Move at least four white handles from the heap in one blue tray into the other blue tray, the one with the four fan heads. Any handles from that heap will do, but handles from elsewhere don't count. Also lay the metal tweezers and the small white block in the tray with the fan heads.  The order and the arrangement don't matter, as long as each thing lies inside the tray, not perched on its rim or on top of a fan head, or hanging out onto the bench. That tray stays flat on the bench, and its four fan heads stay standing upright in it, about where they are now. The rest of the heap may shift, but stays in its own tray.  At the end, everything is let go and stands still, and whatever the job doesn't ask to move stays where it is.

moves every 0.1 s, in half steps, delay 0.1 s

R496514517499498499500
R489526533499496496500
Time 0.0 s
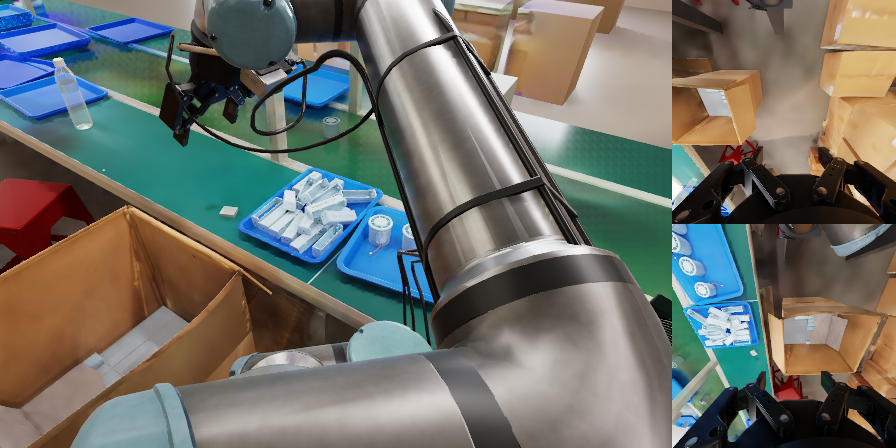C539 R450578395462589524442498418088 L343573245461587528443501418088

R483550563498490491500
R476568585497488487500
R468590614494484484500
R462608635493480480500
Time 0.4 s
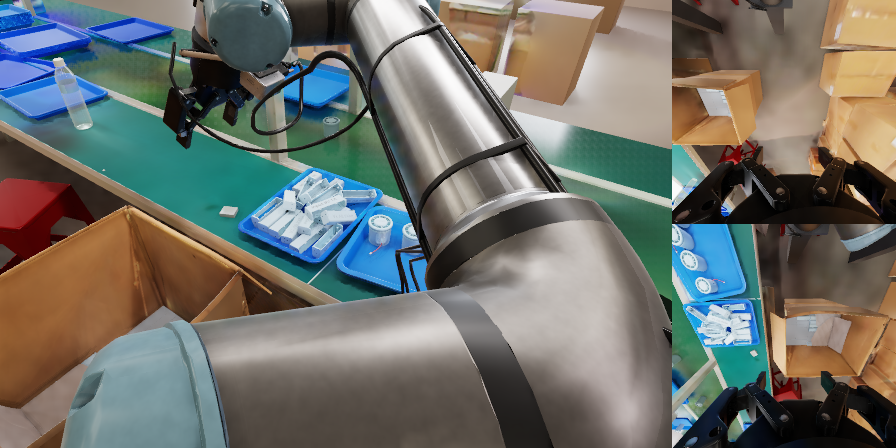C539 R448583402464591522445498417088 L343573245461587528443501418088

R457622653491478478500
R452630666493476477500
R450636673492474475465
R448640677492474475465
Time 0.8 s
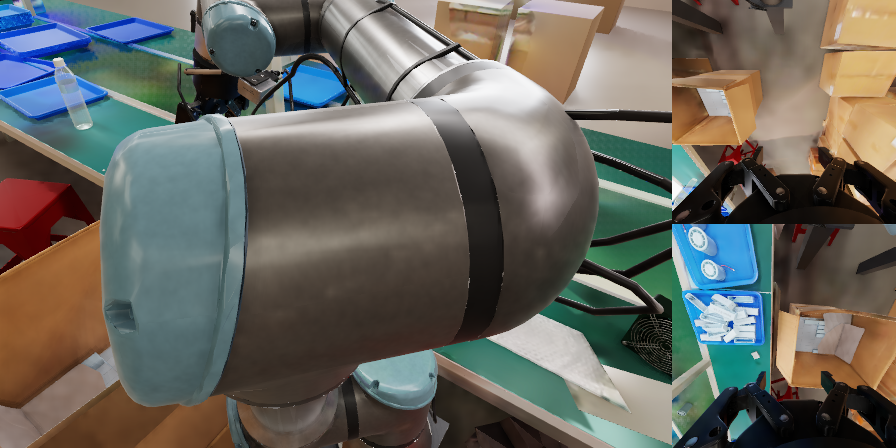C539 R443599422472595515453500412088 L343573245461587528443501418088

R449642678492474475465
R448642680492474475490
R451646677492474475479
R451650674492474475494
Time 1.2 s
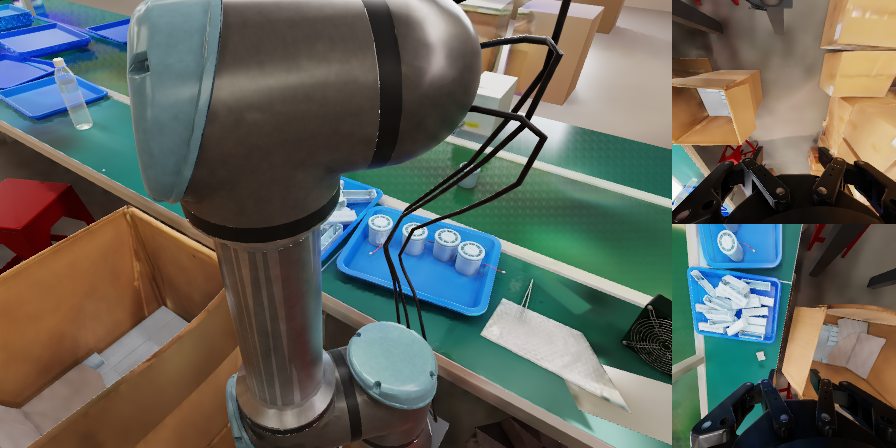C539 R436615443480598509463501407053 L343573245461587528443501418088

R453658667492474475500
R455666660492474475500
R460672642492474475500
R463676627493474477500
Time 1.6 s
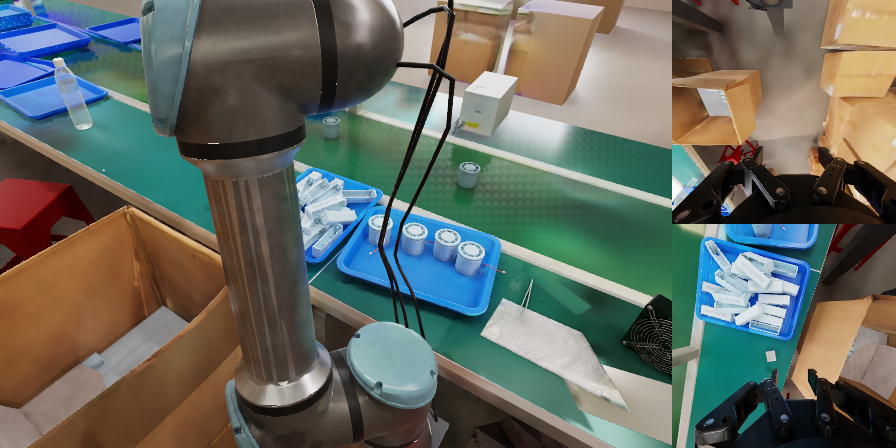C539 R432632460489599504472501404053 L343573245461587528443501418088

R471668600494478478500
R477660579495480483500
R484642554497486487500
R489624539498492491500
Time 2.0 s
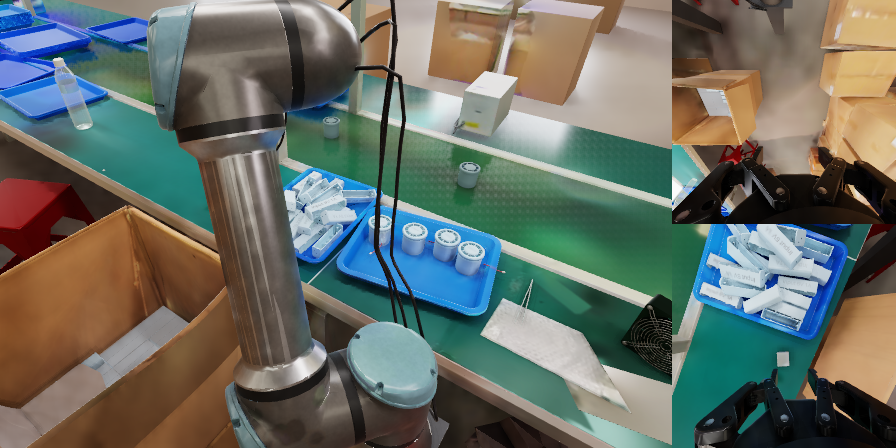C539 R428654474498600500482500402053 L343573245461587528443501418088

R493598525499496496500
R495576515
R497550508
R498532504
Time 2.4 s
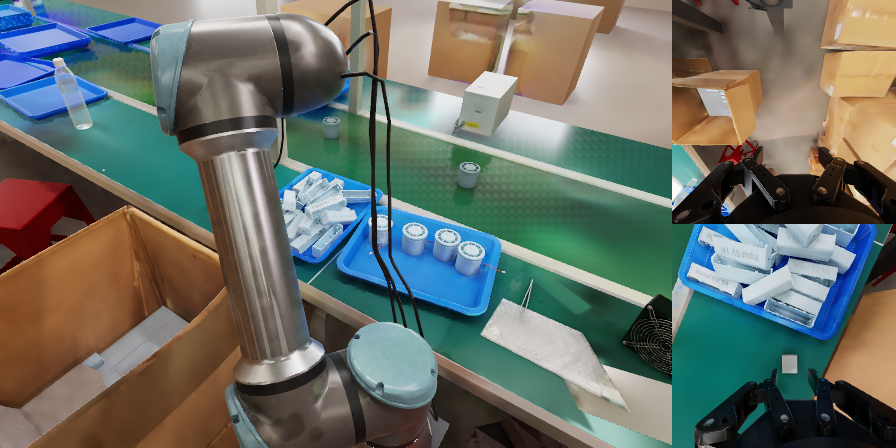C539 R427665477500600500484500401053 L343573245461587528443501418088

R500518500
R500510500
R500506500
hold
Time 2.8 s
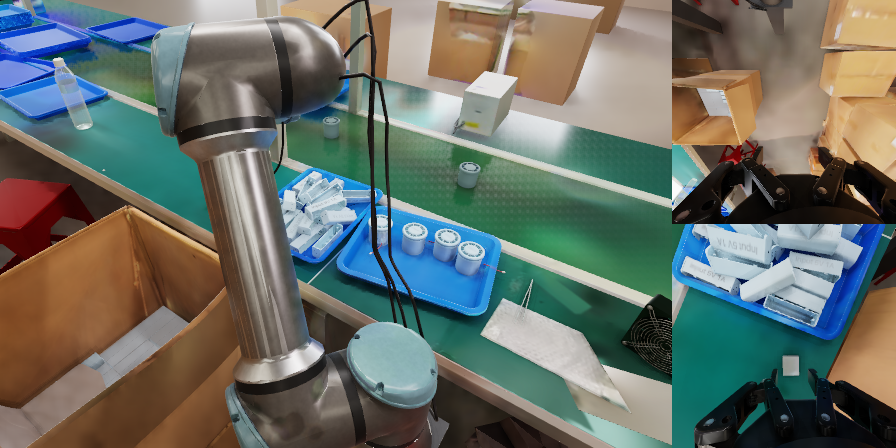C539 R427667477500600500484500401053 L343573245461587528443501418088

hold
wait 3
R501510499
R503524500
R503538500
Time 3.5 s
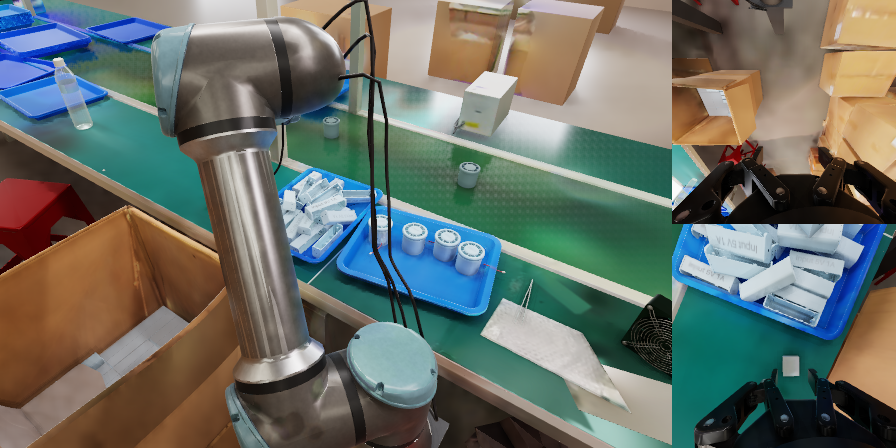C539 R427668477500600500484500401053 L343573245461587528443501418088

R503550500
R503552500
R503550500
R503542500
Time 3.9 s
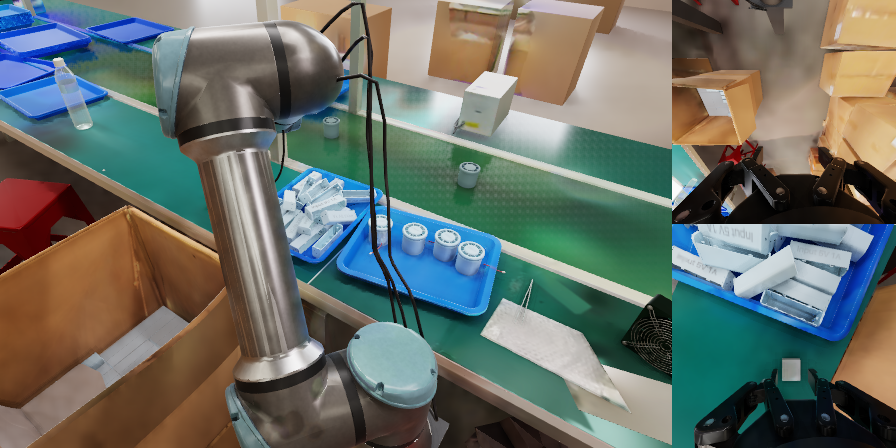C539 R427673477500600500484500401053 L343573245461587528443501418088

R503534500
R503522500
R501514501
R501506501500500500460
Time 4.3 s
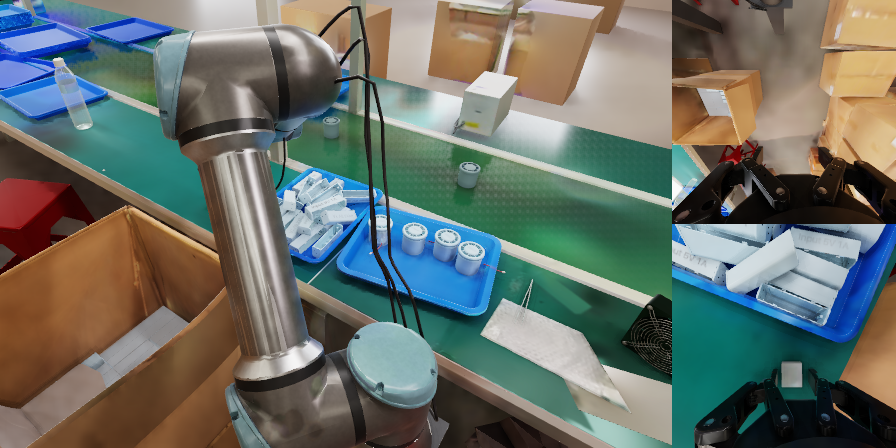C539 R427678477500600500484500401053 L343573245461587528443501418088

R501502501500500500460
R501500501500500500460
hold
R501500501500500500462
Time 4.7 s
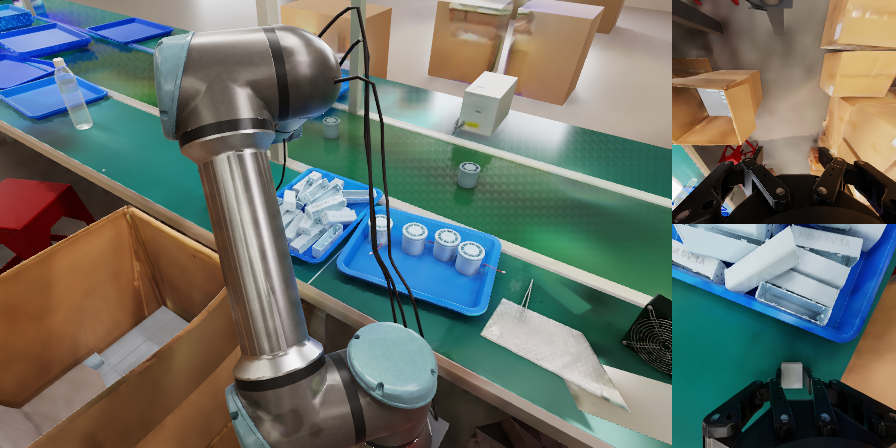C539 R427678477500600500484500401033 L343573245461587528443501418088

R501500501500500500468
R501500501500500500468
R503486500500500500468
R503472500
R509444495500498500490
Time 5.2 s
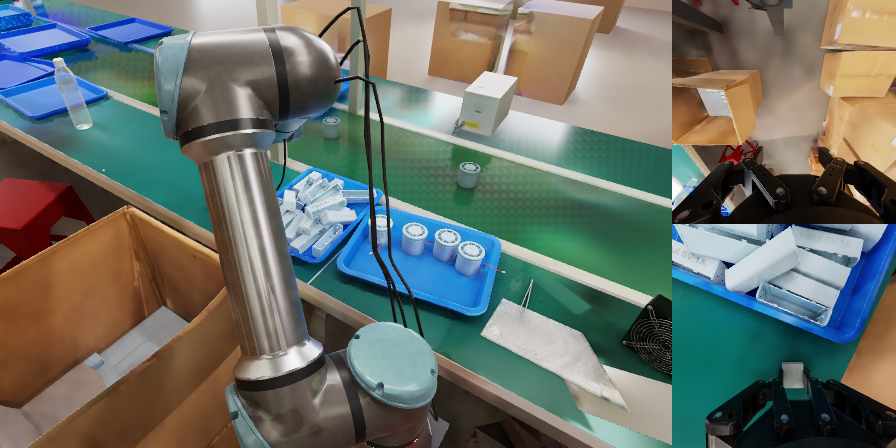C539 R427678477500600499484499401033 L343573245461587528443501418088

R515418492500494500490
R541398477501478501490
R565386461501462501490
R604402437500446500490
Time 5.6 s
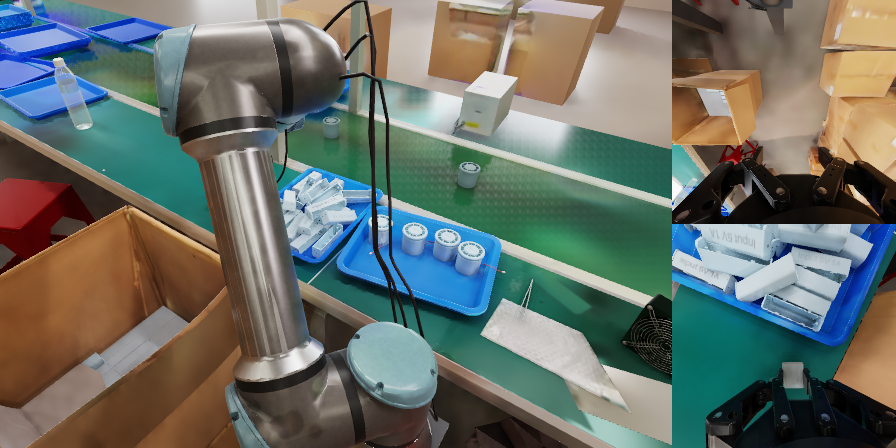C539 R431668476500600500489500401033 L343573245461587528443501418088

R637422416500432500490
R660448401500424500490
R677468392500420500490
R684482388500418500490
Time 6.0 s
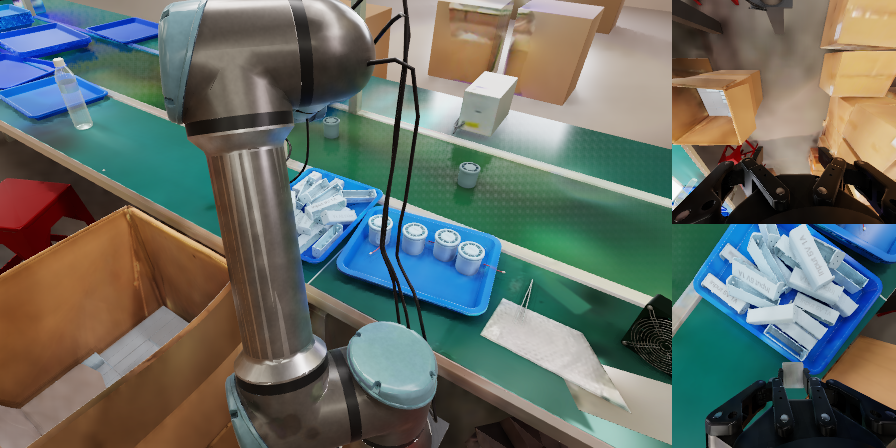C539 R447660466500600499517499402033 L343573245461587528443501418088

R687492385501416501490
R688496384501416501490
R690498383501414501490
R689498381500414500490
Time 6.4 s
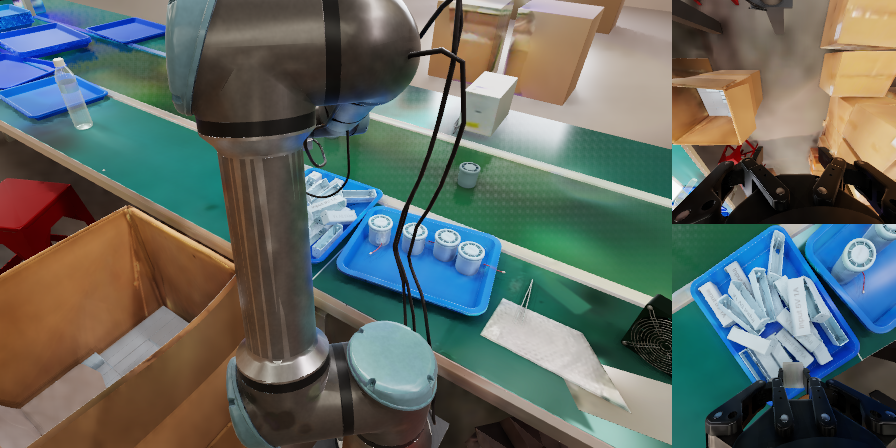C539 R468659454500600499546499411033 L343573245461587528443501418088

R687498382500416500490
R680500386500418500490
R674502392500422500490
R656506402500430500490
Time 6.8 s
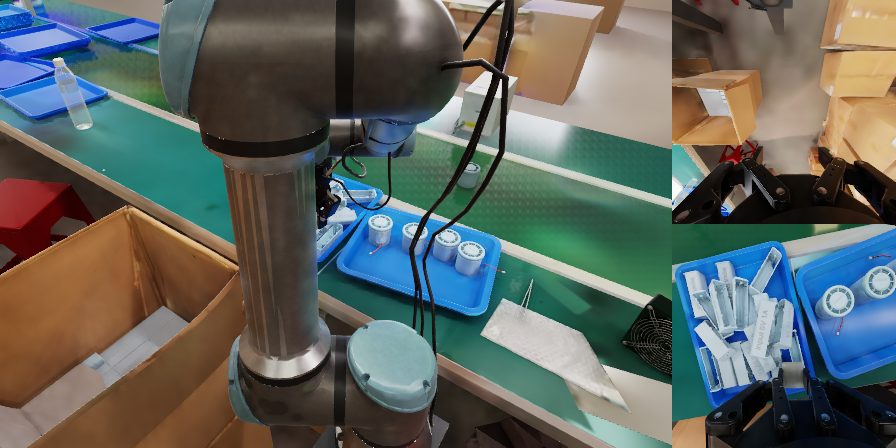C539 R490659441500600499574499433033 L343573245461587528443501418088

R640510411500436500490
R616516426501454501490
R597520438501470501490
R569526455501484501490
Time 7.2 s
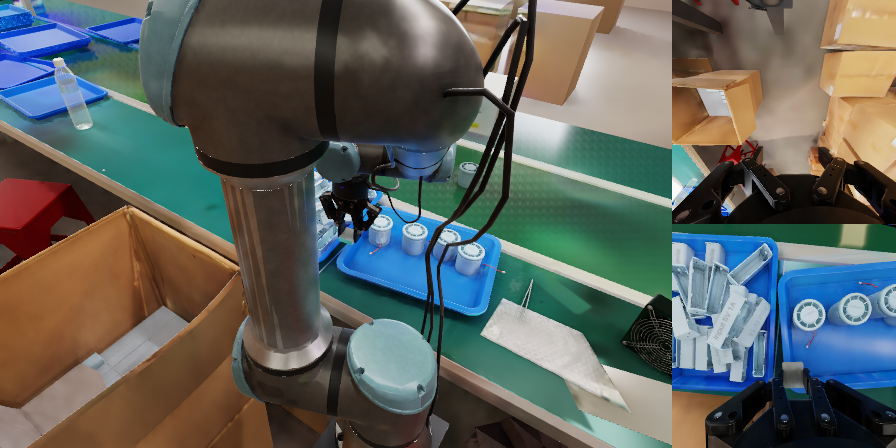C539 R508660430500600499589500455033 L343573245461587528443501418088

R547528469500492500490
R528522480
R515514490
R507508493
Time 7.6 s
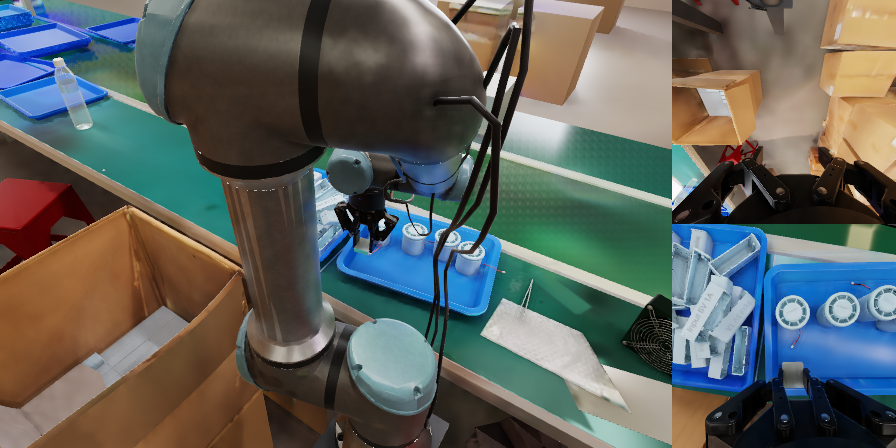C539 R515663426500600499591500459033 L343573245461587528443501418088

R503504497
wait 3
R499516499
R499530499
R497548497
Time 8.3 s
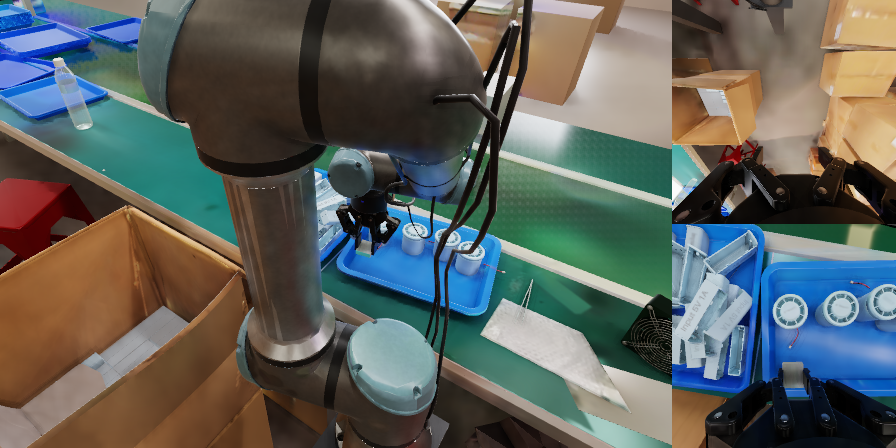C539 R516664425500600499591500459033 L343573245461587528443501418088

R497560497
R499562499
R499560499
R499550499
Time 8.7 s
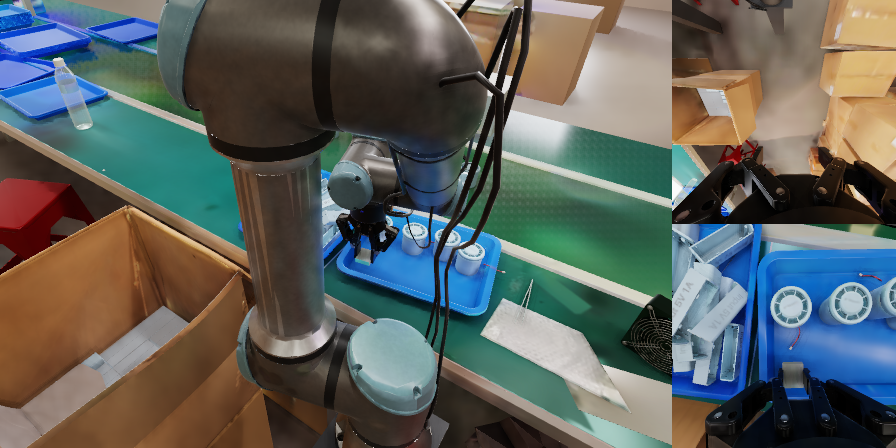C539 R516670425500600499591500459033 L343573245461587528443501418088

R499540499
R500526500503498500514
R500516500503498500511
R500508500503498500511
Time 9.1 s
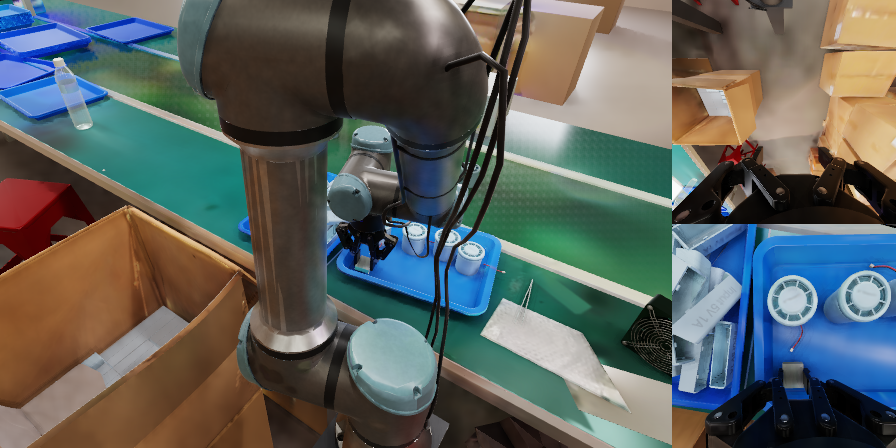C539 R516676425500600500592500460033 L343573245461587528443501418088

R500504500500500500511
R499502501500500500508
hold
hold
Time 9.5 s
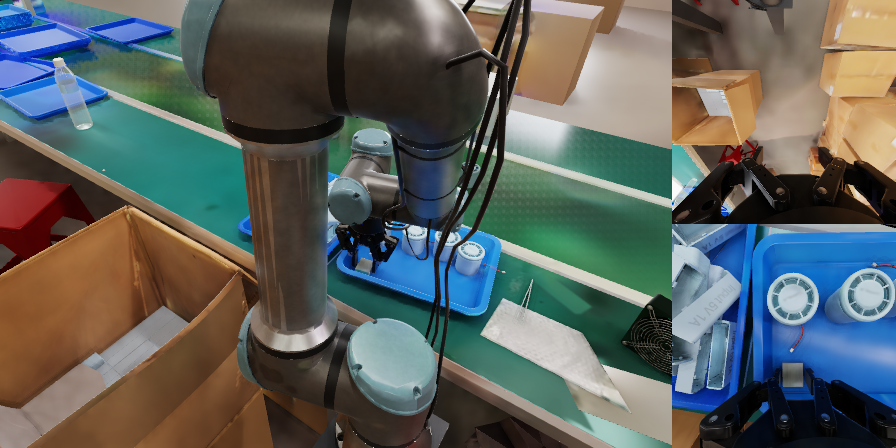C539 R516676425500600500592500460044 L343573245461587528443501418088

hold
R503480500
R506462500
R524436494500500500483
R542414490500502500483
R586412477500504500483
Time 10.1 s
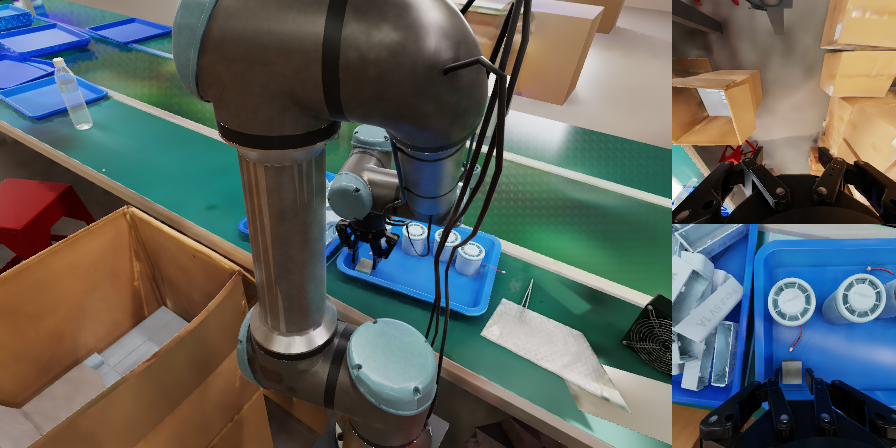C539 R517672424500600500592500460044 L343573245461587528443501418088

R624416465
R663438455500506500500
R689458445500506500500
R708474439500508500500
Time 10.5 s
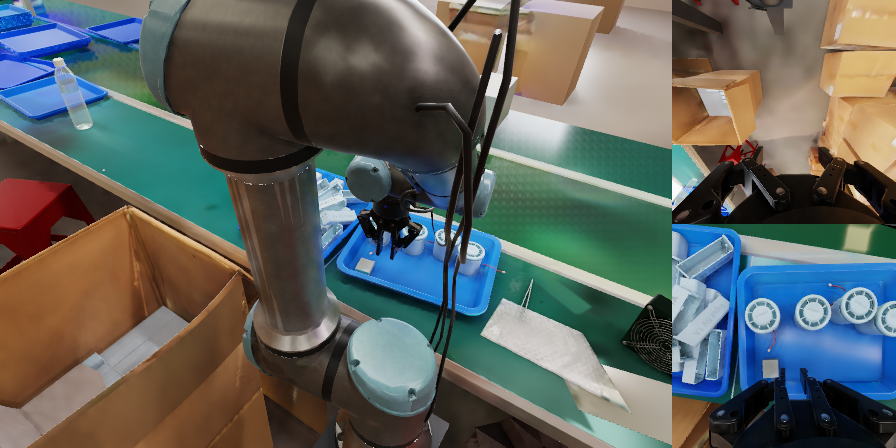C539 R529663421500600500591500458027 L343573245461587528443501418088

R718486435500508500500
R722492434500508500500
R725496434500508500500
R719500434500508500500
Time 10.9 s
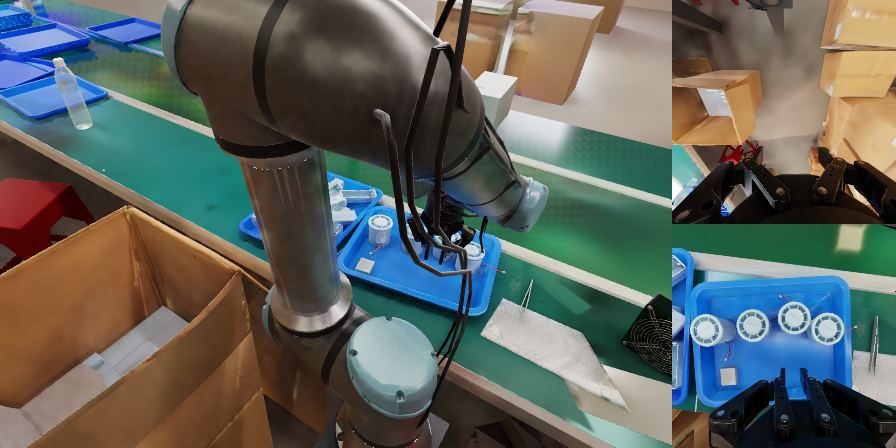C539 R558661414500600500589500455027 L343573245461587528443501418088

R714500437500508500500
R695504442500506500500
R678508447
R650516455500504500500
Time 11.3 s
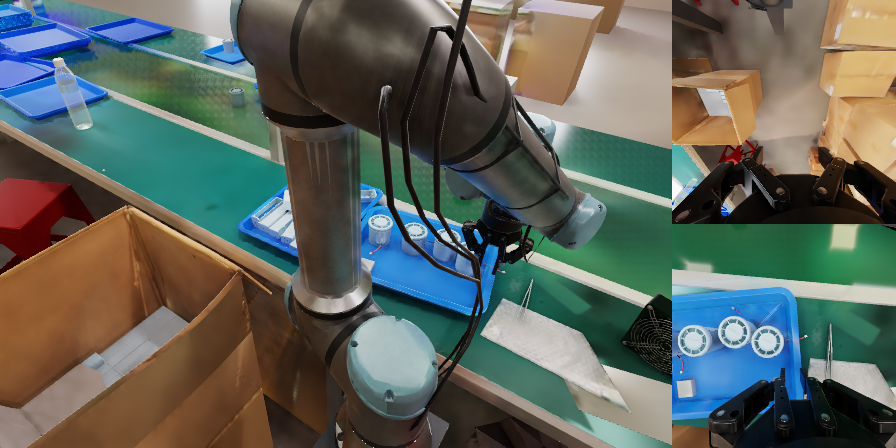C539 R583661407500600500588500452027 L343573245461587528443501418088

R626522461
R592526472
R565530480
R539524487
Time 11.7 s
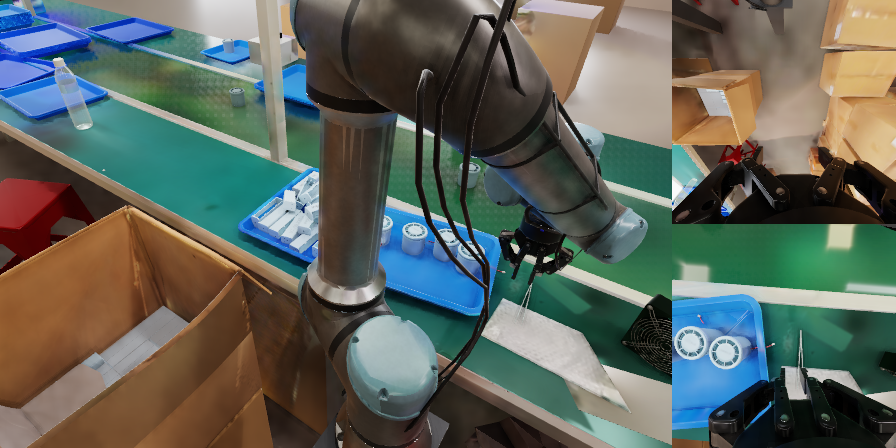C539 R596663403500600500587500451027 L343573245461587528443501418088

R523516493
R512508495
R507504496
R506502498
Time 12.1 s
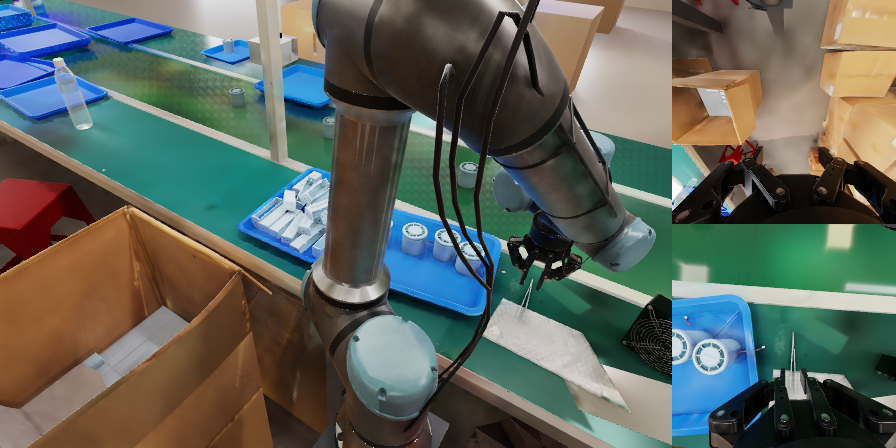C539 R599666402500600500587500451027 L343573245461587528443501418088

R503500497
hold
hold
hold
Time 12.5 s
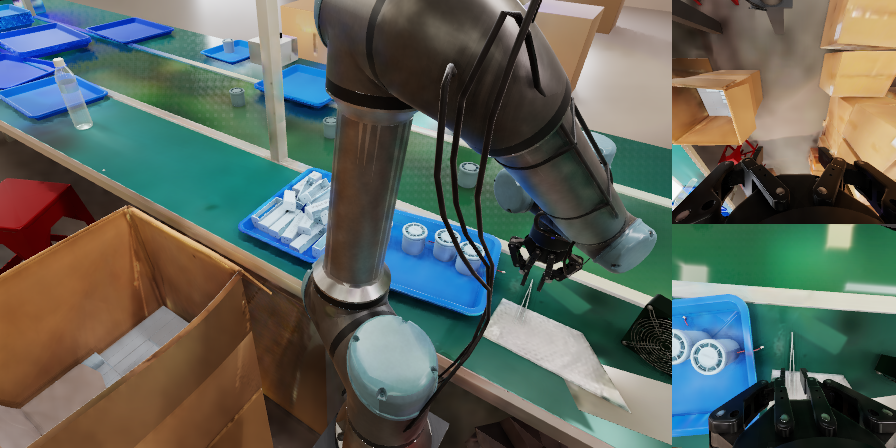C539 R600666402500600500587500451027 L343573245461587528443501418088

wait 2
R505512506
R509524510
R512542513500502500500
R513558515
R509560510
R505560509
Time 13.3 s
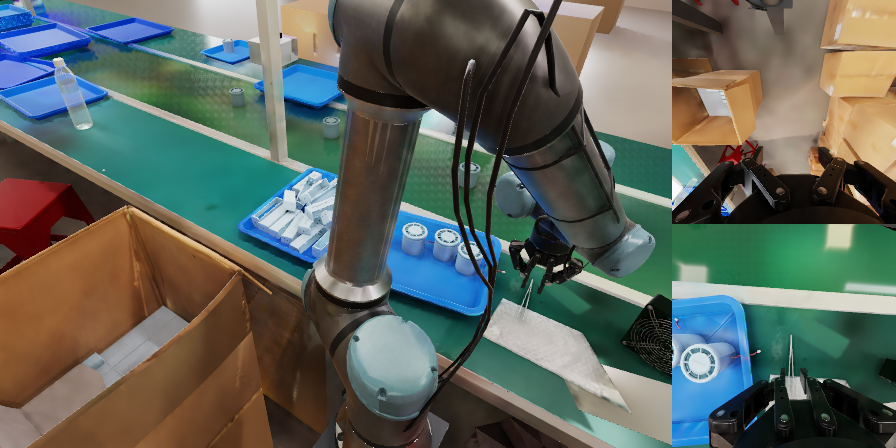C539 R602671403500600500587500451027 L343573245461587528443501418088

R500552503
R497542503
R496530501
R496520501
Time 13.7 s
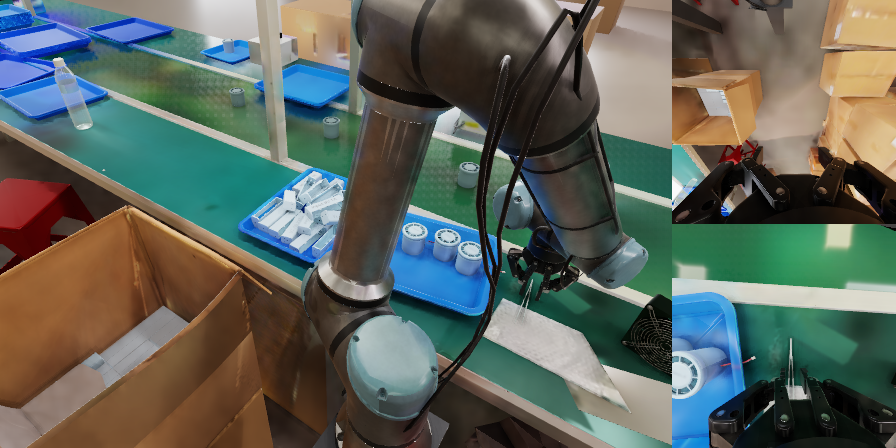C539 R602676403500600500587500451027 L343573245461587528443501418088

R497512500500502500473
R497506500500502500473
R497504500500502500473
R497504500
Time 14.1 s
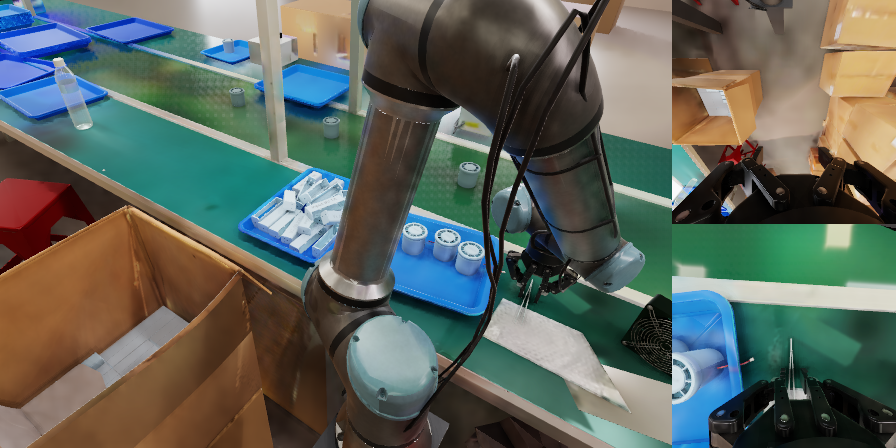C539 R602677404500600500587500450014 L343573245461587528443501418088

R497502500500500500487
R497502500500500500493
R497500500500500500493
R497500500501500501493
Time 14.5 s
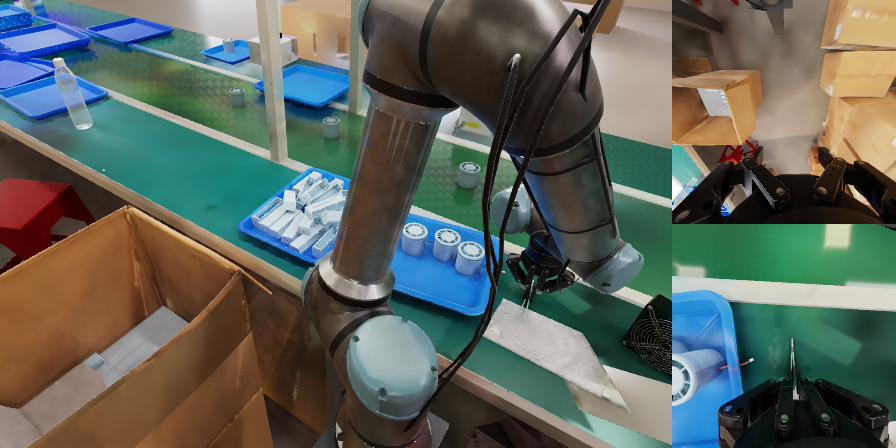C539 R602678404501600500586500450008 L343573245461587528443501418088

R497486500
R497472500
R493444501
R493418504
R472392514500496500493
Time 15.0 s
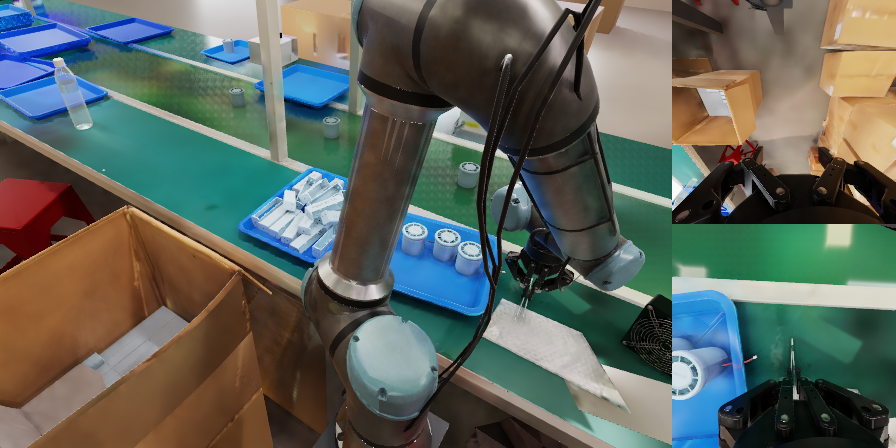C539 R601674403499600500586501450008 L343573245461587528443501418088

R448376522
R406384538499492499493
R369396552499492499493
R339426562499492499493
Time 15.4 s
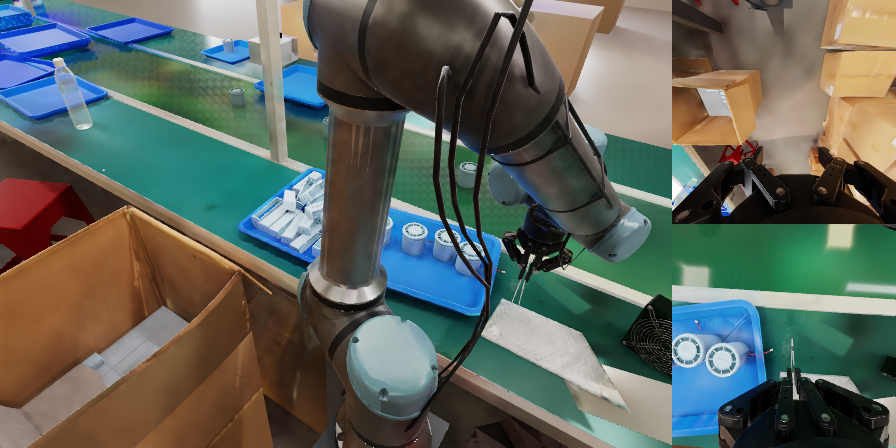C539 R595663406499600500587501451008 L343573245461587528443501418088

R319452570501490499493
R313474569500492500493
R314488568500492500493
R332498563500492500493
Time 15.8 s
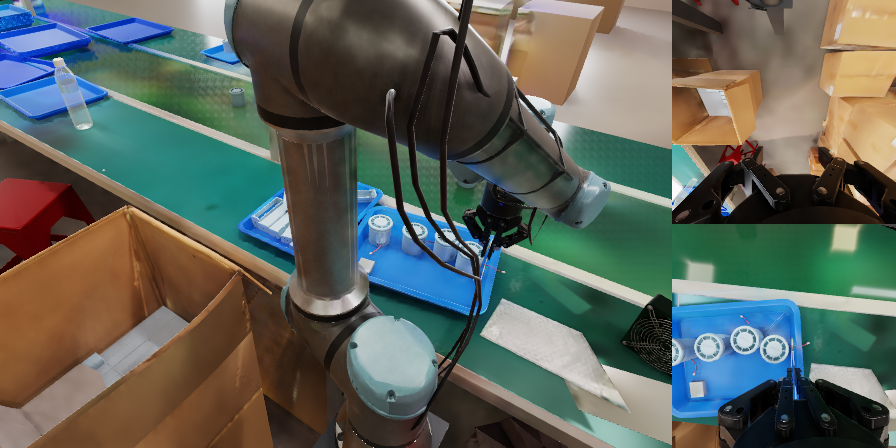C539 R572656415500600500589500455008 L343573245461587528443501418088

R345504557500492500493
R371512547
R391518540
R422522529
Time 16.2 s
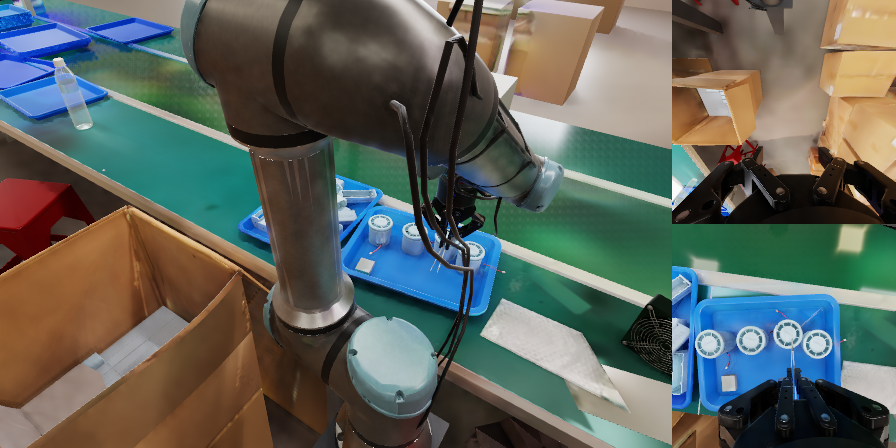C539 R554657422500600500590500457008 L343573245461587528443501418088

R446526521
R468520512
R483514507
R493506504
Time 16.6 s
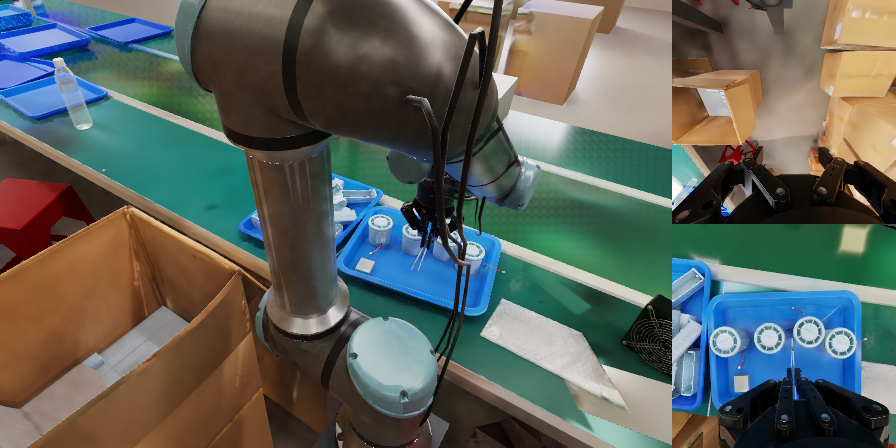C539 R548659424500600500591500458008 L343573245461587528443501418088

R497502503
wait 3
R501512501
R501526501
R503546503501502499493
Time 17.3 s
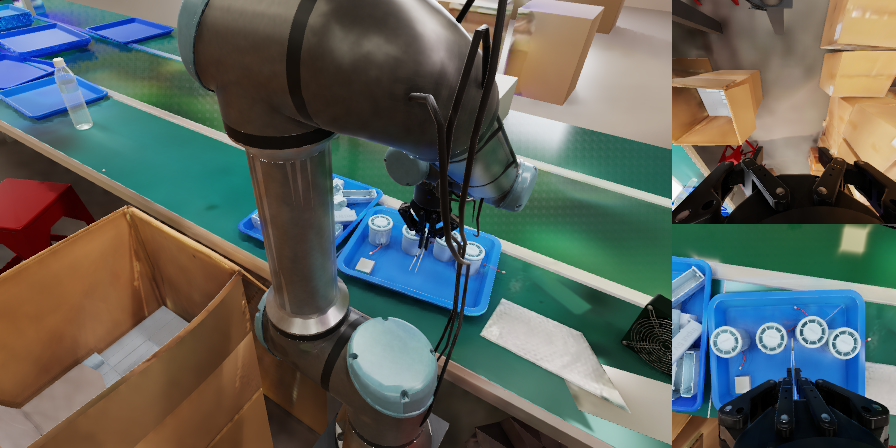C539 R547661425500600500591500458008 L343573245461587528443501418088

R501564501
R501570501
R501572501
R501566501
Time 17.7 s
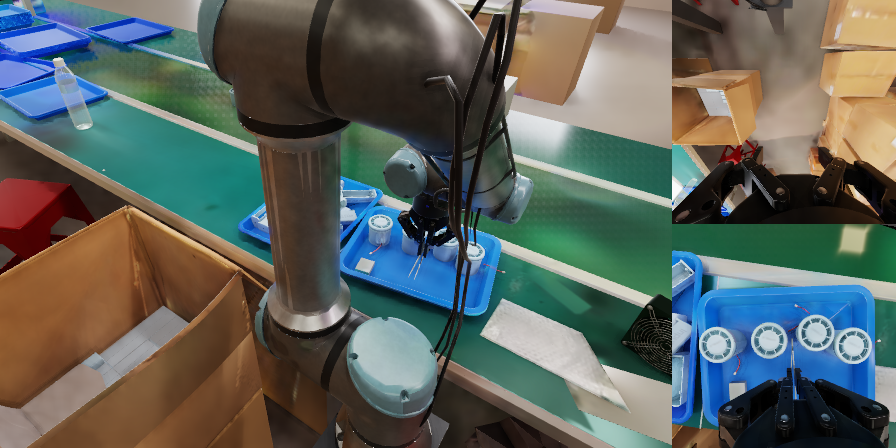C539 R548667425500600500590500457008 L343573245461587528443501418088

R500558500
R500546500
R500536500
R500524500499500501514
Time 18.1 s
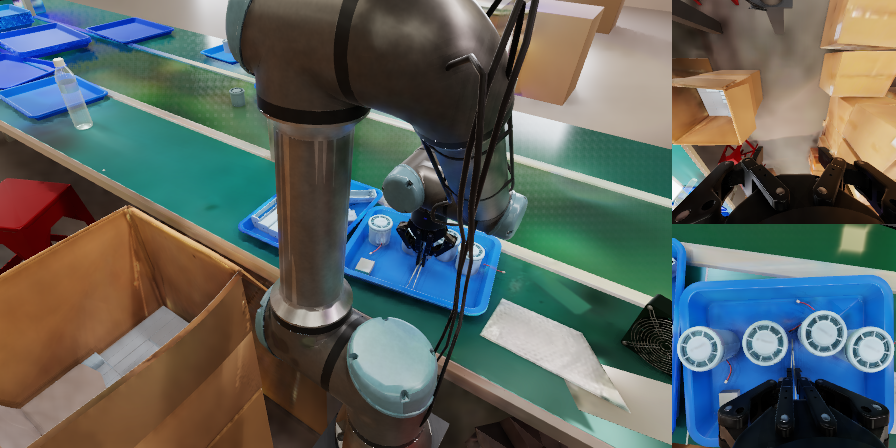C539 R548674425500600500590500457008 L343573245461587528443501418088

R500516500499500501511
R500508500500500500511
R500504500500500500511
hold
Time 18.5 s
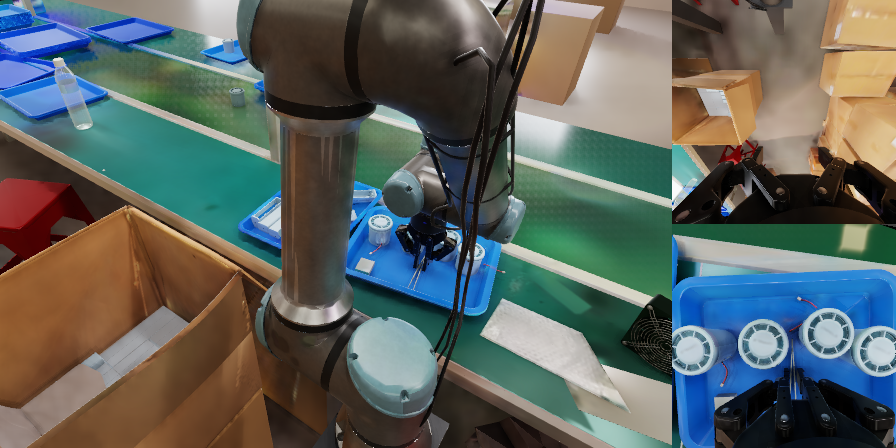C539 R548676425500600500590500457018 L343573245461587528443501418088

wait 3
R500484500
R500466500
R500434500500504500530
R500408503499506499530
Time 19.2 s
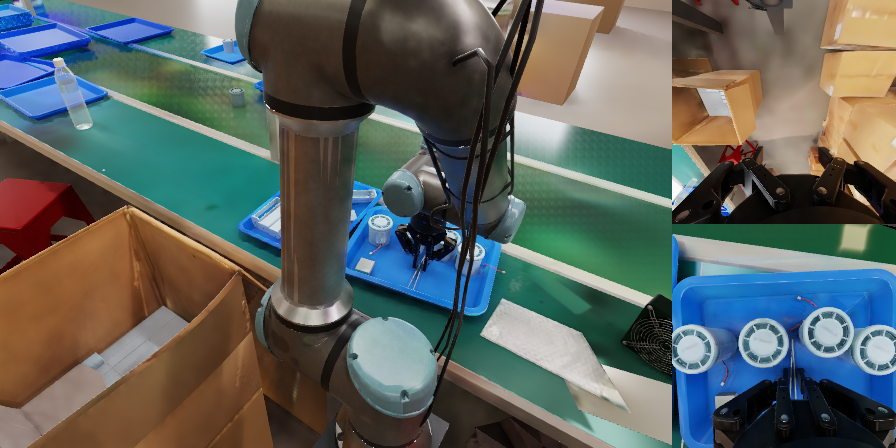C539 R547675425500600500590500457019 L343573245461587528443501418088

R486378515497516497530
R474354525495524497530
R443356556493534495516
R416364583492540494500
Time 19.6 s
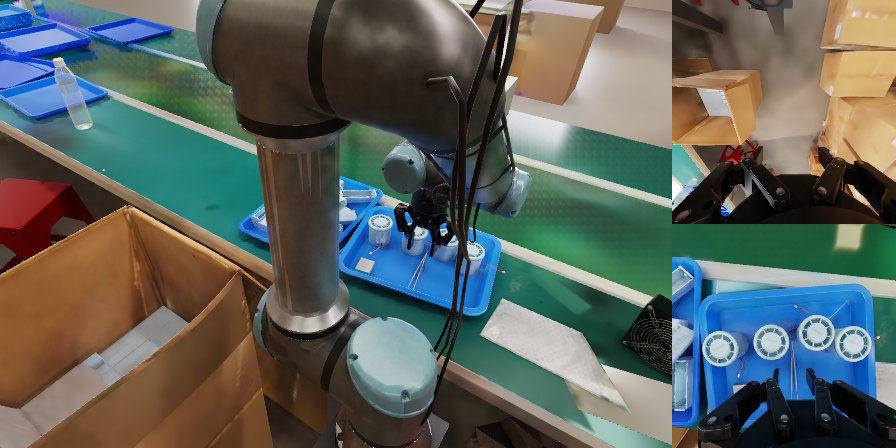C539 R546662426500600499588499452048 L343573245461587528443501418088

R387398611491544492500
R366428629489546494500
R353458641489546494500
R345476648489546494500
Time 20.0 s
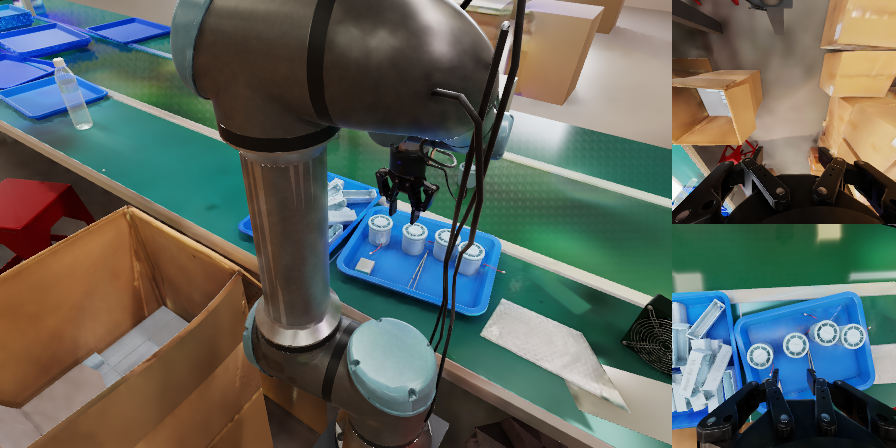C539 R532649440502600494576494436049 L343573245461587528443501418088

R348488645489544494500
R353496641491542492500
R366502626492538494500
R378508616492534494500
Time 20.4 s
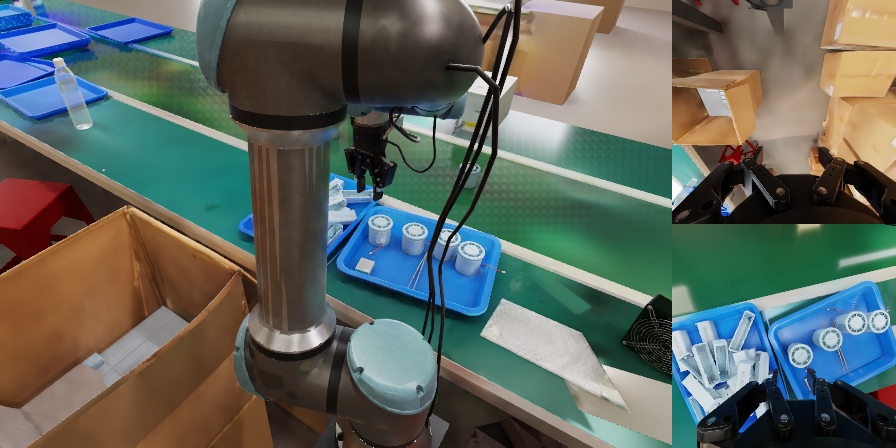C539 R516647456503599489565490424049 L343573245461587528443501418088

R398514596495526497500
R414520581497516497500
R438524557499510499500
R457528538
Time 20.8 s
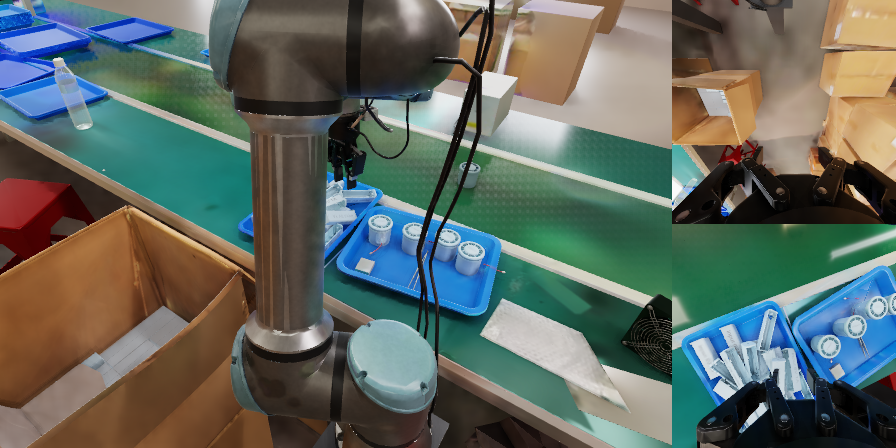C539 R503649468504599486555487418049 L343573245461587528443501418088

R473522524
R486514515
R492508509
R497502505
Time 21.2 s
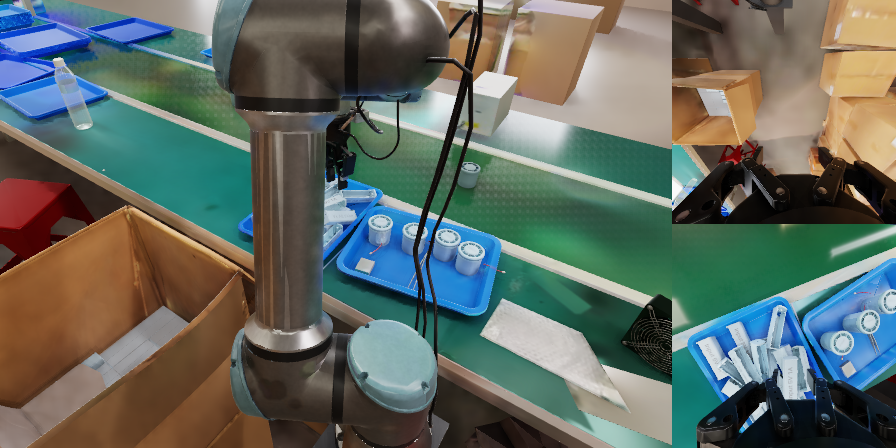C539 R499652471504599486554486417049 L343573245461587528443501418088

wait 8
R500514497499500501500
R502528496
R502546493496500504500
R505560490496500504500
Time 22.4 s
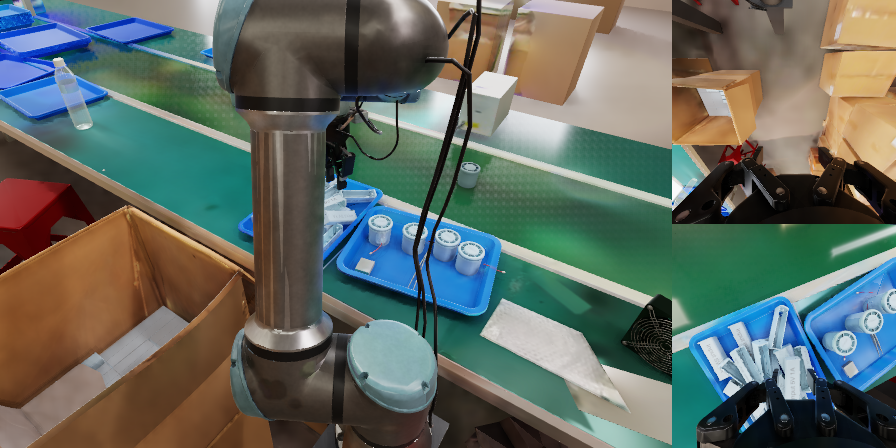C539 R499654472503599486554486417049 L343573245461587528443501418088

R504562489
R504560489
R502550490
R503540492
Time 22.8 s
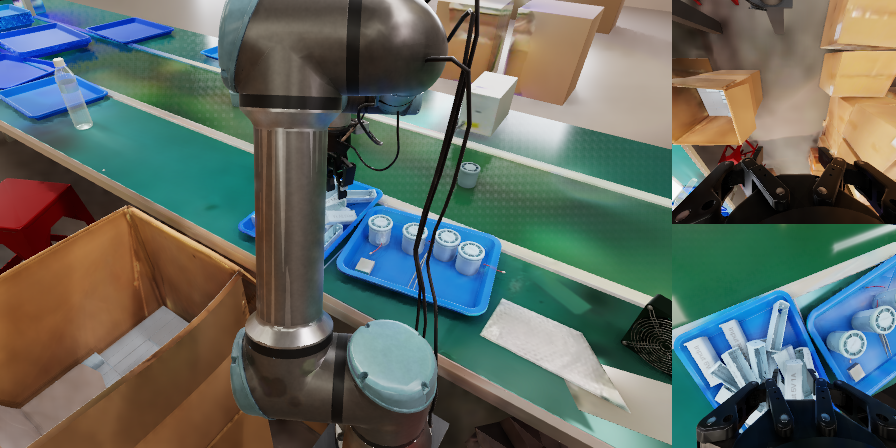C539 R499661471502599485554486417049 L343573245461587528443501418088

R502528493
R502518496
R502510496500500500460
R501506499500500500460
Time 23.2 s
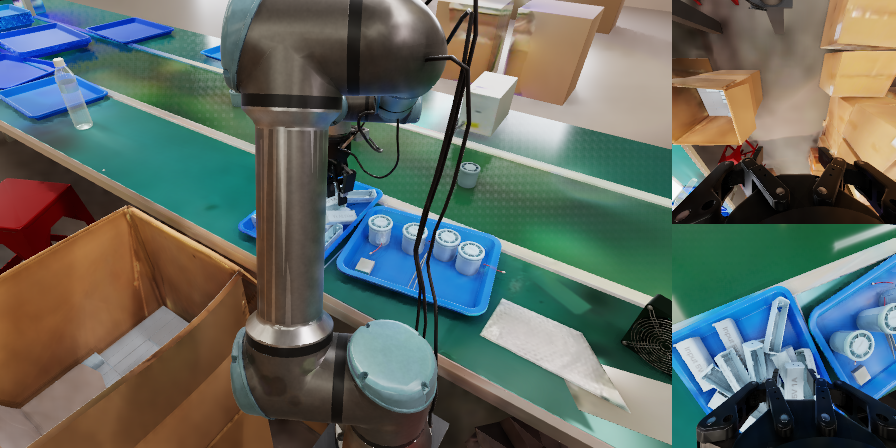C539 R499663470502599485554486417049 L343573245461587528443501418088

R501504499500500500460
hold
R501502499499500501466
R500502497499500501474
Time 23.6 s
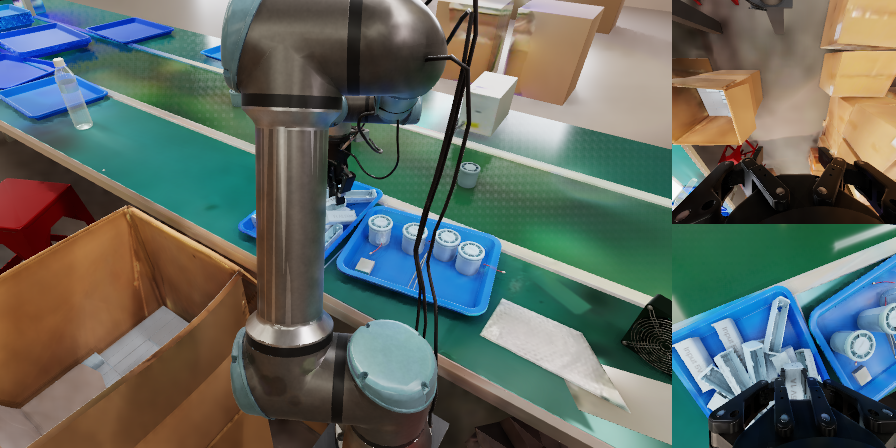C539 R499664470502599485554486417027 L343573245461587528443501418088

R500502497499500501474
R500502497499500499474
hold
R502486496
R505472493
R520452477500496500490
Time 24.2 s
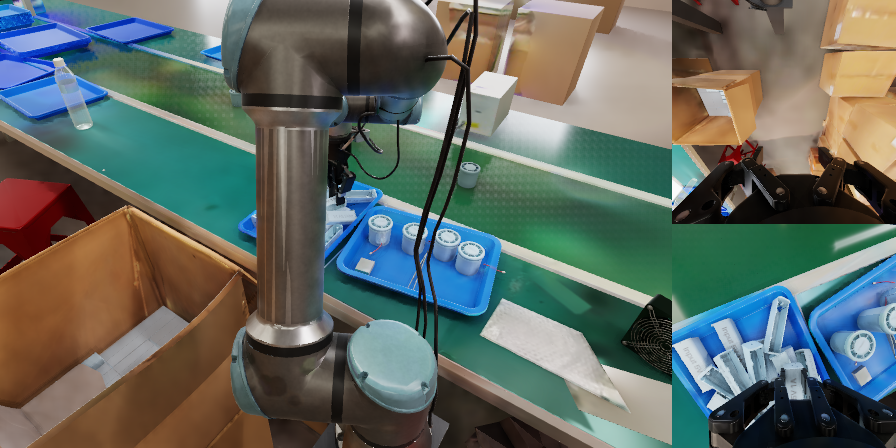C539 R499664470502599484554486417027 L343573245461587528443501418088

R535432467501492501490
R565430437504478504490
R591438409507466507490
R616454381509452510490
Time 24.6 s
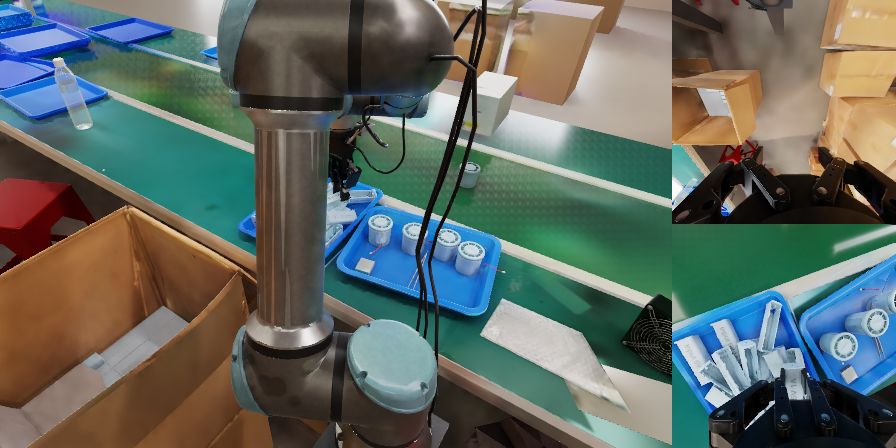C539 R505656465502599485559487420027 L343573245461587528443501418088

R633468361511442512490
R639482353512438513490
R641490351513438512490
R630500361512442511490
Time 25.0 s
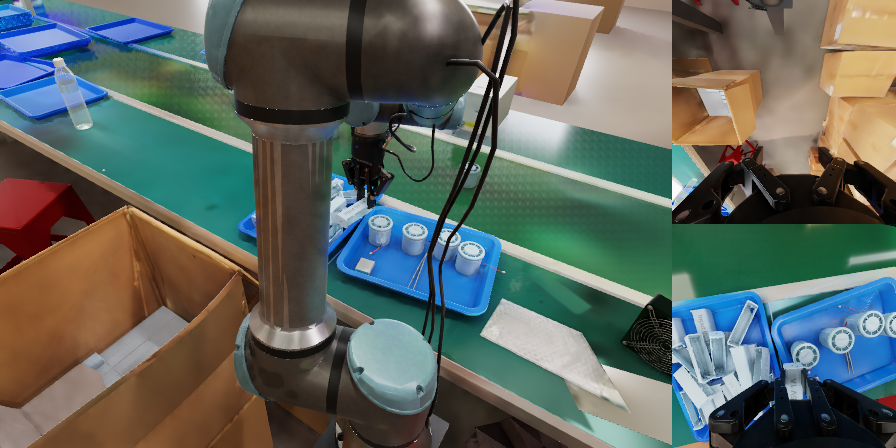C539 R521653449499599489576494436027 L343573245461587528443501418088

R620506373511446509490
R599514391508460506490
R584520407505474503490
R561524433503486503490
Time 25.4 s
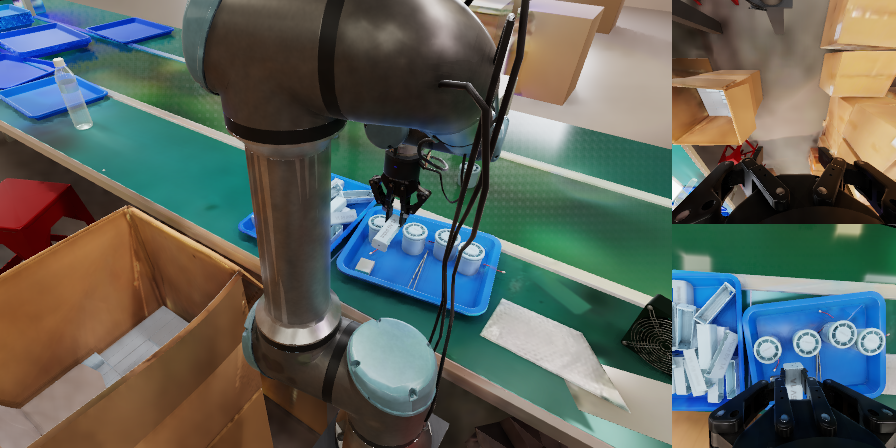C539 R535654434497600493588499453027 L343573245461587528443501418088

R543528452501492501490
R526522472
R515514484
R506506492
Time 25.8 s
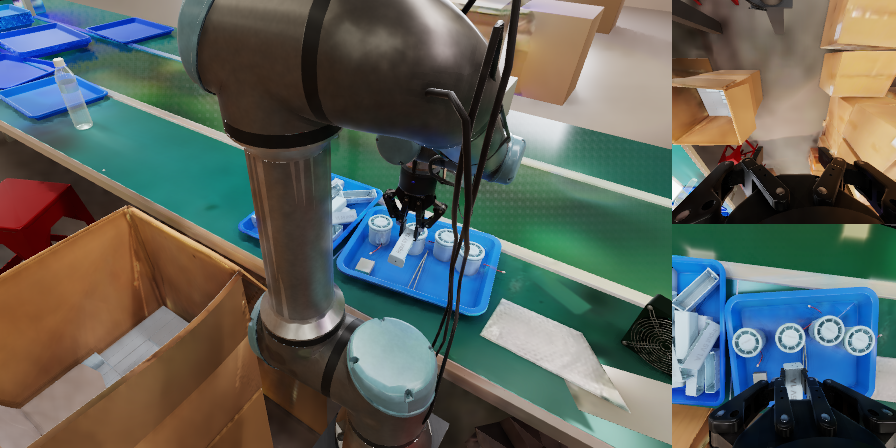C539 R540657428497600493590500455027 L343573245461587528443501418088

R503502497
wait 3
R501512501
R503526503
R503546503
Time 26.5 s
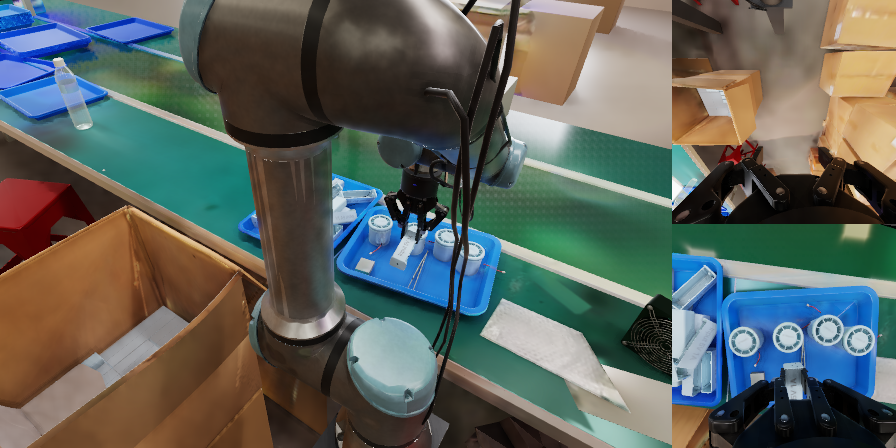C539 R540658428497600494590500456027 L343573245461587528443501418088

R502564506
R501570504
R501572504
R500566503
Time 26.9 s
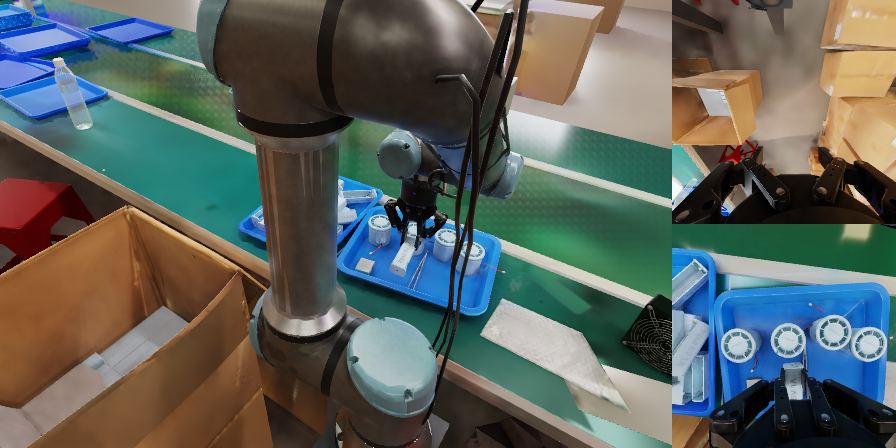C539 R541664429497600494590500456027 L343573245461587528443501418088

R501558501
R500548500
R500538500
R499526499500500500514
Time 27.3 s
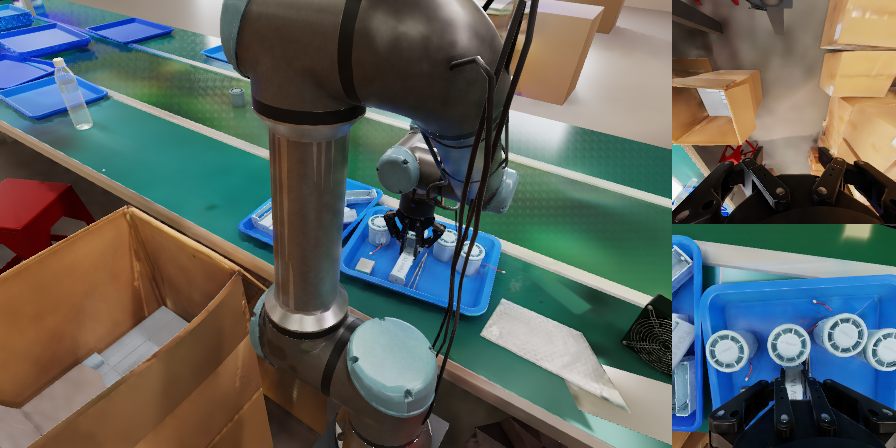C539 R541671429497600494590500456027 L343573245461587528443501418088

R499516499500500500511
R499510499500500500511
R500506500500500500511
R500504500500500500507
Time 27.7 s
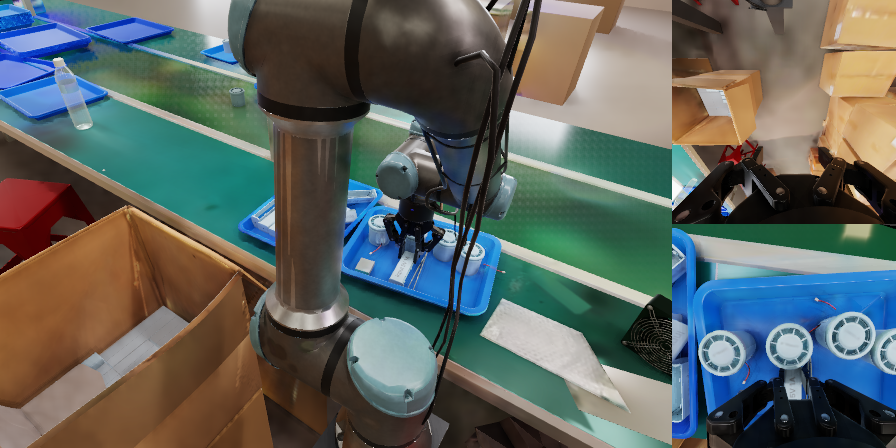C539 R541674429497600494590500456039 L343573245461587528443501418088

hold
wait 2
R499484501
R499466501
R491436505499498501510
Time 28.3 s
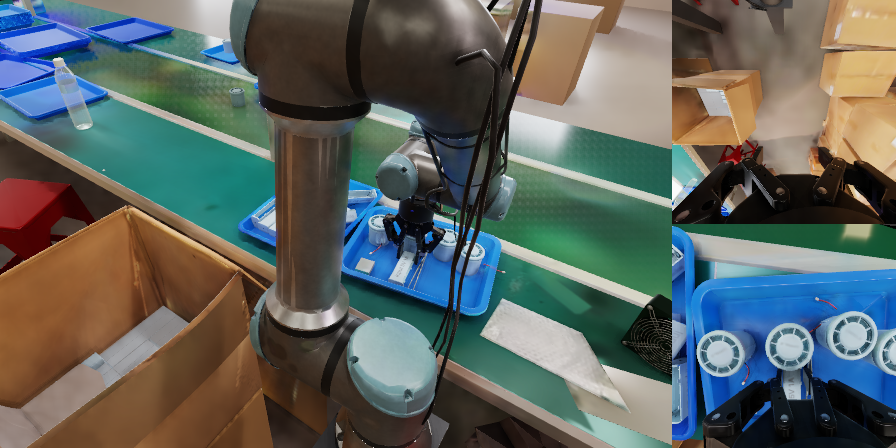C539 R541674429497600494590500456038 L343573245461587528443501418088

R487410512499496501510
R463388527497488503510
R441376542493480504510
R404388566491472505500
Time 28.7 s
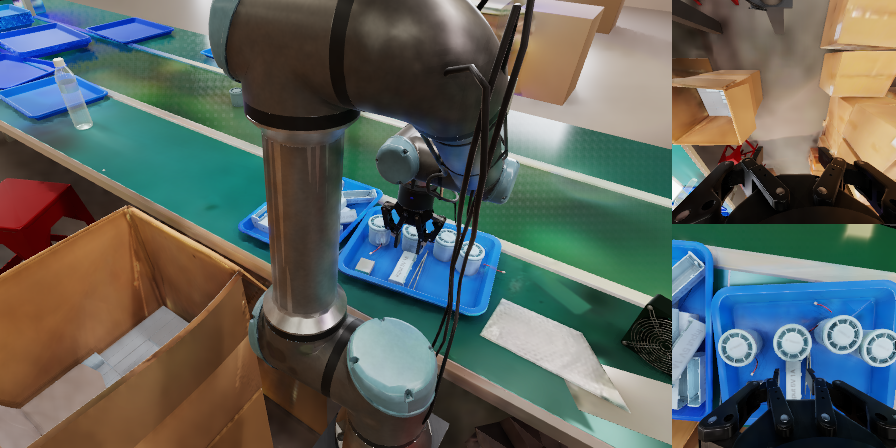C539 R539665430496600493591500458047 L343573245461587528443501418088

R371406587488466505500
R348434603487464506500
R330460613487462506500
R321478618485460508500
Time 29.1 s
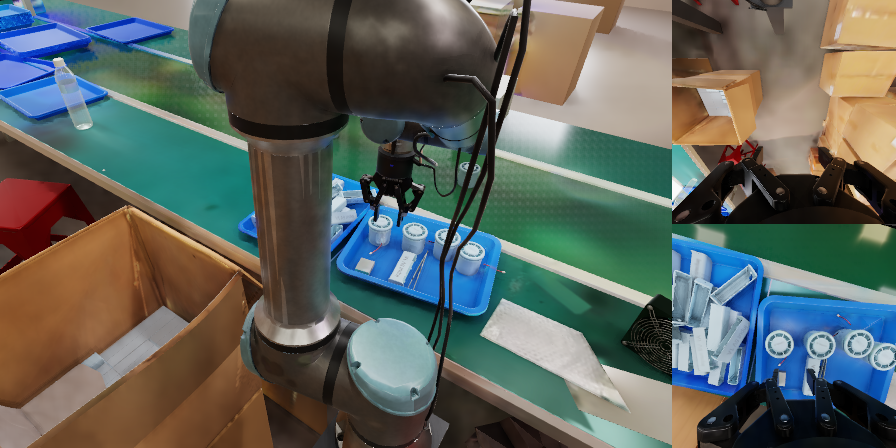C539 R526653439495599488595501470048 L343573245461587528443501418088

R318488621485460508500
R317494622485460508500
R317496622485460508500
R323498617487462506500
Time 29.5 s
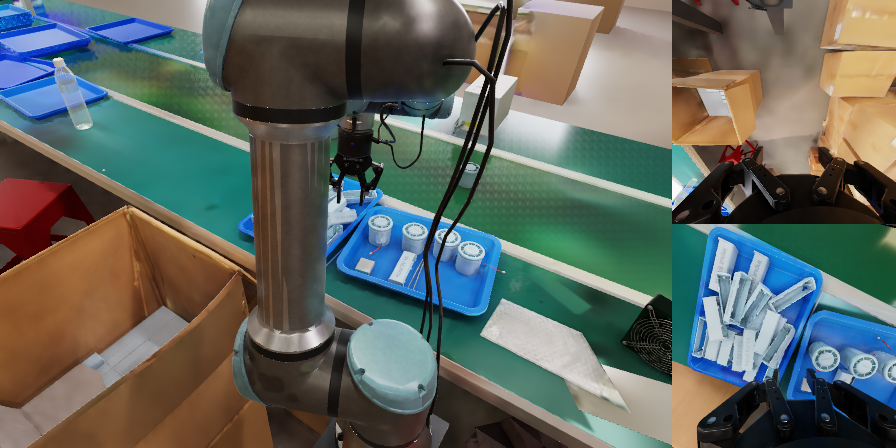C539 R504652454495598481599502486048 L343573245461587528443501418088

R329500611487464506500
R345504600488468505500
R360508589490470506500
R382514572493478504500
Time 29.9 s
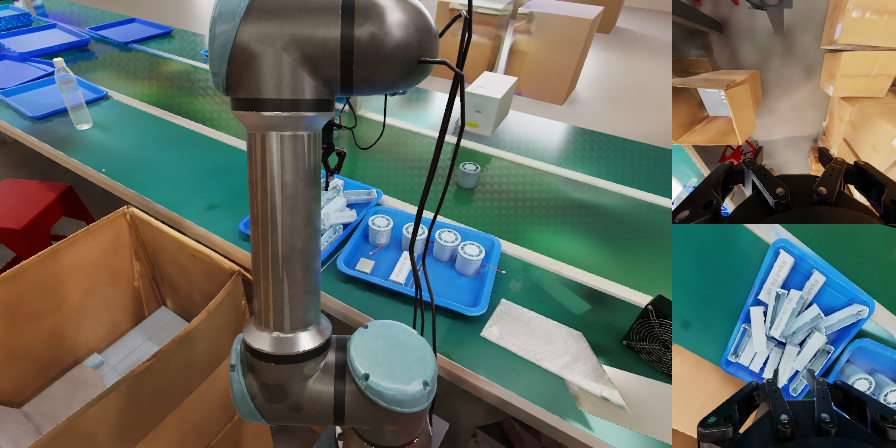C539 R484652467496597475600505501048 L343573245461587528443501418088

R400520559496486504500
R425524539499492501500
R447526525
R467520514
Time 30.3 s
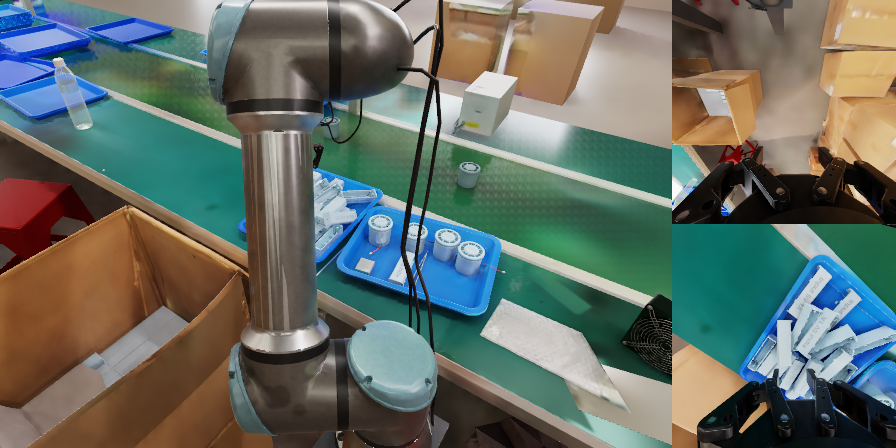C539 R471655475496596472599506508048 L343573245461587528443501418088

R480514507
R490506504
R494502502
hold
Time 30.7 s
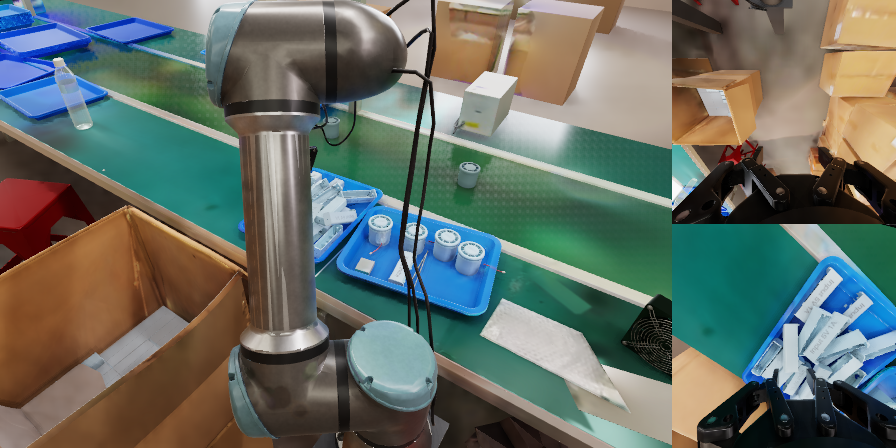C539 R469656476496596472599506508048 L343573245461587528443501418088

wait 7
R497514497507498496500
R495526497513496491500
R492544494519496488500
R493552493525494486500
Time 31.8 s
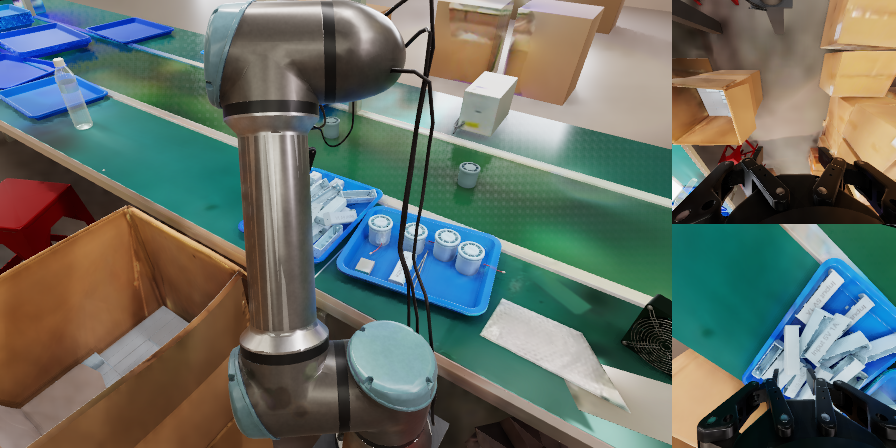C539 R468658476498597475599504509048 L343573245461587528443501418088

R495554491519496488500
R498552491515496492500
R501542492509498495500
R502534493
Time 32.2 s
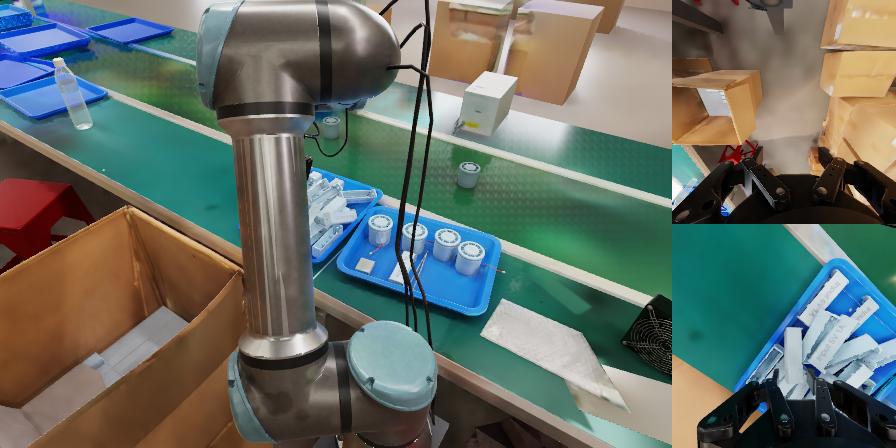C539 R468665475503598483599499511048 L343573245461587528443501418088

R502524493
R502516496
R502510496500500500460
R500506497500500500460
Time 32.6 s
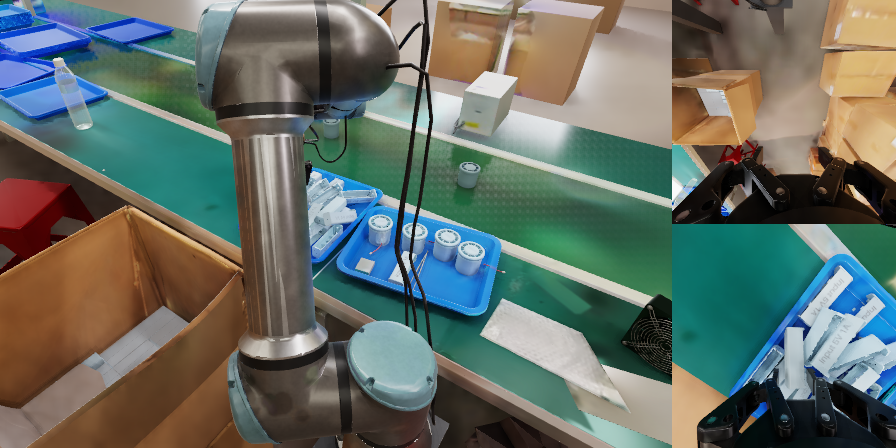C539 R468667475504599484599498511048 L343573245461587528443501418088

R500504497500500500460
R500504497
R501502499499500499467
R501502499499500499473
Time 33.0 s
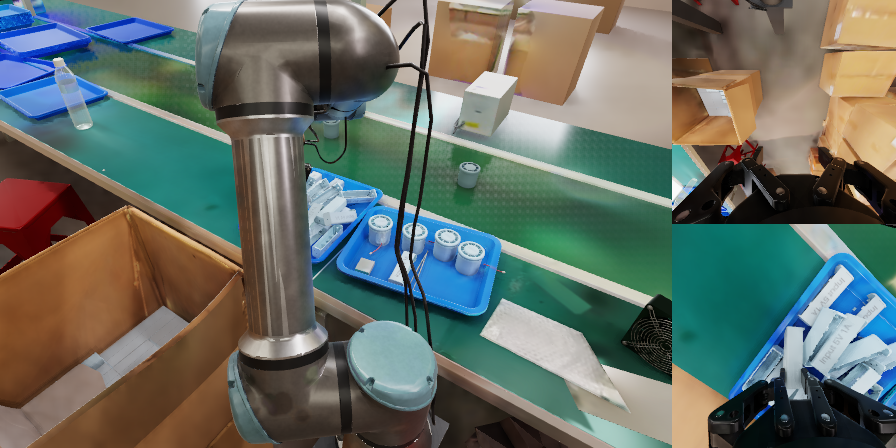C539 R468667475504599484599498511028 L343573245461587528443501418088

R501502499499500499473
R505488493499500499473
R506474489
R516448475
R525426468503502500490
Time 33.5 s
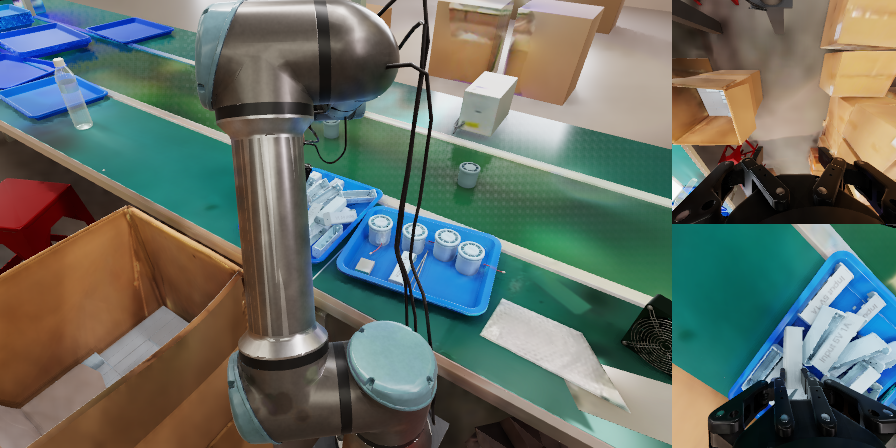C539 R468667474504599484599498511028 L343573245461587528443501418088

R550408445508508501490
R571398426511512501490
R602408401517516501490
R626422383521520500490
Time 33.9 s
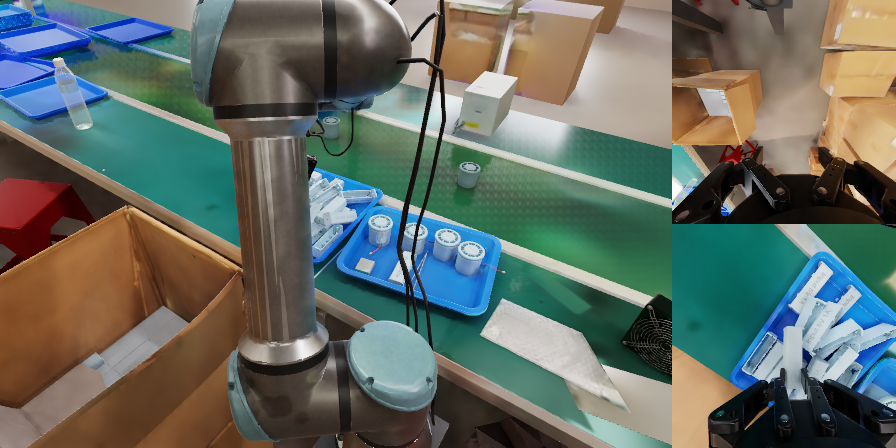C539 R474656467503599487600498508028 L343573245461587528443501418088

R645446369523522499490
R659466360524524497490
R666482356524524497490
R672490353526526499490
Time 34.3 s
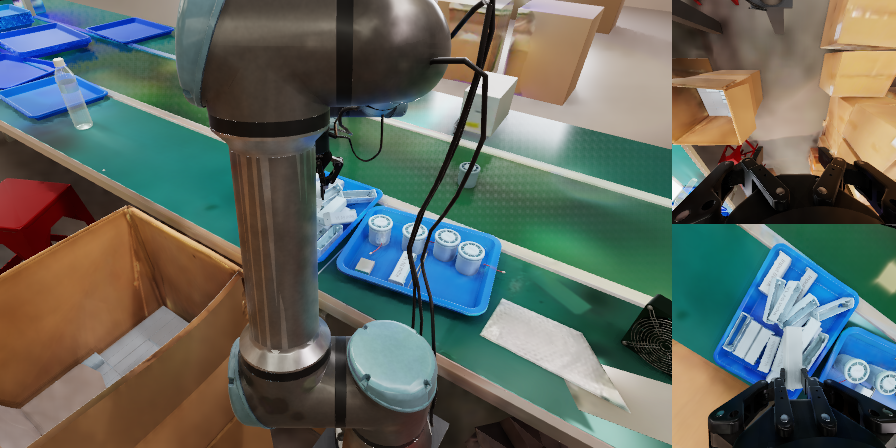C539 R489650453503600494600497500028 L343573245461587528443501418088

R672496353526526499490
R673498352526526499490
R671500352526524499490
R671500352526524499490
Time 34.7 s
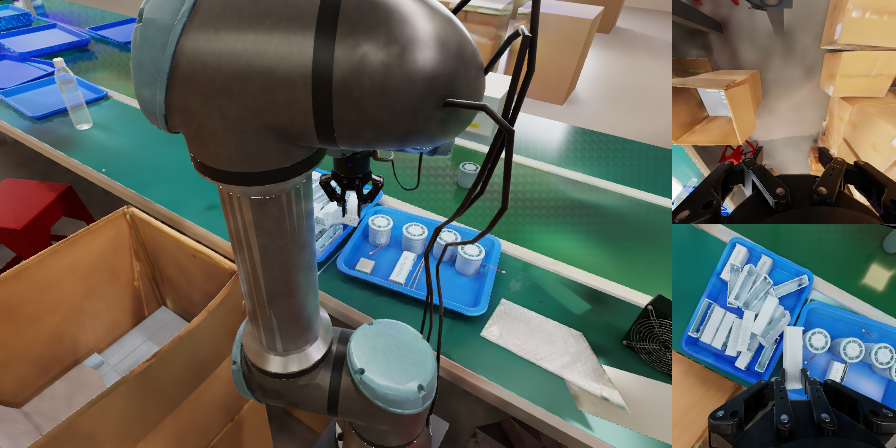C539 R511649436503600504599497489028 L343573245461587528443501418088

R665502357523524499490
R658504365523524499490
R645514380520522498490
R630522393520520498490
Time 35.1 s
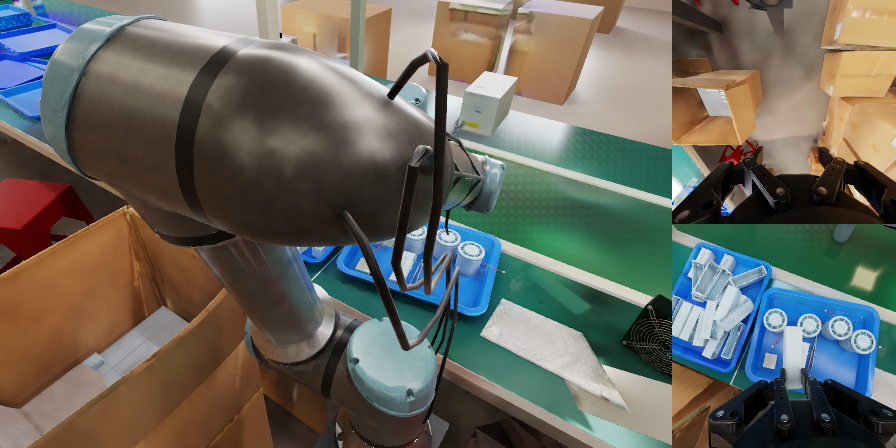C539 R533649417504599515597499477028 L343573245461587528443501418088

R606536417514514498490
R586546437510508499490
R559548461506504498490
R540546478
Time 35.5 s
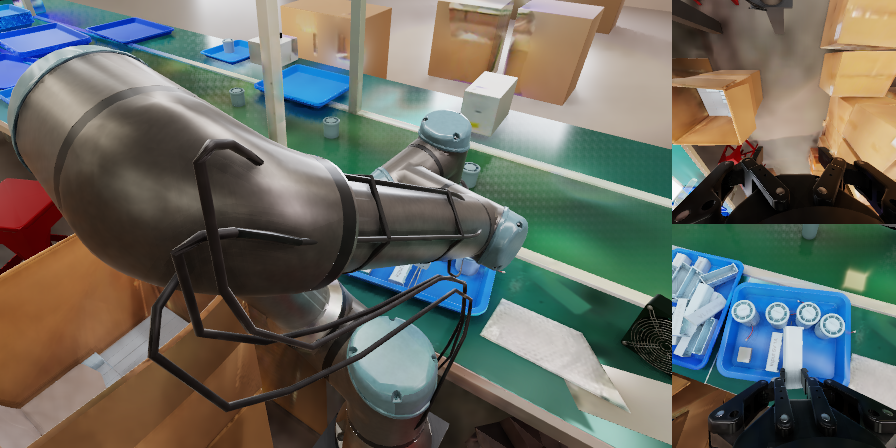C539 R546654407506598520596500472028 L343573245461587528443501418088

R523532490
R513520497
R507510499
R504504499
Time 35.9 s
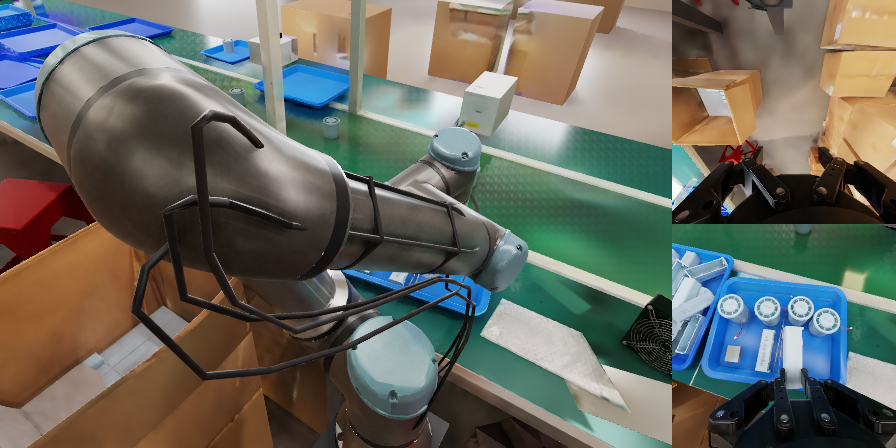C539 R548657406506598521596500472028 L343573245461587528443501418088

hold
hold
hold
hold
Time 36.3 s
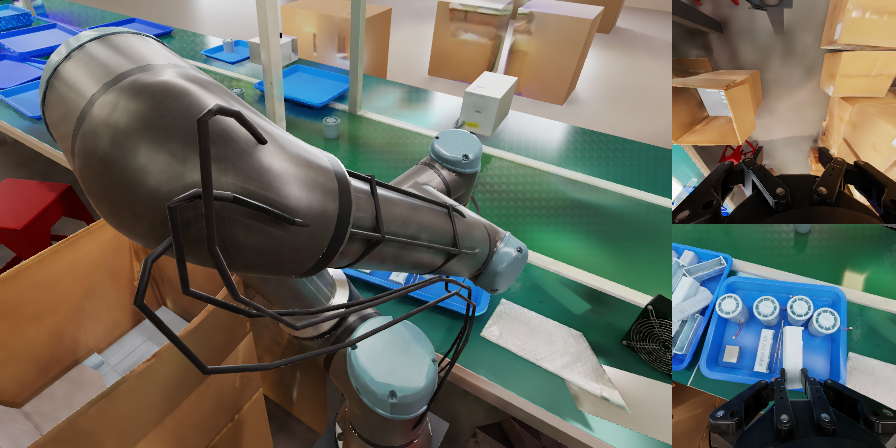C539 R549658406507598521596500472028 L343573245461587528443501418088

hold
R500512503
R502526506
R502546509
R504562510
R502570509
R501572507
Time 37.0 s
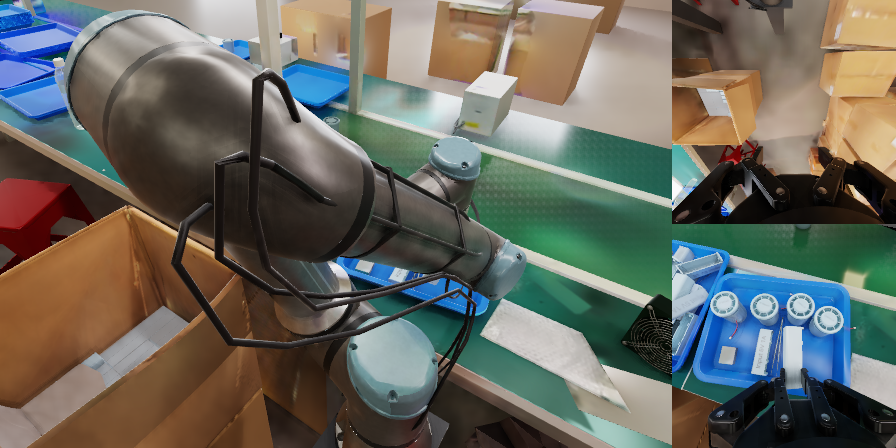C539 R549662407507598521596500472028 L343573245461587528443501418088

R500564506
R500558503
R499544501
R500536500
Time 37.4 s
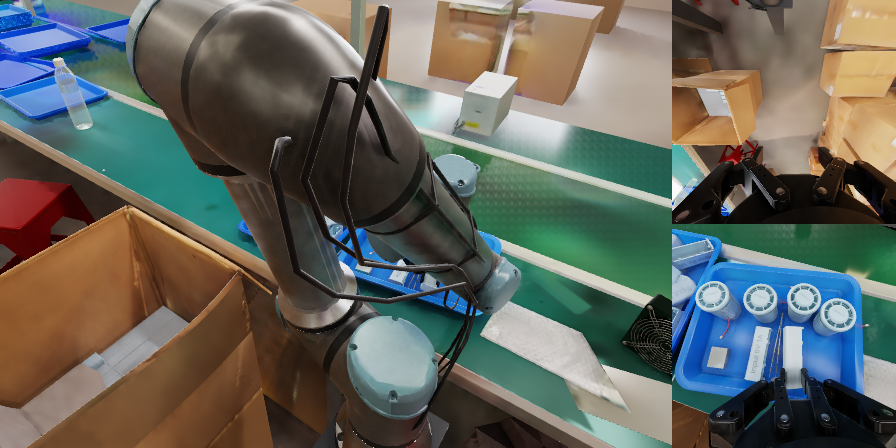C539 R549671408506598521596500472028 L343573245461587528443501418088

R500524500499500501514
R500516500499500501511
R500508500499500501511
R499506499500500500511
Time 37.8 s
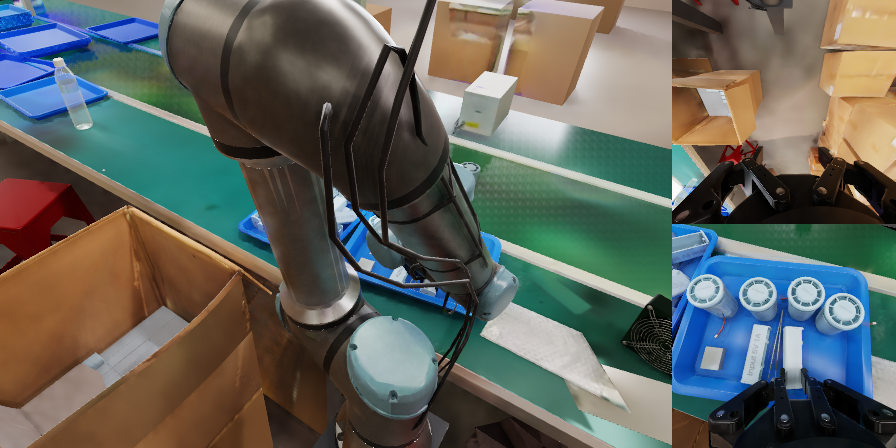C539 R549674408506598521596500472032 L343573245461587528443501418088

R499504499500500500507
hold
hold
hold
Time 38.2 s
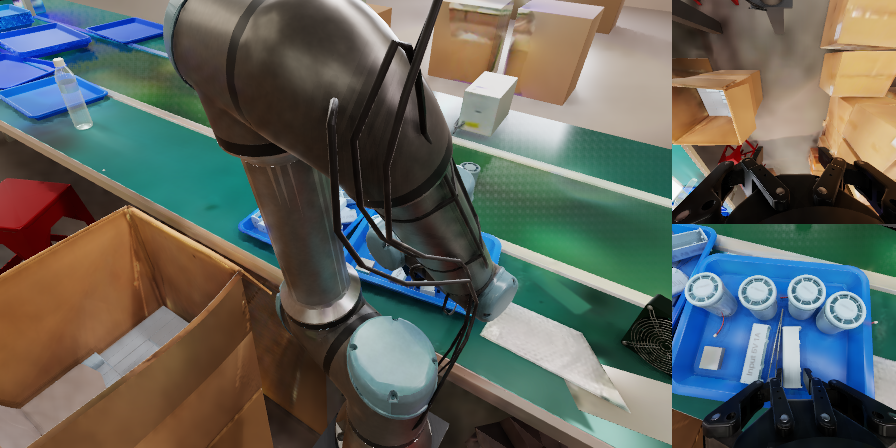C539 R549674408506598521596500472039 L343573245461587528443501418088

R499482501
R499464501
R488432508499500501508
R481404514499500501508
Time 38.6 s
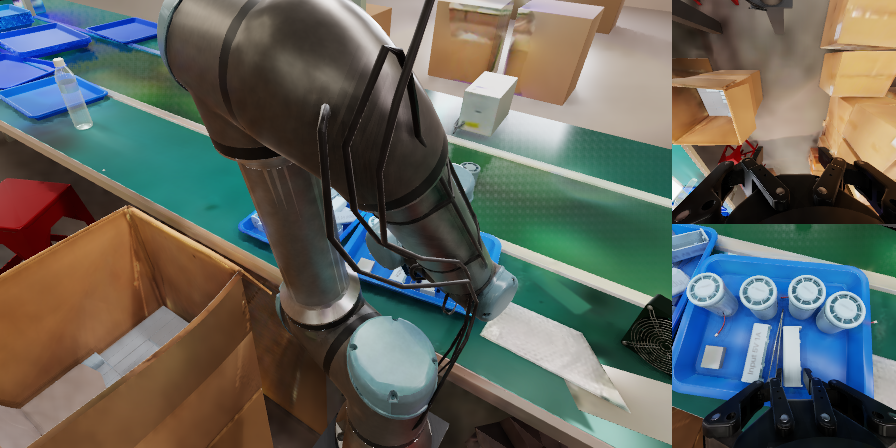C539 R549673407506598521596500472039 L343573245461587528443501418088

R448388535496502501508
R420380552492502499508
R381400576489504499500
R350422596489504499500
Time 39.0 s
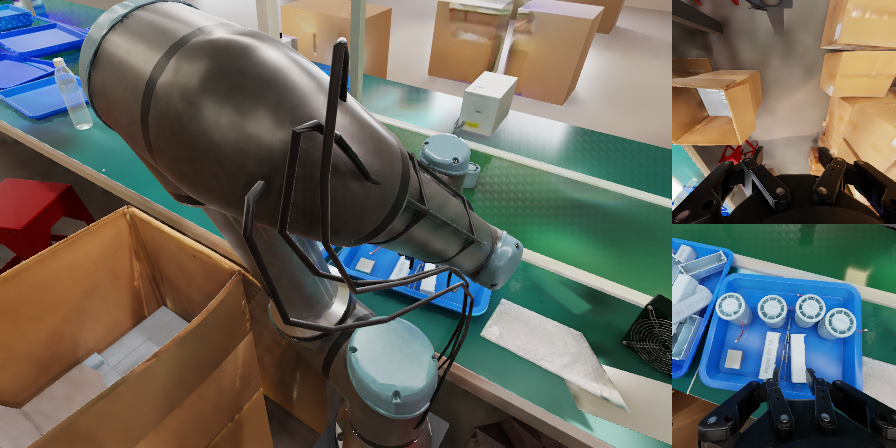C539 R542659412505598518596500471047 L343573245461587528443501418088

R328450610486504499500
R313472618486504499500
R306484621486504499500
R303492624486504499500
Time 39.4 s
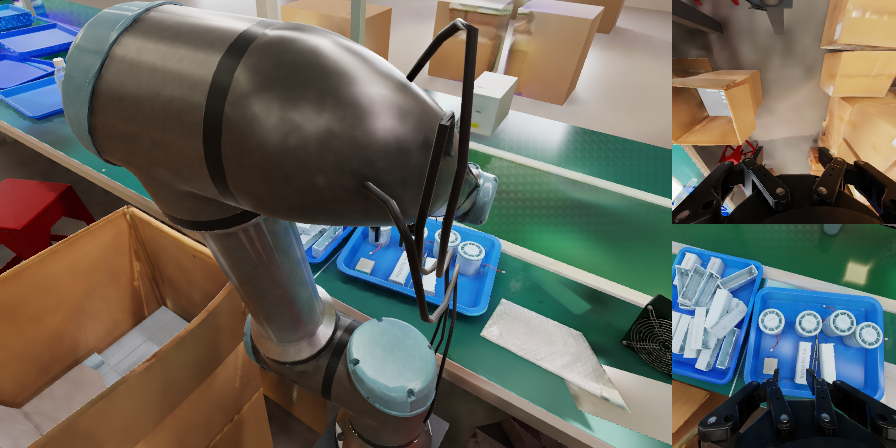C539 R525654423506599513595499470047 L343573245461587528443501418088

R307496620487504501500
R312500616487504501500
R329504606489504499500
R344508595489504499500
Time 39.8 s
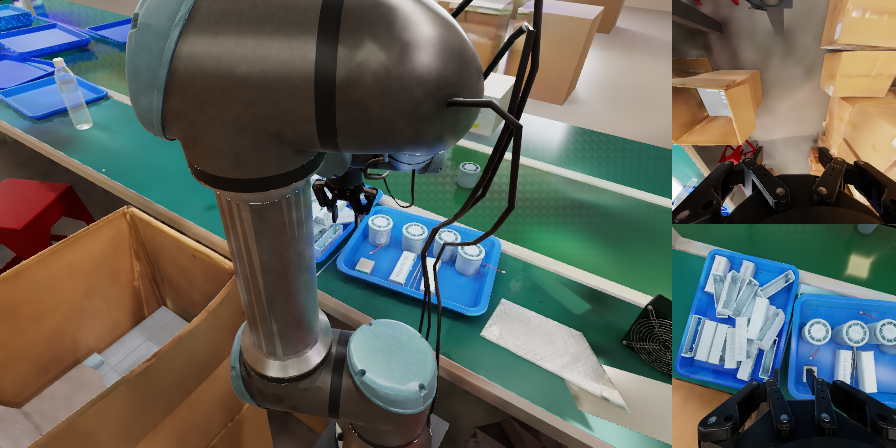C539 R500653440506600507595497468047 L343573245461587528443501418088

R369514581492504499500
R390520568494502500500
R420524552
R444528536
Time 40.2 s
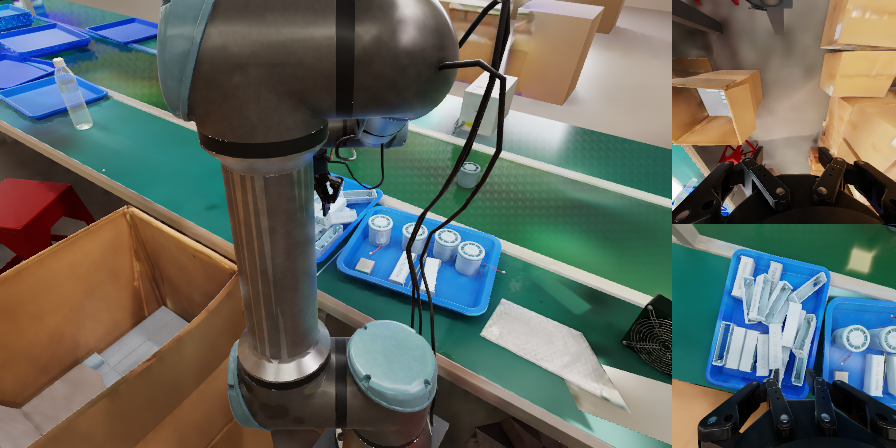C539 R485655449506600503594496467047 L343573245461587528443501418088

R467522524
R481514514
R490508509
R494502505
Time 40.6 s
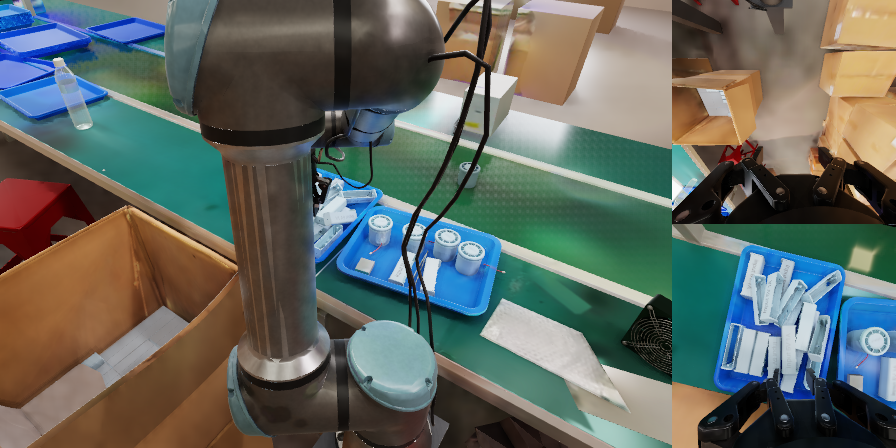C539 R481658452506600503594496467047 L343573245461587528443501418088

R497500503
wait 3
R502512506500500503500
R504526510498502504500
R505542512498502507500
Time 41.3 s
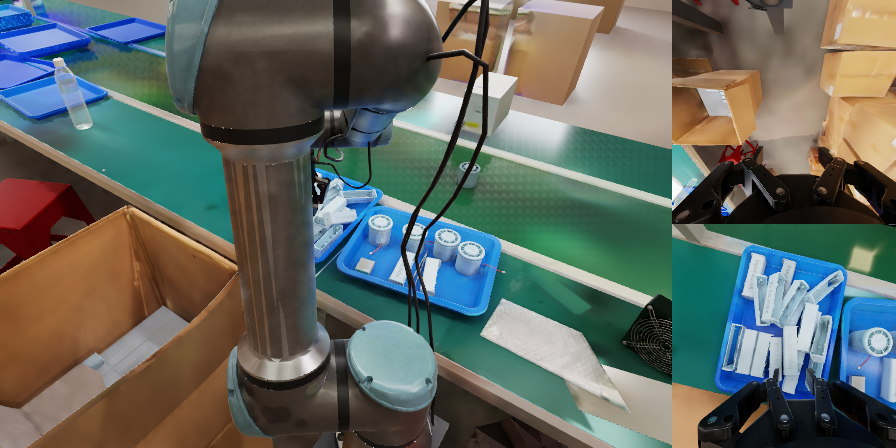C539 R480659452506600503594496467047 L343573245461587528443501418088

R505556512498502510500
R504560507497502508500
R503560503497502505500
R503550500
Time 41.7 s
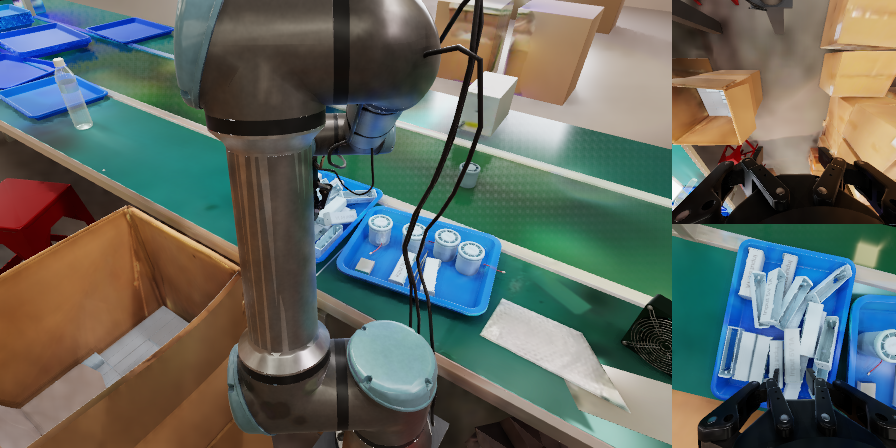C539 R481665454502600502594499466047 L343573245461587528443501418088

R501540499
R501528499
R500518497
R500510497499500501460
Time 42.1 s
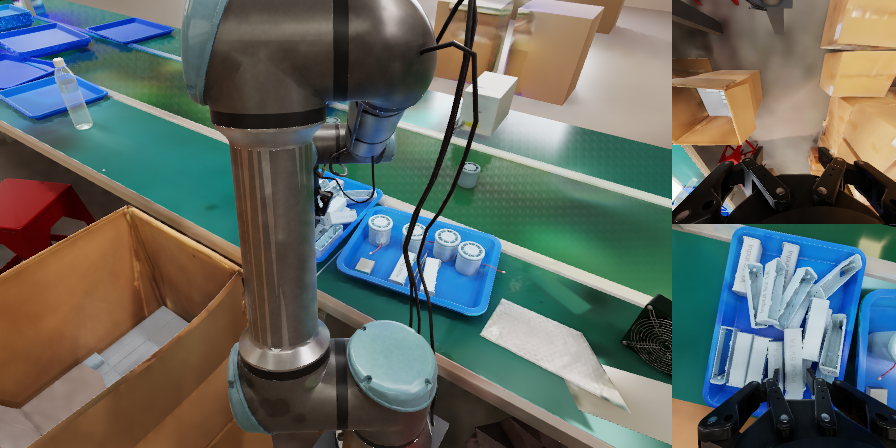C539 R481669454502600502594499466047 L343573245461587528443501418088

R500506497499500501460
R502504496499500501460
R502504496
R502502496500500500468
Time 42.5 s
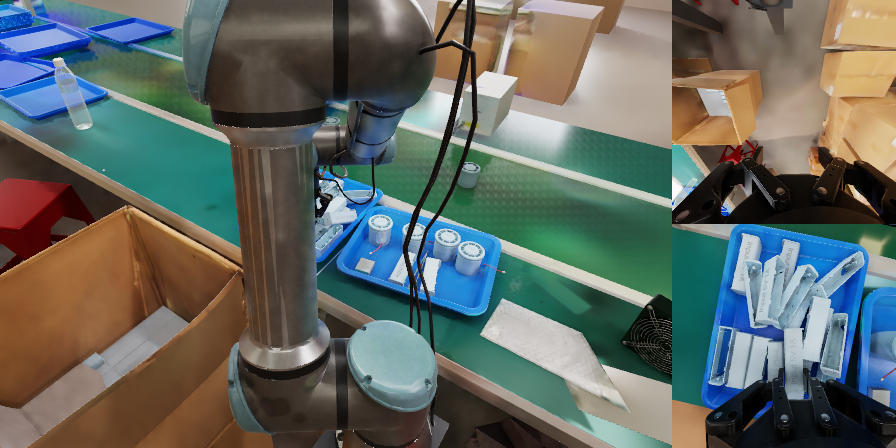C539 R481670454501600502594499466026 L343573245461587528443501418088

R500502497500500500475
R500502497500500500475
R500502497500500500475
hold
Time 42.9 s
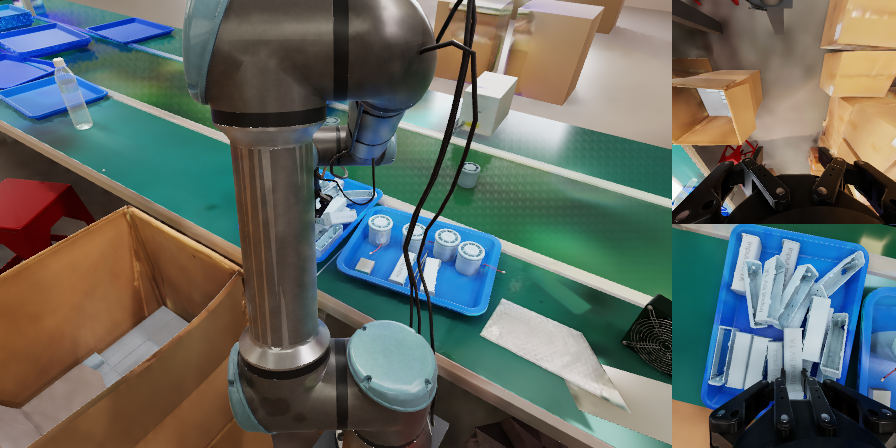C539 R481670454501600502594500466026 L343573245461587528443501418088

R499486496
R498472494
R499444487
R502416485500496500490
R523392469500490500490
R545378452500484500490
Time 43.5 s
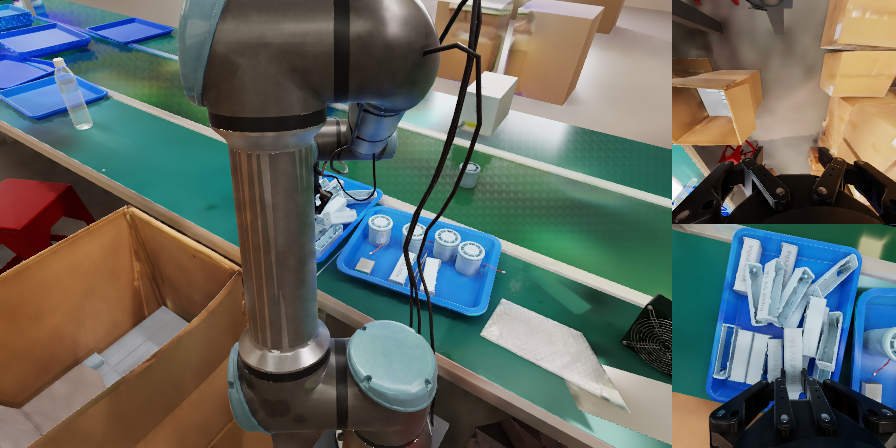C539 R481665452501600501594499466026 L343573245461587528443501418088

R589392429500476500490
R626412410503472500490
R655444395500468500490
R674466389501466501490
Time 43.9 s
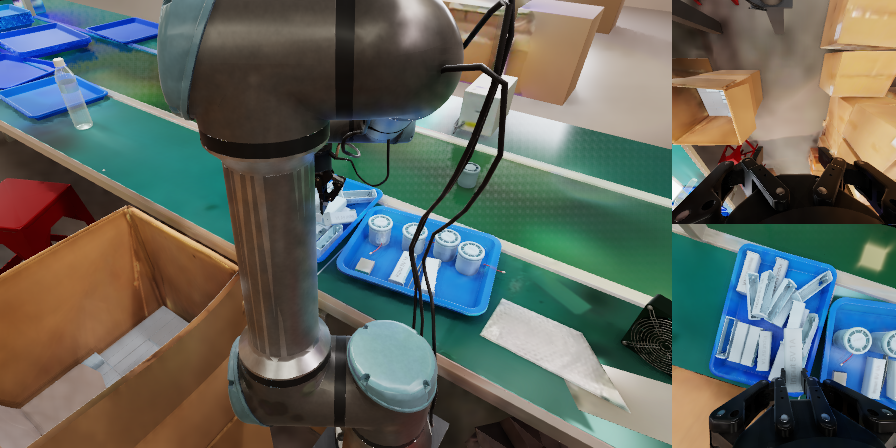C539 R492651444501600501597499476026 L343573245461587528443501418088

R684482385500466500490
R688492384500466500490
R690496383500466500490
R691498381500466500490
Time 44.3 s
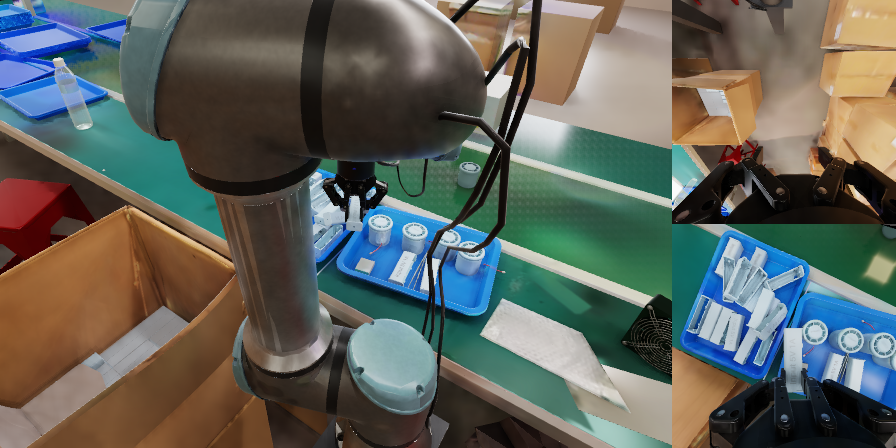C539 R512649432500600502599500488026 L343573245461587528443501418088

R691498381500466500490
R691498381500466500490
R684502385501466501490
R675504390501468501490
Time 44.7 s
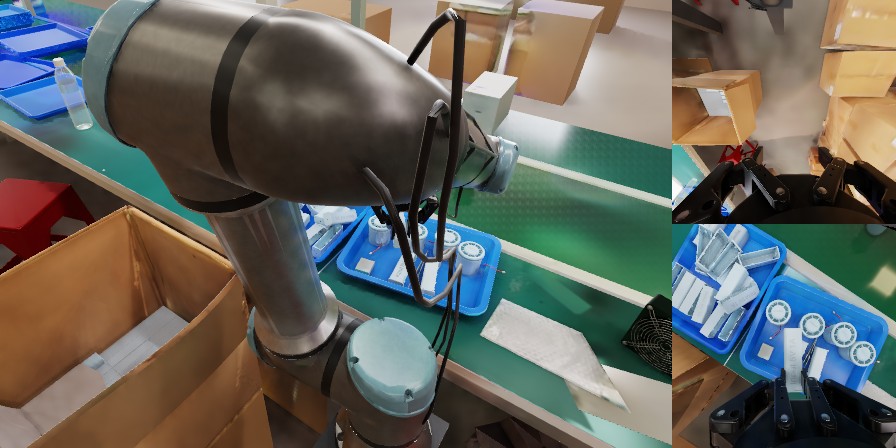C539 R536649418500600502600500503026 L343573245461587528443501418088

R658514401501470501490
R643522411500474500490
R613534429501480499490
R591544443501488499490
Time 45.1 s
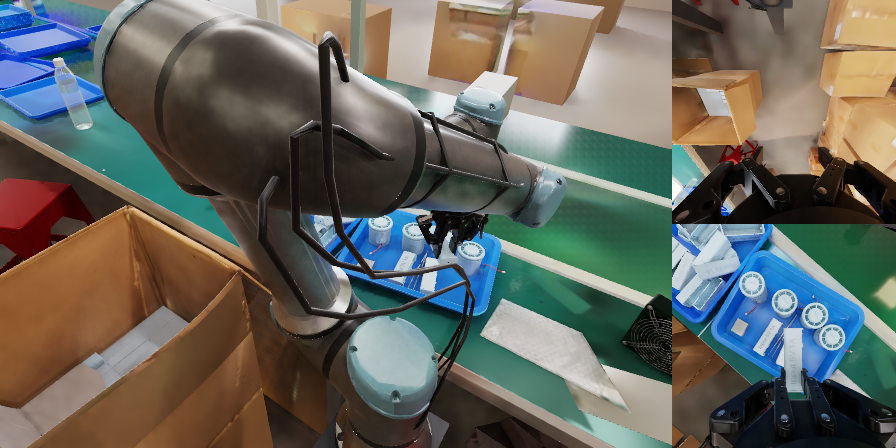C539 R555650406499600502599501515026 L343573245461587528443501418088

R562546461501492499490
R540544476
R522532486
R512520492
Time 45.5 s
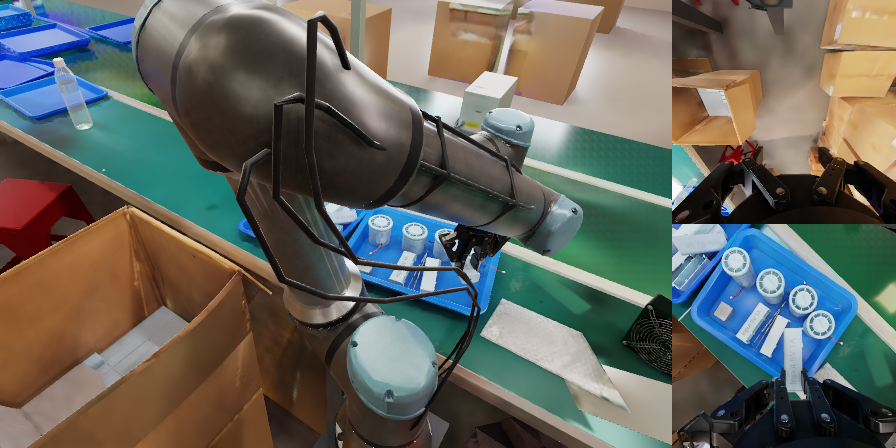C539 R564656401499600502598500519026 L343573245461587528443501418088

R506512498
R503506500
R500502500
hold
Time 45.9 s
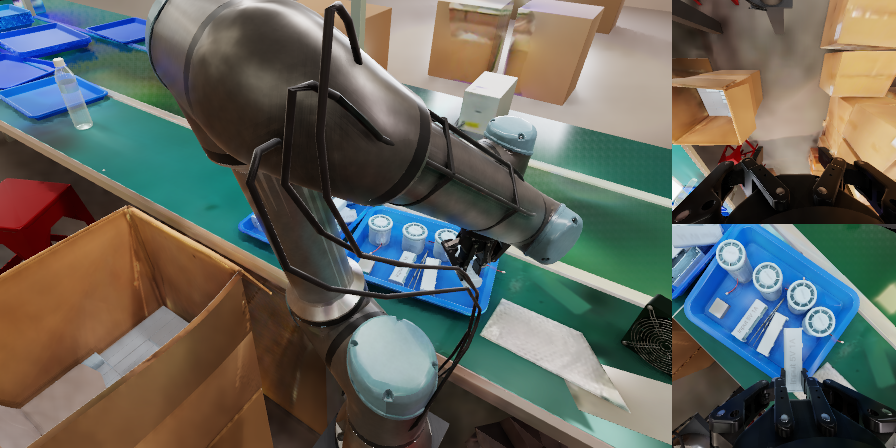C539 R565658400499600502598500520026 L343573245461587528443501418088

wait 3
R501510501
R501524504
R502546506
R502564506
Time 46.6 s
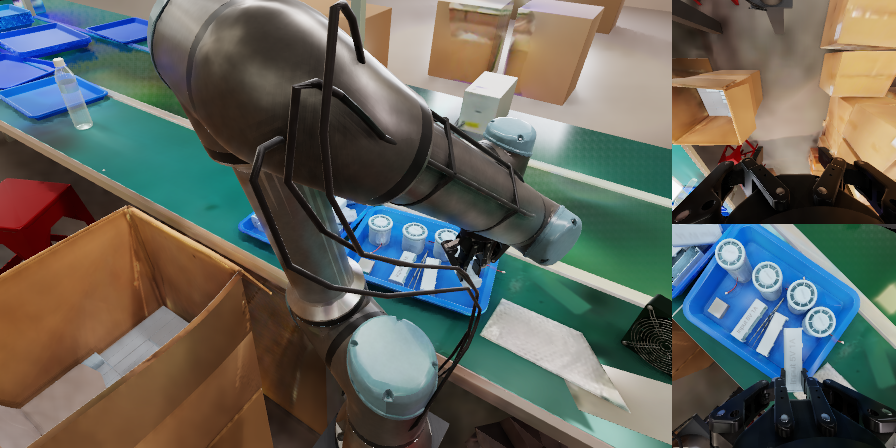C539 R565659400500600503598500520026 L343573245461587528443501418088

R501570504
R501572504
R500566503
R499560501
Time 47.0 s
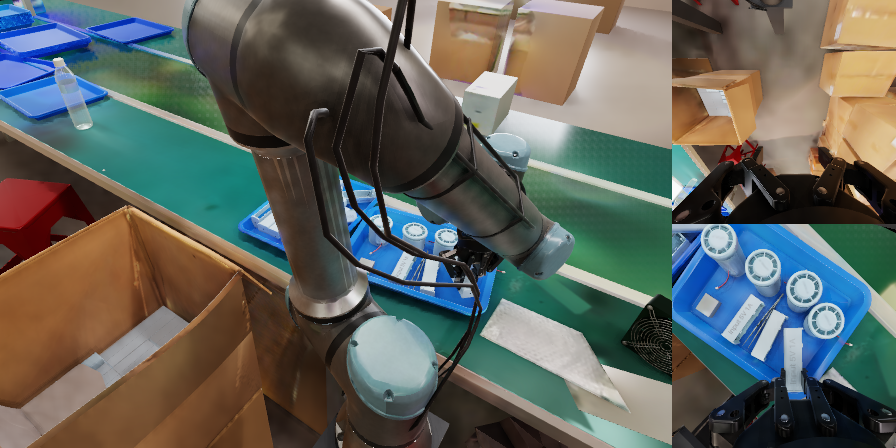C539 R565668401500600503598500520026 L343573245461587528443501418088

R500548500
R500538500
R500526500499500501514
R500516500499500501511
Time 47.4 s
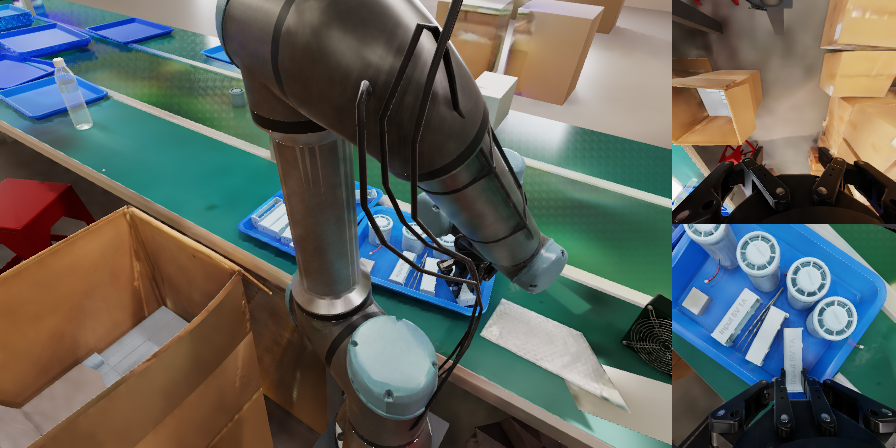C539 R565673401500600503598500520026 L343573245461587528443501418088

R500510500499500501511
R500506500500500500511
R500502500500500500506
hold
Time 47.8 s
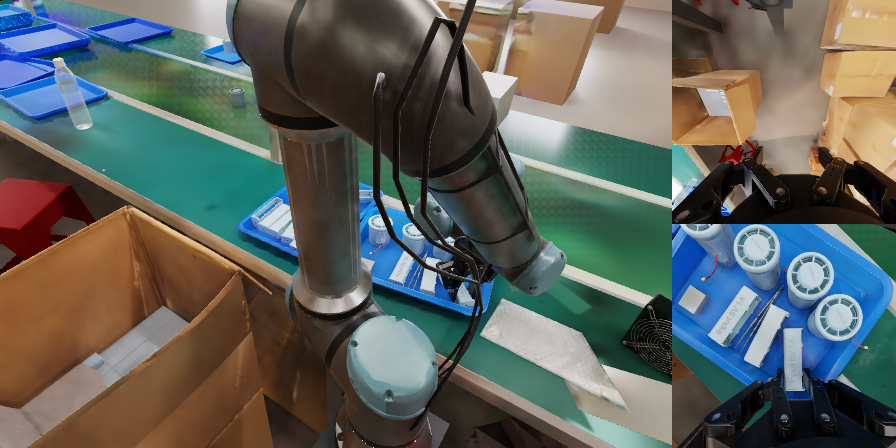C539 R565674401499600502598500520037 L343573245461587528443501418088

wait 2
R500484500
R499464501
R493434514499508501512
R488408526499514501512
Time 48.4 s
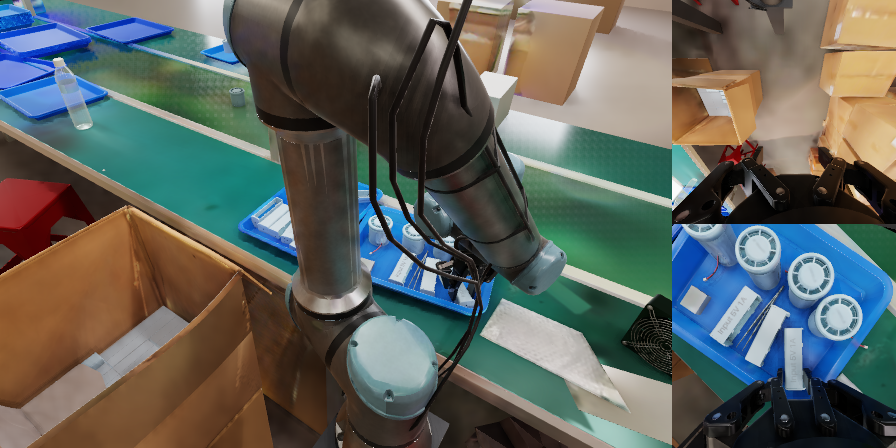C539 R565672401499600502598501519037 L343573245461587528443501418088

R468396563497536505512
R447392595497554508512
R425414633496572514500
R406436663496584517500
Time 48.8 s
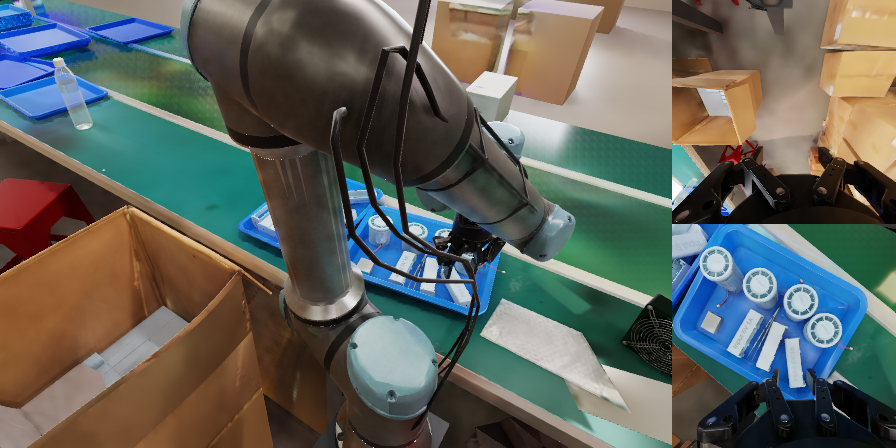C539 R561660409497600501600503504049 L343573245461587528443501418088

R395460683495592518500
R386478694493596519500
R383488700493598519500
R381494704493600519500
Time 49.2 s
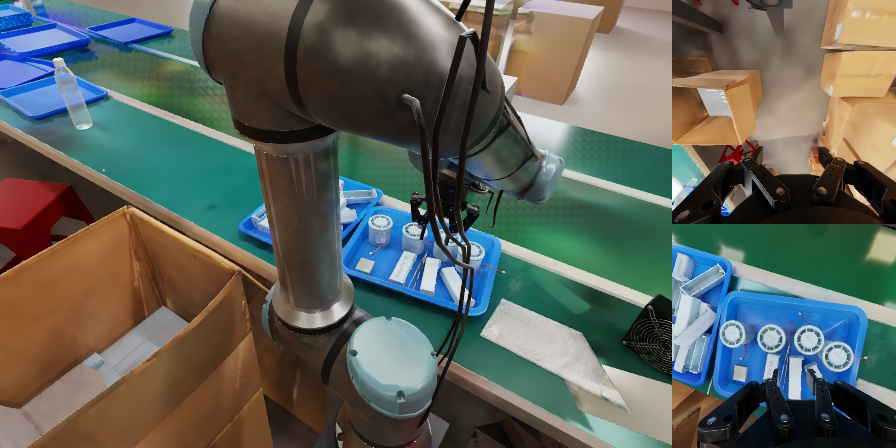C539 R550656428490600502595510471049 L343573245461587528443501418088

R381496704493600519500
R380498705493600519500
R384500698495596518500
R388500693495592518500
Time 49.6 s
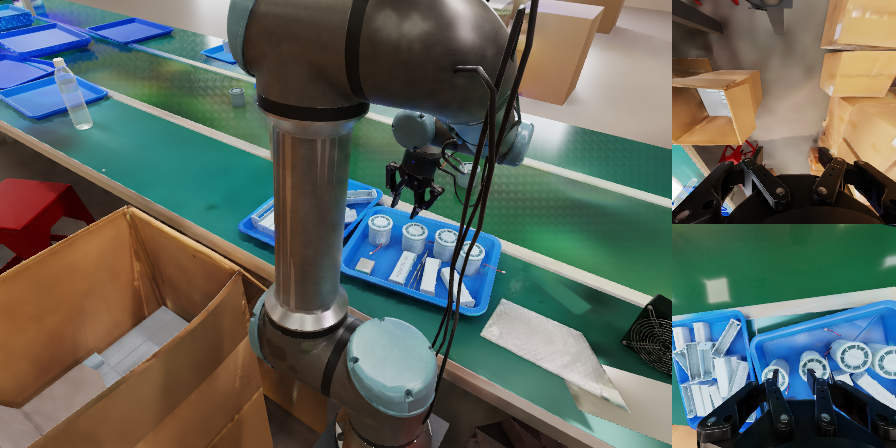C539 R537656452484599504574515434049 L343573245461587528443501418088

R399504675496584517500
R407508660496576517500
R421514634498556513500
R434520612499538508500
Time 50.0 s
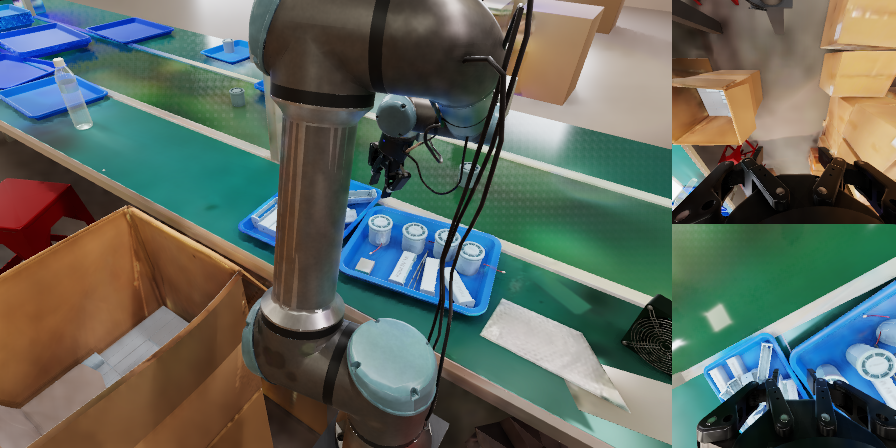C539 R523656476479597509542518411049 L343573245461587528443501418088

R450524582500522506500
R461526559500512503500
R477520537500506500500
R485514522
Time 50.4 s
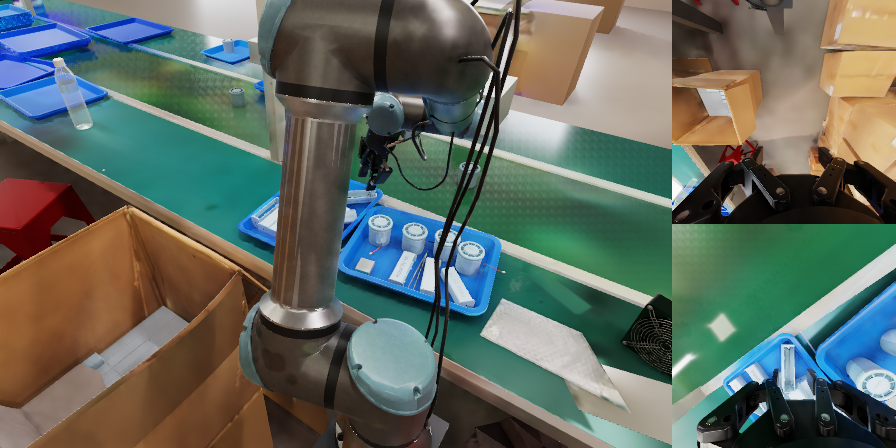C539 R517660485478597511533518407049 L343573245461587528443501418088

R492506512
R498502507
R498500504
hold
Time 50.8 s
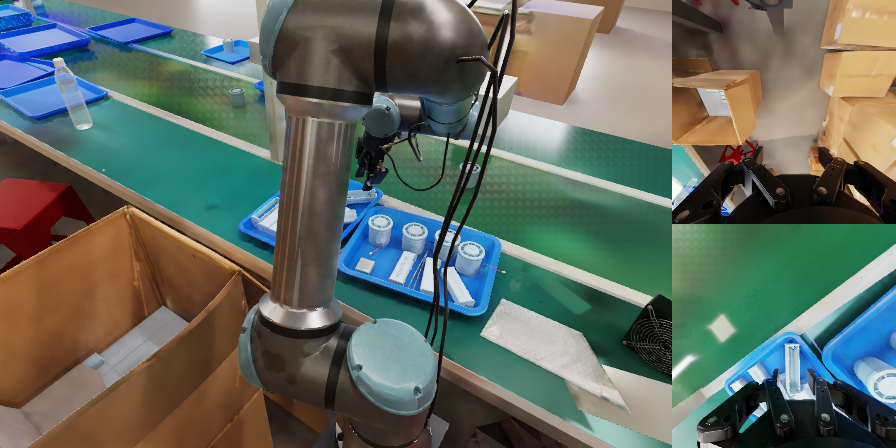C539 R516661486478597511532518407049 L343573245461587528443501418088

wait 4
R497512497
R493526495500498500500
R488544495
R483558493499496501500
R483560496
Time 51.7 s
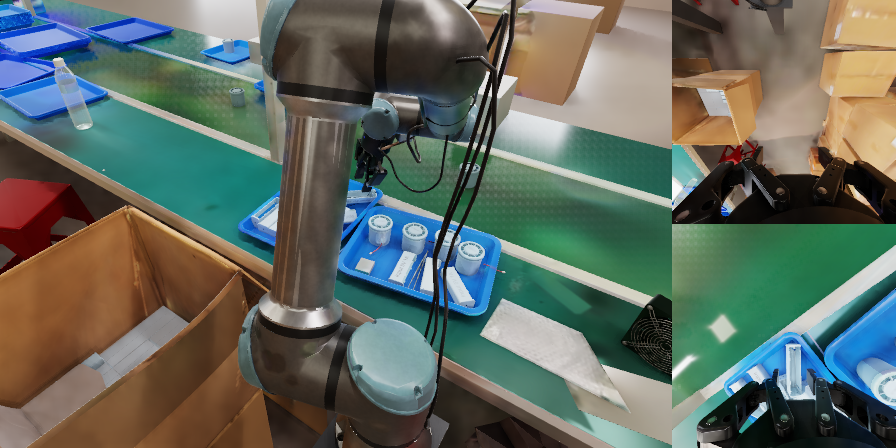C539 R516663487478597512533518407049 L343573245461587528443501418088

R485558498
R486548499
R489540499
R492528499
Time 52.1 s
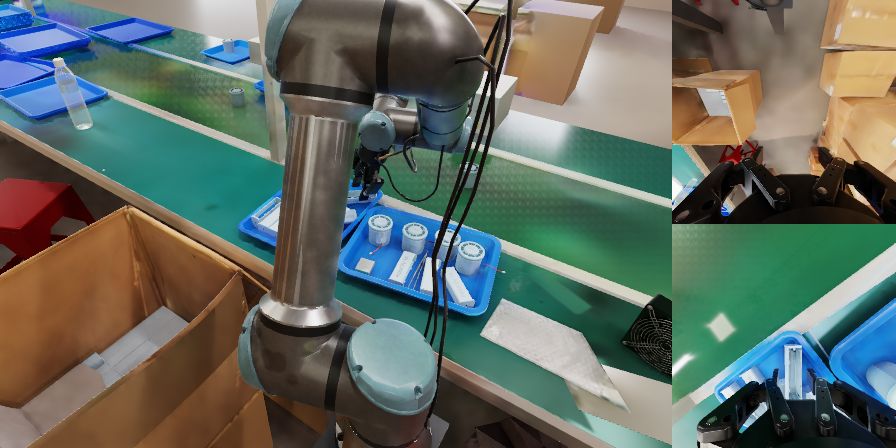C539 R514670487478597511534518408049 L343573245461587528443501418088

R494518500
R496510498500500500460
R497506497500500500460
R497504497500500500460
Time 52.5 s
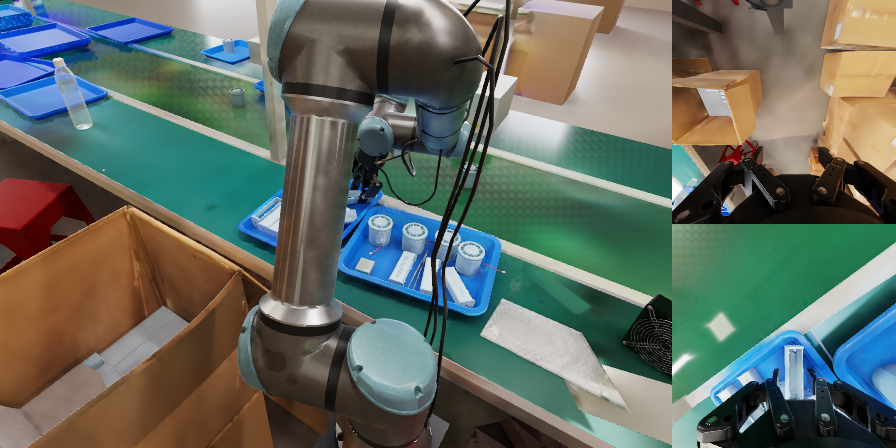C539 R513672487478597511534518408049 L343573245461587528443501418088

R499502496
R500502497500500500466
R500502497500500500476
R500502497499500501476
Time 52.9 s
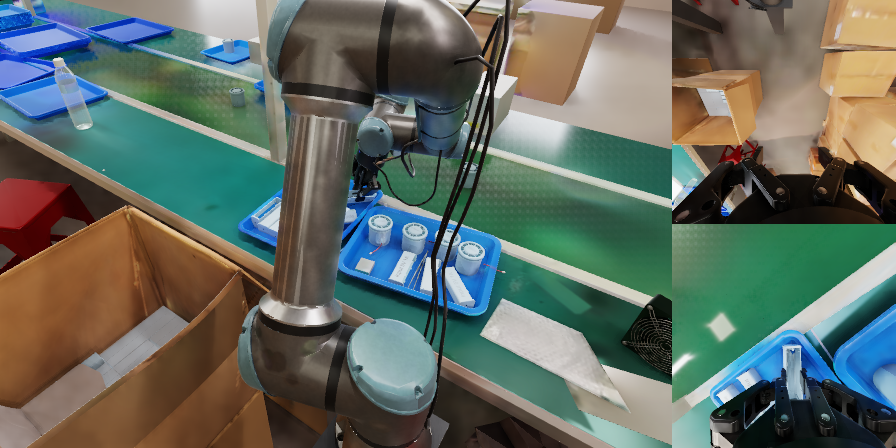C539 R513672487478597511534518408025 L343573245461587528443501418088

R500500497499500501476
hold
R502488496
R506474495
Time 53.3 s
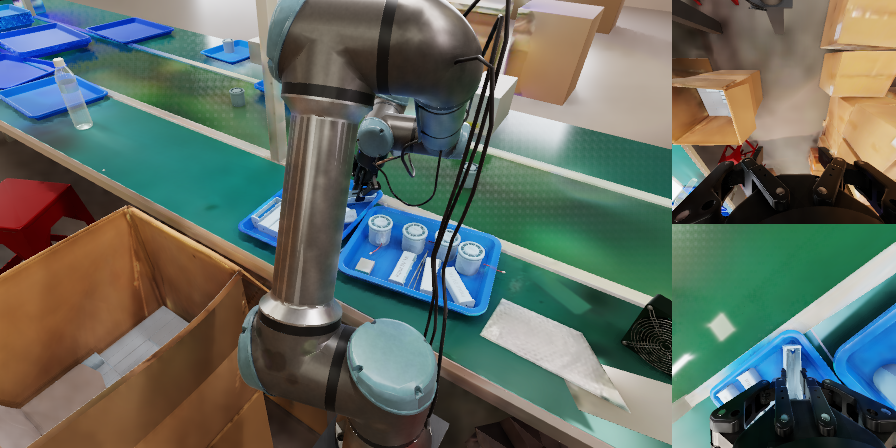C539 R513672487478597511534518408025 L343573245461587528443501418088

R512448487500498500490
R518422481501494499490
R527400455502478493490
R533388428501462486490
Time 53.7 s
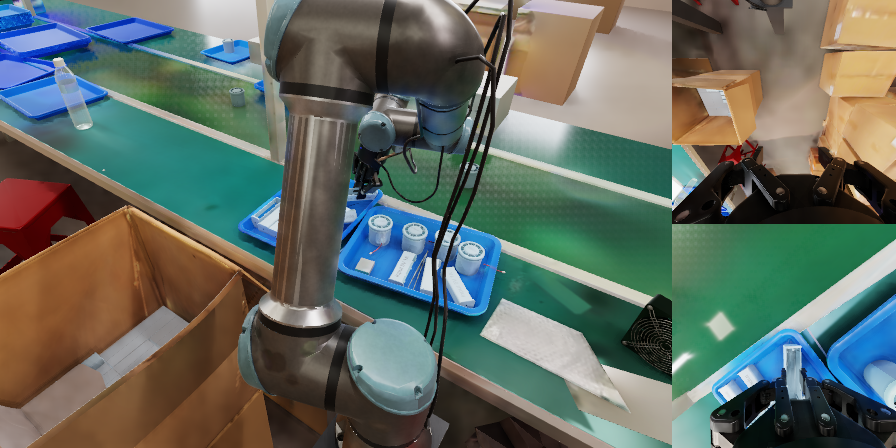C539 R514666485478597510535518408024 L343573245461587528443501418088

R538400383501444480490
R539416345500430476490
R537442315500422473490
R536464297499416472490
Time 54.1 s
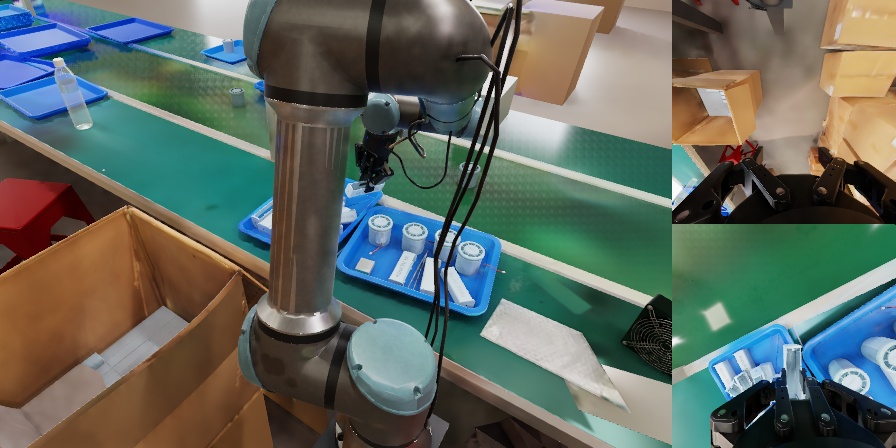C539 R519655470484599506557514419024 L343573245461587528443501418088

R532482295499418472490
R531492299499420474490
R528500318499428477490
R526506336500436479490
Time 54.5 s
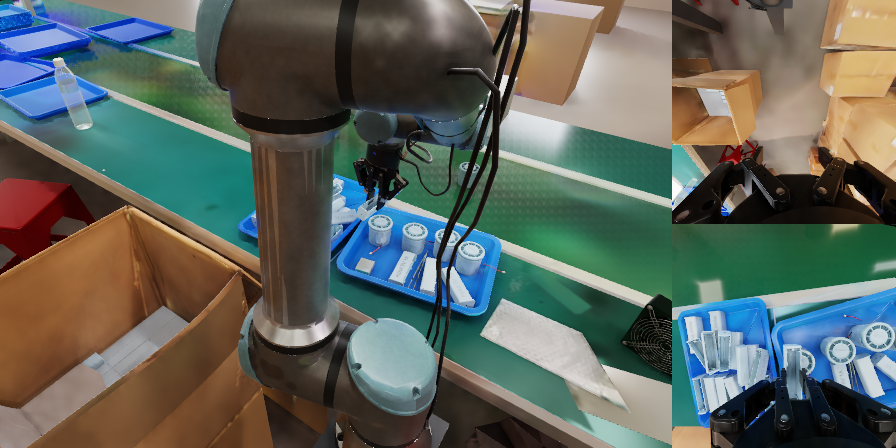C539 R522652446494600502582506443024 L343573245461587528443501418088

R521514364500454484490
R518520385501470489490
R514524416500482494490
R509528441500492497490
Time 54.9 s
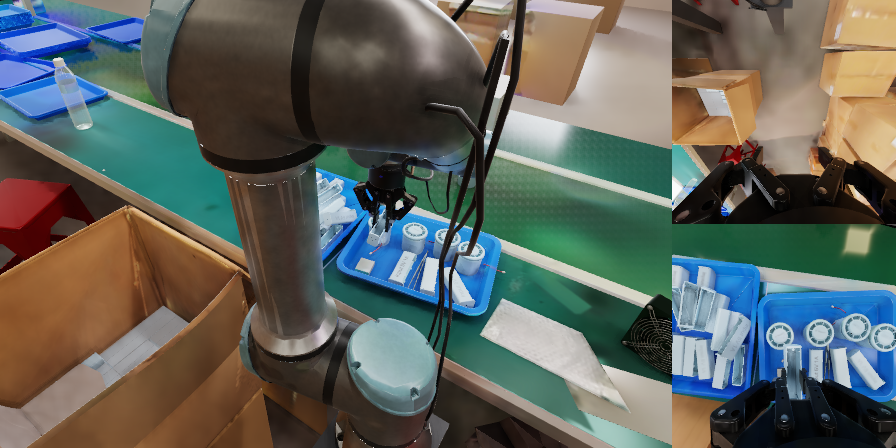C539 R525654430500600501591501460024 L343573245461587528443501418088

R506522465
R504514480
R503506492
R502502496
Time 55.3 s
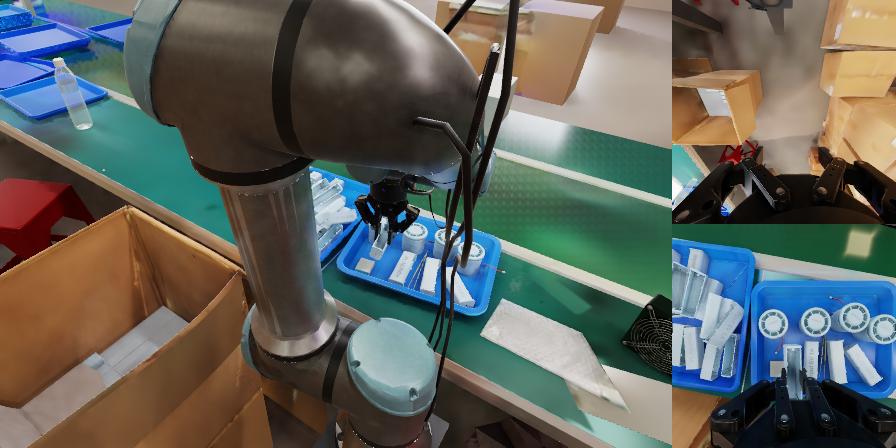C539 R525657426500600501592500461024 L343573245461587528443501418088

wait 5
R503512503
R504526504
R504546507
R504564507
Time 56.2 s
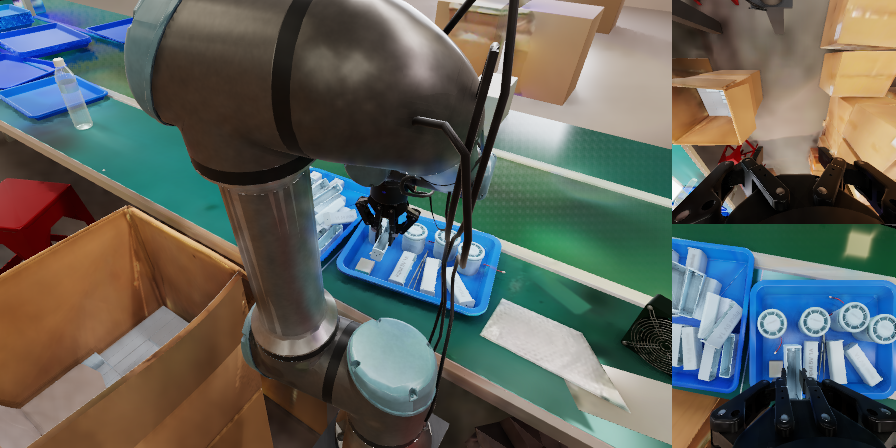C539 R526659426500600501592500461024 L343573245461587528443501418088

R502570506
R501572504
R500566503
R501558501
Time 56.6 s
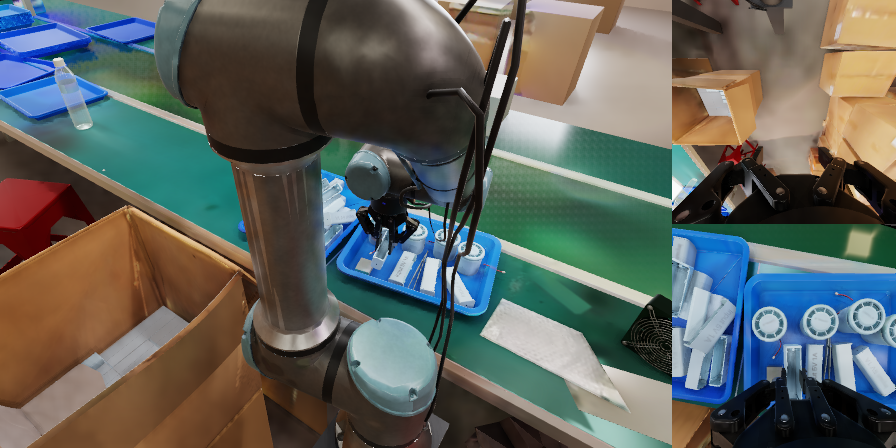C539 R526667427500600501592500461024 L343573245461587528443501418088

R500546500
R500538500
R500526500500498500514
R500518500500498500511
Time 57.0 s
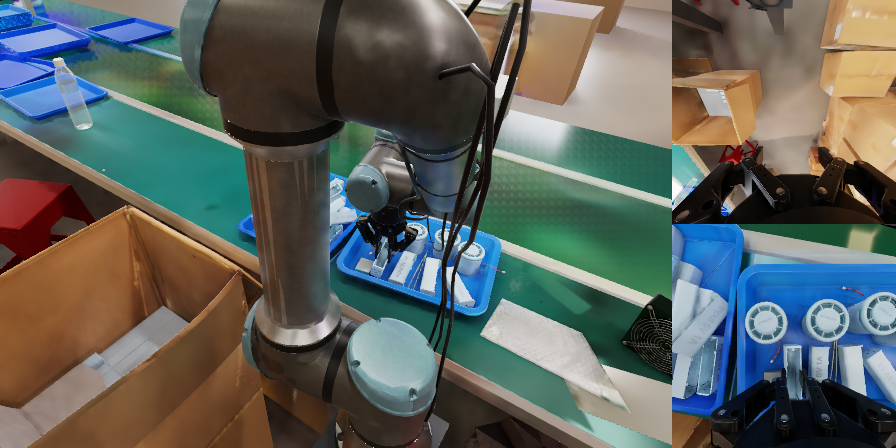C539 R526672427500600501592500461024 L343573245461587528443501418088

R500510500500498500511
R500506500500500500511
R499504499500500500506
hold
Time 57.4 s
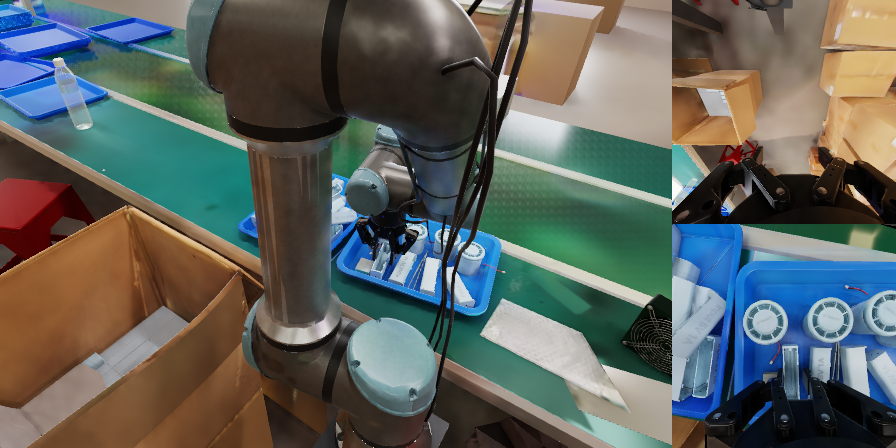C539 R526673427500600502592500462035 L343573245461587528443501418088

hold
hold
R500484500
R499468501
R497436500
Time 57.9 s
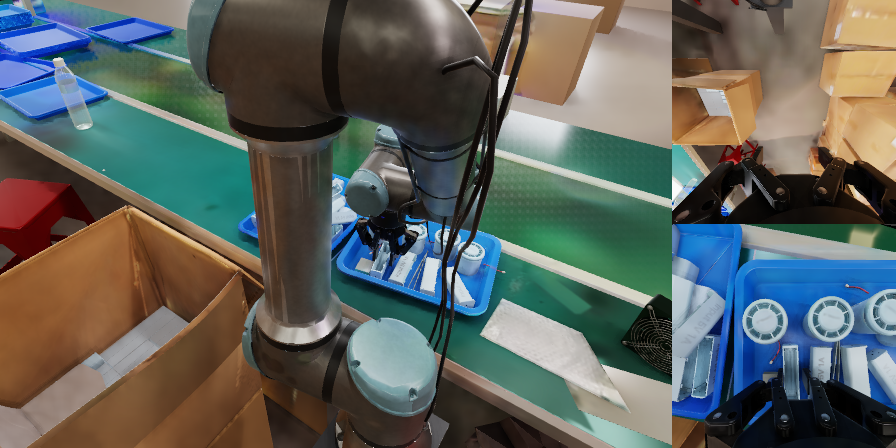C539 R526673426500600501592500462035 L343573245461587528443501418088

R496410501
R487382498500500500540
R482362495500500500540
R474358491500500500540
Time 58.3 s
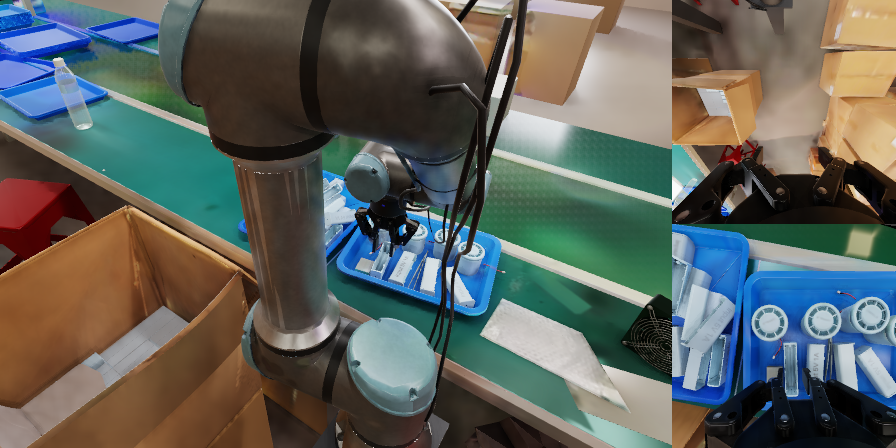C539 R525662426500600501592500461035 L343573245461587528443501418088

R467358487500500500540
R464376486501500499540
R463392485501500499525
R467416487501500499514
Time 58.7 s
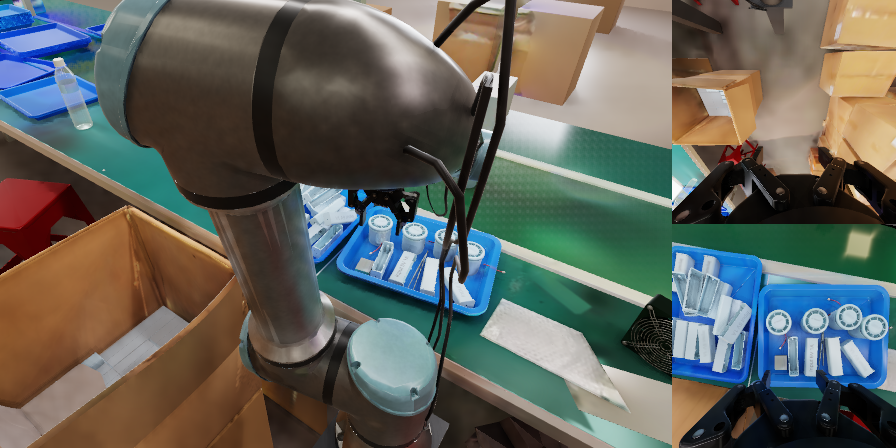C539 R521646425500600501592500461075 L343573245461587528443501418088

R471436488500500500514
R479456492
R486472496
R493482498
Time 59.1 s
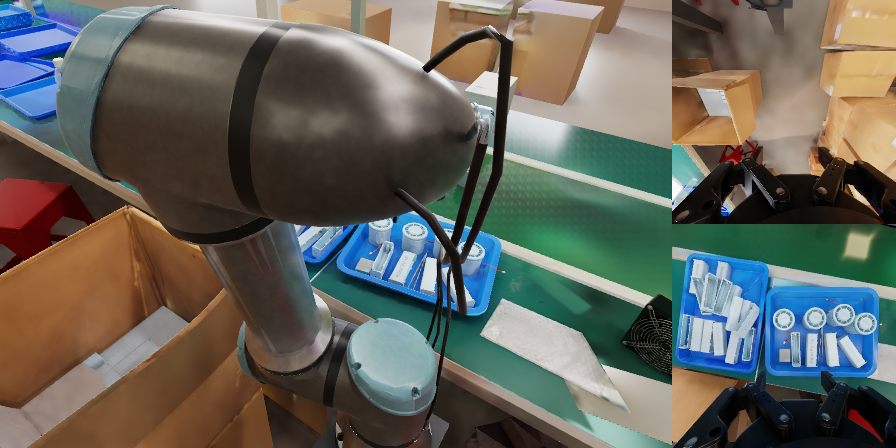C539 R518640423500600501592500461088 L343573245461587528443501418088

R496490501
R499492501
R499494501
R499496501
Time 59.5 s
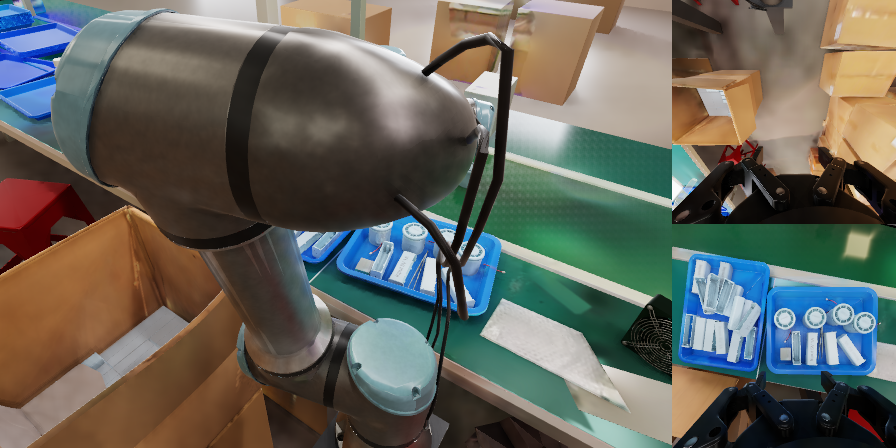C539 R518639423500600501592500461088 L343573245461587528443501418088

hold
hold
hold
hold
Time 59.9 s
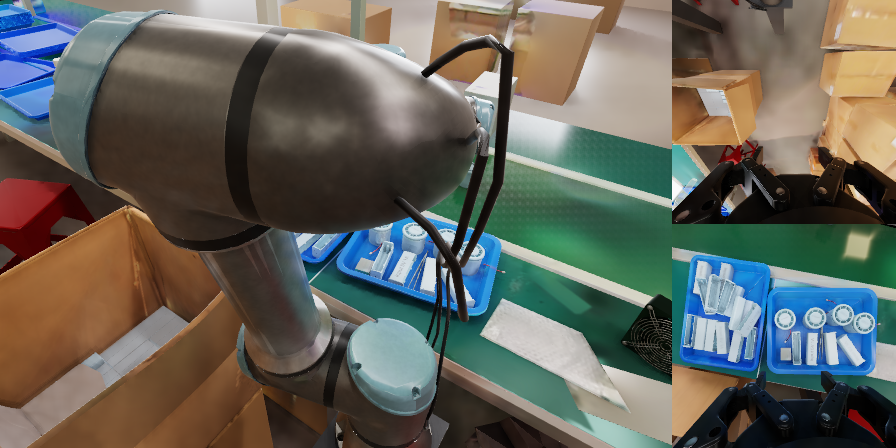C539 R518638423500600501592500461088 L343573245461587528443501418088

hold
hold
hold
hold
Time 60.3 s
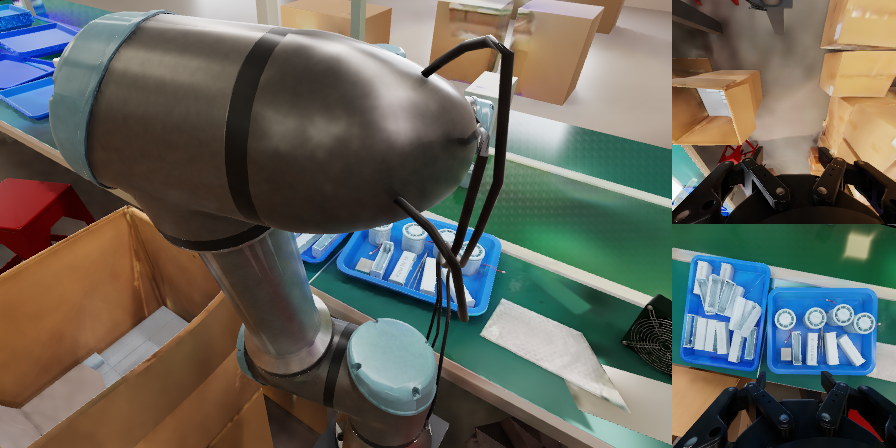C539 R518638423500600501592500461088 L343573245461587528443501418088

hold
hold
hold
hold
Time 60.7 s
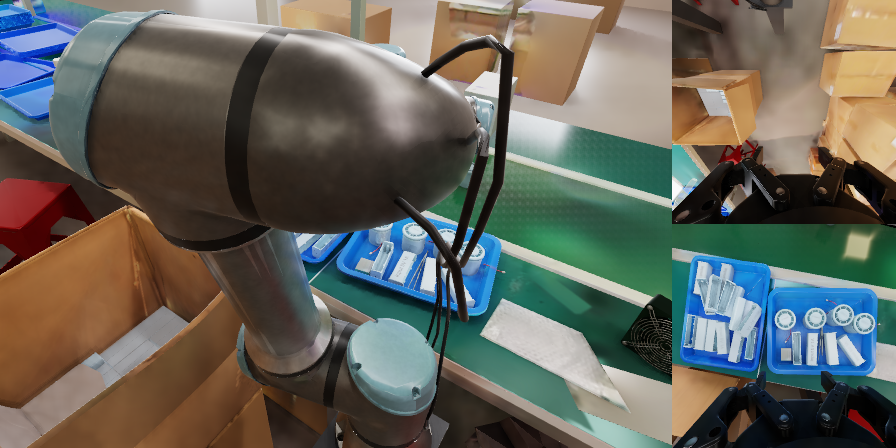C539 R518638423500600501592500461088 L343573245461587528443501418088

hold
hold
hold
hold
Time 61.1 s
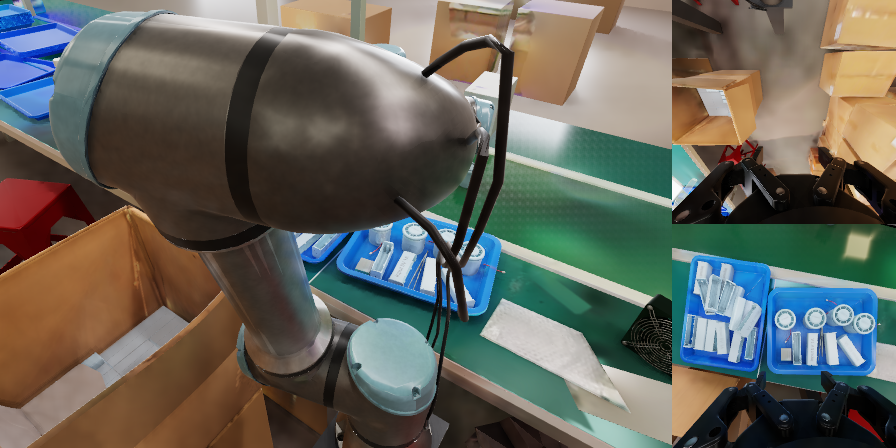C539 R518638423500600501592500461088 L343573245461587528443501418088

done
